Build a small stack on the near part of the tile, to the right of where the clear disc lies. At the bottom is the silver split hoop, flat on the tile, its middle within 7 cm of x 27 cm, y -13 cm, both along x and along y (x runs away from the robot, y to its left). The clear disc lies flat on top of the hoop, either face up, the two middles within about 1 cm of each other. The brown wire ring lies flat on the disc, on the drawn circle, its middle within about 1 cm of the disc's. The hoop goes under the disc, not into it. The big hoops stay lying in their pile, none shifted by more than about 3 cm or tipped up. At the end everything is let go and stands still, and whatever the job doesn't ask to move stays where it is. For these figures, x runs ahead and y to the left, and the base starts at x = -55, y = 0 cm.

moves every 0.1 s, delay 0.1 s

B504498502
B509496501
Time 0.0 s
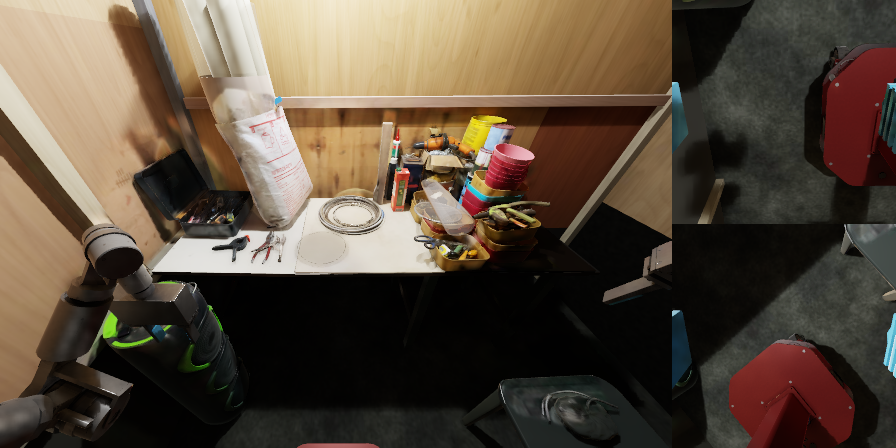C536 R619578298498595532574523437074e662525229 L409638320500600499600500499075e393608281 E500536

B513494500
B516492500
B516492500
B517492500
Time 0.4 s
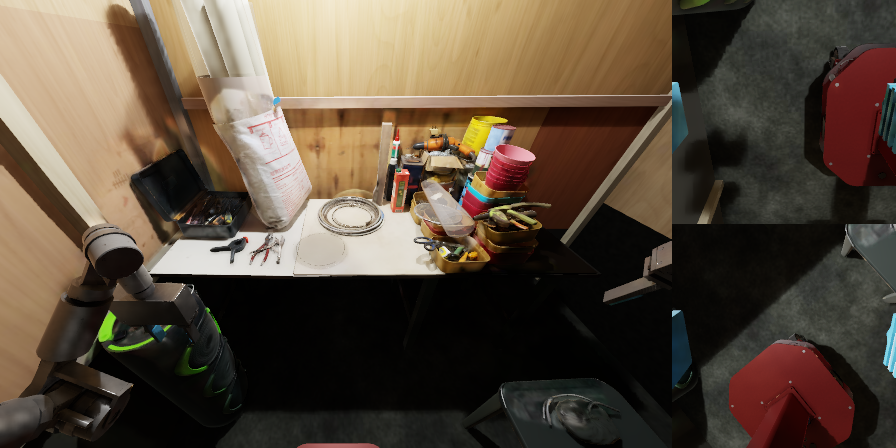C536 R613578300498595532573523436074e655525230 L403638324500600499600500499075e387608285 E500536

B517492500
B517492500
B517492500
B516492500
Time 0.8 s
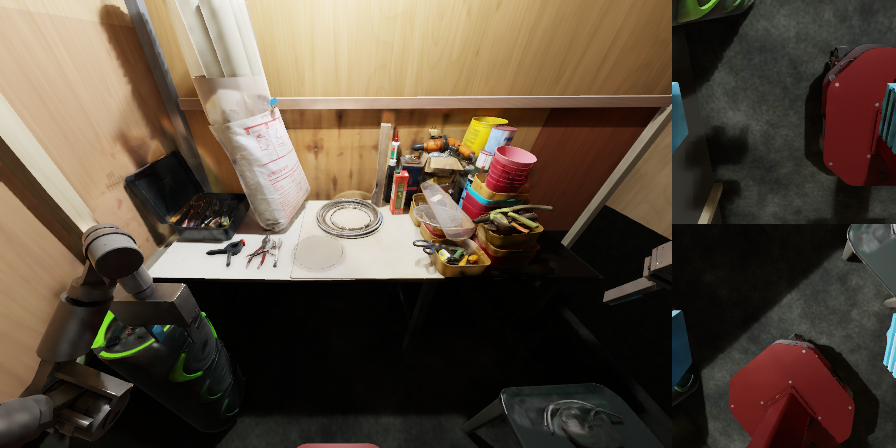C536 R613577300498595532574523436074e655523231 L403636324500600499600500499075e387606285 E500536

B516492500
B516492500
B516492500
B517492500
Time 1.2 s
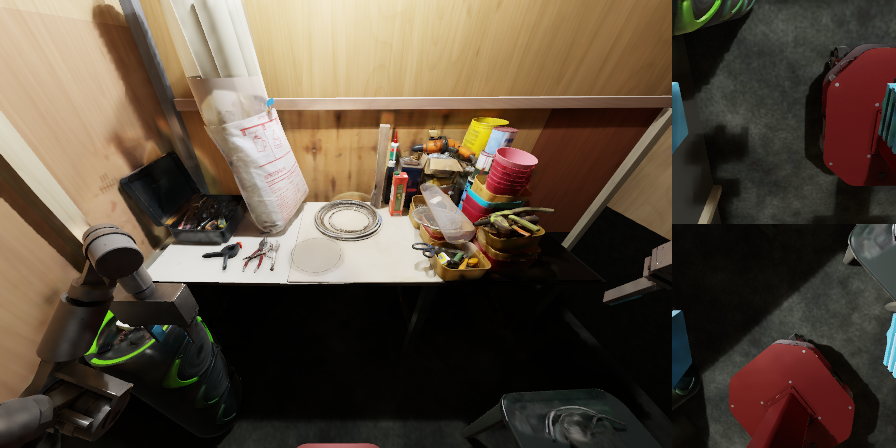C535 R613578298499595532573523436074e655524228 L403637323500600499600500498075e387607285 E500536

B517492500
B517492500
B516491500
B516491500
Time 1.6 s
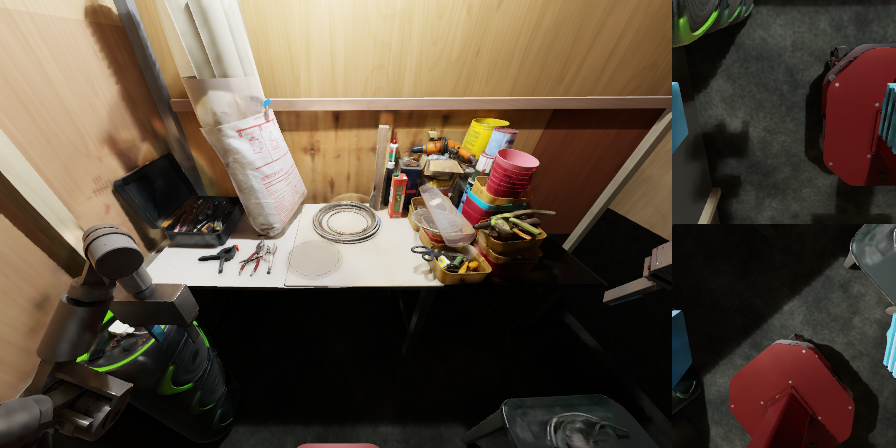C536 R611577300498595532574523436074e653524230 L401637324500600499600500499075e385607285 E500536

B516492500
B517492500
B517492500
B517492500
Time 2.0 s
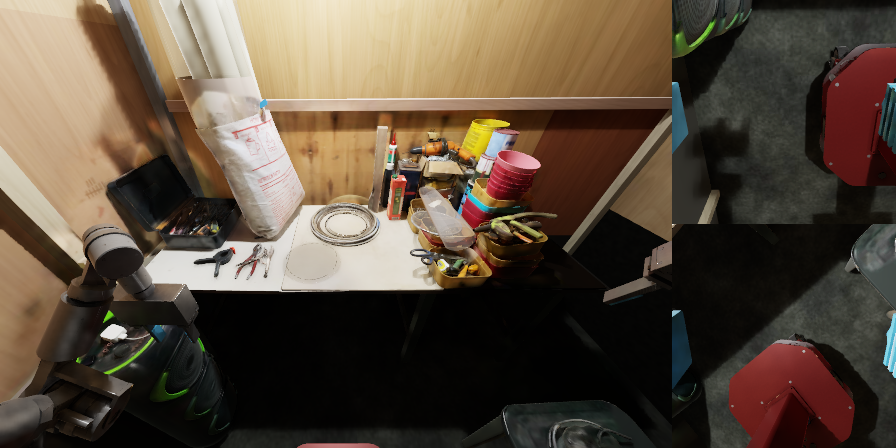C536 R614577300498595532574523436074e657524230 L404637323500600499600500499075e388607284 E500536

B516492500
B516492500
B516492500
B516492500
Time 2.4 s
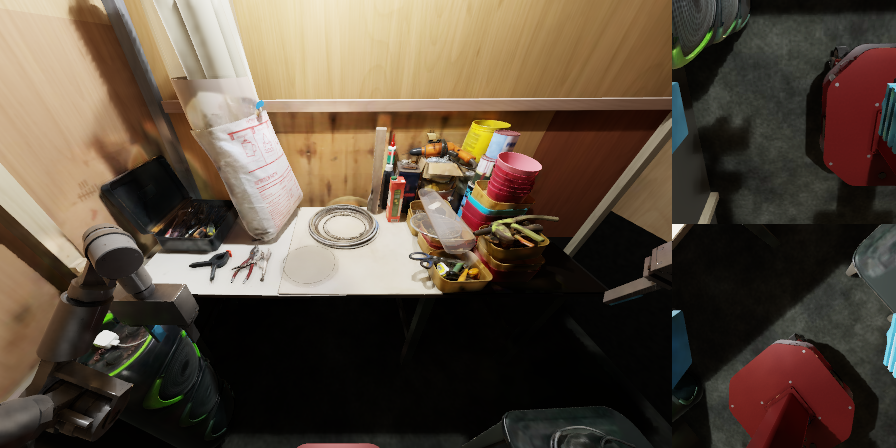C536 R615577300498595532573523436074e657523230 L405636325500600499600500498075e388606286 E500536

B517492500
B517492500
B517492500
B517492500
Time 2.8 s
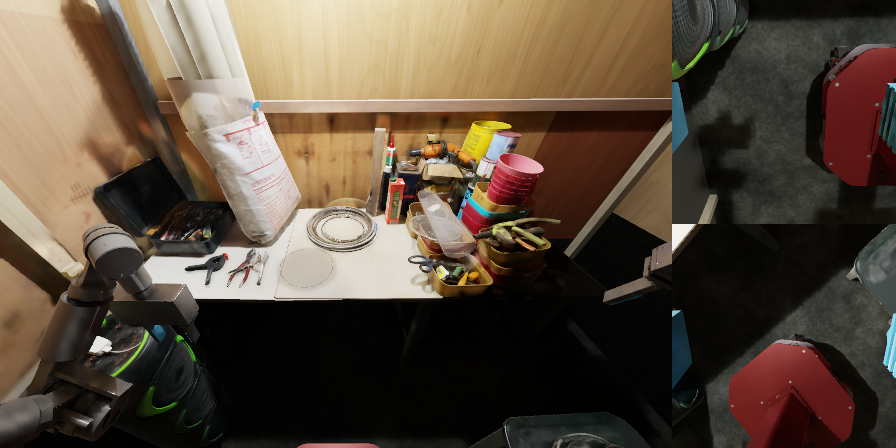C536 R613581301498595532574523436074e655527231 L403640324500600499600500499075e387610286 E500536

B516492500
B516492500
B516492500
B516492500
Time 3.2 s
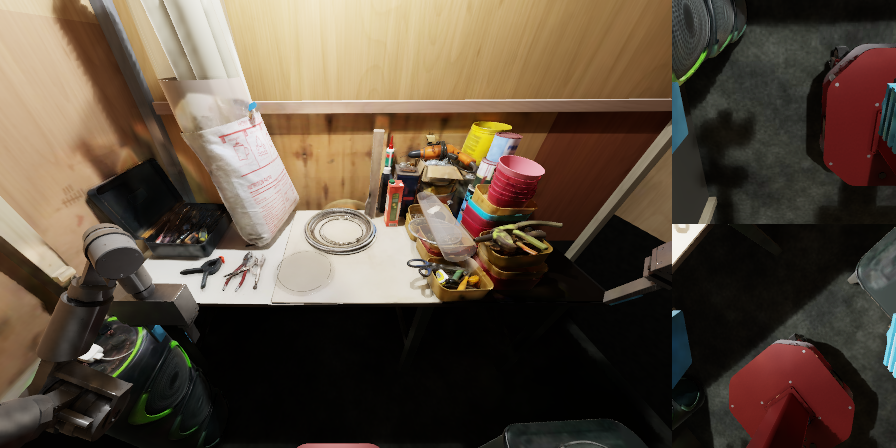C535 R613577299498595532574523436074e656523230 L403637323500600499600500499075e387607285 E500536

B517492500
B517492500
B517492500
B516492500
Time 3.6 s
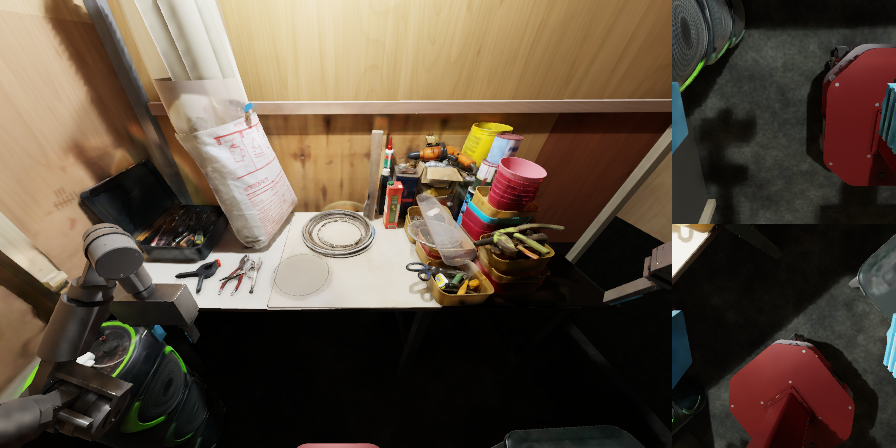C535 R615578300498595532574523436074e657524230 L405638323500600499600500499075e389608285 E500536

B516492500
B516492500
B516492500
B517492500
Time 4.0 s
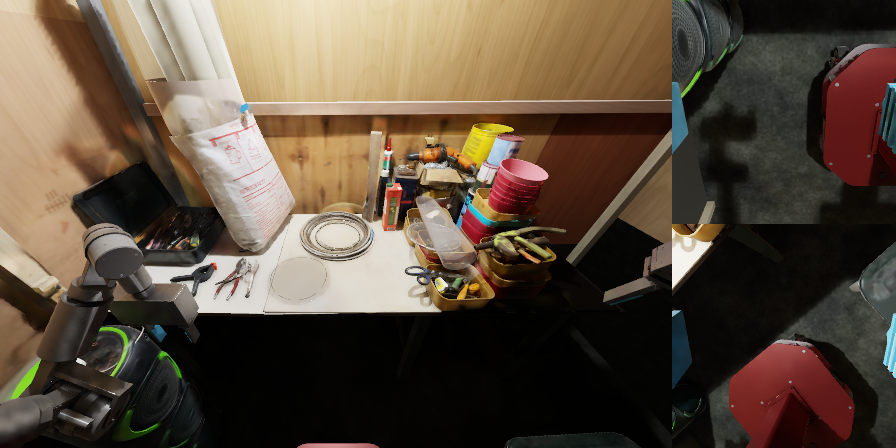C536 R611581300498595532573523436074e653527230 L401640324500600499600500498075e385610286 E500536

B517492500
B517492500
B517492500
B516492500
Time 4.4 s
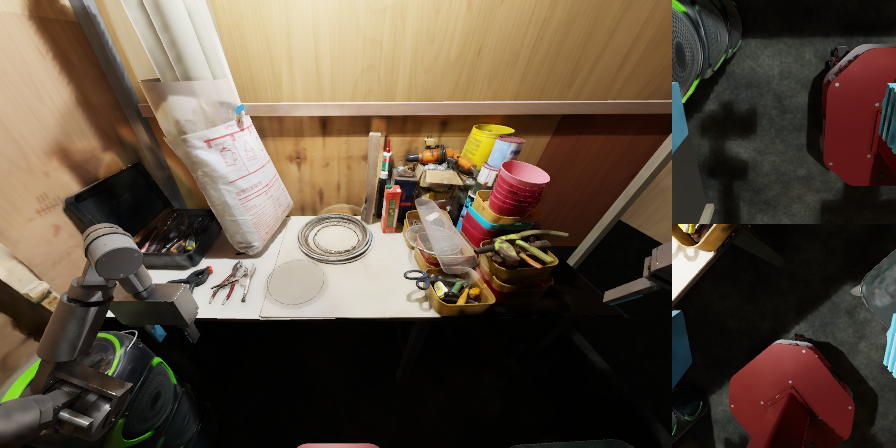C535 R614578300498595532574523436074e657524230 L404637323500600499600500499075e389607285 E500536

B516492500
B516492500
B516492500
B517492500
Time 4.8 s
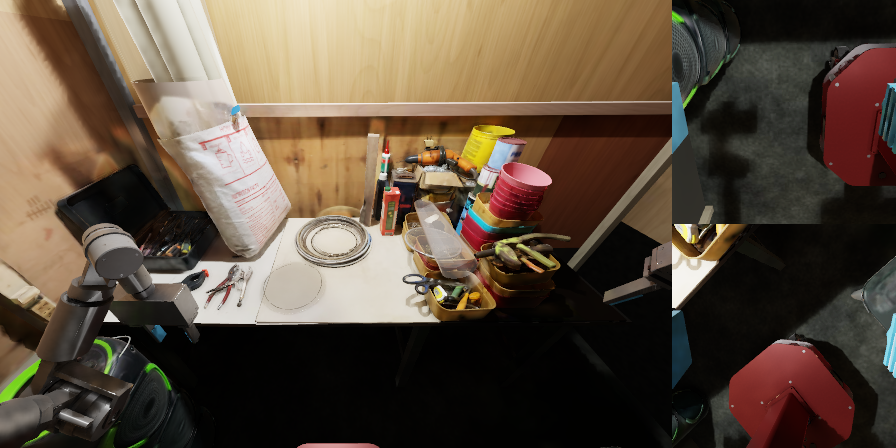C536 R614576300498595532573523436074e656522230 L404635324500600499600500498075e388605286 E500536

B517492500
B517492500
B516491500
B516491500
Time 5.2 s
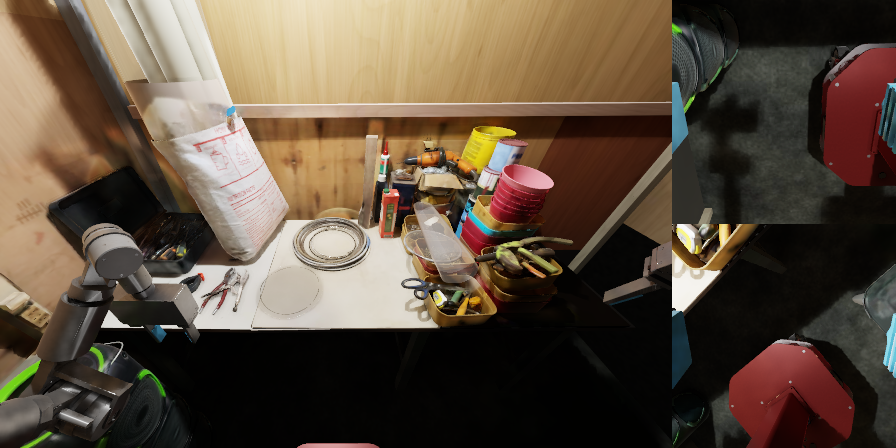C536 R613575301498595532573523436074e655521231 L403634325500600499600500498075e387604286 E500536

B516492500
B517492500
B517492500
B517492500
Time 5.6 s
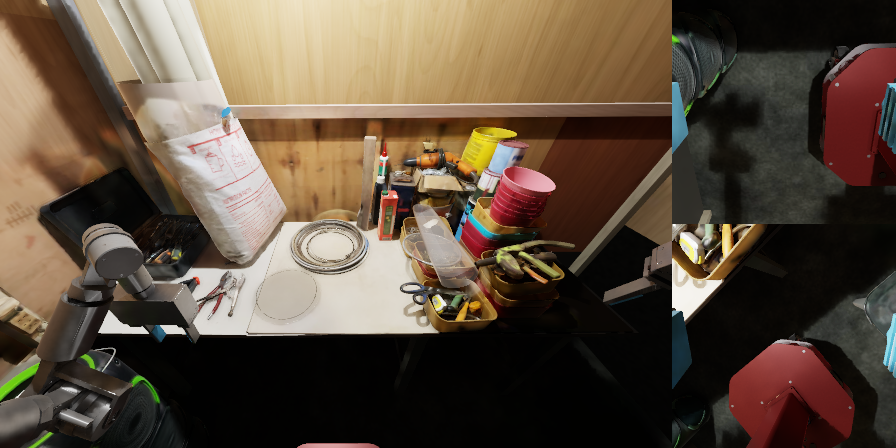C536 R609579297499595532573523436074e651525227 L399638322500600499600500498075e383608284 E500536

B512494500
B507496500
hold
hold
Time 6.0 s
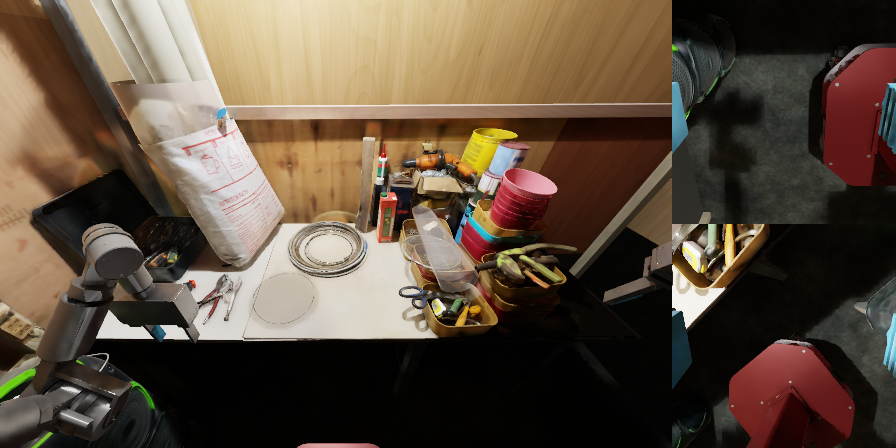C535 R613578298499595532573523435074e654524228 L403637324500600499600500498075e386607286 E500537

hold
hold
E500612
E500612
E500567
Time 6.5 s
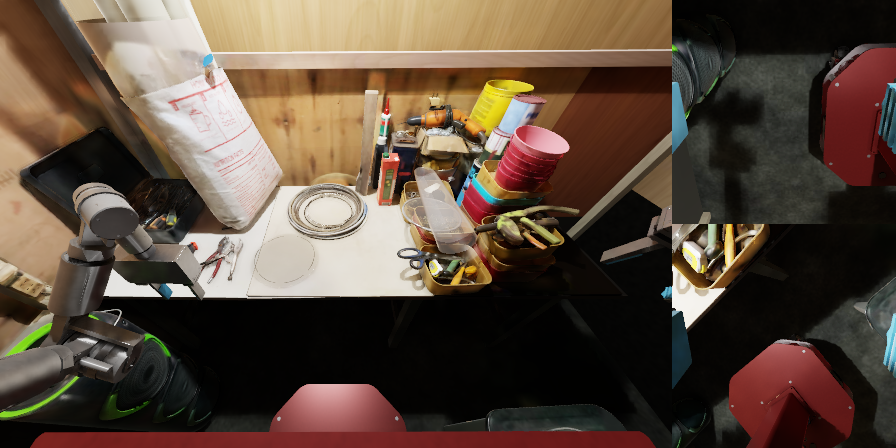C544 R615575300498595532574523436074e658521231 L405634323500600499600500499075e389604285 E500546

E500516
hold
hold
R500501500500500500460 L500501500500500500460
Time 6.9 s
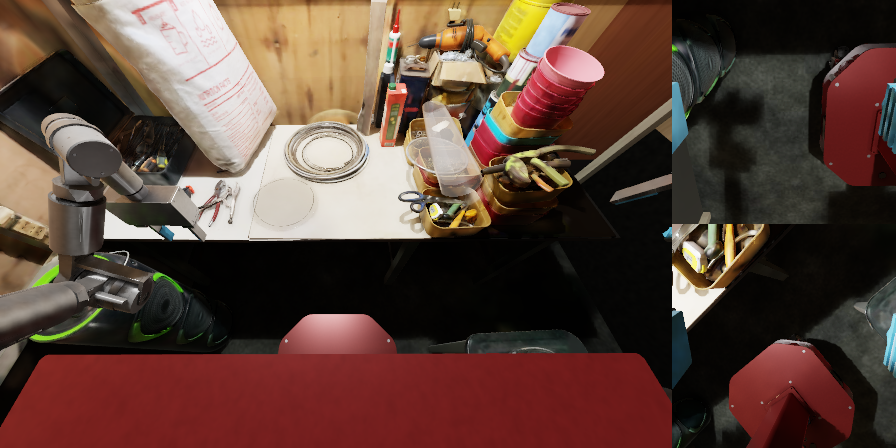C558 R613570300498595532574523437074e656516231 L403629321500600499600500500075e387599283 E500558

R500501500500500500460 L500500500500500500460
R500500500500500500463 L500500500500500500468
R500500500500500500475 L500500500500500500480
R500500500500500500491 L500501500500500500492
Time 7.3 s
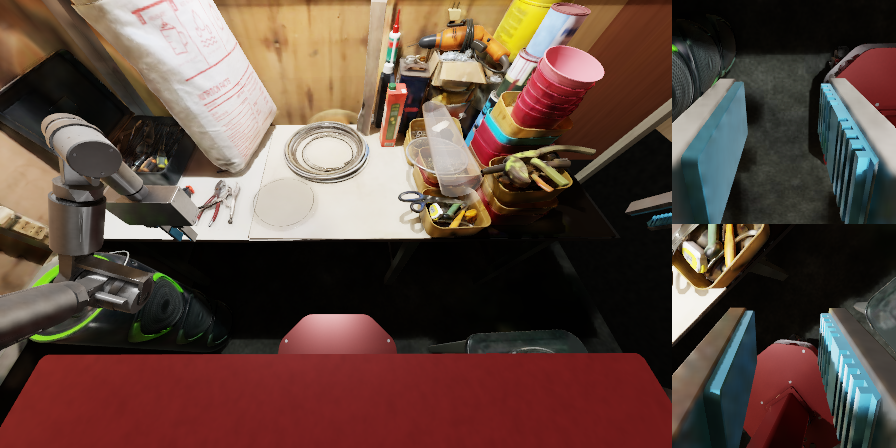C558 R613570300498595532574523437020e656516231 L403629321500600499600500500025e387599283 E500558

hold
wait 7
R500500501e500500501
R501500504500502500500e499498503
R501500508500505499500e497494506
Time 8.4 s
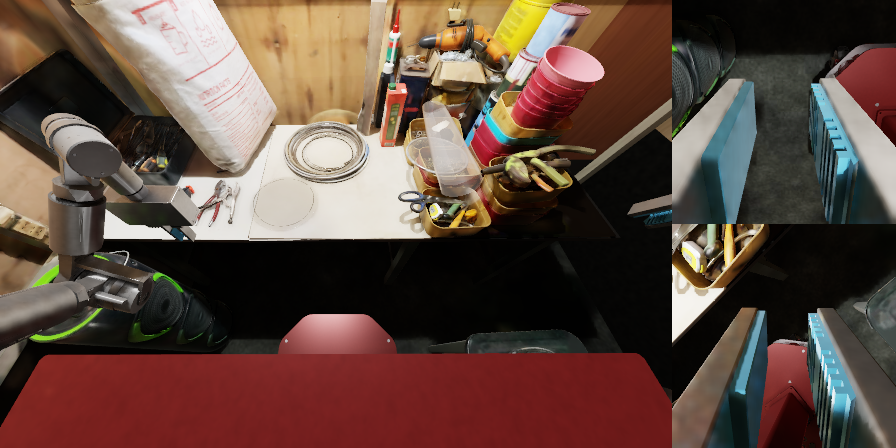C558 R613570301498595531574522437015e656516232 L403629321500600499600500500021e387599283 E500558

R501500512501508499500e495491510
R501501516501509499500e494490513
R500501520501510498500e492488518
R498502523502512498500e490488521
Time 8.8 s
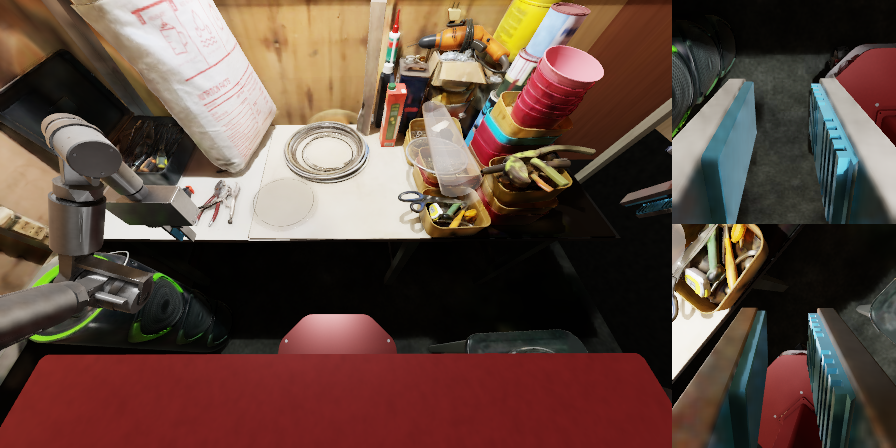C558 R614570306504595532566522428015e654512236 L403629321500600499600500500021e387599283 E500558

R496503526503512499500e489488524
R493505529503512499500e487489528
R490508531503513499500e485490533
R485511533504512500500e483493536
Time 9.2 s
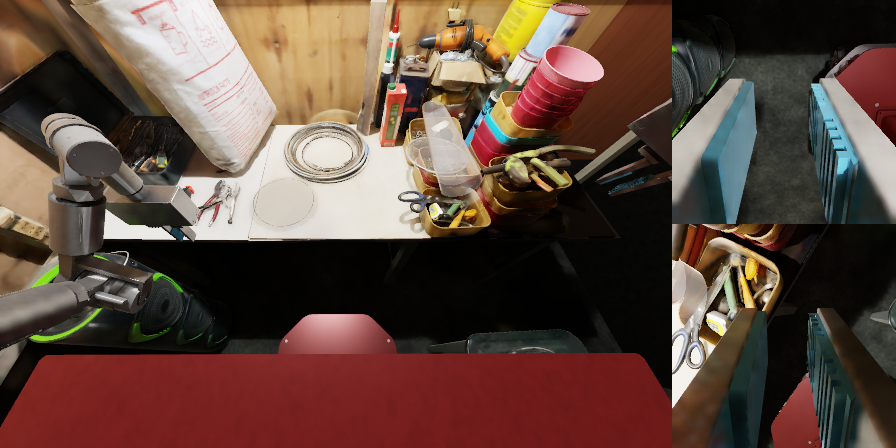C558 R611571318512593535550525417015e648507248 L403629321500600499600500500021e387599283 E500558

R479514535505512501500e481497539
R473518535505511503500e479501542
R467524534504510504500e478505543
R461528533504510506500e475510545
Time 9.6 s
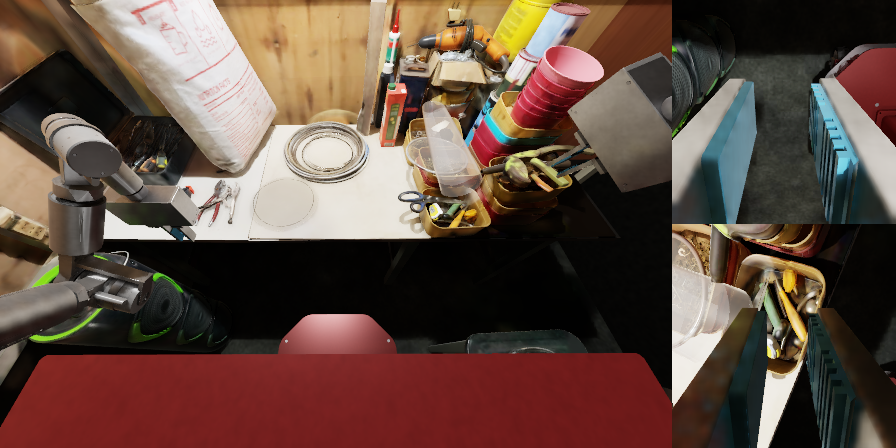C558 R602578333516590540533533411015e640506264 L403629321500600499600500500021e387599283 E500558

R455532530504509507500e475516544
R449536525503508509500e473521543
R443539519503507511500e473525540
R439542513502507513500e472530538
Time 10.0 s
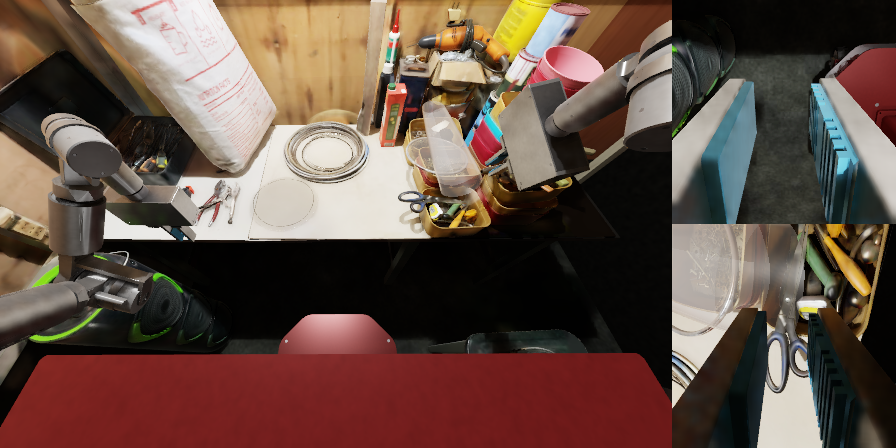C558 R581591346511590543515541410015e628513283 L403629321500600499600500500021e387599283 E500558

R435543507500507514500e471534535
R432544500498507515500e469538532
R429543493497507517500e470540527
R431541486495507517500e471541522
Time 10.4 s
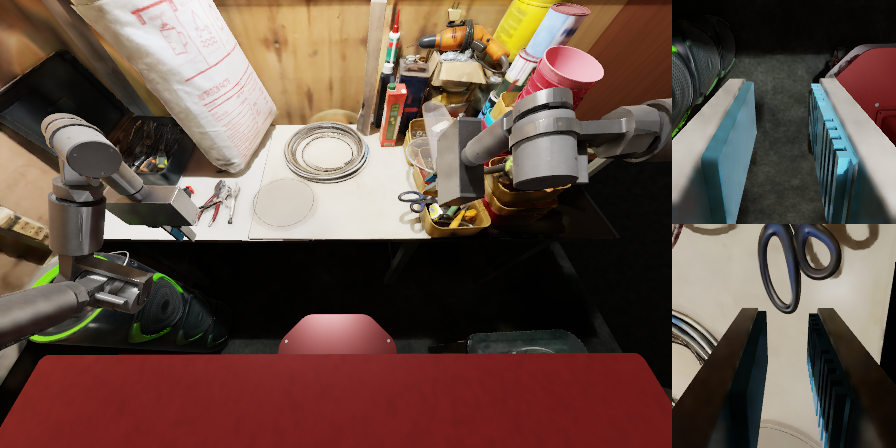C558 R553609348496590543494542410015e615527297 L403629321500600499600500500021e387599283 E500558

R431536481495507517500e471541517
R433533476494508517500e472542513
R437529474492507517500e474540509
R442523474492507516500e477537505
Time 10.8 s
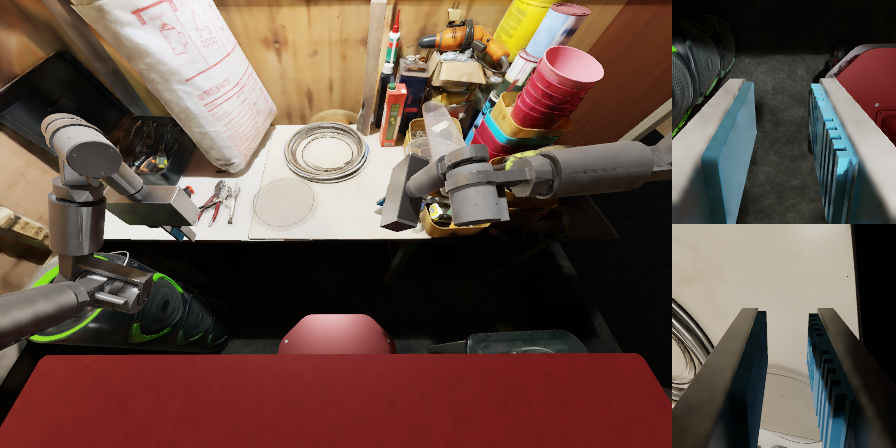C558 R524624340477590537473530409015e603544305 L403629321500600499600500500021e387599283 E500558

R447519473492507514500e478535502
R451515473492507513500e479531500
R459511475492506512500e483526498
R467508478493505510500e487522498
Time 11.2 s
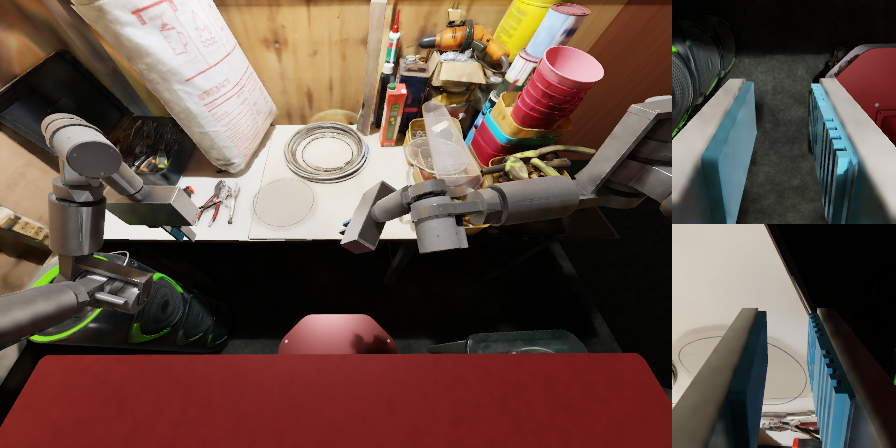C558 R502632328462588529458512410015e594558306 L403629321500600499600500500021e387599283 E500558

R474505483495504508500e489517497
R480503488496503506500e492513498
R489502493498501503500e495507499
R496501497e498503499
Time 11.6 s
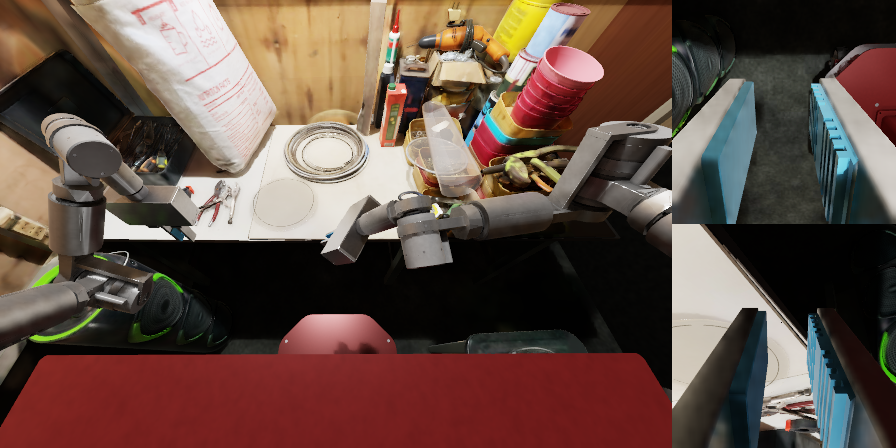C558 R492634322454585526453501412015e590565305 L403629321500600499600500500021e387599283 E500558

hold
hold
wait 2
L499501499e498500499
L495503498499501499500e494501496
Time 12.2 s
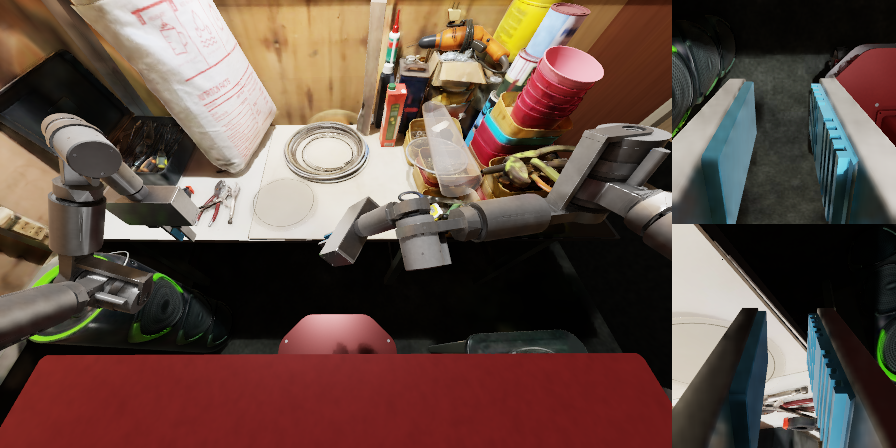C558 R492634322453585525453500412015e590565305 L403629321500600499600500500021e386599282 E500558

L490507496499502498500e487502492
L485510494499503498500e480502487
L480512491498503497500e475502483
L475513489499504496500e470500479
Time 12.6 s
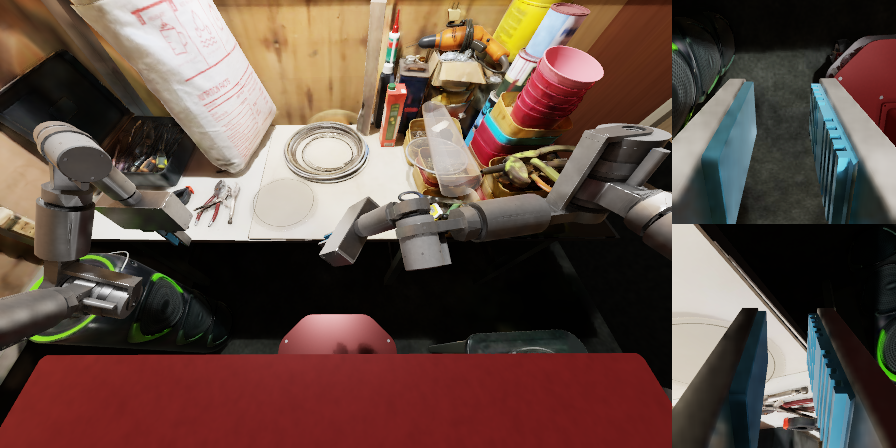C558 R492634322453585525453500412015e590565305 L398633319503600497600497496021e380600278 E500558

L471512488499505497500e466498475
L470511486499505496500e463493472
L468507485501506496500e461489469
L465502485502507497500e460483466
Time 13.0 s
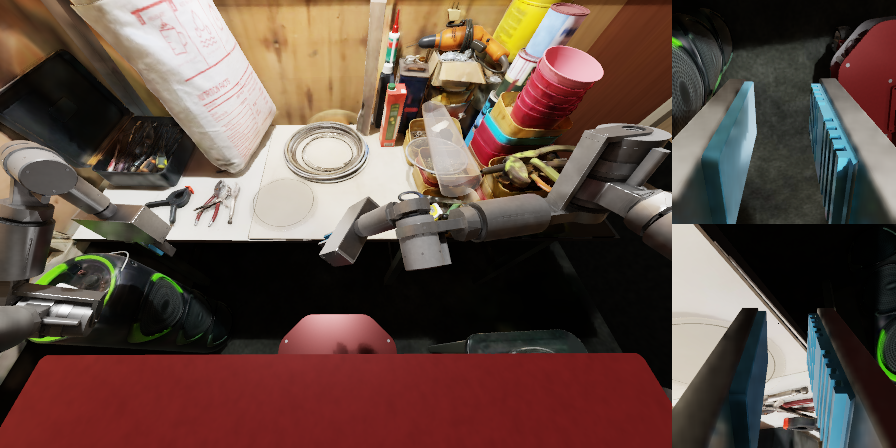C558 R492634322453585525453500412015e590565305 L386638314509600496599491488021e366597267 E500558

L466497487503508497500e461477467
L466490489505509498500e462470467
L469483491506510499500e464463468
L474478494506512500500e468456472
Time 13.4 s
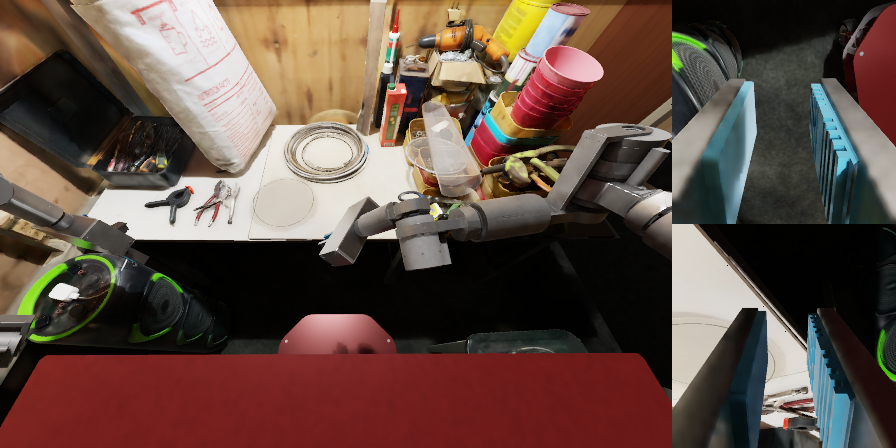C558 R492634321453585525453500412015e590565305 L371635309513599501596488474021e350587253 E500558

L482472499507515500500e473451477
L488468503508517501500e478445482
L498466506508518502500e485442488
L511465510507521502500e491442496
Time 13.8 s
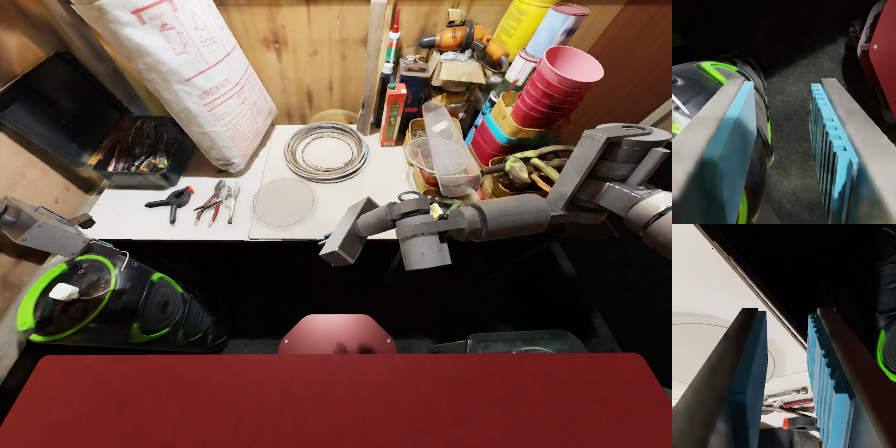C558 R492634321453585525453500412015e590565305 L365622309514599510587492451021e339565244 E500558

L520466513507523502500e498440504
L532469514507524501500e504442509
L543474513505525501500e510444516
L552478511505526500500e516448522
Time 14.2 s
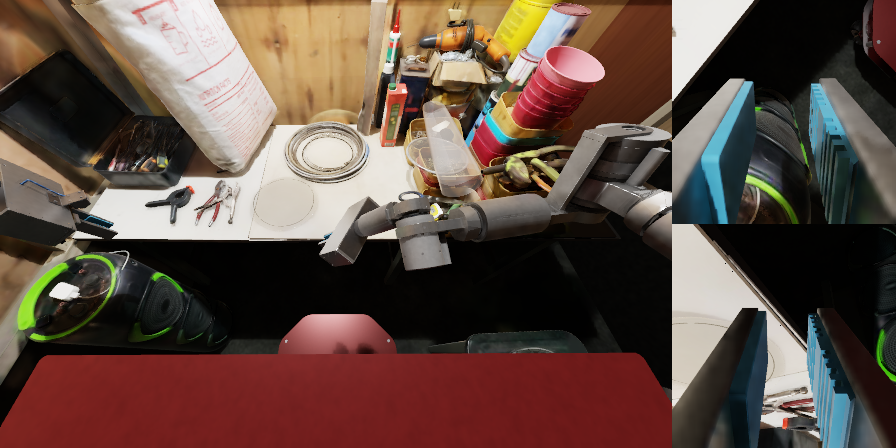C558 R492634321453585525453500412015e590565305 L376608315517597515564501423021e339541246 E500558

L561485507504527499500e520455525
L566491502502526498500e525460530
L568498495500525497500e527468531
L568502489499524496500e529473532
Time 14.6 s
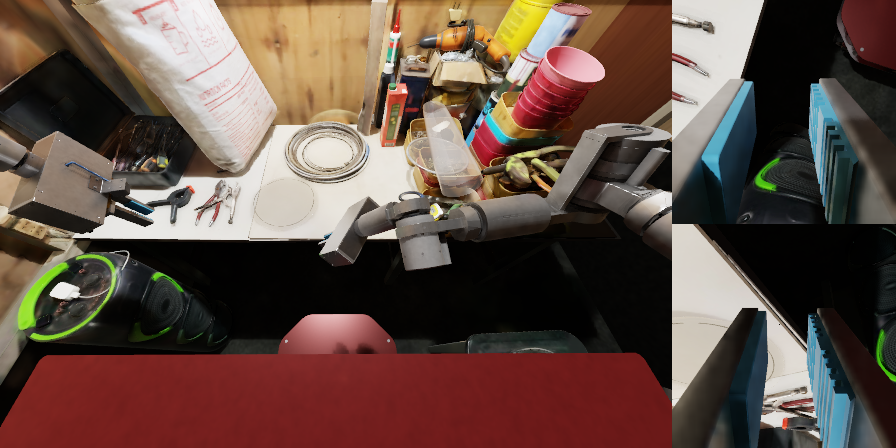C558 R492634321453585525453500412015e590565305 L402602318525596513529505404021e347522256 E500558

L566505484498523496500e530479531
L561507481498520496500e530484529
L556509478497518495500e528489525
L549509477497516495500e526492523
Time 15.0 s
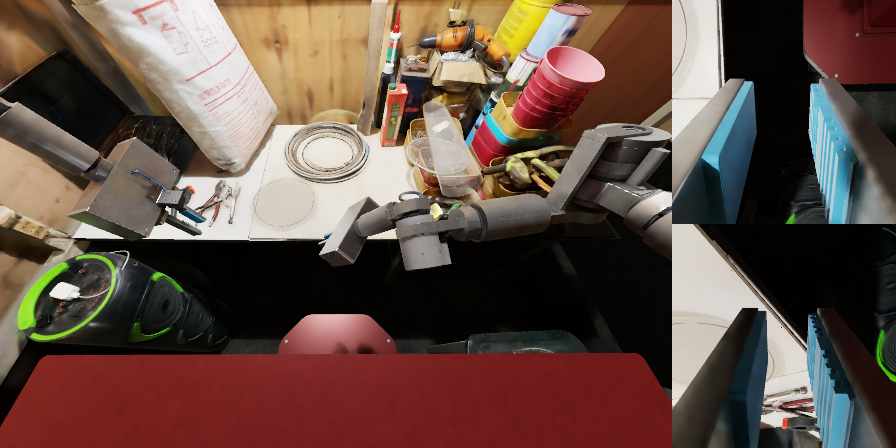C558 R492634321453585525453500412015e590565305 L430603312534594501496503400021e359513269 E500558

L540508478497512496500e522495518
L532506481497509496500e517498514
L522505485498507497500e513499510
L512503491499504499500e507499506
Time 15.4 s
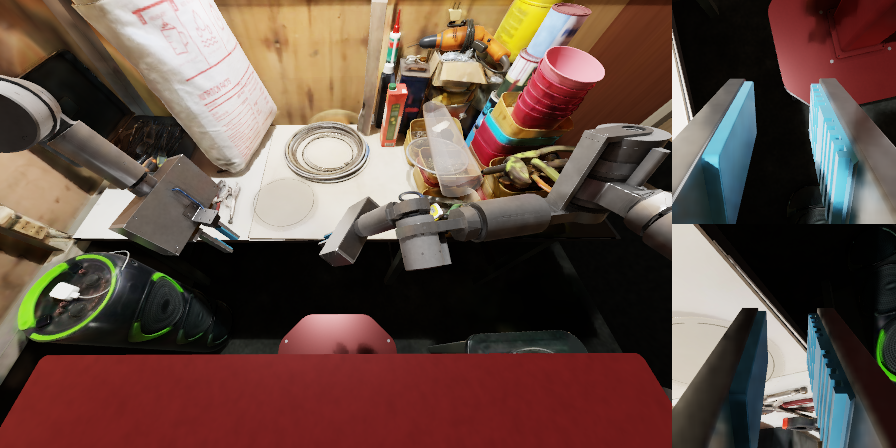C558 R492634322453585525453500412015e590565305 L446606304539592492479500402021e367511276 E500558

L504501496e503500502
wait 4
B506500500
B511500500
B515500500
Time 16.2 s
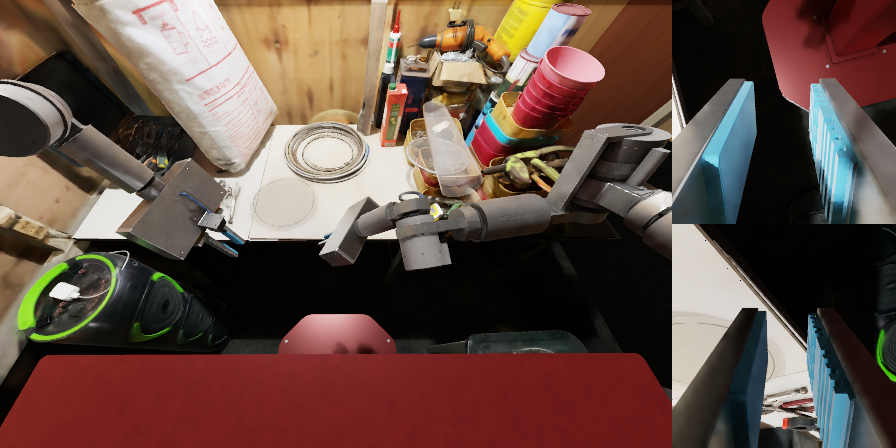C558 R492634322453585525453500412015e590565305 L448606303539591490477500403021e369511278 E500558

B518500500
B518500500
B518500500
B518500500
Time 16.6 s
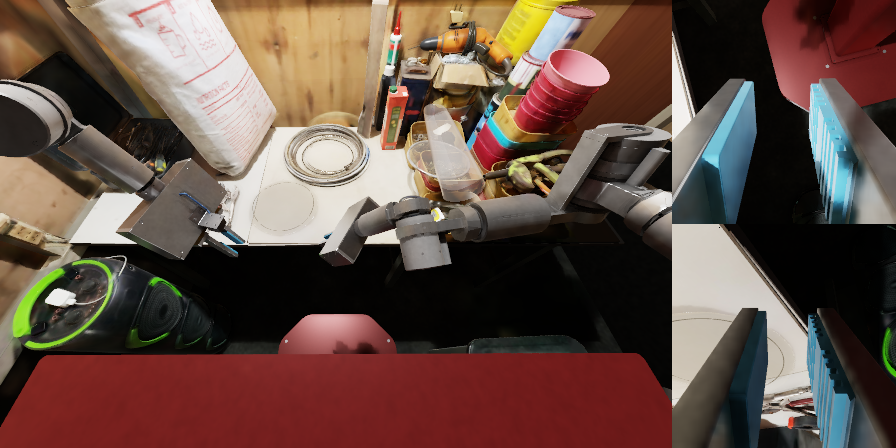C558 R492634317453585525453500412015e591565300 L449606298539591490477500403021e370511273 E500558

B518500500
B518500500
B518500500
B519500500
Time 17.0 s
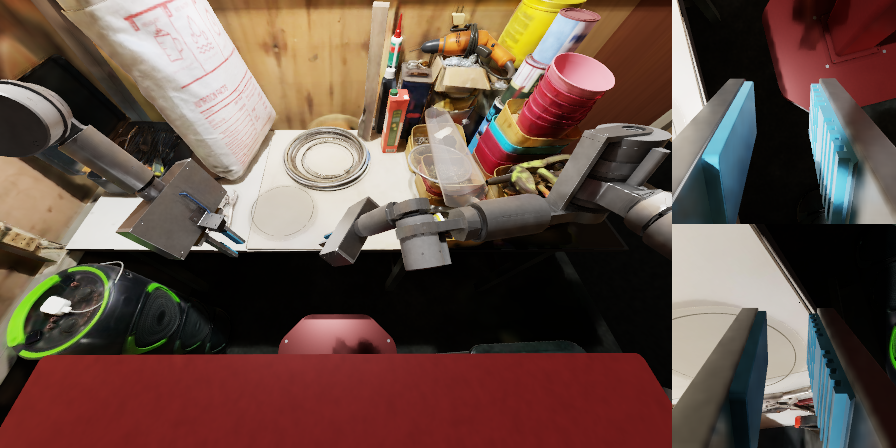C558 R492636322454585526451500413015e590567303 L448608304539591489474500403021e369513281 E500558

B519500500
B519500500
B518500500
B518500500
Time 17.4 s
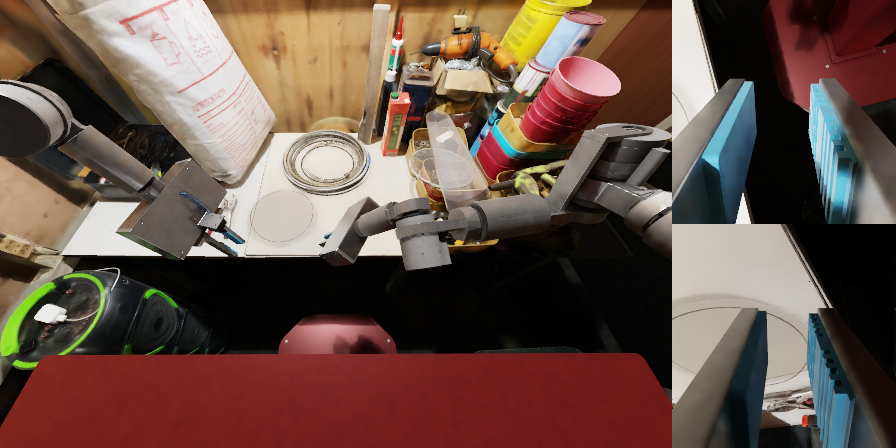C558 R493634322454585526452500412015e591565305 L449606303539591490476500403021e370511279 E500558

B518500500
B518500500
B518500500
B518500500
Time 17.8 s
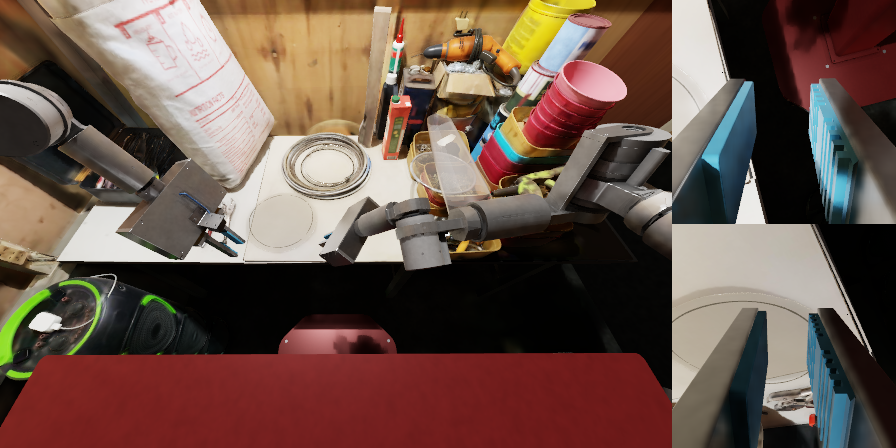C558 R494638325454585526451500413015e592570307 L450611307539591490475500403021e371515283 E500558

B518500500
B518500500
B518500500
B518500500
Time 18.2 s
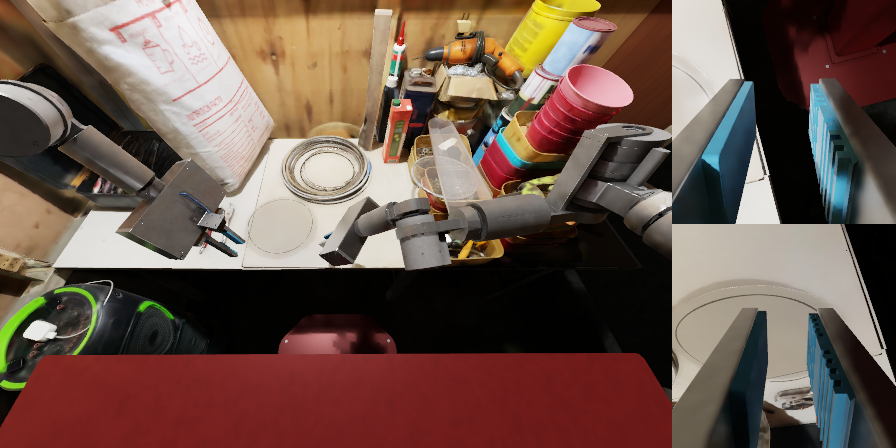C558 R491637326453585526452500412015e589568308 L447610307539591490476500403021e368514282 E500558

B519500500
B519500500
B519500500
B518500500
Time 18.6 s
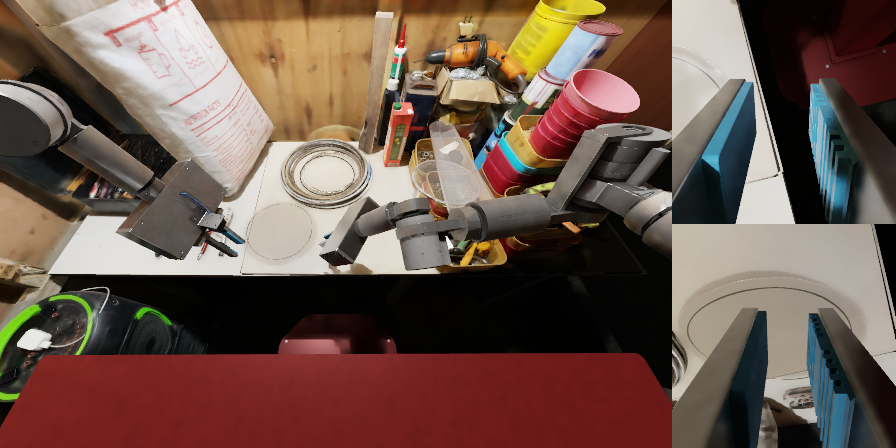C559 R490635319454585526452500412015e588566301 L446607300539591490476500403021e367512276 E500558

B518500500
B518500500
B518500500
B518500500
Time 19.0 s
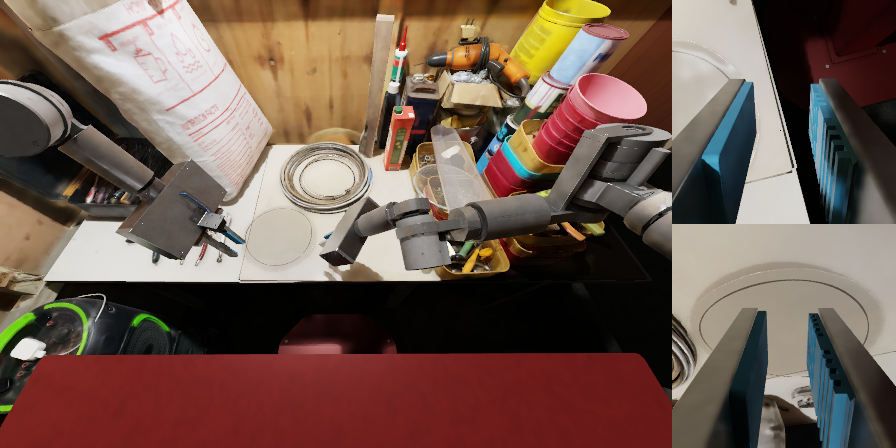C558 R494637321454585526451500413015e592568303 L450609303539591489475500403021e371514279 E500558

B518500500
B518500500
B518500500
B518500500
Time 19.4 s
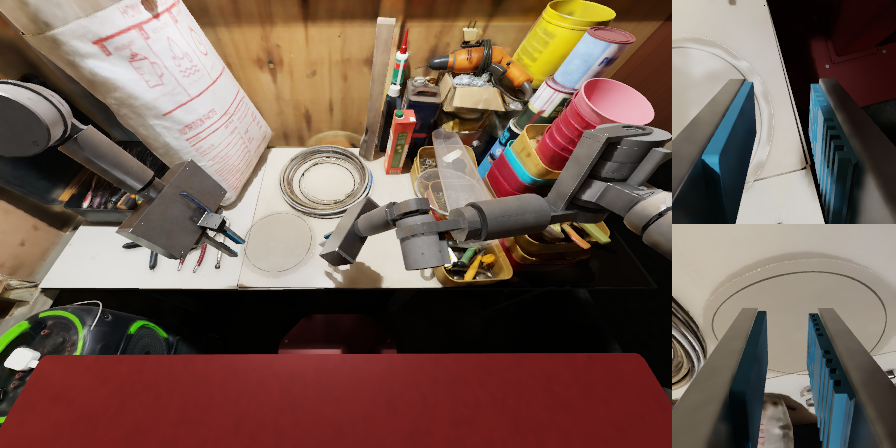C558 R493634321453585525453500411015e591565305 L449606302540591490477500403021e370511276 E500558

B518500500
B519500500
B519500500
B519500500
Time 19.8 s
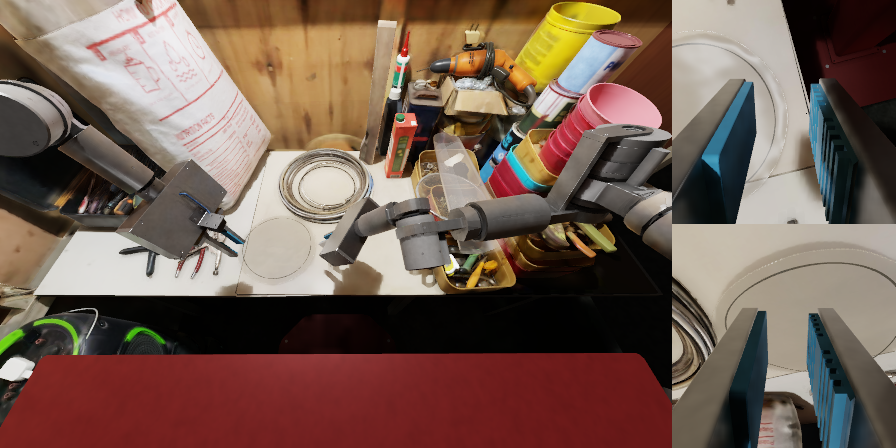C558 R492634321454585526452500412015e590566303 L448607302539591490475500403021e369511279 E500558

B518500500
B518500500
B518500500
B518500500
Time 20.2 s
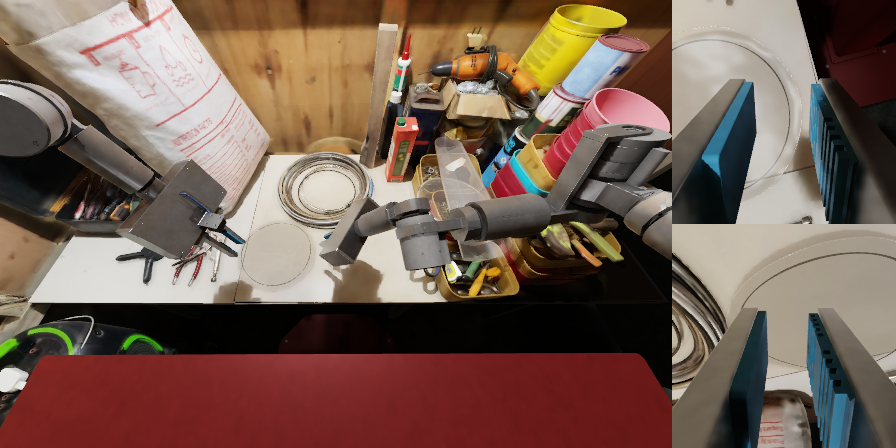C558 R496631319454585526452500413015e594563301 L452604300539591490475500403021e373508277 E500558

B518500500
B518500500
B518500500
B518500500
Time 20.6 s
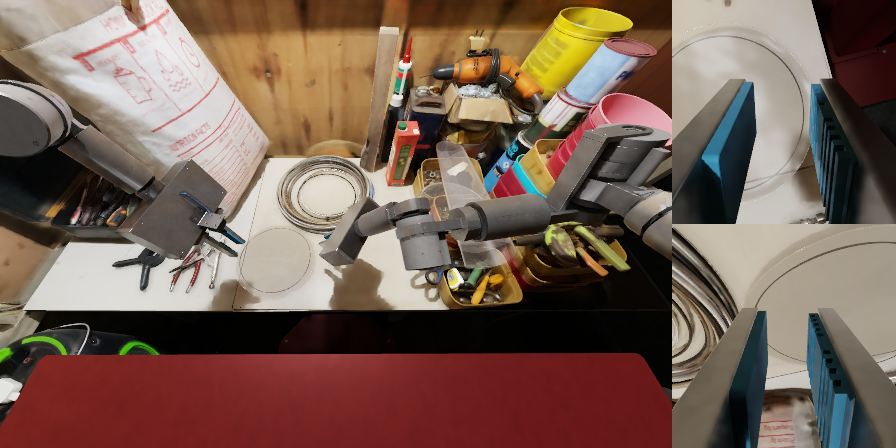C558 R494633323453585525453500412015e592565306 L450606303539591490476500403021e371510279 E500558

B518500500
B519500500
B519500500
B519500500
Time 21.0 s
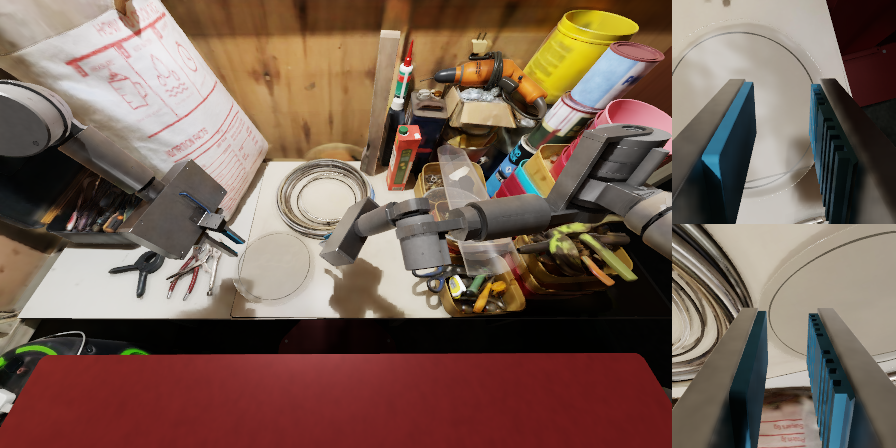C558 R496635319453585526452500412015e595566302 L453607300539591490476500403021e374512276 E500558

B518500500
B518500500
B518500500
B518500500
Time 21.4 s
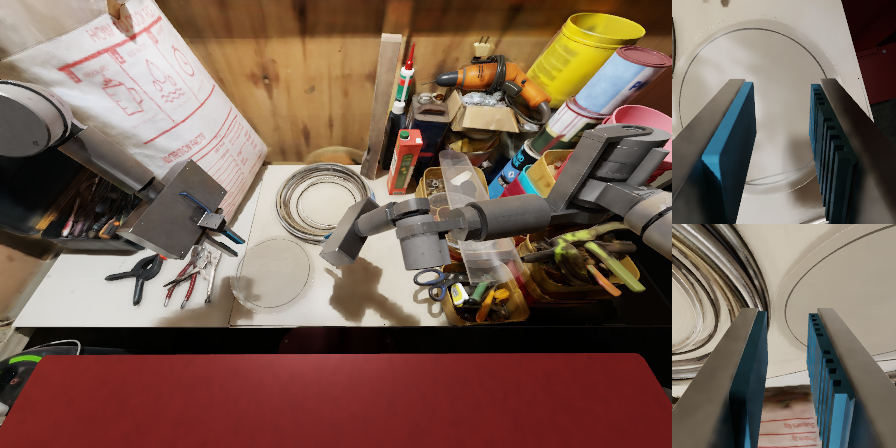C558 R494634318454585526452500412015e592565300 L451606300539591490476500403021e371511276 E500558

B518500500
B518500500
B518500500
B518500500
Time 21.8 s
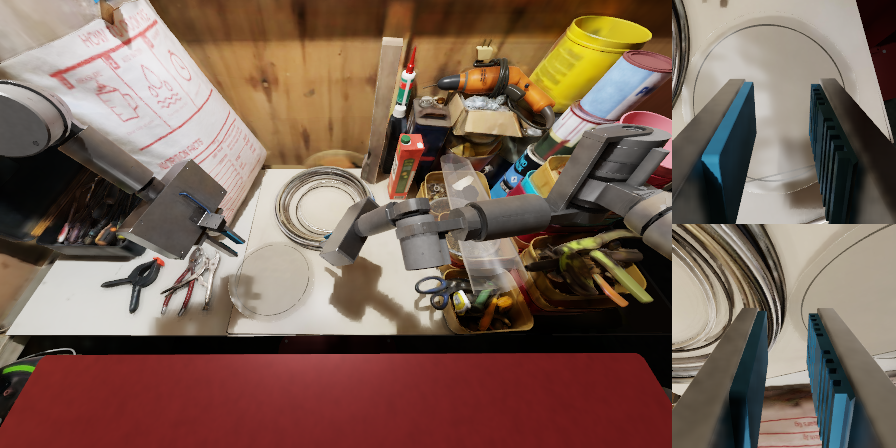C558 R490637320454585526451500413015e588568302 L446609301539591490475500403021e367514278 E500558

B518500500
B518500500
B518500500
B519500500
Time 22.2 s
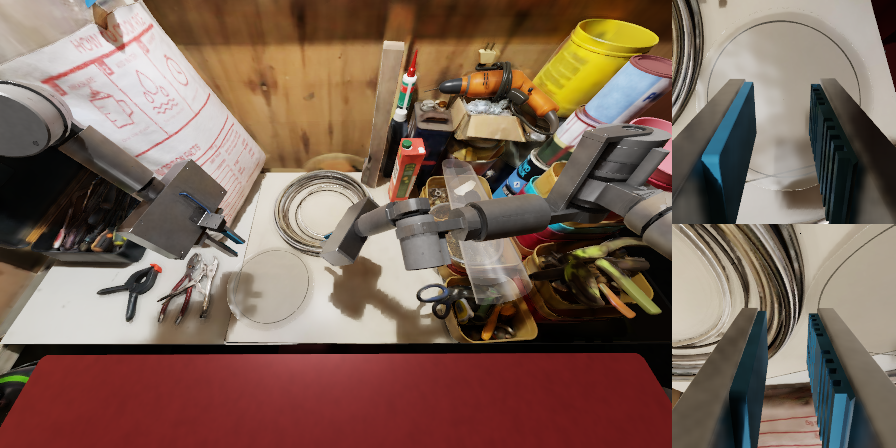C558 R493636322453585525453500412015e591567305 L449608303539591490476500403021e370513278 E500558

B519500500
B519500500
B513500500
B508500500
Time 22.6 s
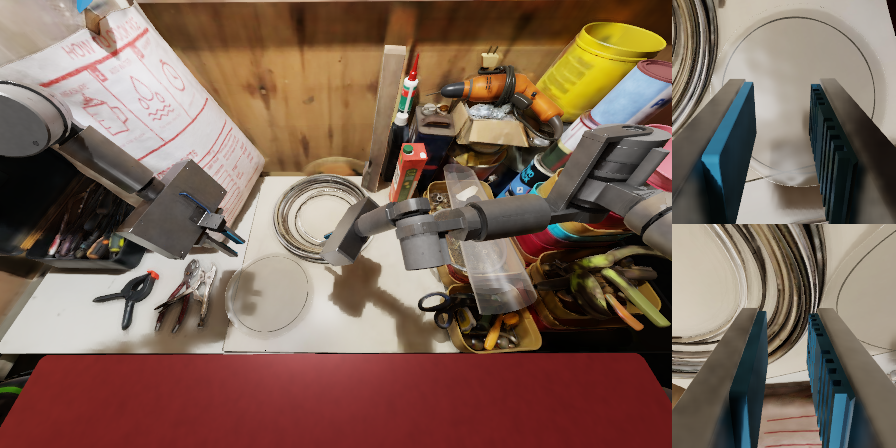C558 R491634319454585526452500412015e589565301 L448606300539591490476500403021e369511276 E500558

hold
hold
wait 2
R497502503e497502500
R490508509e491510498
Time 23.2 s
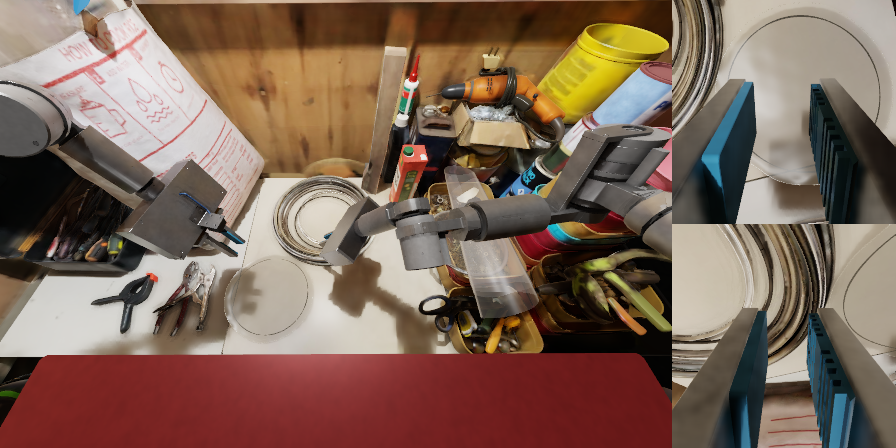C558 R494636322454585526452500412015e591568304 L451608303539591490476500403021e371513279 E500558

R482515515500500501500e484520494
R477523517e480526491
R478529517500500501500e477529488
R481534514e477529486
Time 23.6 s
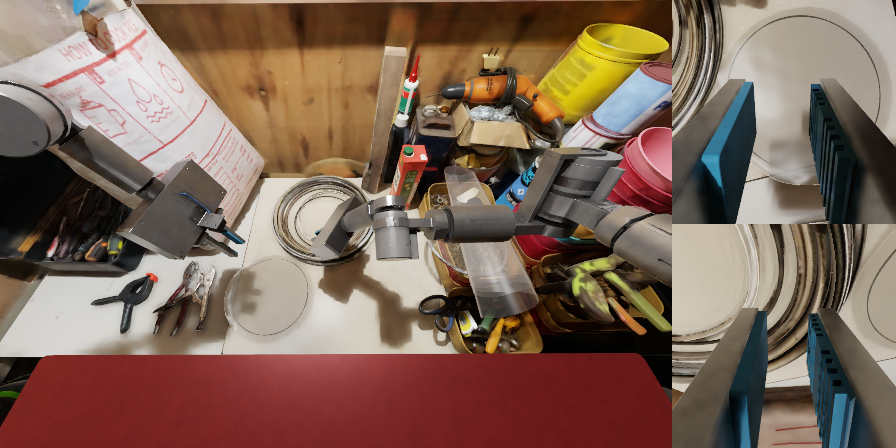C558 R486643329453584526452500412015e585576301 L451608303539591490476500403021e371513279 E500558

R486534509499500499500e479525485
R490530504e482520487
R496519502e490511492
R498506500e496504497
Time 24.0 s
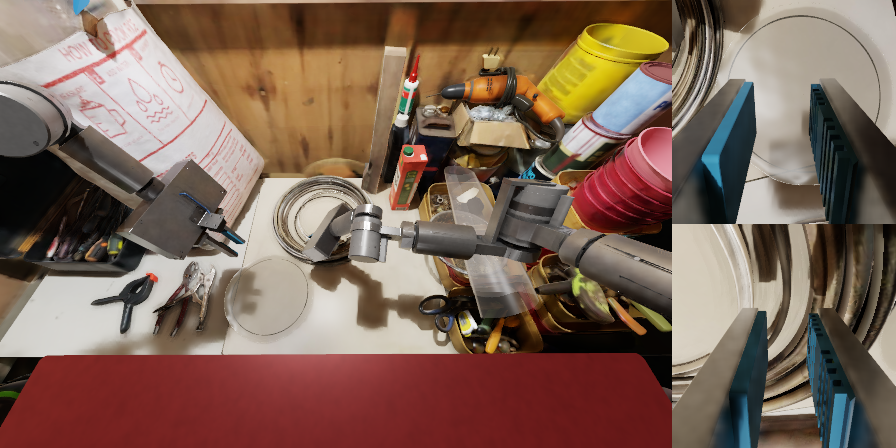C558 R481656332453585525452500412015e577585296 L451608303539591490476500403021e371513279 E500558

hold
hold
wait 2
R500501501
R499502501
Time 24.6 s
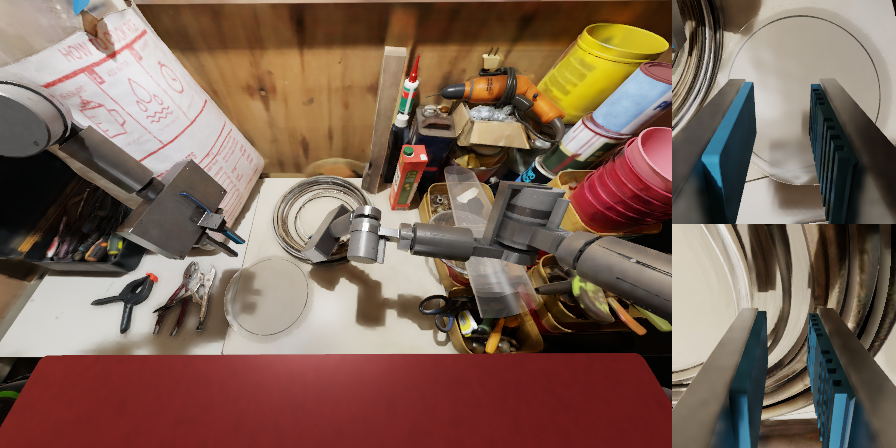C558 R481657333453585525452500412015e576586295 L451608303539591490476500403021e371513279 E500558

R498502500
R498501501500501499500
R498501501
R498501501
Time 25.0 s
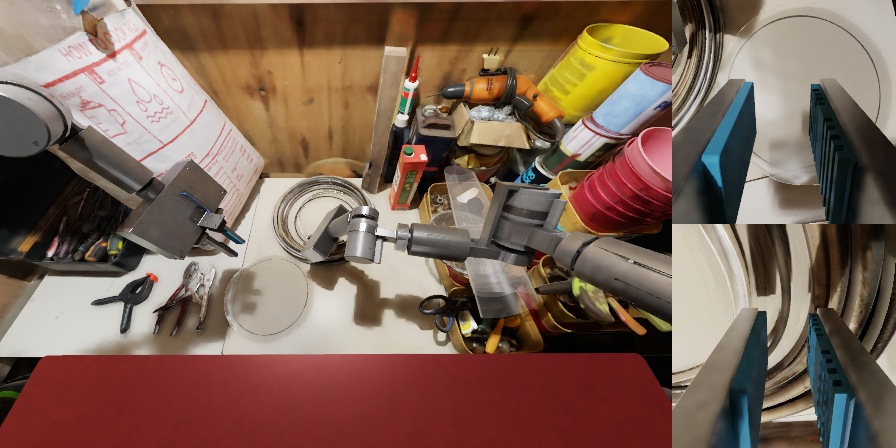C558 R480658333454585526452500412015e575586295 L451608303539591490476500403021e371513279 E500558

R498502501
R498502501
R498501501
R498501501
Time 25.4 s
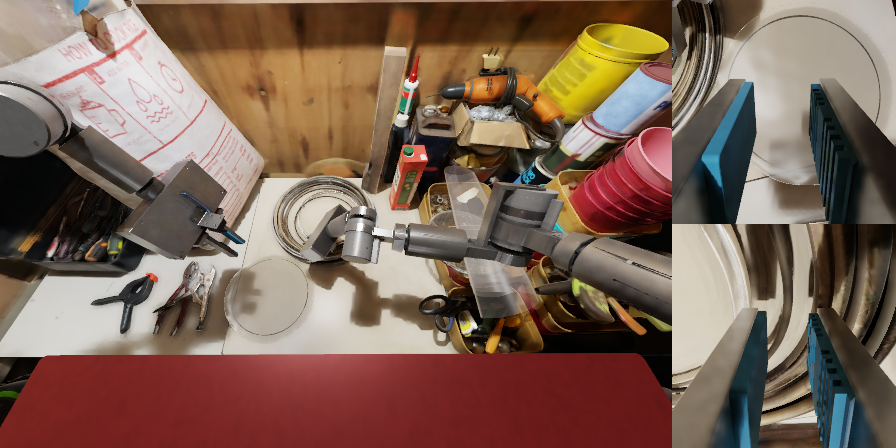C558 R479658333454585526451501413015e574586294 L451608303539591490476500403021e371513279 E500558

R498501501
R499501501
R500502501
R500503501
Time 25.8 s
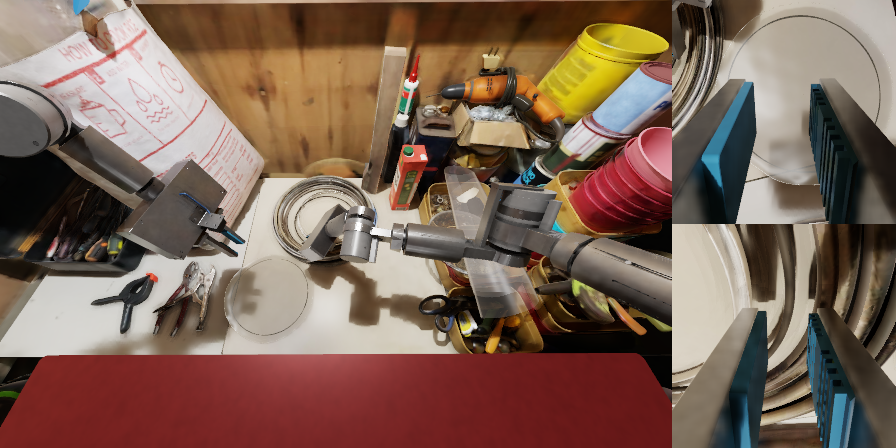C558 R479659334454585526451501413015e573586294 L451608303539591490476500403021e371513279 E500558

R499503500
R500502500
R500502500
R500503500
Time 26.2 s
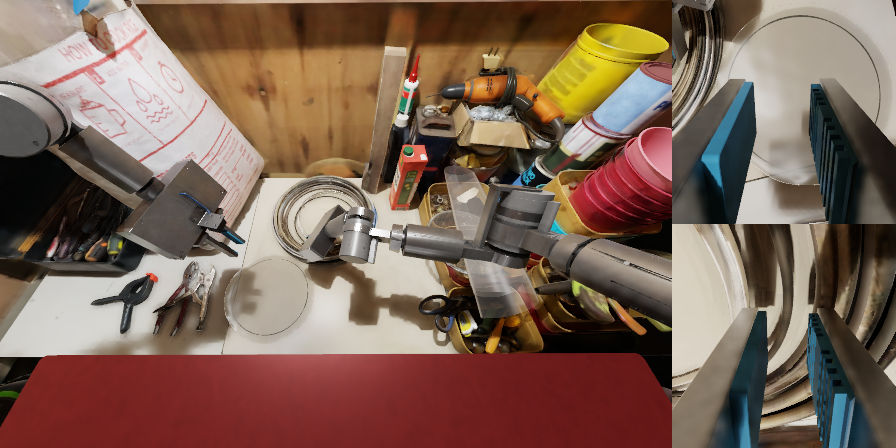C558 R479660334454585526451500413015e573586294 L451608303539591490476500403021e371513279 E500558

R500503500
R500502500
R500502501
R500502501
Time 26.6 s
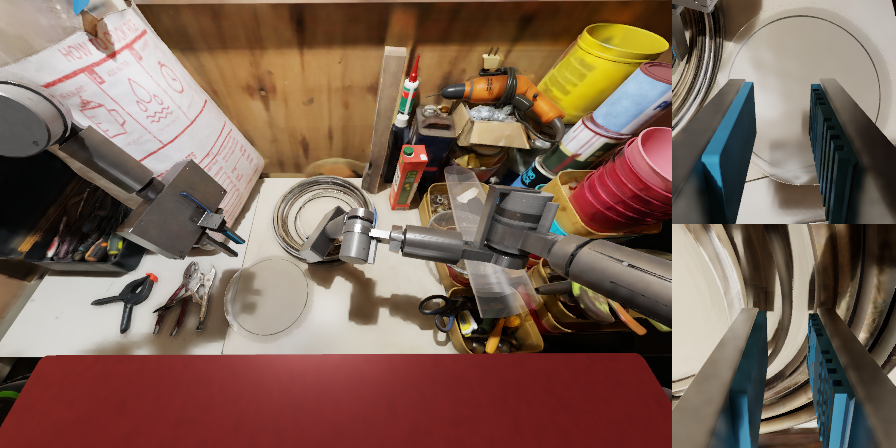C558 R479661334454585526451500413015e573587293 L451608303539591490476500403021e371513279 E500558

R500502500
R499503500
R500503500
R500502500
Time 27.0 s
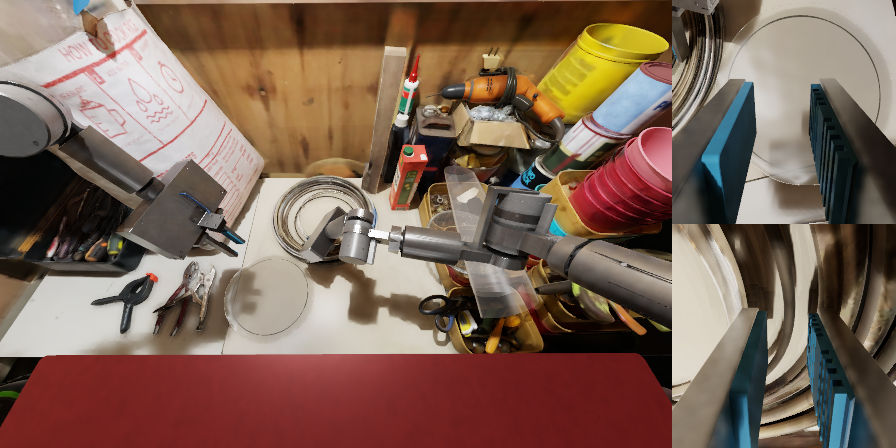C558 R479662334454585526451500413015e572587293 L451608303539591490476500403021e371513279 E500558

R500502500
R500503500e499506496
R500500500
R500500500
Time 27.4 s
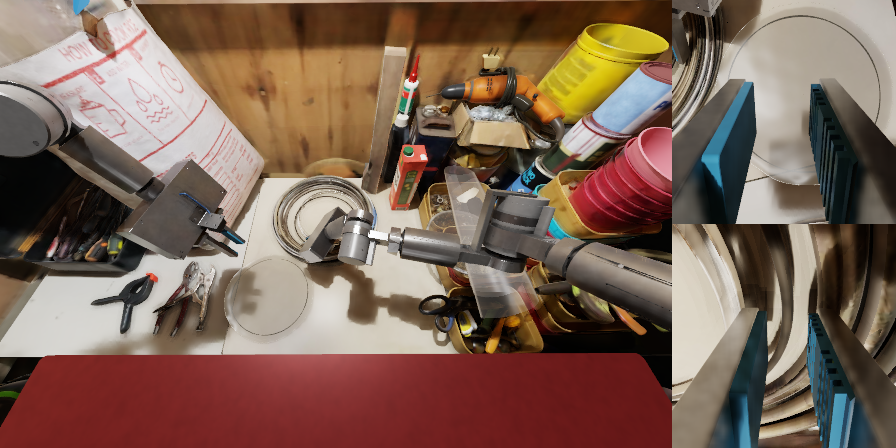C558 R478662334454585526451500413015e572588292 L451608303539591490476500403021e371513279 E500558

hold
hold
hold
R500500501500500500492
R501500501500500500492
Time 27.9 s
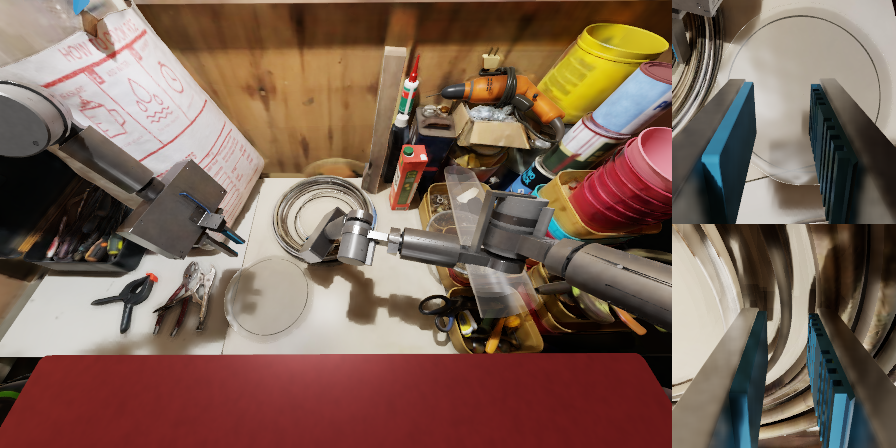C558 R478662334454585526451500413012e572589292 L451608303539591490476500403021e371513279 E500558

R501500502
R500500502
R501501501
R501501501
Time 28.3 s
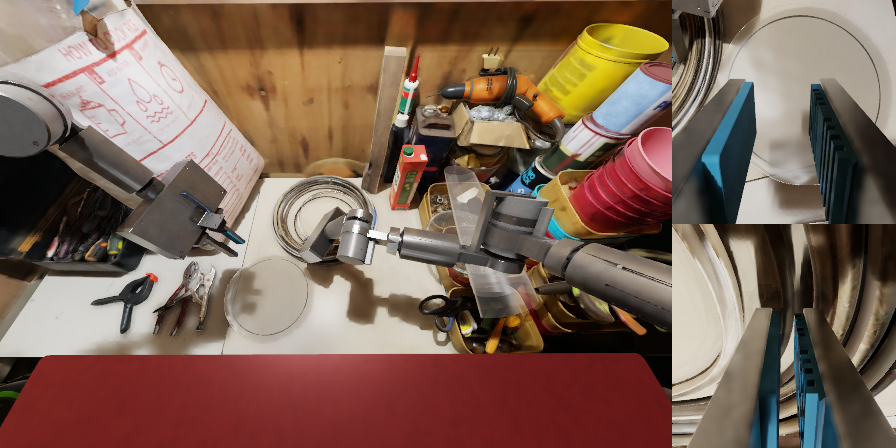C558 R478662334453585526452500412005e572589292 L451608303539591490476500403021e371513279 E500558

R501502501
R501503500
hold
hold
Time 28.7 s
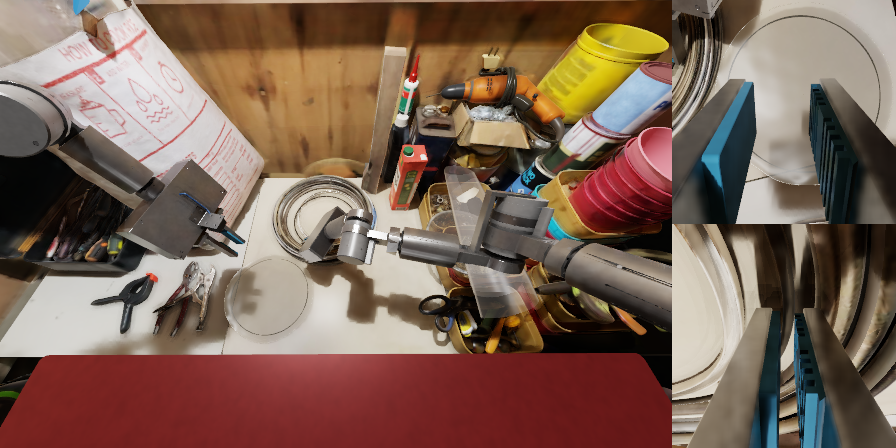C558 R477662334453584526452500412005e572589292 L451608303539591490476500403021e371513279 E500558

hold
hold
R501501501500499500494
R501501501500499500494
hold
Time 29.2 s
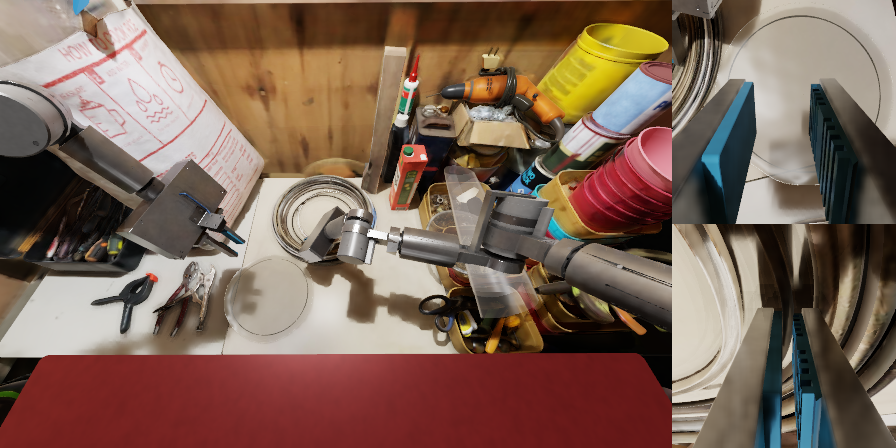C558 R477662334452584526453500412003e572589292 L451608303539591490476500403021e371513279 E500558

hold
hold
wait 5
R502488500
R502476499
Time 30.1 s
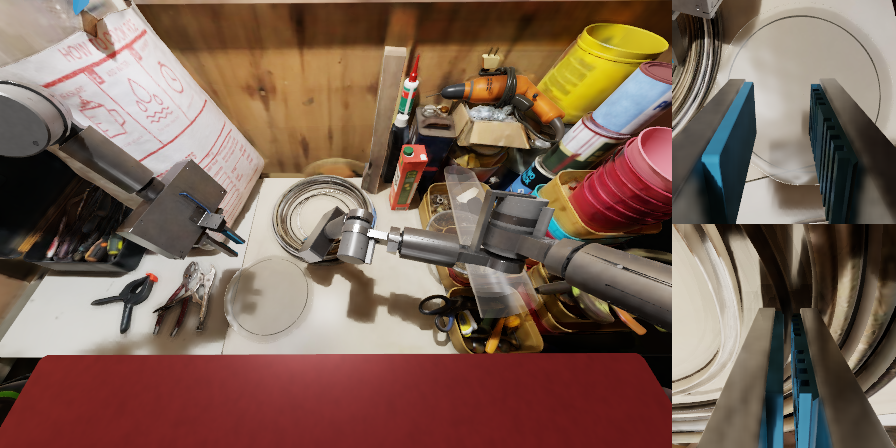C558 R478662334453585525453500412003e573588293 L451608303539591490476500403021e371513279 E500558

R513473491
R523473483
R529474477
R532475475
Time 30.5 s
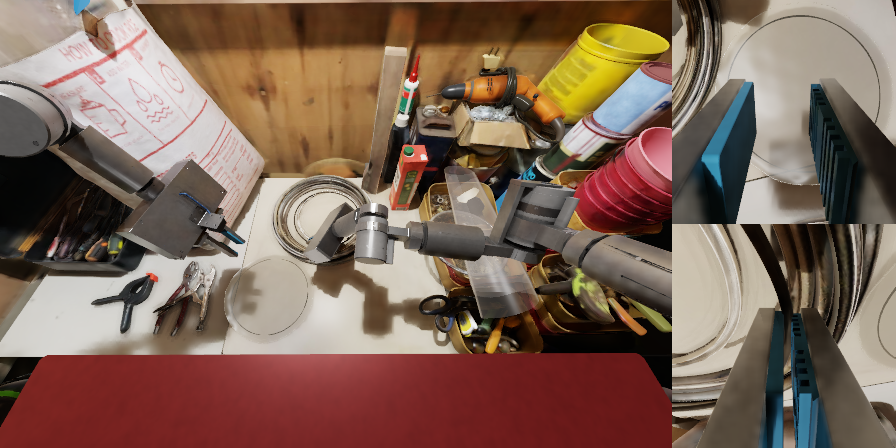C558 R484650328453585525452499412003e581586296 L451608303539591490476500403021e371513279 E500558

R534474474
R534474474
R534475474
R534475475
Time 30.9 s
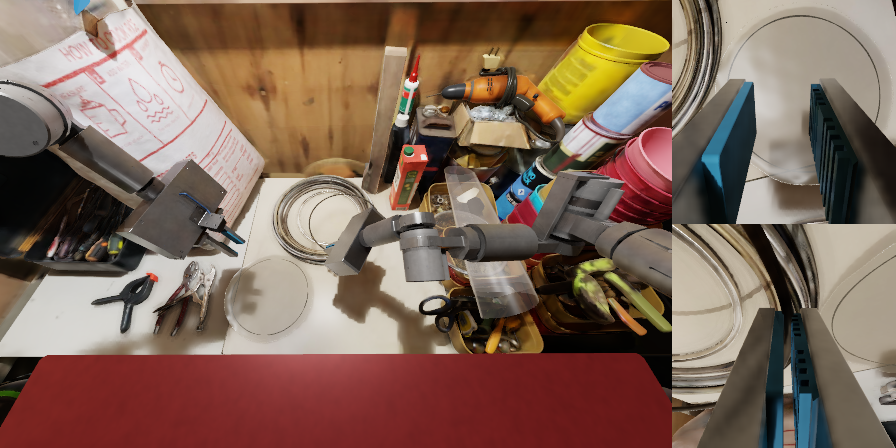C558 R498639316453585525452499412003e597582298 L451608303539591490476500403021e371513279 E500558

R537475481500493500497
R539475488500485500497
R541475491500484500497
R542476492500484500497
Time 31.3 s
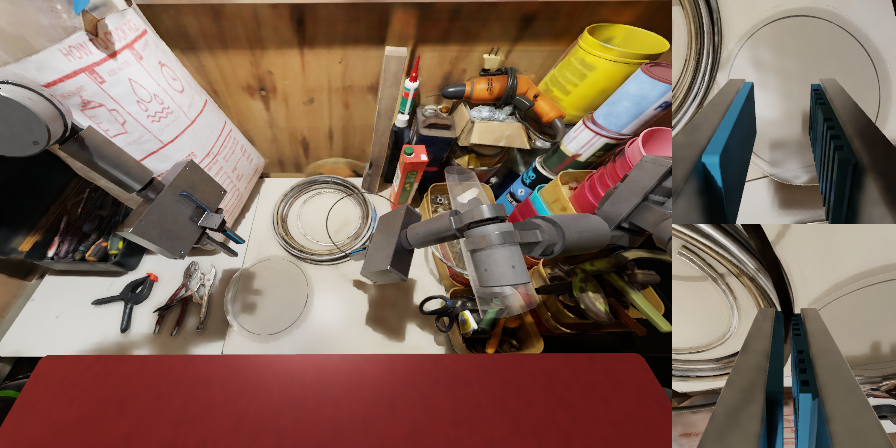C558 R514628308450585518466500406003e614573298 L451608303539591490476500403021e371513279 E500558

R542476492500483499497e550457486
R542476492499484499497e546456482
R541473493500484500497
R542474491499484500497
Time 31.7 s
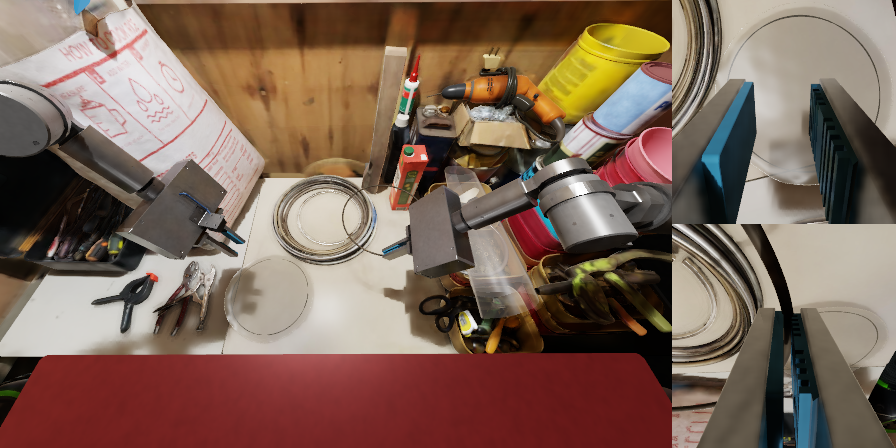C558 R532617304448585503493500400003e634558292 L451608303539591490476500403021e371513279 E500558

R541474491499484500497
R540475490499484500497
R541474491499483500497e521479477
R541474492500483500497e517480479
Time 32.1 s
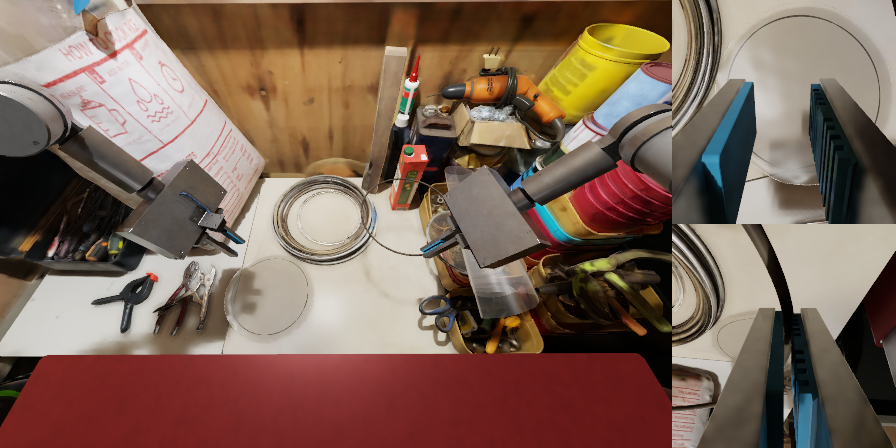C558 R549606300449585489521500402003e645549283 L451608303539591490476500403021e371513279 E500558

R523485495499492500497
R505497499
hold
hold
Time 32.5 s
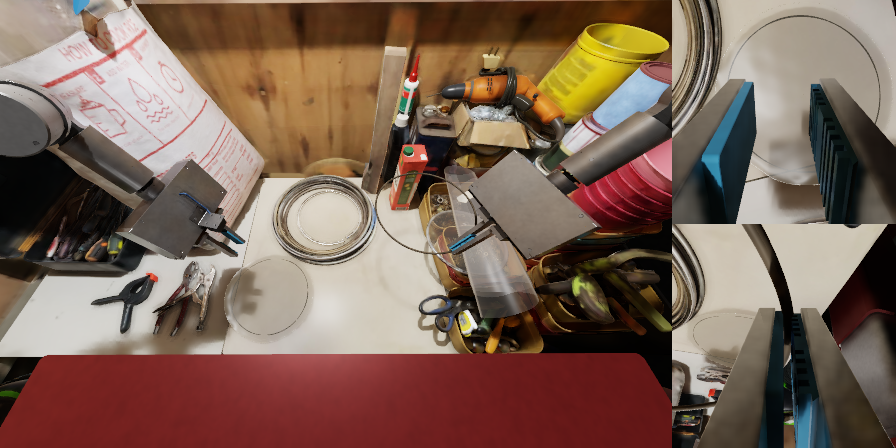C558 R557600299450585484531500405003e649544278 L451608303539591490476500403021e372513279 E500558

hold
L501501503e501501502
L502505511501501501500e506504508
L504510520502501503500e512507514
L506515528502501504500e518512521
L510520534503503504500e522517525
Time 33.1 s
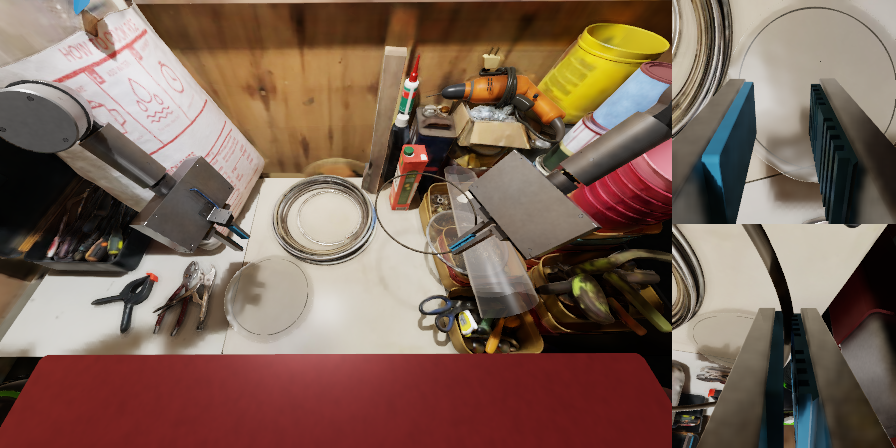C558 R557600299450585484531500405003e649544278 L452611309537593491475500403021e375515283 E500558

L514526538503503504500e527523529
L519530538503503504500e531530529
L525535535503504504500e535536529
L529538530502504503500e536541526
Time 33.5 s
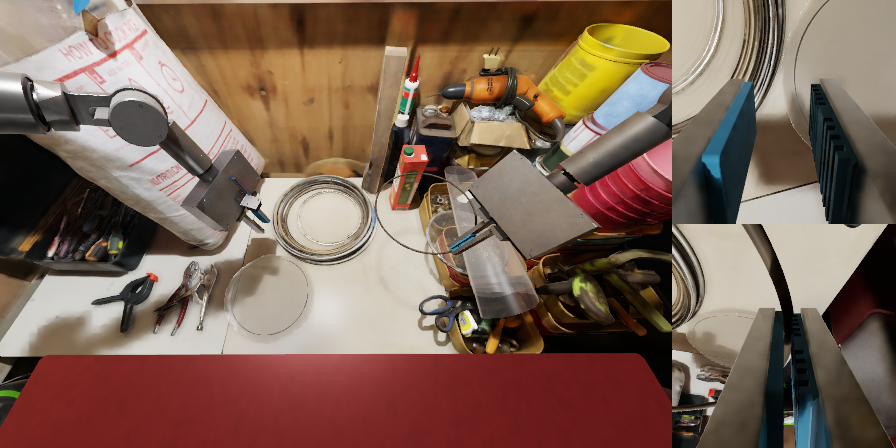C558 R557600299450585484531500405003e649544278 L459622325531595494471504405021e387526295 E500558

L532540524501503502500e538545521
L533542517500502501500e538547516
L534543510499502501500e537548511
L533541504498501501500e537547505
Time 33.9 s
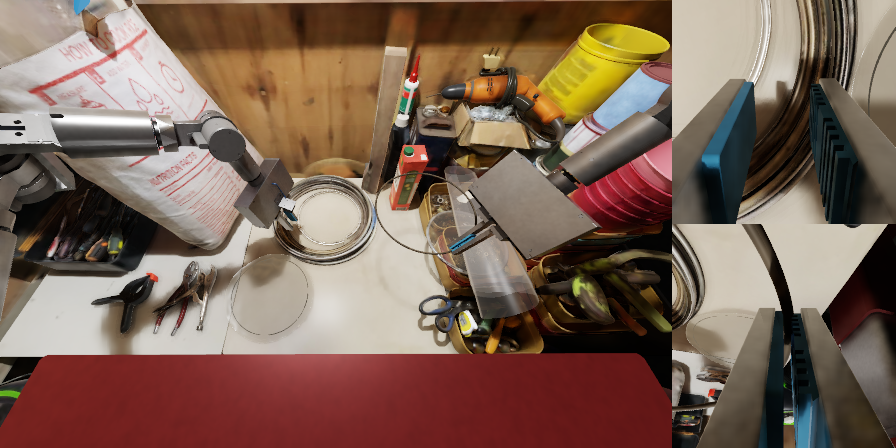C558 R557600299450585484531500405003e649544278 L472639336528596495467505406021e403544303 E500558

L531539497497500500500e533543500
L526535493497500500500e529538497
L520528492497500500500e523530495
L515521492e517522495
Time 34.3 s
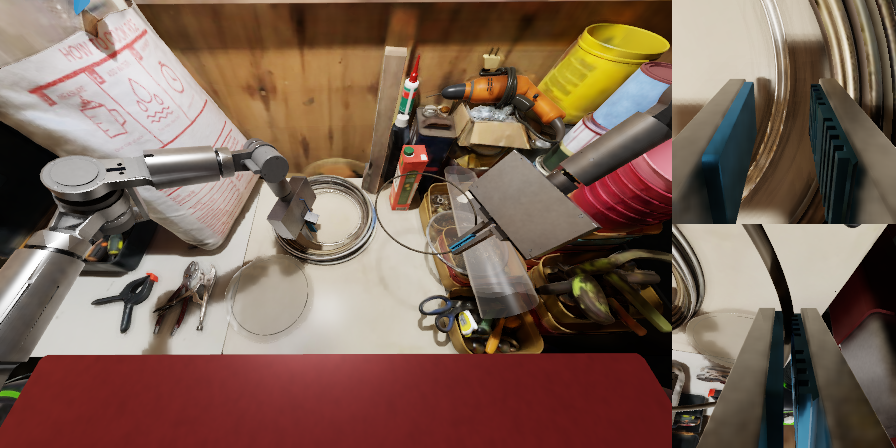C558 R557600299450585484531500405003e649544278 L484655336527596491467501406021e416561304 E500558

L508512494498500500500e509513497
L503505498e504505499
hold
hold
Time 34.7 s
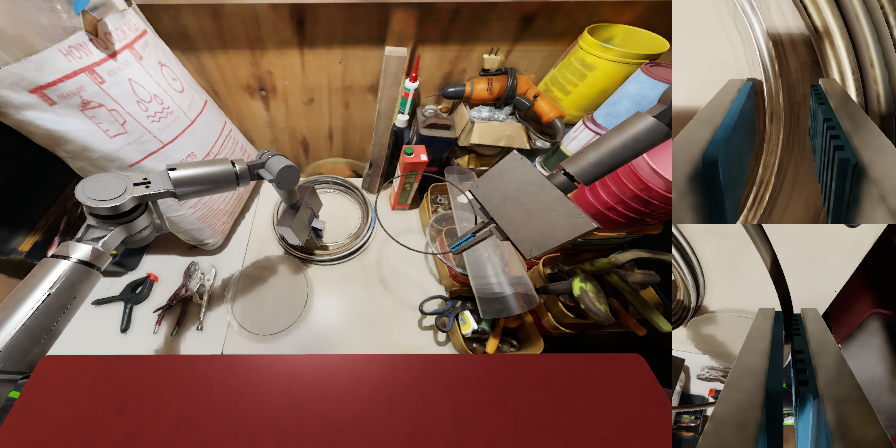C558 R557600299450585484531500405003e649544278 L487659334527596489467499406021e420567303 E500558

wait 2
L499501501
hold
L499502501
L499502502
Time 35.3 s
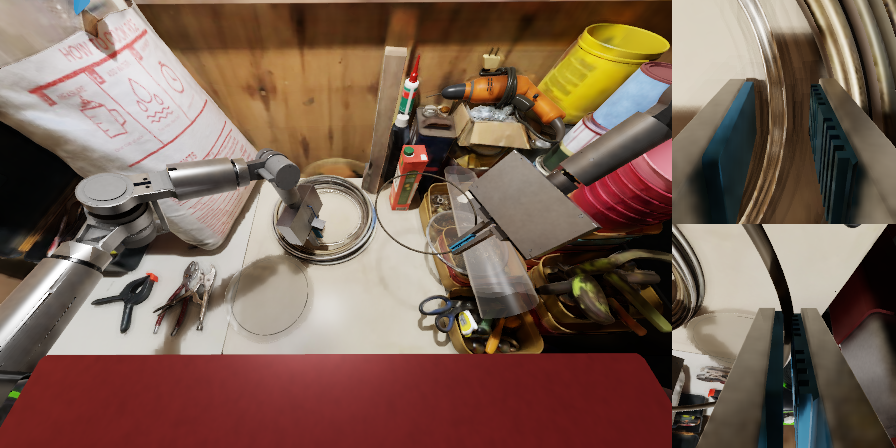C558 R557600299450585484531500405003e649544278 L487659334527596489467499406021e420567303 E500558

L499502501
L499502501
L499502501
L499502501
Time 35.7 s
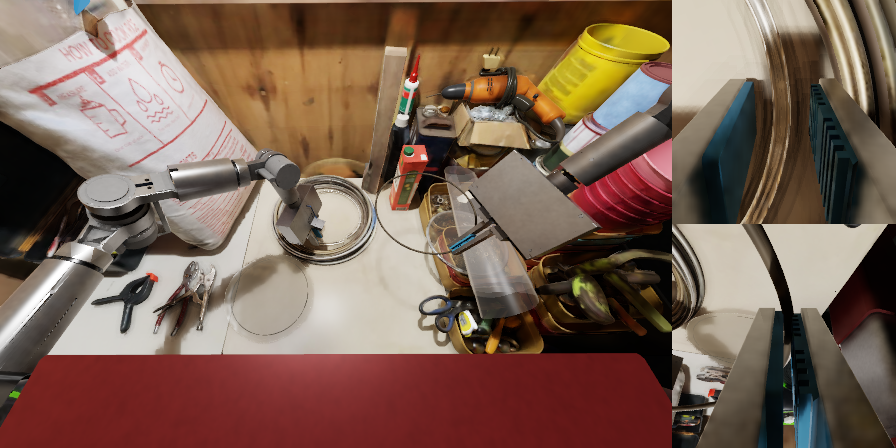C558 R557600299450585484531500405003e649544278 L487660335527596490467499406021e421567303 E500558

L499503502501499500500
L499503502
L498502502
hold
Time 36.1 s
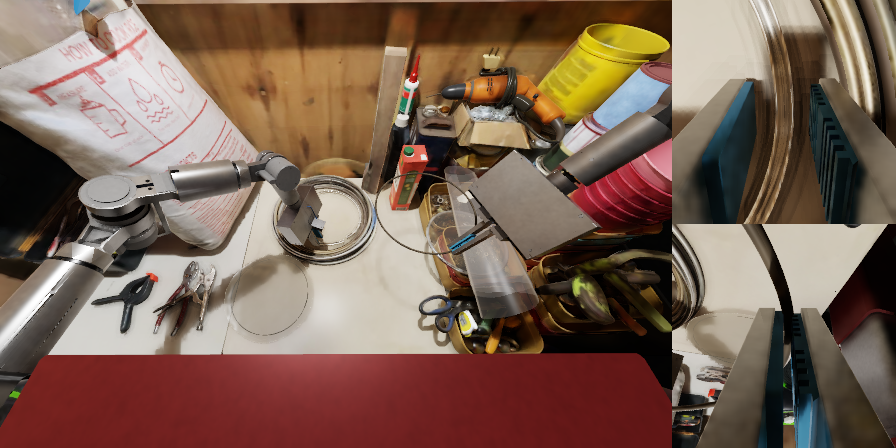C558 R557600299450585484531500405003e649544278 L487661335527596490467500405021e421568302 E500558

L499502500
L500503500
L500503500
L500502500
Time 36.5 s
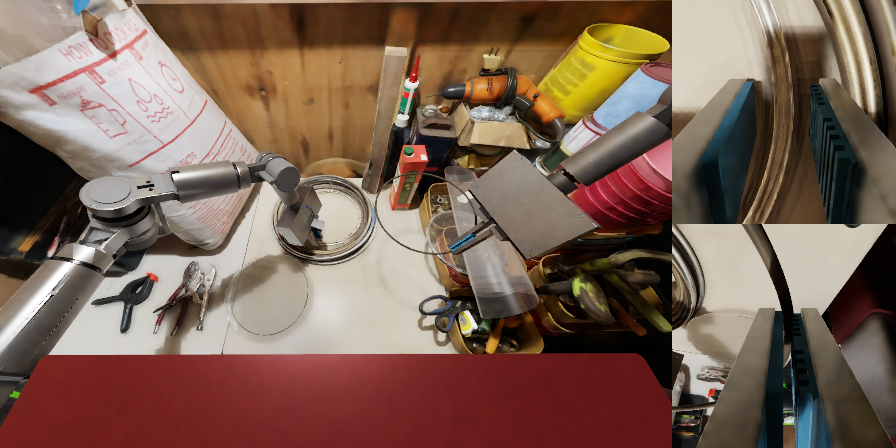C558 R557600299450585484531500405003e649544278 L487662335527596490467500405021e421568302 E500558

L499502501
L499503501
L500503500
L500503500
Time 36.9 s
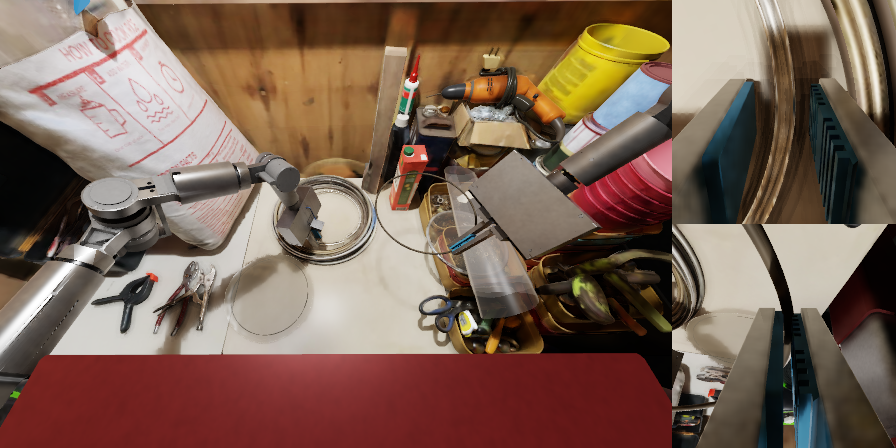C558 R557600299450585484531500405003e649544278 L486662335527596490468500405021e421569302 E500558

L500503500
L500503500
L499503500
L499503500
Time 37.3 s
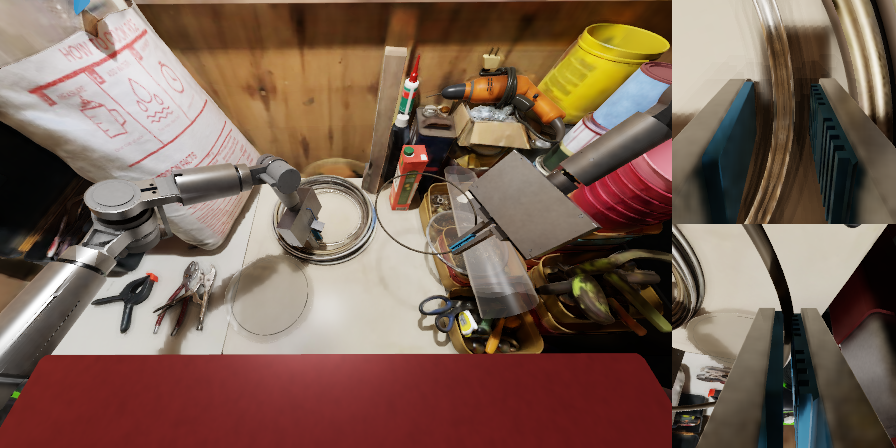C558 R557600299450585484531500405003e649544278 L487663335527596490468500405021e421569302 E500558

L500503501
L500503501
hold
L500502500
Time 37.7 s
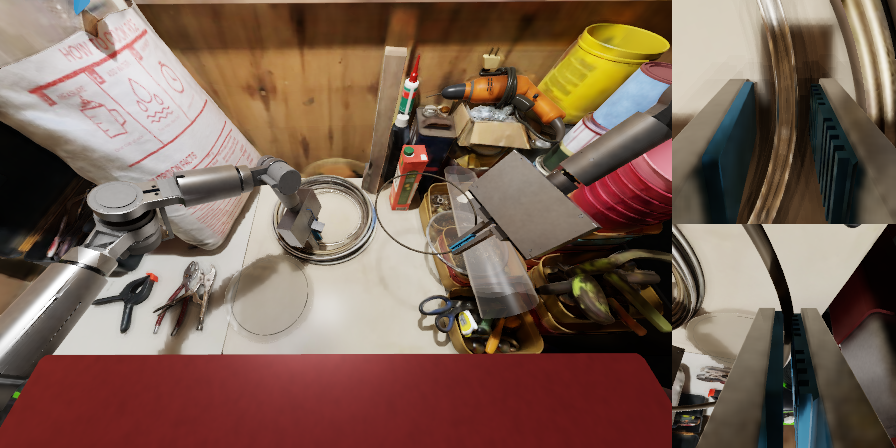C558 R557600299450585484531500405003e649544278 L486664336527596490468500405021e422570302 E500558

L500503500
L500502500
L500500500
hold
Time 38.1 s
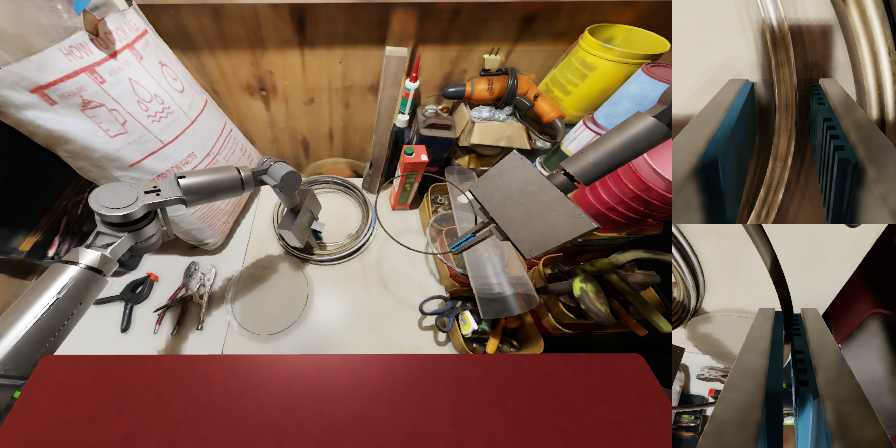C558 R557600299450585484531500405003e649544278 L487665336527596490468500405021e422570302 E500558

L500500500
L499499500
hold
hold
hold
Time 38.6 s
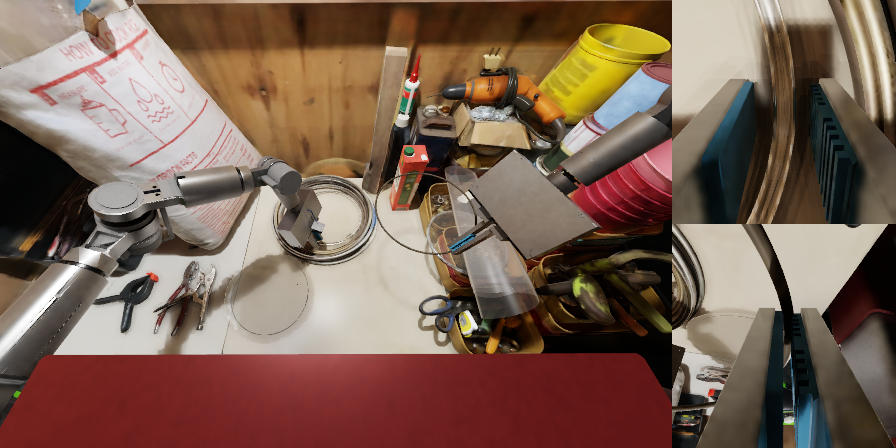C558 R557600299450585484531500405003e649544278 L487665335527596490468500405021e422570302 E500558

L500499500500500500480
L500500500500500500480
L500500500500500500493
L500500500500500500493
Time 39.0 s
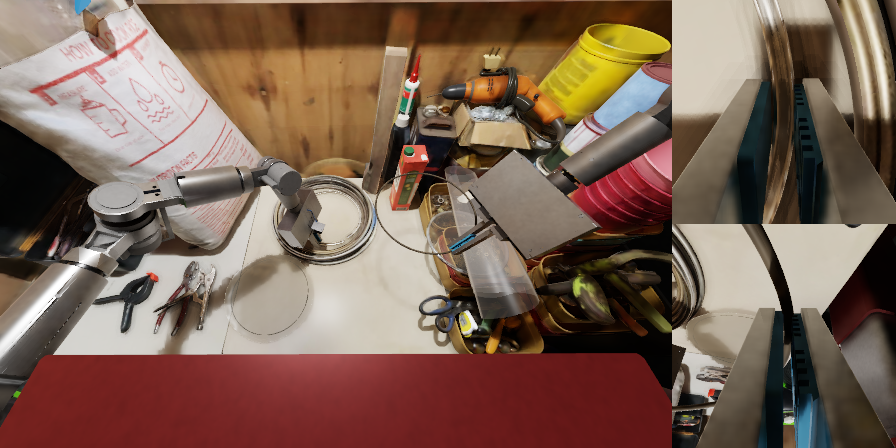C558 R557600299450585484531500405003e649544278 L487665335527596490468500405009e422570302 E500558

L500500501500500500493
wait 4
L497496499
L493493499
L493482499
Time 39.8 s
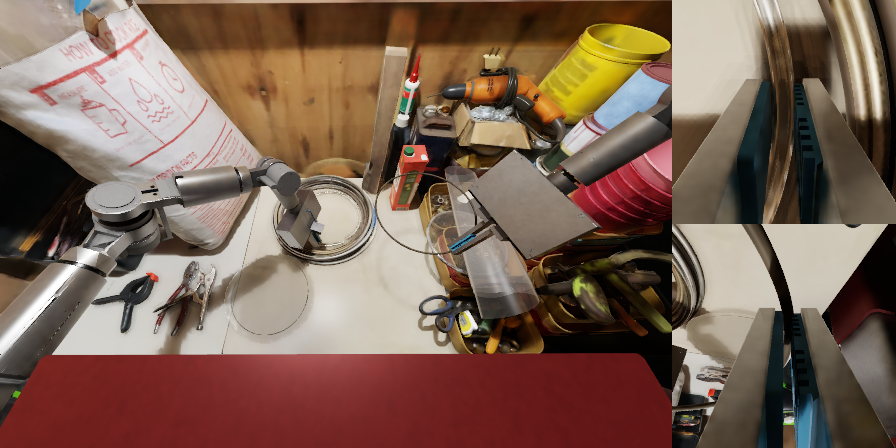C558 R557600299450585484531500405003e649544278 L486664334527596490468499405009e420569302 E500558

L495471500
L496468484500504500493
L496469466500508500493
L494469460500510500493
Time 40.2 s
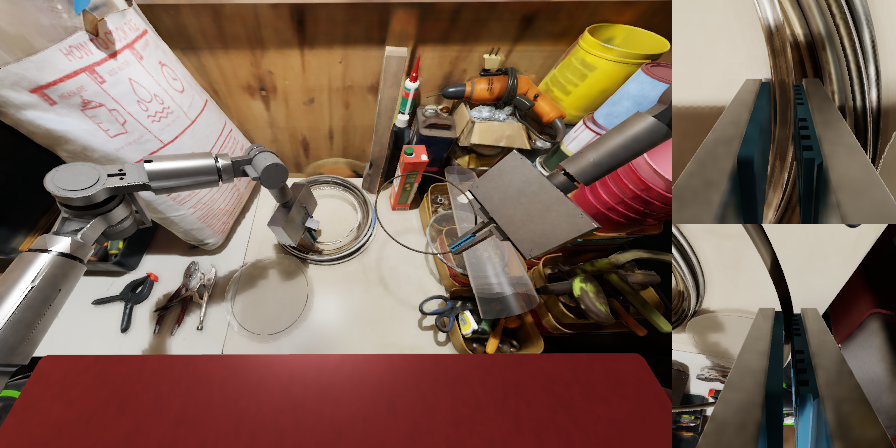C558 R557600299450585484531500405003e649544278 L484653328527596488464498407009e413561304 E500558

L494470457500511500493
L494469458501511500493
L494470457500511500493
L494470458500511500493
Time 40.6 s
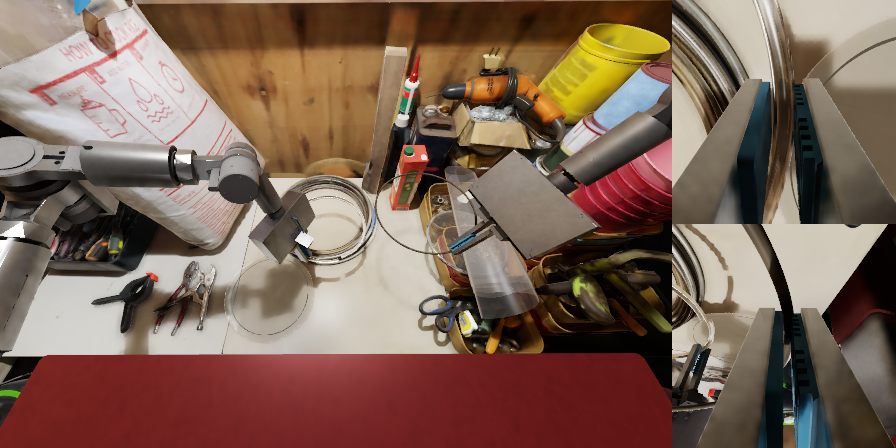C558 R557600299450585484531500405003e649544278 L481639310525596484449498414009e403552304 E500558

L495470458500510500493
L497483476500506500493
L500496496
hold
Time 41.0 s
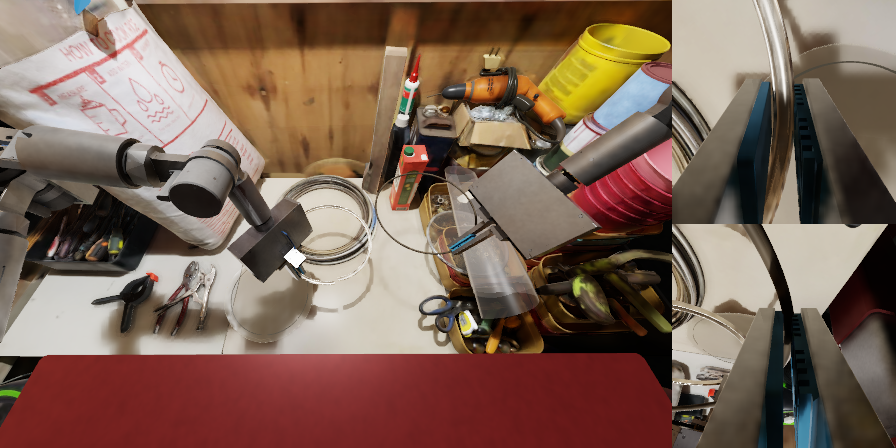C558 R557600299450585484531500405003e649544278 L480630297523596481439499421009e400546303 E500558

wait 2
L500504499500501500493e501505500
L502512495500505501493e505517502
L506521489501509502493e512532502
L511529483501512501493e517546500
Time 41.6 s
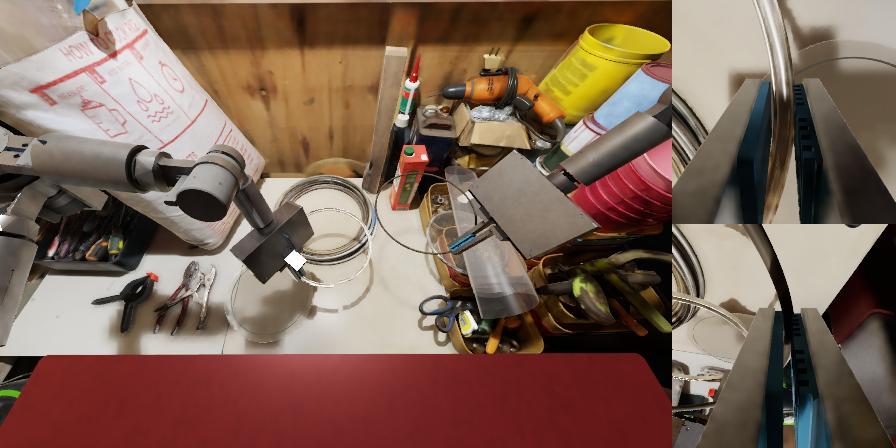C558 R557600299450585484531500405003e649544278 L480633296520596481436498424009e402551303 E500558

L515534477500513501493e520557496
L519535474501512500493e524564489
L522534472500511499493e524567481
L522530471500508498493e525566473
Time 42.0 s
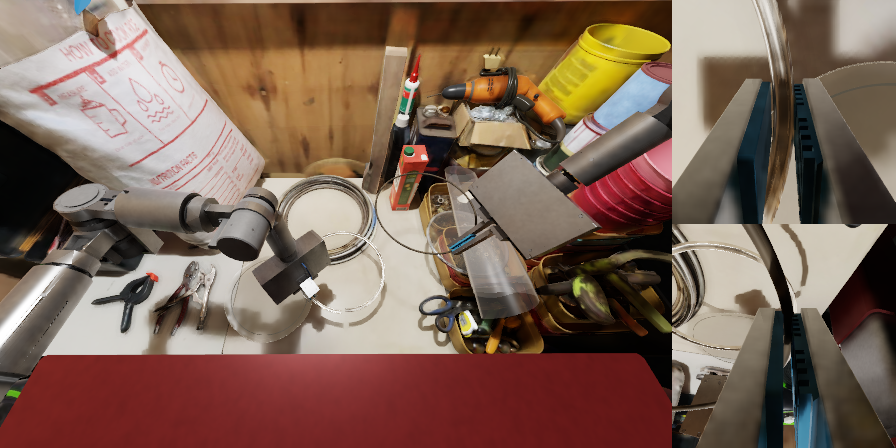C558 R557600299450585484531500405003e649544278 L487647287516597479423499437009e411574300 E500558

L521526468499505498493e524560467
L518521471498503499493e523551464
L515517475e520541466
L510512481498499500493e514529472
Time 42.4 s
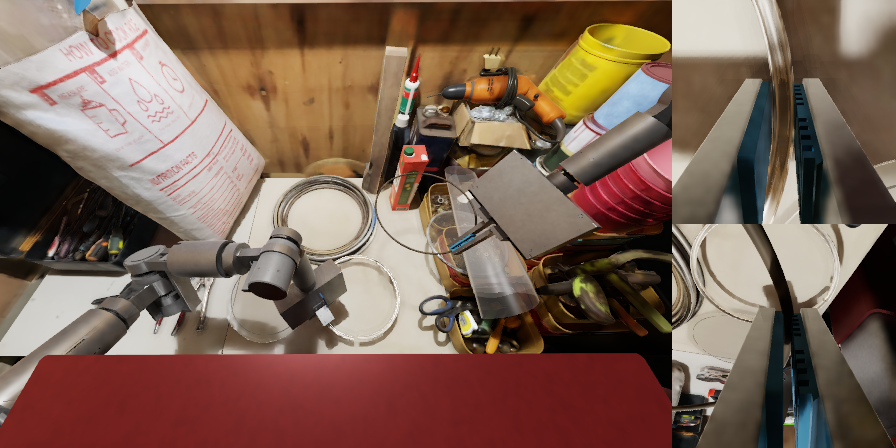C558 R557600299450585484531500405003e649544278 L495657275516596477418500442009e420597288 E500558

L505507487e507516483
L502502495e502506493
hold
hold
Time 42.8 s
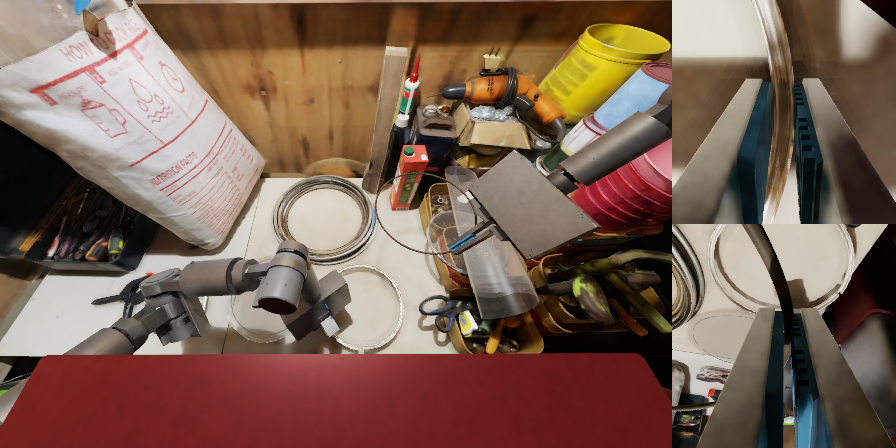C558 R557600299450585484531500405003e649544278 L497660271516596476419499442009e424604281 E500558

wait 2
L500502500
L500504500
L500504500
L500503500
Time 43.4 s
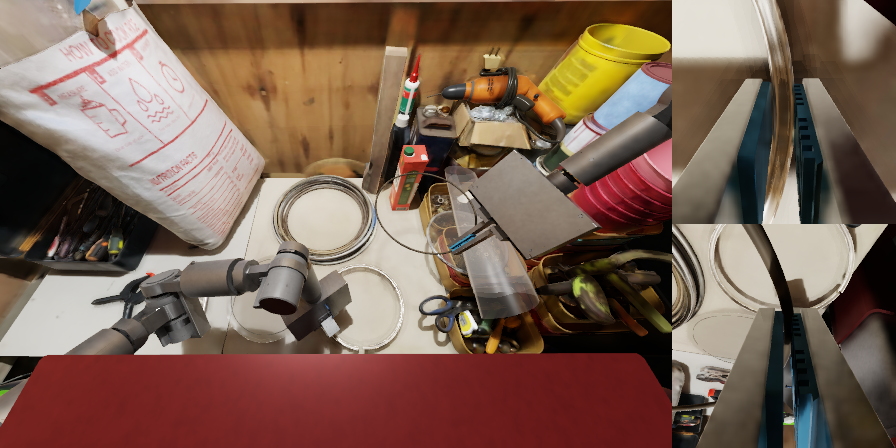C558 R557600299450585484531500405003e649544278 L497661271516596476419499442009e424605281 E500558

L500503500
L500503500e497496505
L500502500e497496505
L500502500
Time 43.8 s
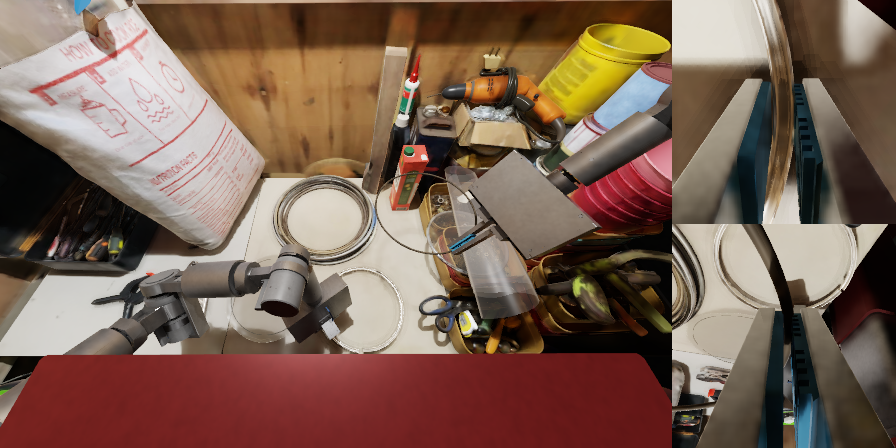C558 R557600299450585484531500405003e649544278 L497662270516596475419498442009e423605281 E500558

L500502500
L500503500
L500503500
L500502500
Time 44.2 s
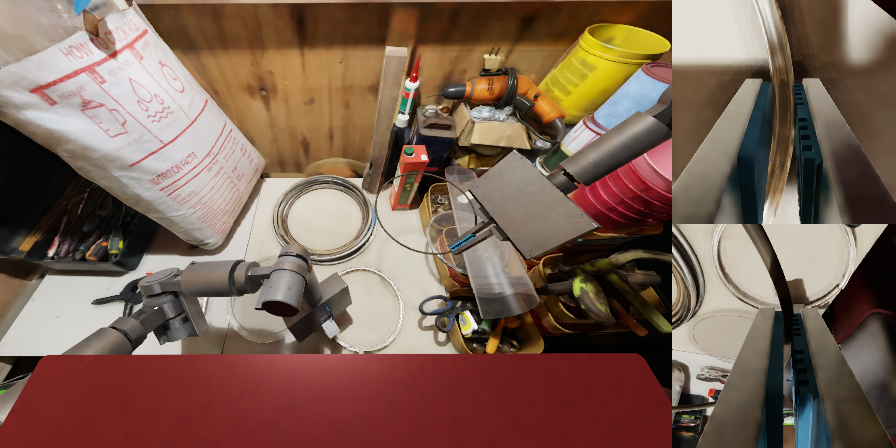C558 R557600299450585484531500405003e649544278 L497663270516596476419499442009e423604281 E500558

L500502500e498496504
L500503500e497496505
L500503500
hold
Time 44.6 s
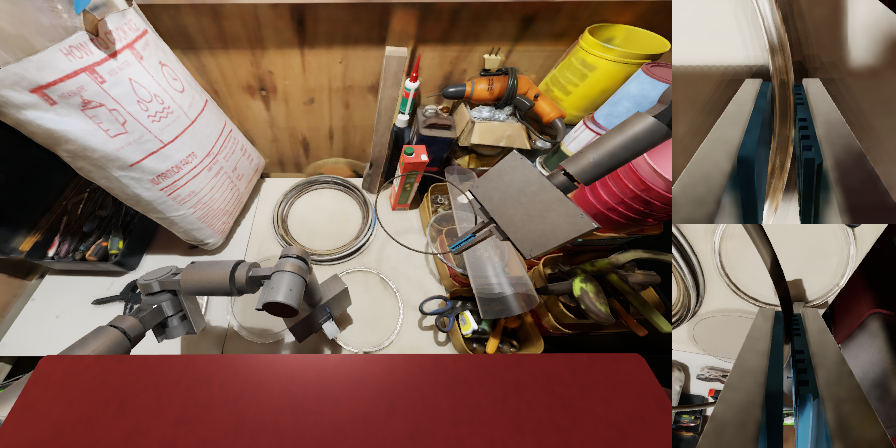C558 R557600299450585484531500405003e649544278 L497664270516596475419499442009e423604282 E500558

hold
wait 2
L500500500500500500540
L500500500500500500540
L500500500500500500524
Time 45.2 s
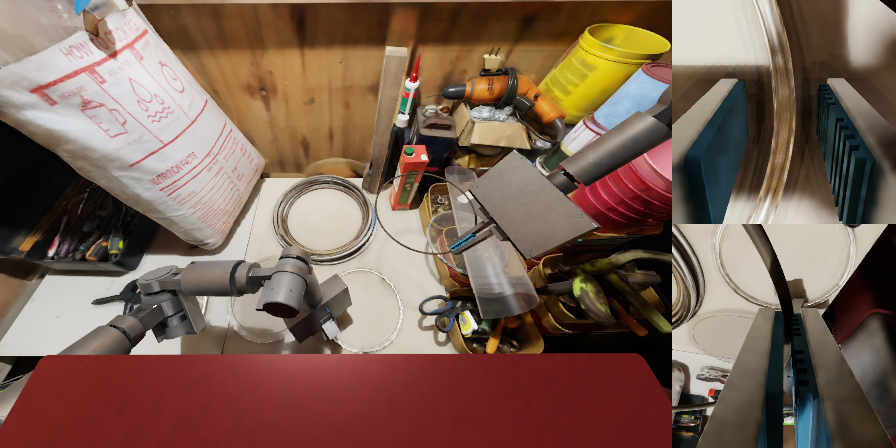C558 R557600299450585484531500405003e649544278 L497664270516596475419499442037e423604282 E500558

hold
hold
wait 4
L499487500
L498474500
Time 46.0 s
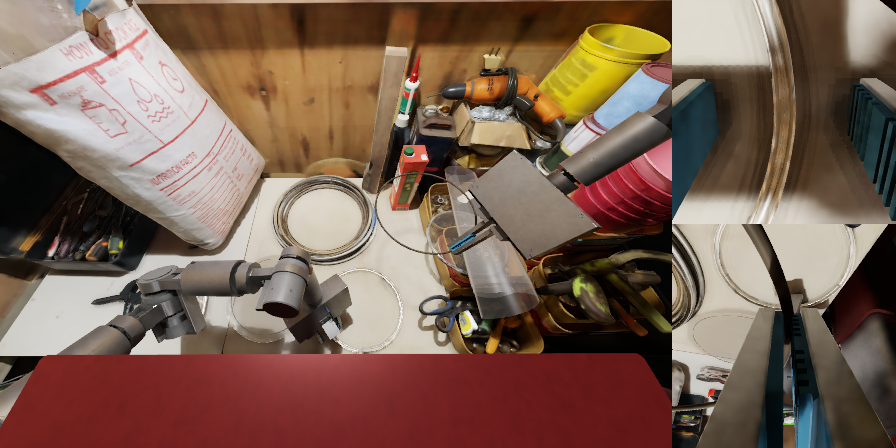C558 R557600299450585484531500405003e649544278 L497663270516596475419498442050e422603283 E500558

L490472503
L482473505
L473473506
L467474507
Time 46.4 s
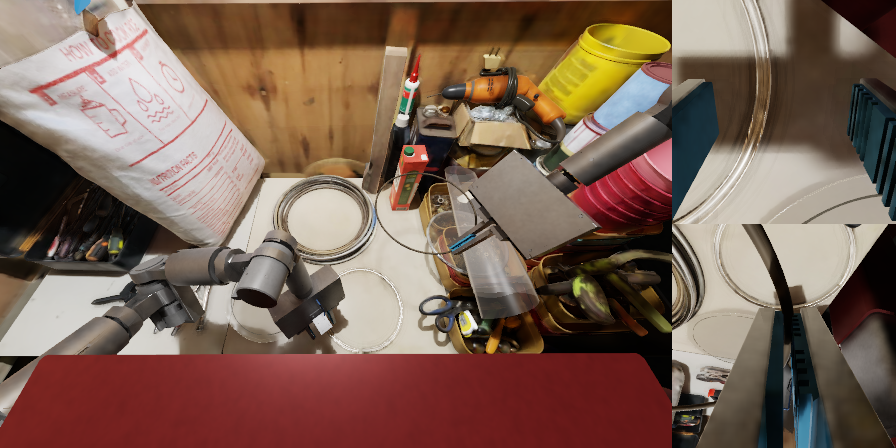C558 R557600299450585484531500405003e649544278 L491652271516596475419498442050e420600286 E500558

L480486504
L496497501
hold
hold
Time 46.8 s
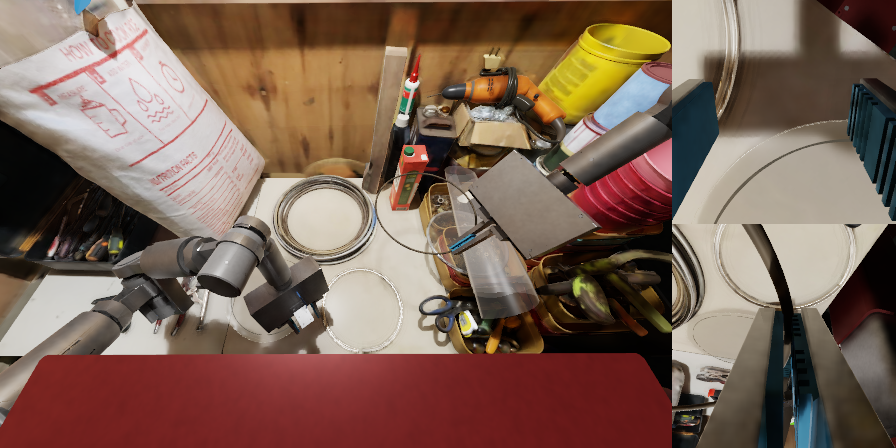C558 R557600299450585484531500405003e649544278 L484646273516596476419499442050e414599288 E500558

L501500500499498499500e498502499
L503499497495494497500e494507495
L506496494491487495500e491513489
L508494493487480493500e486519482
L508493494482475492500e481524476
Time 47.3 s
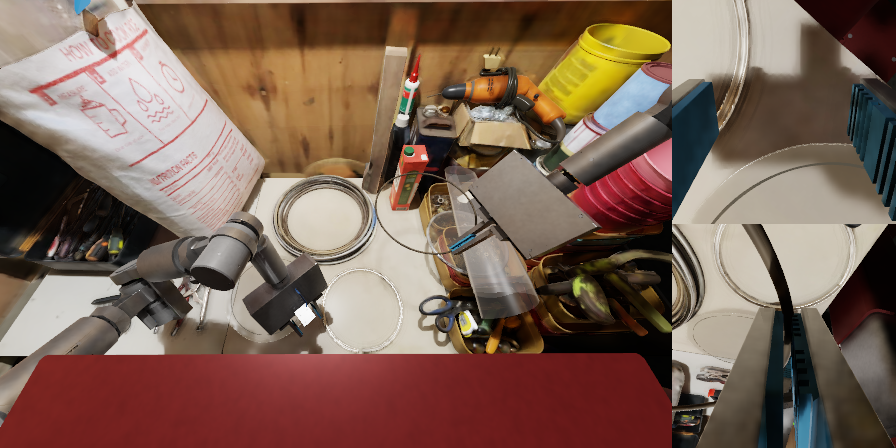C558 R557600299450585484531500405003e649544278 L486645272525592470428497431050e411602284 E500558

L505493498479470492500e478526469
L501493502476466492500e475527463
L495493508474462493500e473526457
L486497513472460495500e472524451
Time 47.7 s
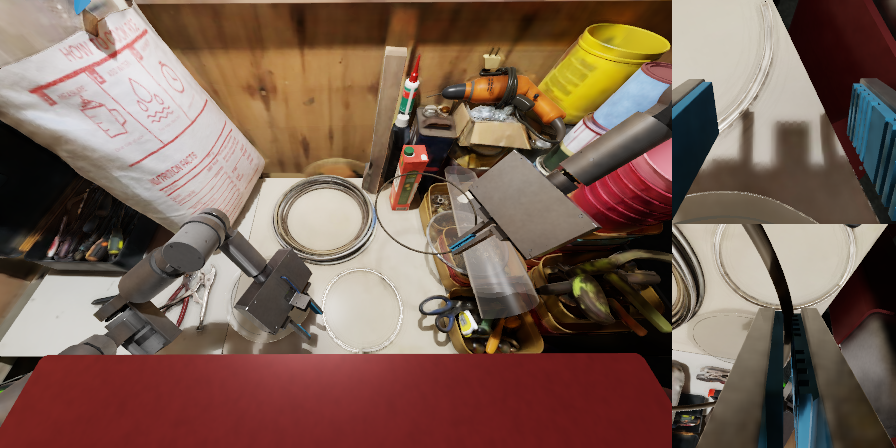C558 R557600299450585484531500405003e649544278 L488641272553576461466477409050e401613270 E500558

L477501519471459496500e472519447
L467506520470458497500e471514443
L456511521470458498500e471509440
L446515520472460500500e473502442
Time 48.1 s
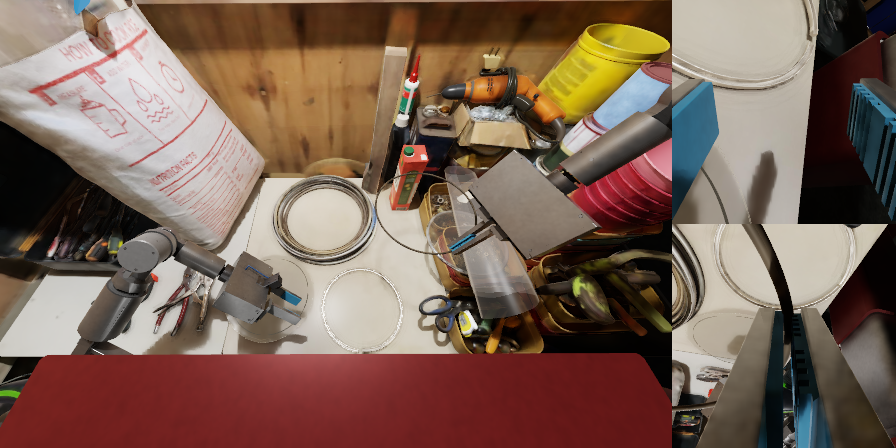C558 R557600299450585484531500405003e649544278 L477642280578557474519438424050e389620248 E500558

L440517516473461501500e475497443
L436518512476463502500e477492446
L435516509479467503500e480488452
L437515504481471503500e482486459
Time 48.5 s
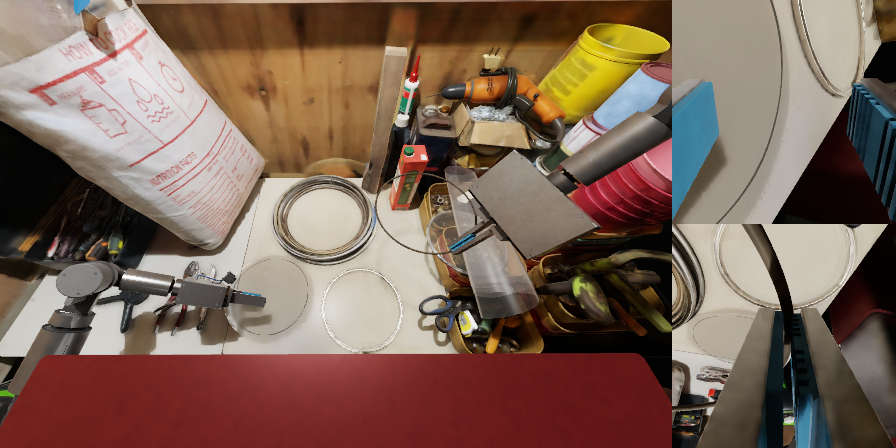C558 R557600299450585484531500405003e649544278 L451649287585553500551418474050e379618225 E500558

L443511502485475503500e485486465
L452508499489480502500e489487472
L465506498492486502500e492490480
L480503498495492501500e495494489
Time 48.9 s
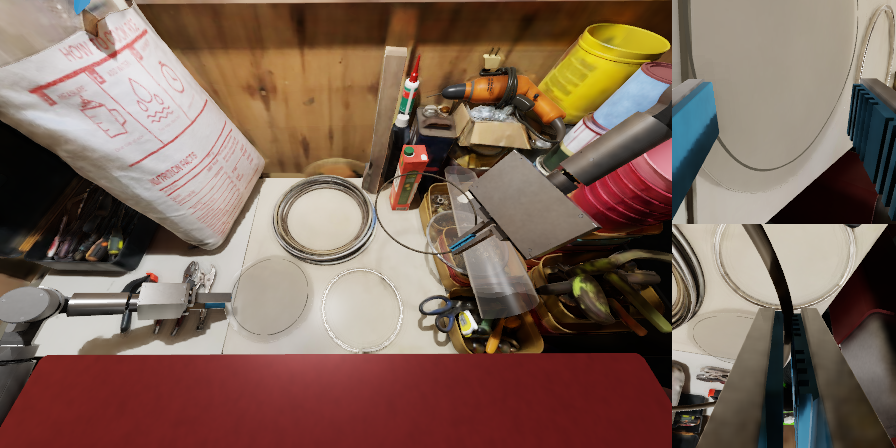C558 R557600299450585484531500405003e649544278 L429653287580557517556418510050e374613211 E500558

L492501500499497500500e498497495
L498501500
hold
hold
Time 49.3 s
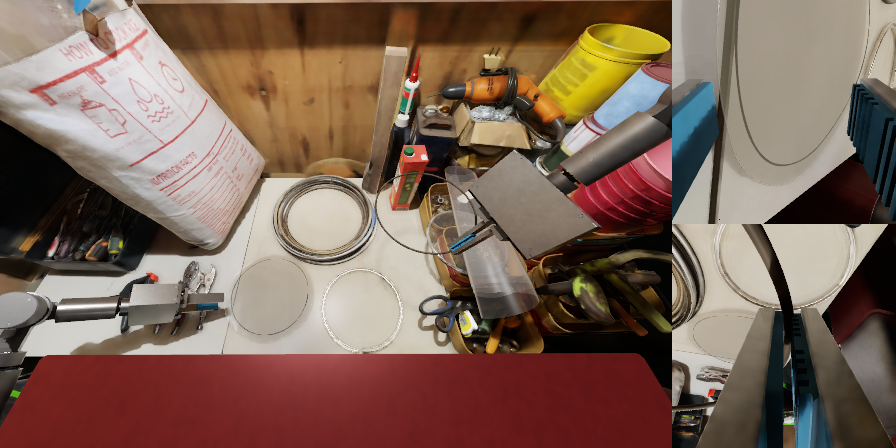C558 R557600299450585484531500405003e649544278 L426654287579558520556419515050e373612209 E500558

hold
L499501501
L500502501
hold
L501502500
L501503501
L501502501
L501502501
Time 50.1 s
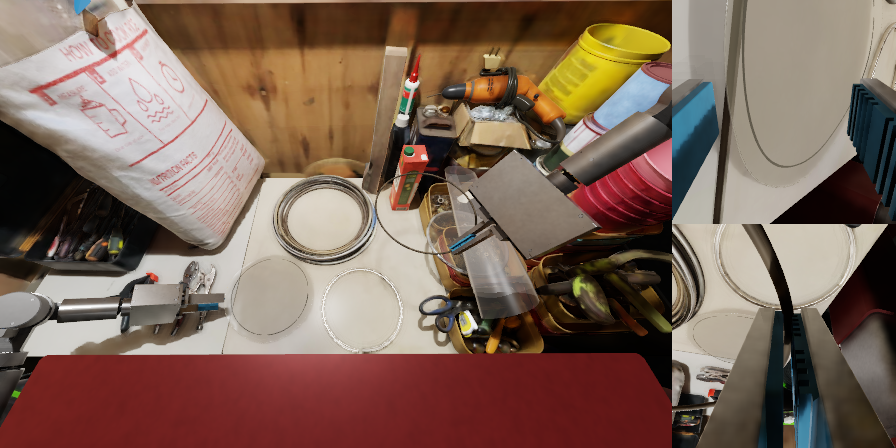C558 R557600299450585484531500405003e649544278 L426655287579558520556419515050e373612209 E500558

L501502501
L501502501
L501503501
L501503501500499501500
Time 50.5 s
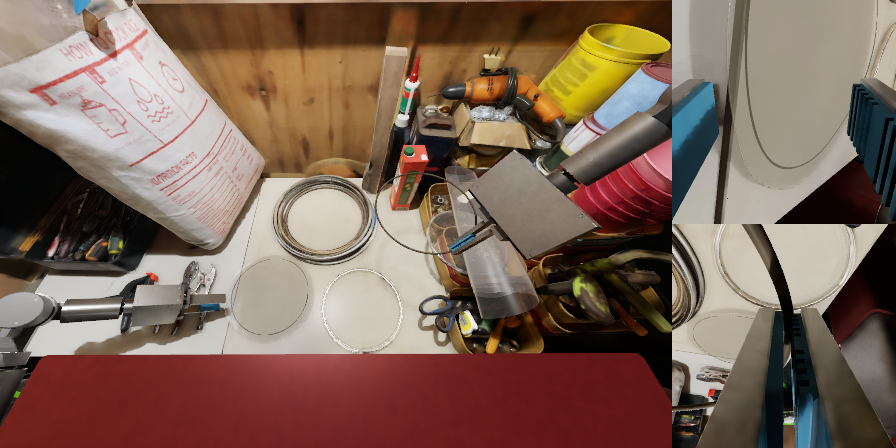C558 R557600299450585484531500405003e649544278 L426656287579558519556419515050e373612209 E500558

L501502501
L501502500
L501502501
L501503501
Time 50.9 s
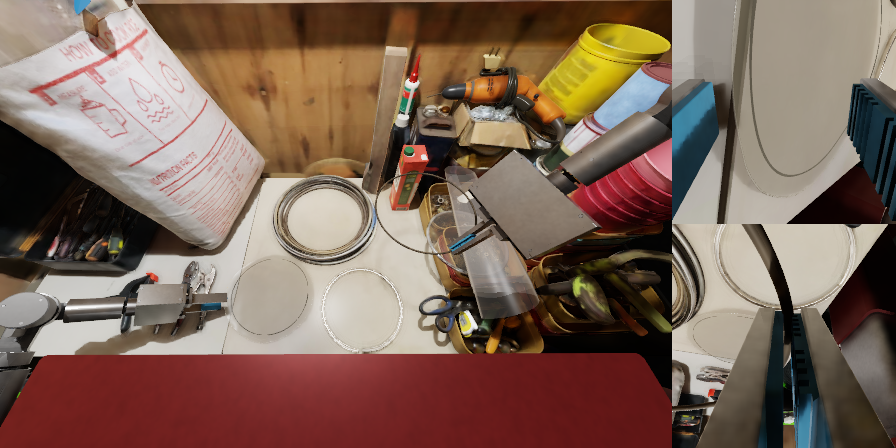C558 R557600299450585484531500405003e649544278 L426656288578559520557419516050e374612209 E500558

L501502501
L501502501
L501502501
L501502501
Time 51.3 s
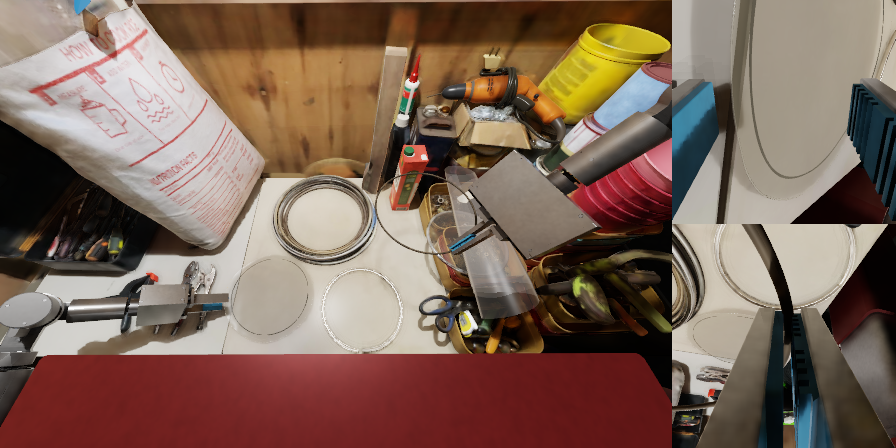C558 R557600299450585484531500405003e649544278 L427657288578559520557419516050e374613209 E500558

L501502501
hold
L501501500
L502501500
L503501501
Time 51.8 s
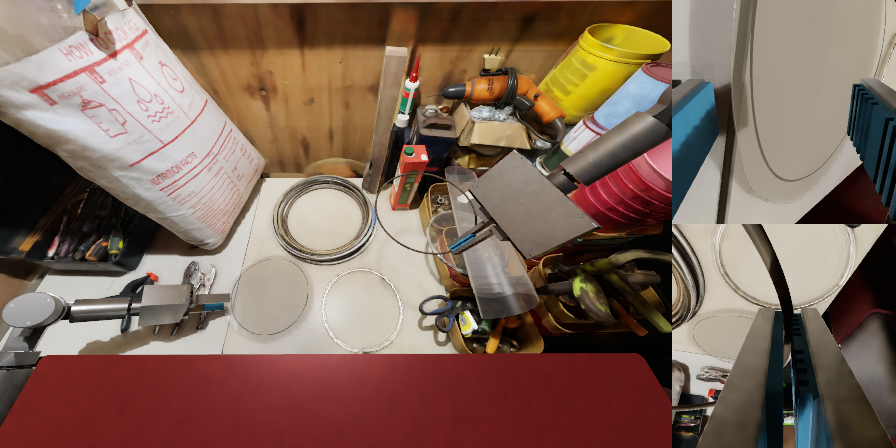C558 R557600299450585484531500405003e649544278 L428658288578559520557419516050e375613209 E500558

L502501501
L502501501
L502501501
L502501501
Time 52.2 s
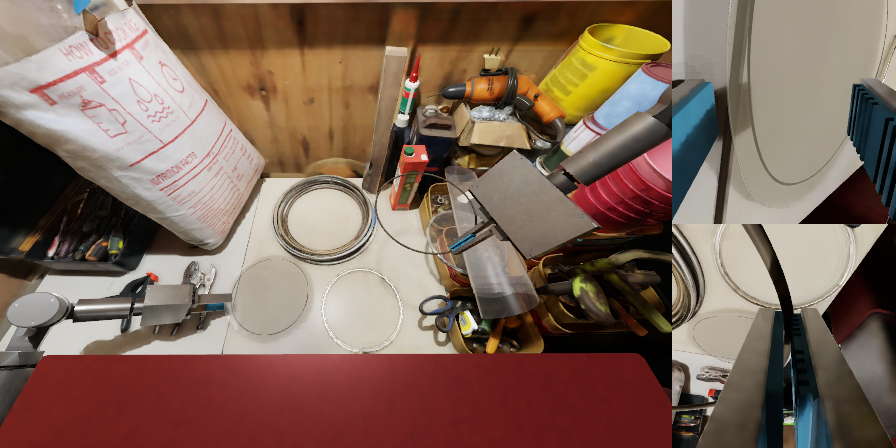C558 R557600299450585484531500405003e649544278 L429658288578559520557419516050e375613209 E500558

L502501501
L502501501
L502501501
L502501500
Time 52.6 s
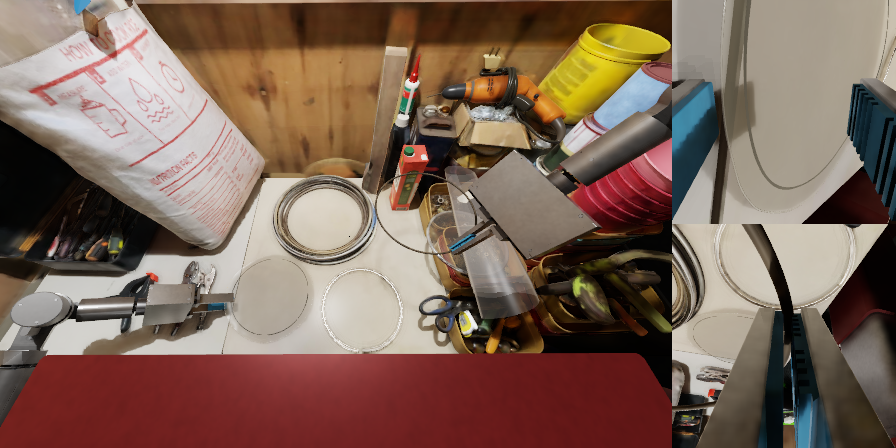C558 R557600299450585484531500405003e649544278 L430659288578559520557419516050e376614210 E500558

L502501500
L502501501
L502501501
L502501501
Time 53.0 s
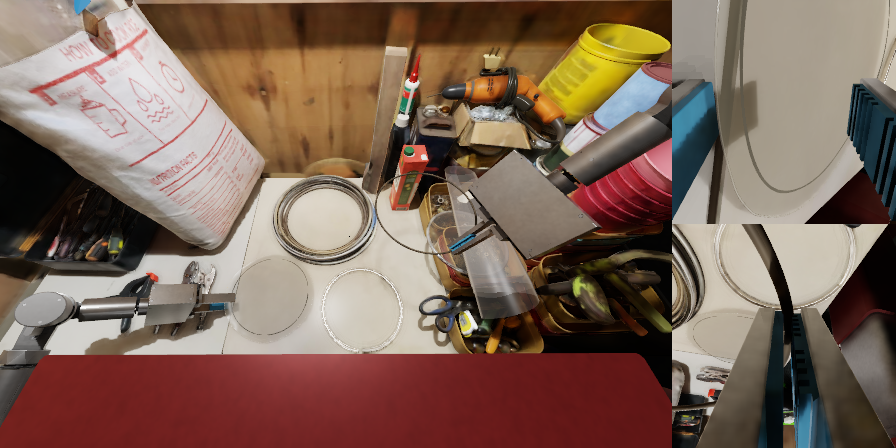C558 R557600299450585484531500405003e649544278 L430659288578559520557419516050e376614210 E500558

hold
hold
hold
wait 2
L500500500500500500460
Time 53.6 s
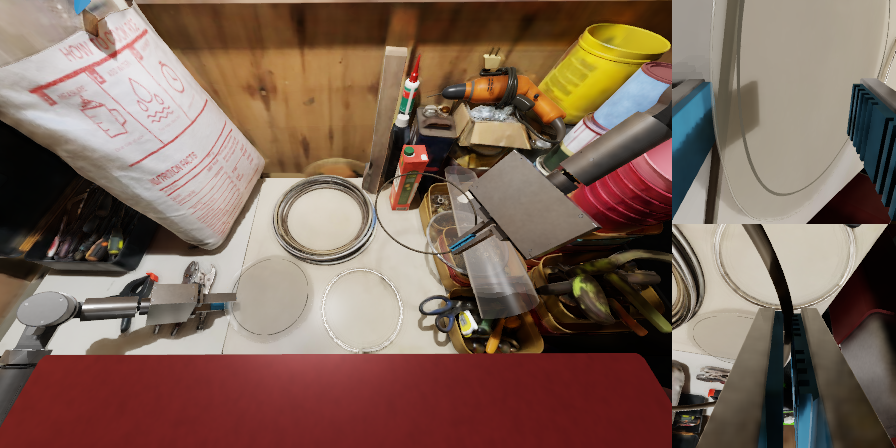C558 R557600299450585484531500405003e649544278 L431659289578559520557419516050e376614210 E500558

L501500500500500500460
L501500500500500500473
L500500500500500500486
hold
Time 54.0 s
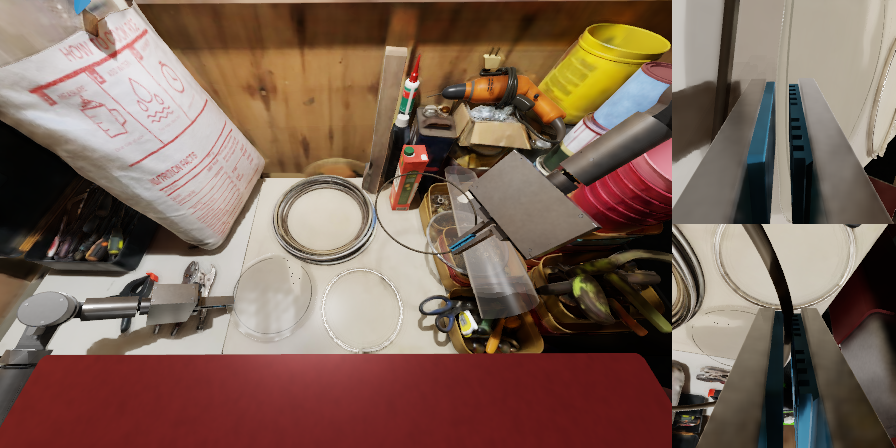C558 R557600299450585484531500405003e649544278 L431659289578559520557419516005e376614210 E500558

hold
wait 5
L500489500501500493496
L501478500503501486496
L508475500504502487497
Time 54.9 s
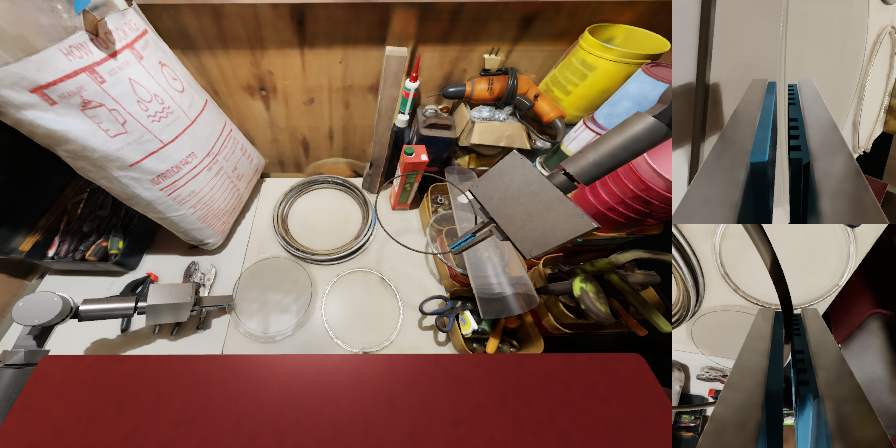C558 R557600299450585484531500405003e649544278 L432656289582553520551415514004e376614210 E500558

L515476499503502489500
L522477498502503492500
L528478498502504494500
L529478498502504494500
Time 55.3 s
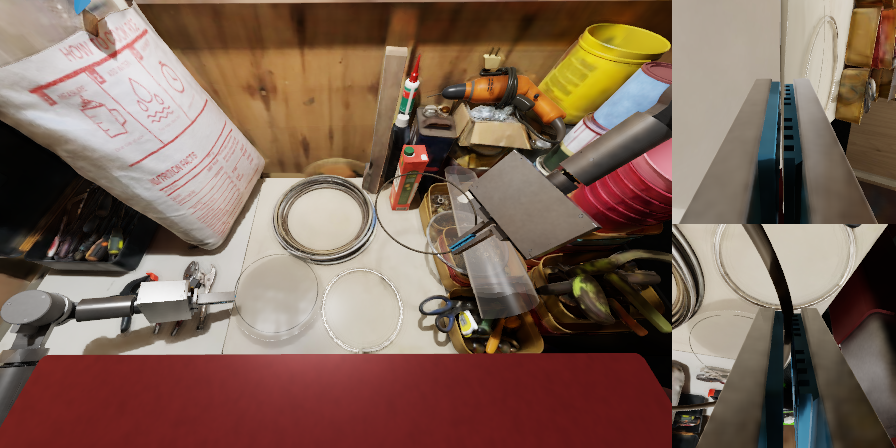C558 R557600299450585484531500405003e649544278 L438646288590540519538408511002e378616211 E500558

L529478497502504494500
L529478497502504495500
L529478498502504495500
L516487499501503497500
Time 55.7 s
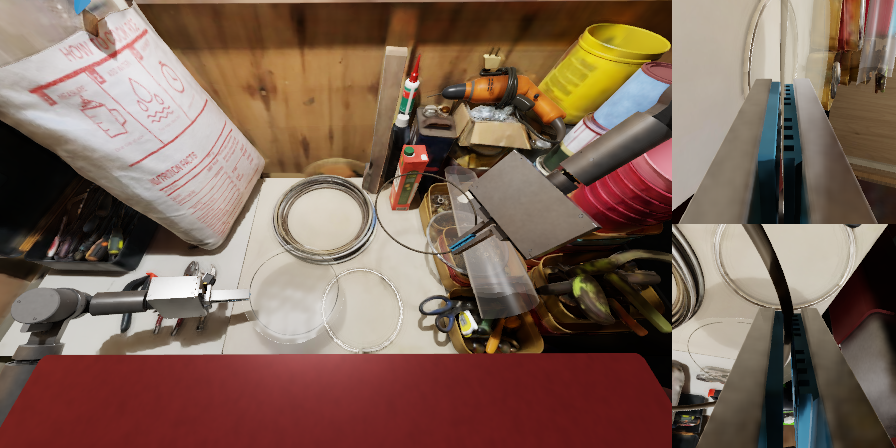C558 R557600299450585484531500405003e649544278 L451636287594532515531405508002e382618213 E500558

L504497499
hold
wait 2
L508505501e504502501
L528519502499501501500e512506506
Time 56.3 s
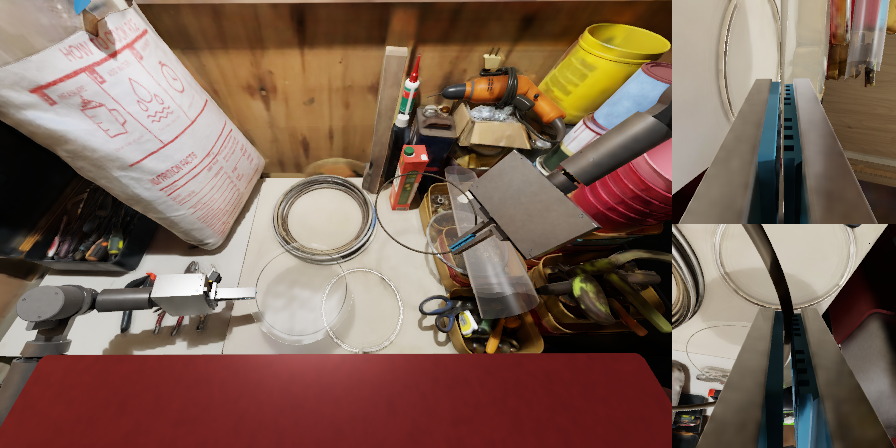C558 R557600299450585484531500405003e649544278 L455634287595530513529404506002e384619215 E500558

L553532501497503502500e522510511
L570537496498506503500e529512515
L574534492501507504500e531510515
L565525489503507503500e527508512
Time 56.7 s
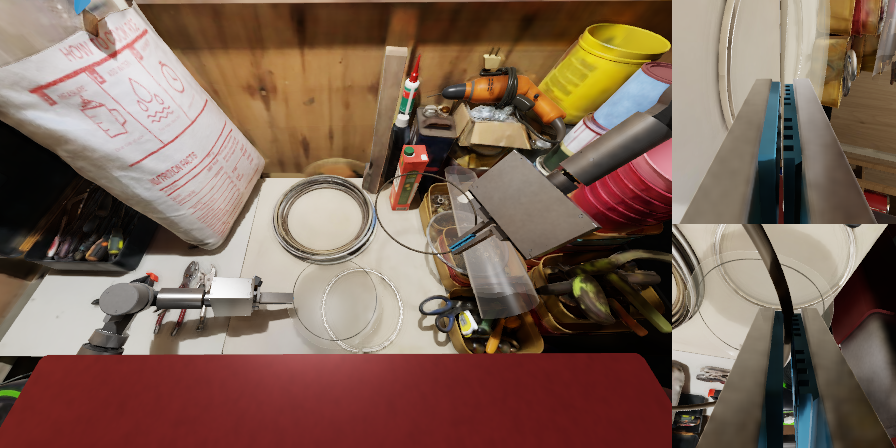C558 R557600299450585484531500405003e649544278 L478648287594533507533406507002e392623219 E500558

L542515492503504502500e517504507
L517504496e507502502
L503500499
hold
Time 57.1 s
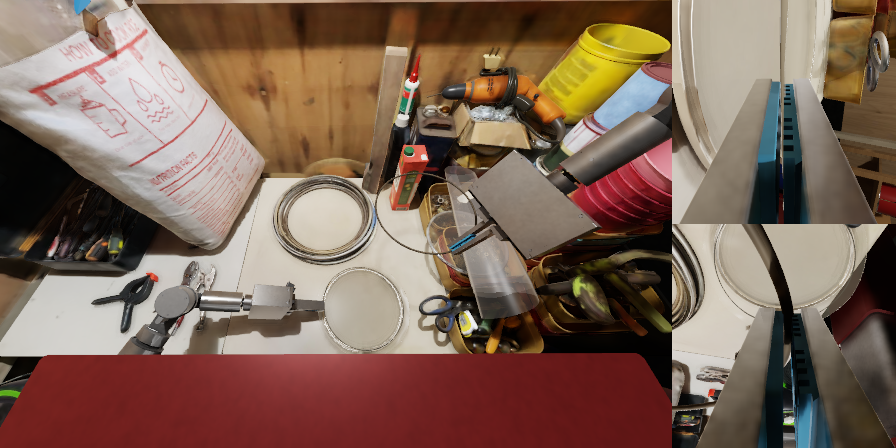C558 R557600299450585484531500405003e649544278 L493653284593536503535407503002e399624222 E500558

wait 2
L500504500500500501500
L500506500500501502500
L500506500
L500505500500500502500
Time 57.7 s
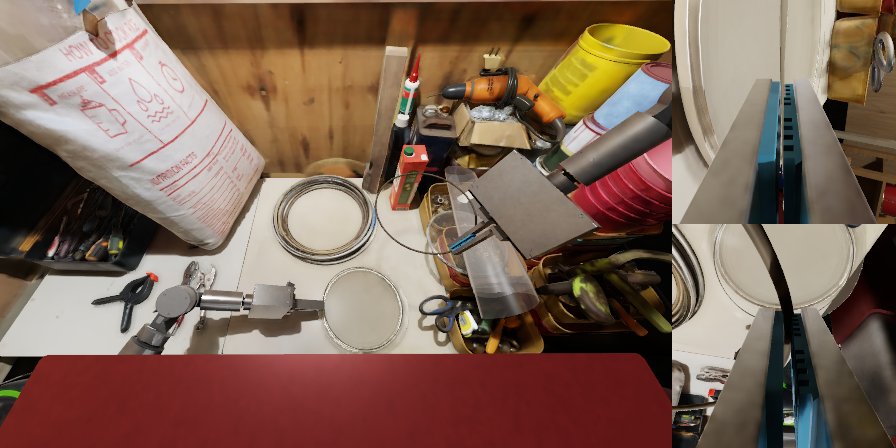C558 R557600299450585484531500405003e649544278 L493654285593537503537407502002e399625222 E500558

L499504500499500503500
L499505500499500503500
L499505500500500503500
L499505500499499503500
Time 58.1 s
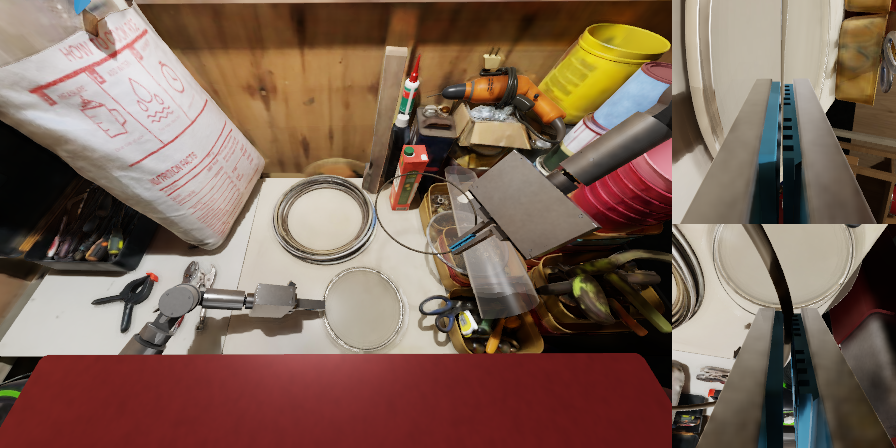C558 R557600299450585484531500405003e649544278 L493655285592540503540408501001e399625223 E500558

L499504500
L499504500499500502500
L499503500
L499503500499499502499
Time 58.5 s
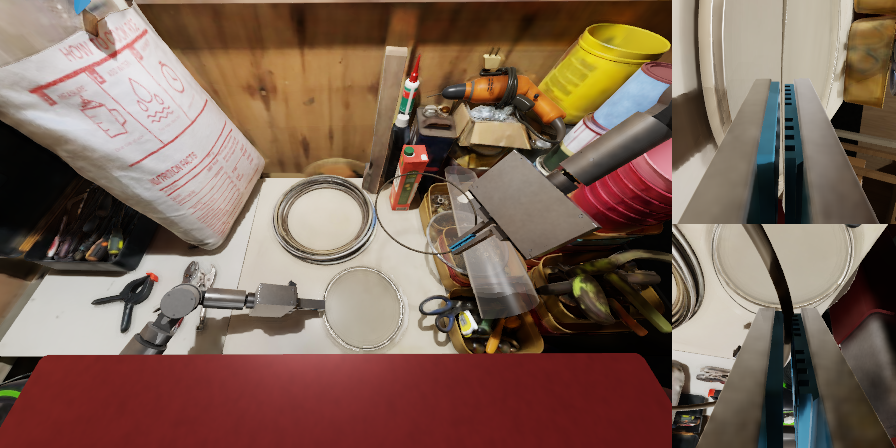C558 R557600299450585484531500405003e649544278 L493656285591542503542409501002e399625223 E500558

L499503500499499503499
L499504500499500503499
L500504500499500503499
L499503500
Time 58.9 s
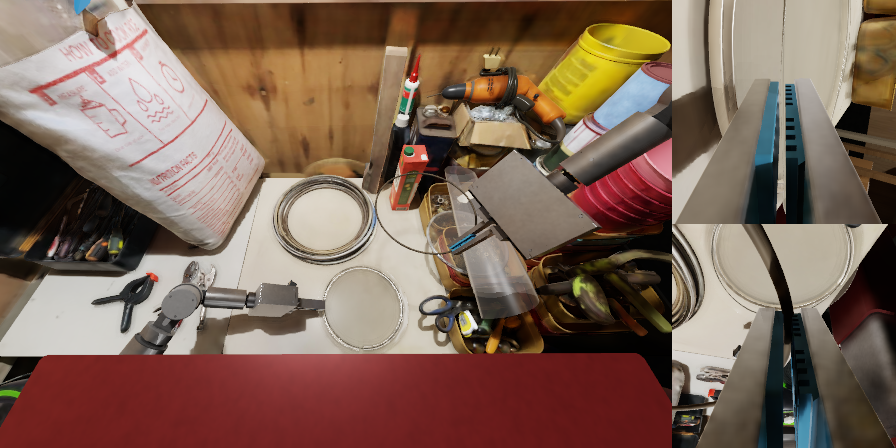C558 R557600299450585484531500405003e649544278 L493657286589545503545411501003e400625224 E500558

L499503500499499502498
L499504499499499503498
L499504499499500503498
L499503500499500503498
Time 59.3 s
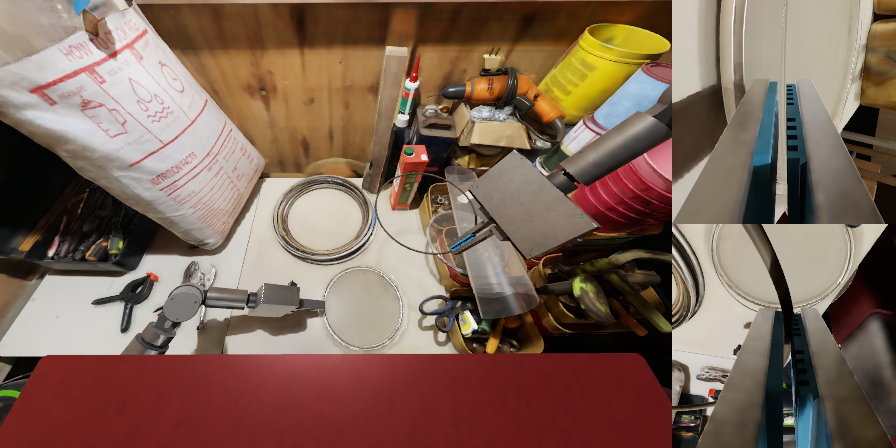C558 R557600299450585484531500405003e649544278 L493658285587548504548412501003e400625224 E500558

L499503500
L500502500
hold
hold
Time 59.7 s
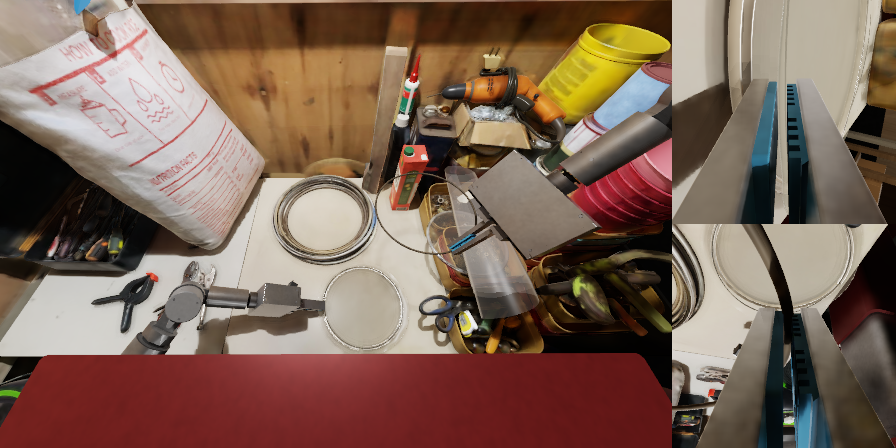C558 R557600299450585484531500405003e649544278 L493659285586550503550413501004e400625225 E500558

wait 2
L499501500499500501515
L499501500499500500515
L501499500501500500505
hold
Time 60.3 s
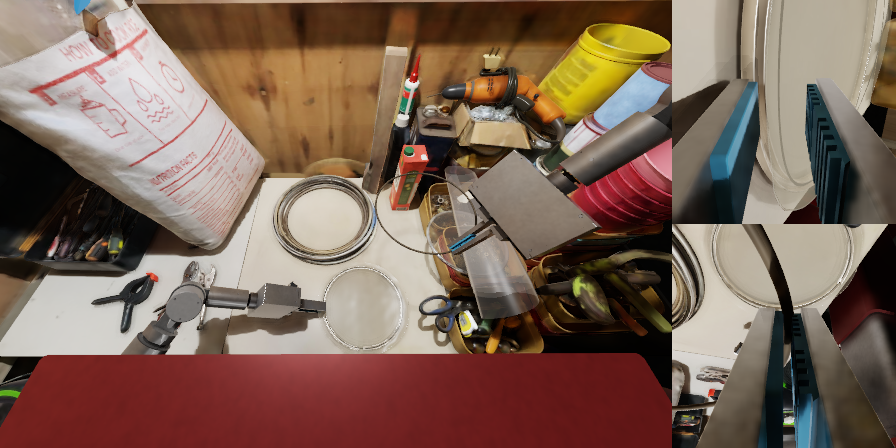C558 R557600299450585484531500405003e649544278 L492660285586551503551414504018e400625225 E500558

hold
hold
hold
hold
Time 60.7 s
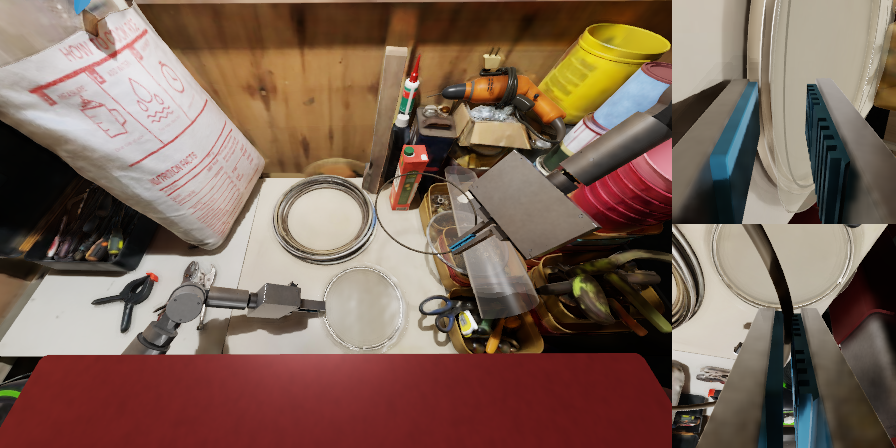C558 R557600299450585484531500405003e649544278 L492660285585552503552415504018e400625224 E500558

L493496500
L486491499
L484488499
L483487499
L480479500
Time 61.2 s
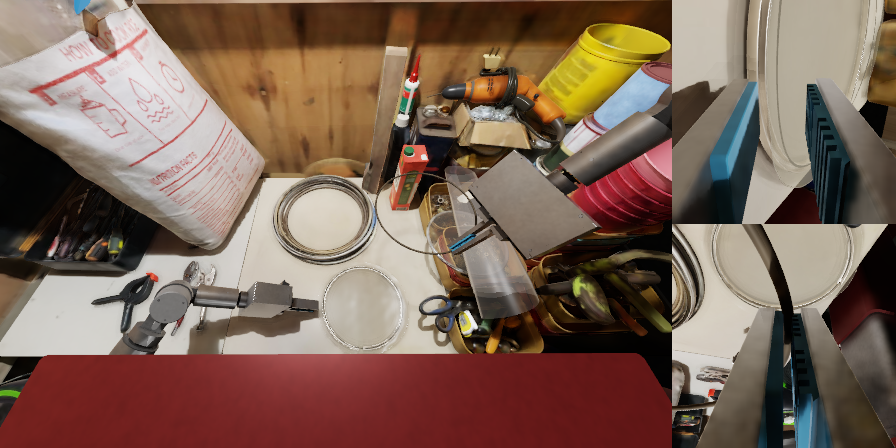C558 R557600299450585484531500405003e649544278 L487656285586552503552414503018e396624224 E500558

L477470500
L476467500
L476467500
L486482500
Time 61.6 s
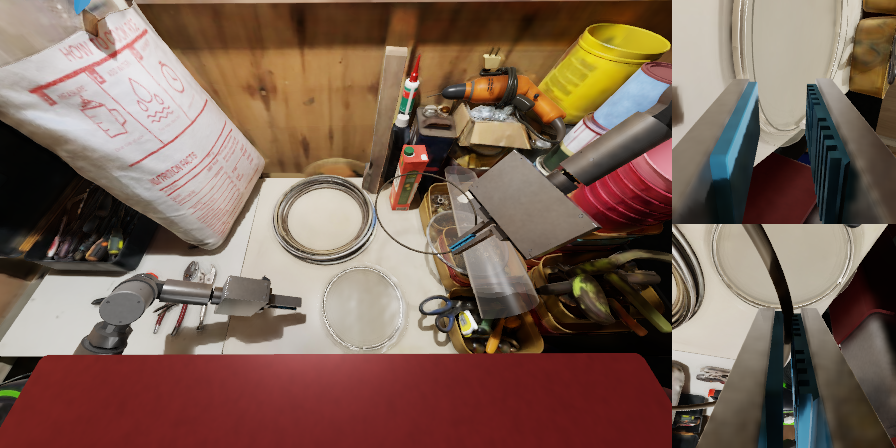C558 R557600299450585484531500405003e649544278 L477644284586552502551414505018e390622225 E500558

L496496501
hold
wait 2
R499503500e500501500
R498510502500502498497e498503502
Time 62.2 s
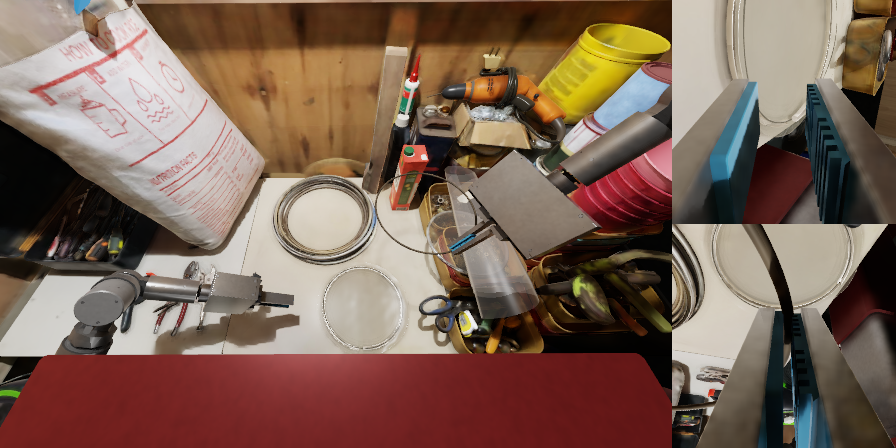C558 R557600299450585483531499405003e649544278 L474640284586552503552414504018e387622226 E500558

R496519504500504496497e495504507
R493528504500506495497e492506510
R490535504500507494497e489509513
R488538503500506494497e486510516
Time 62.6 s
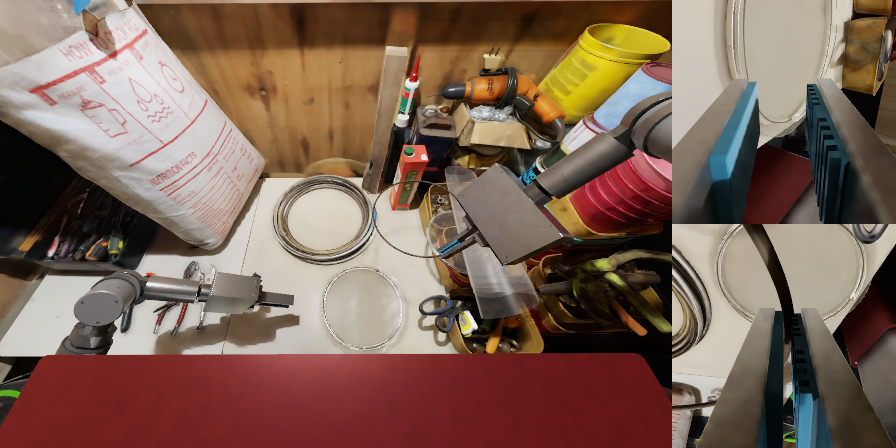C558 R555610301454588487523497403003e646547281 L474640284586552503552414504018e387622226 E500558

R485541500501506494497e483512517
R481541496502505495497e481513517
R477539491503503497497e480514517
R475536485503502499497e480515515
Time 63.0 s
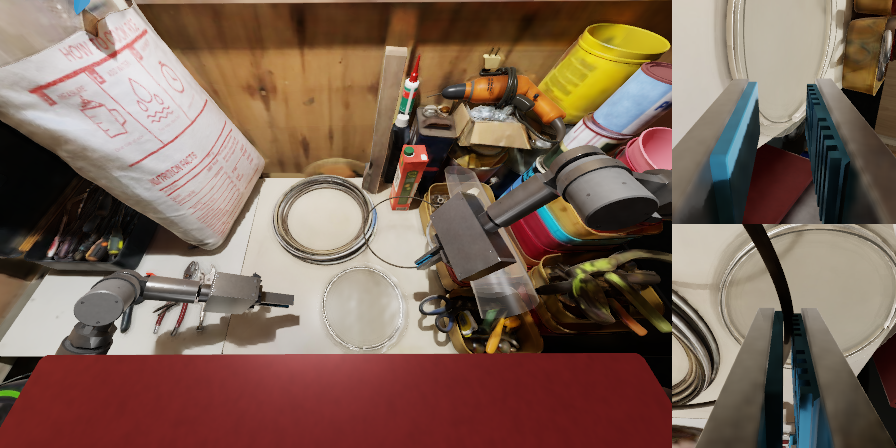C558 R548627300461592493513498401003e639552288 L474640284586552503552414504018e387622226 E500558

R473532479502500501497e479516514
R471527475502498503497e478516513
R469521469501497505497e478515512
R469515465500496506497e479514511
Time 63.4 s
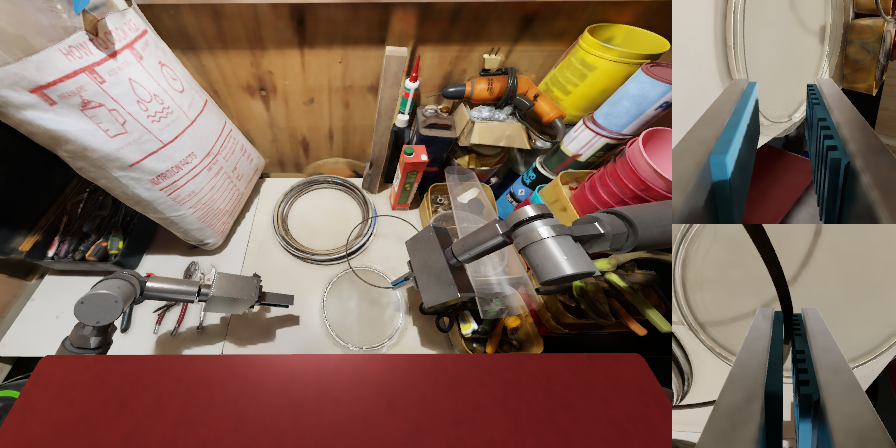C558 R536640291458591496513501401003e630558295 L474640284586552503552414504018e387622226 E500558

R473511464499496506497e480513509
R477506465498496506497e483511507
R481503468498496505497e486510505
R487502476498497504497e490507503
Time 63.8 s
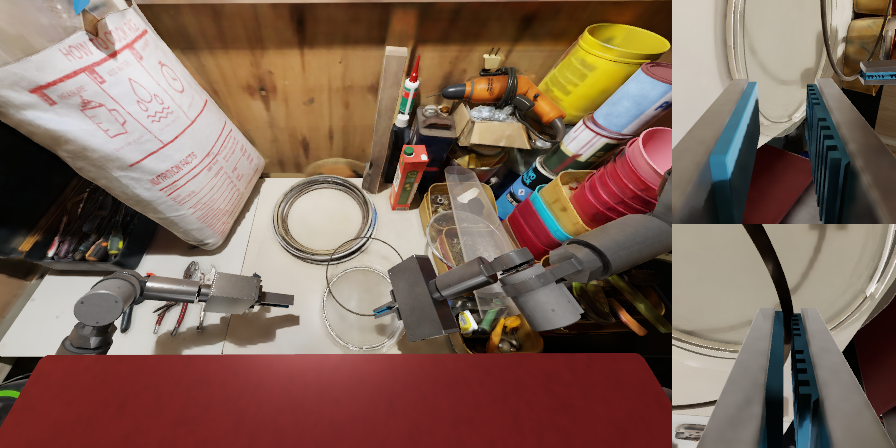C558 R525644277451587492518501402003e622563298 L474640284586552503552414504018e387622226 E500558

R493500486499498503497e495503502
R498500495e498501501
hold
hold
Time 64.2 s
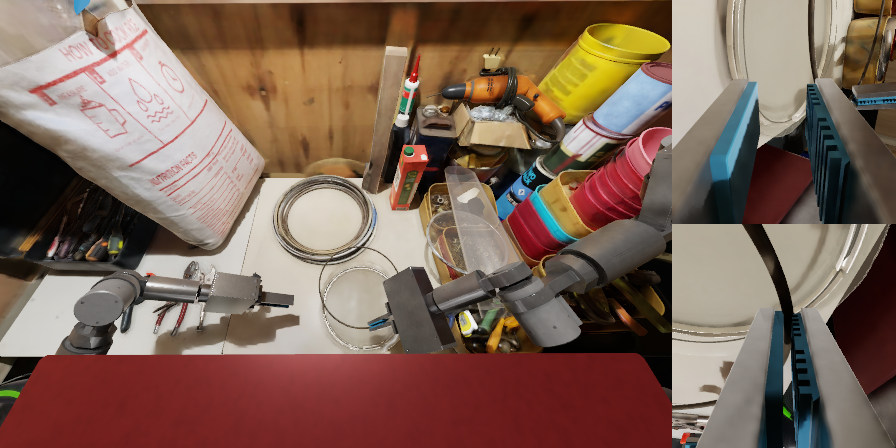C558 R522645271448585489520500402003e620565299 L474640284586552503552414504018e387622226 E500558

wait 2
R500505499e499504500
R502517493e501516496
R505528487e502529491
R507533480e504534488
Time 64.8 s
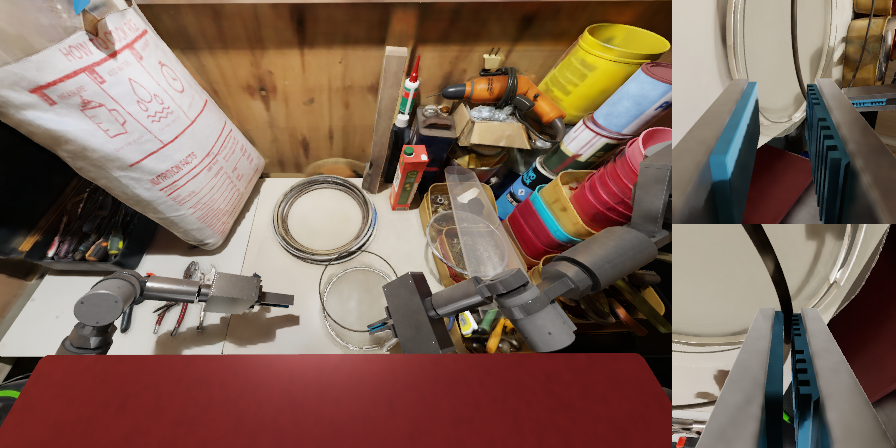C558 R523649269448585489521500402003e620569298 L474640284586552503552414504018e387622226 E500558

R506529478e502532487
R504519483e502521490
R502507493e500508496
R500501498
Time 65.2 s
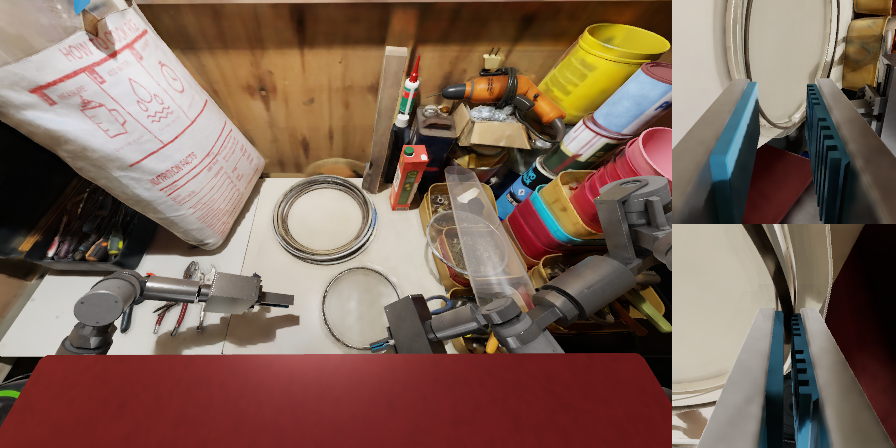C558 R524659261448585488521500402003e621580293 L474640284586552503552414504018e387622226 E500558

hold
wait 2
R500501500500500499515
R500500500500500500515
R500500500500500500506
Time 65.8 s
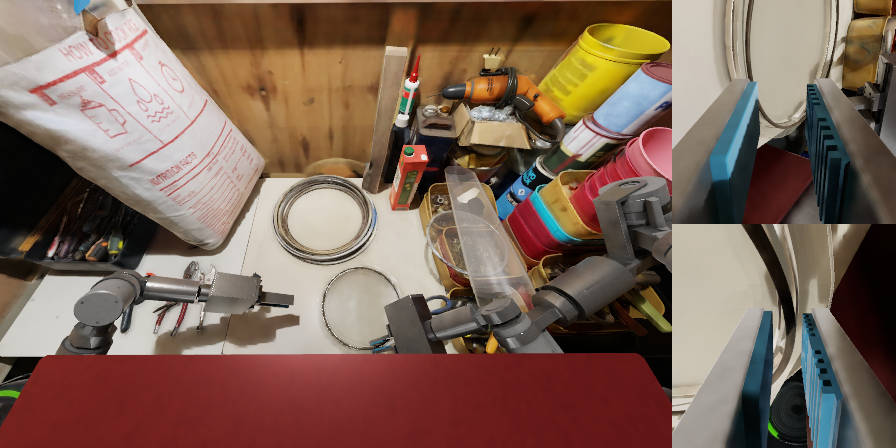C558 R525660262448585489521500402014e621580293 L474640284586552503552414504018e387622226 E500558

hold
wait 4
R500488501
R500476501
R497471508
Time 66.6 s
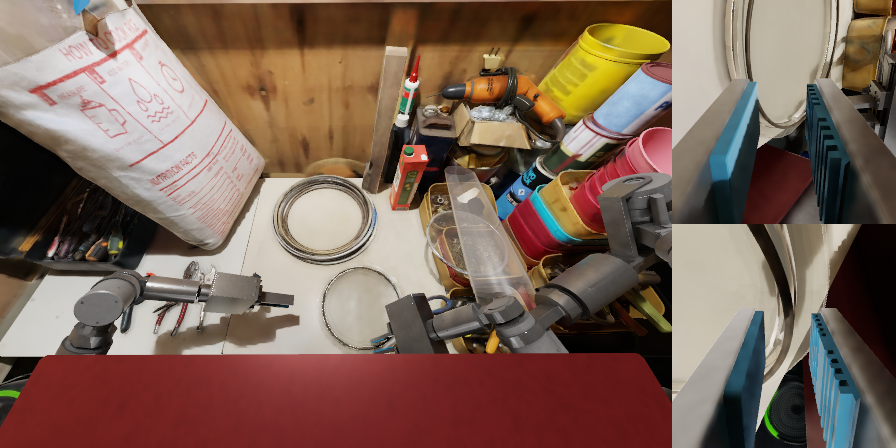C558 R525656262449585489521500402017e621577295 L474640284586552503552414504018e387622226 E500558

R493469515
R491467518
R491468517e490452513
R495482510e493467508
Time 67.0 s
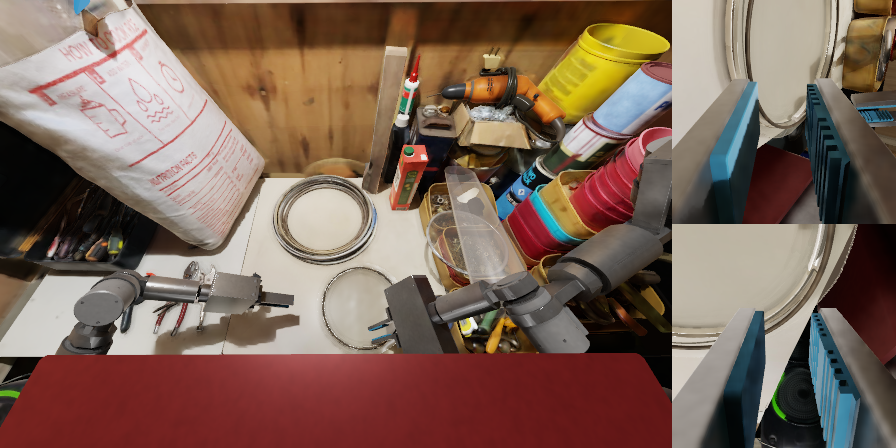C558 R522643268449585489520500402017e619565299 L474640284586552503552414504018e387622226 E500558

R498496504
hold
hold
hold
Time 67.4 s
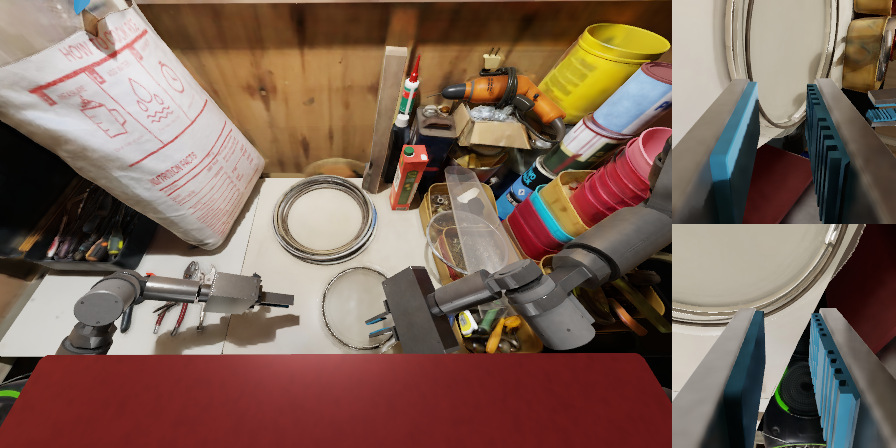C558 R521640270448585489521500402017e617558301 L474640284586552503552414504018e387622226 E500558

hold
hold
hold
hold
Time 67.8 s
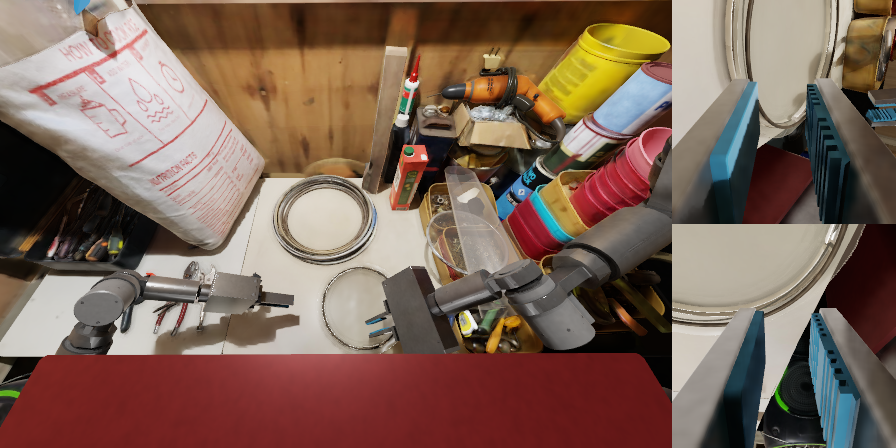C558 R521640270448585489521500402017e617558301 L474640284586552503552414504018e387622226 E500558

hold
hold
hold
hold
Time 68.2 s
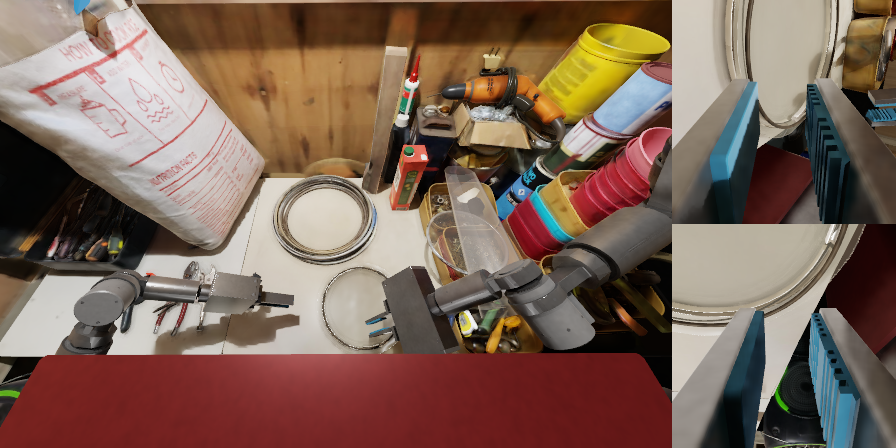C558 R521640270448585489521500402017e617558301 L474640284586552503552414504018e387622226 E500558

hold
hold
hold
hold
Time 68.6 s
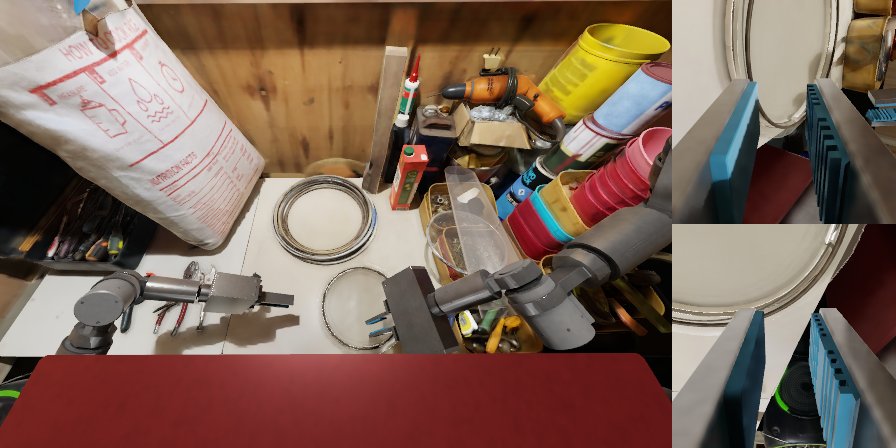C558 R521640270448585489521500402017e617558301 L474640284586552503552414504018e387622226 E500558

done
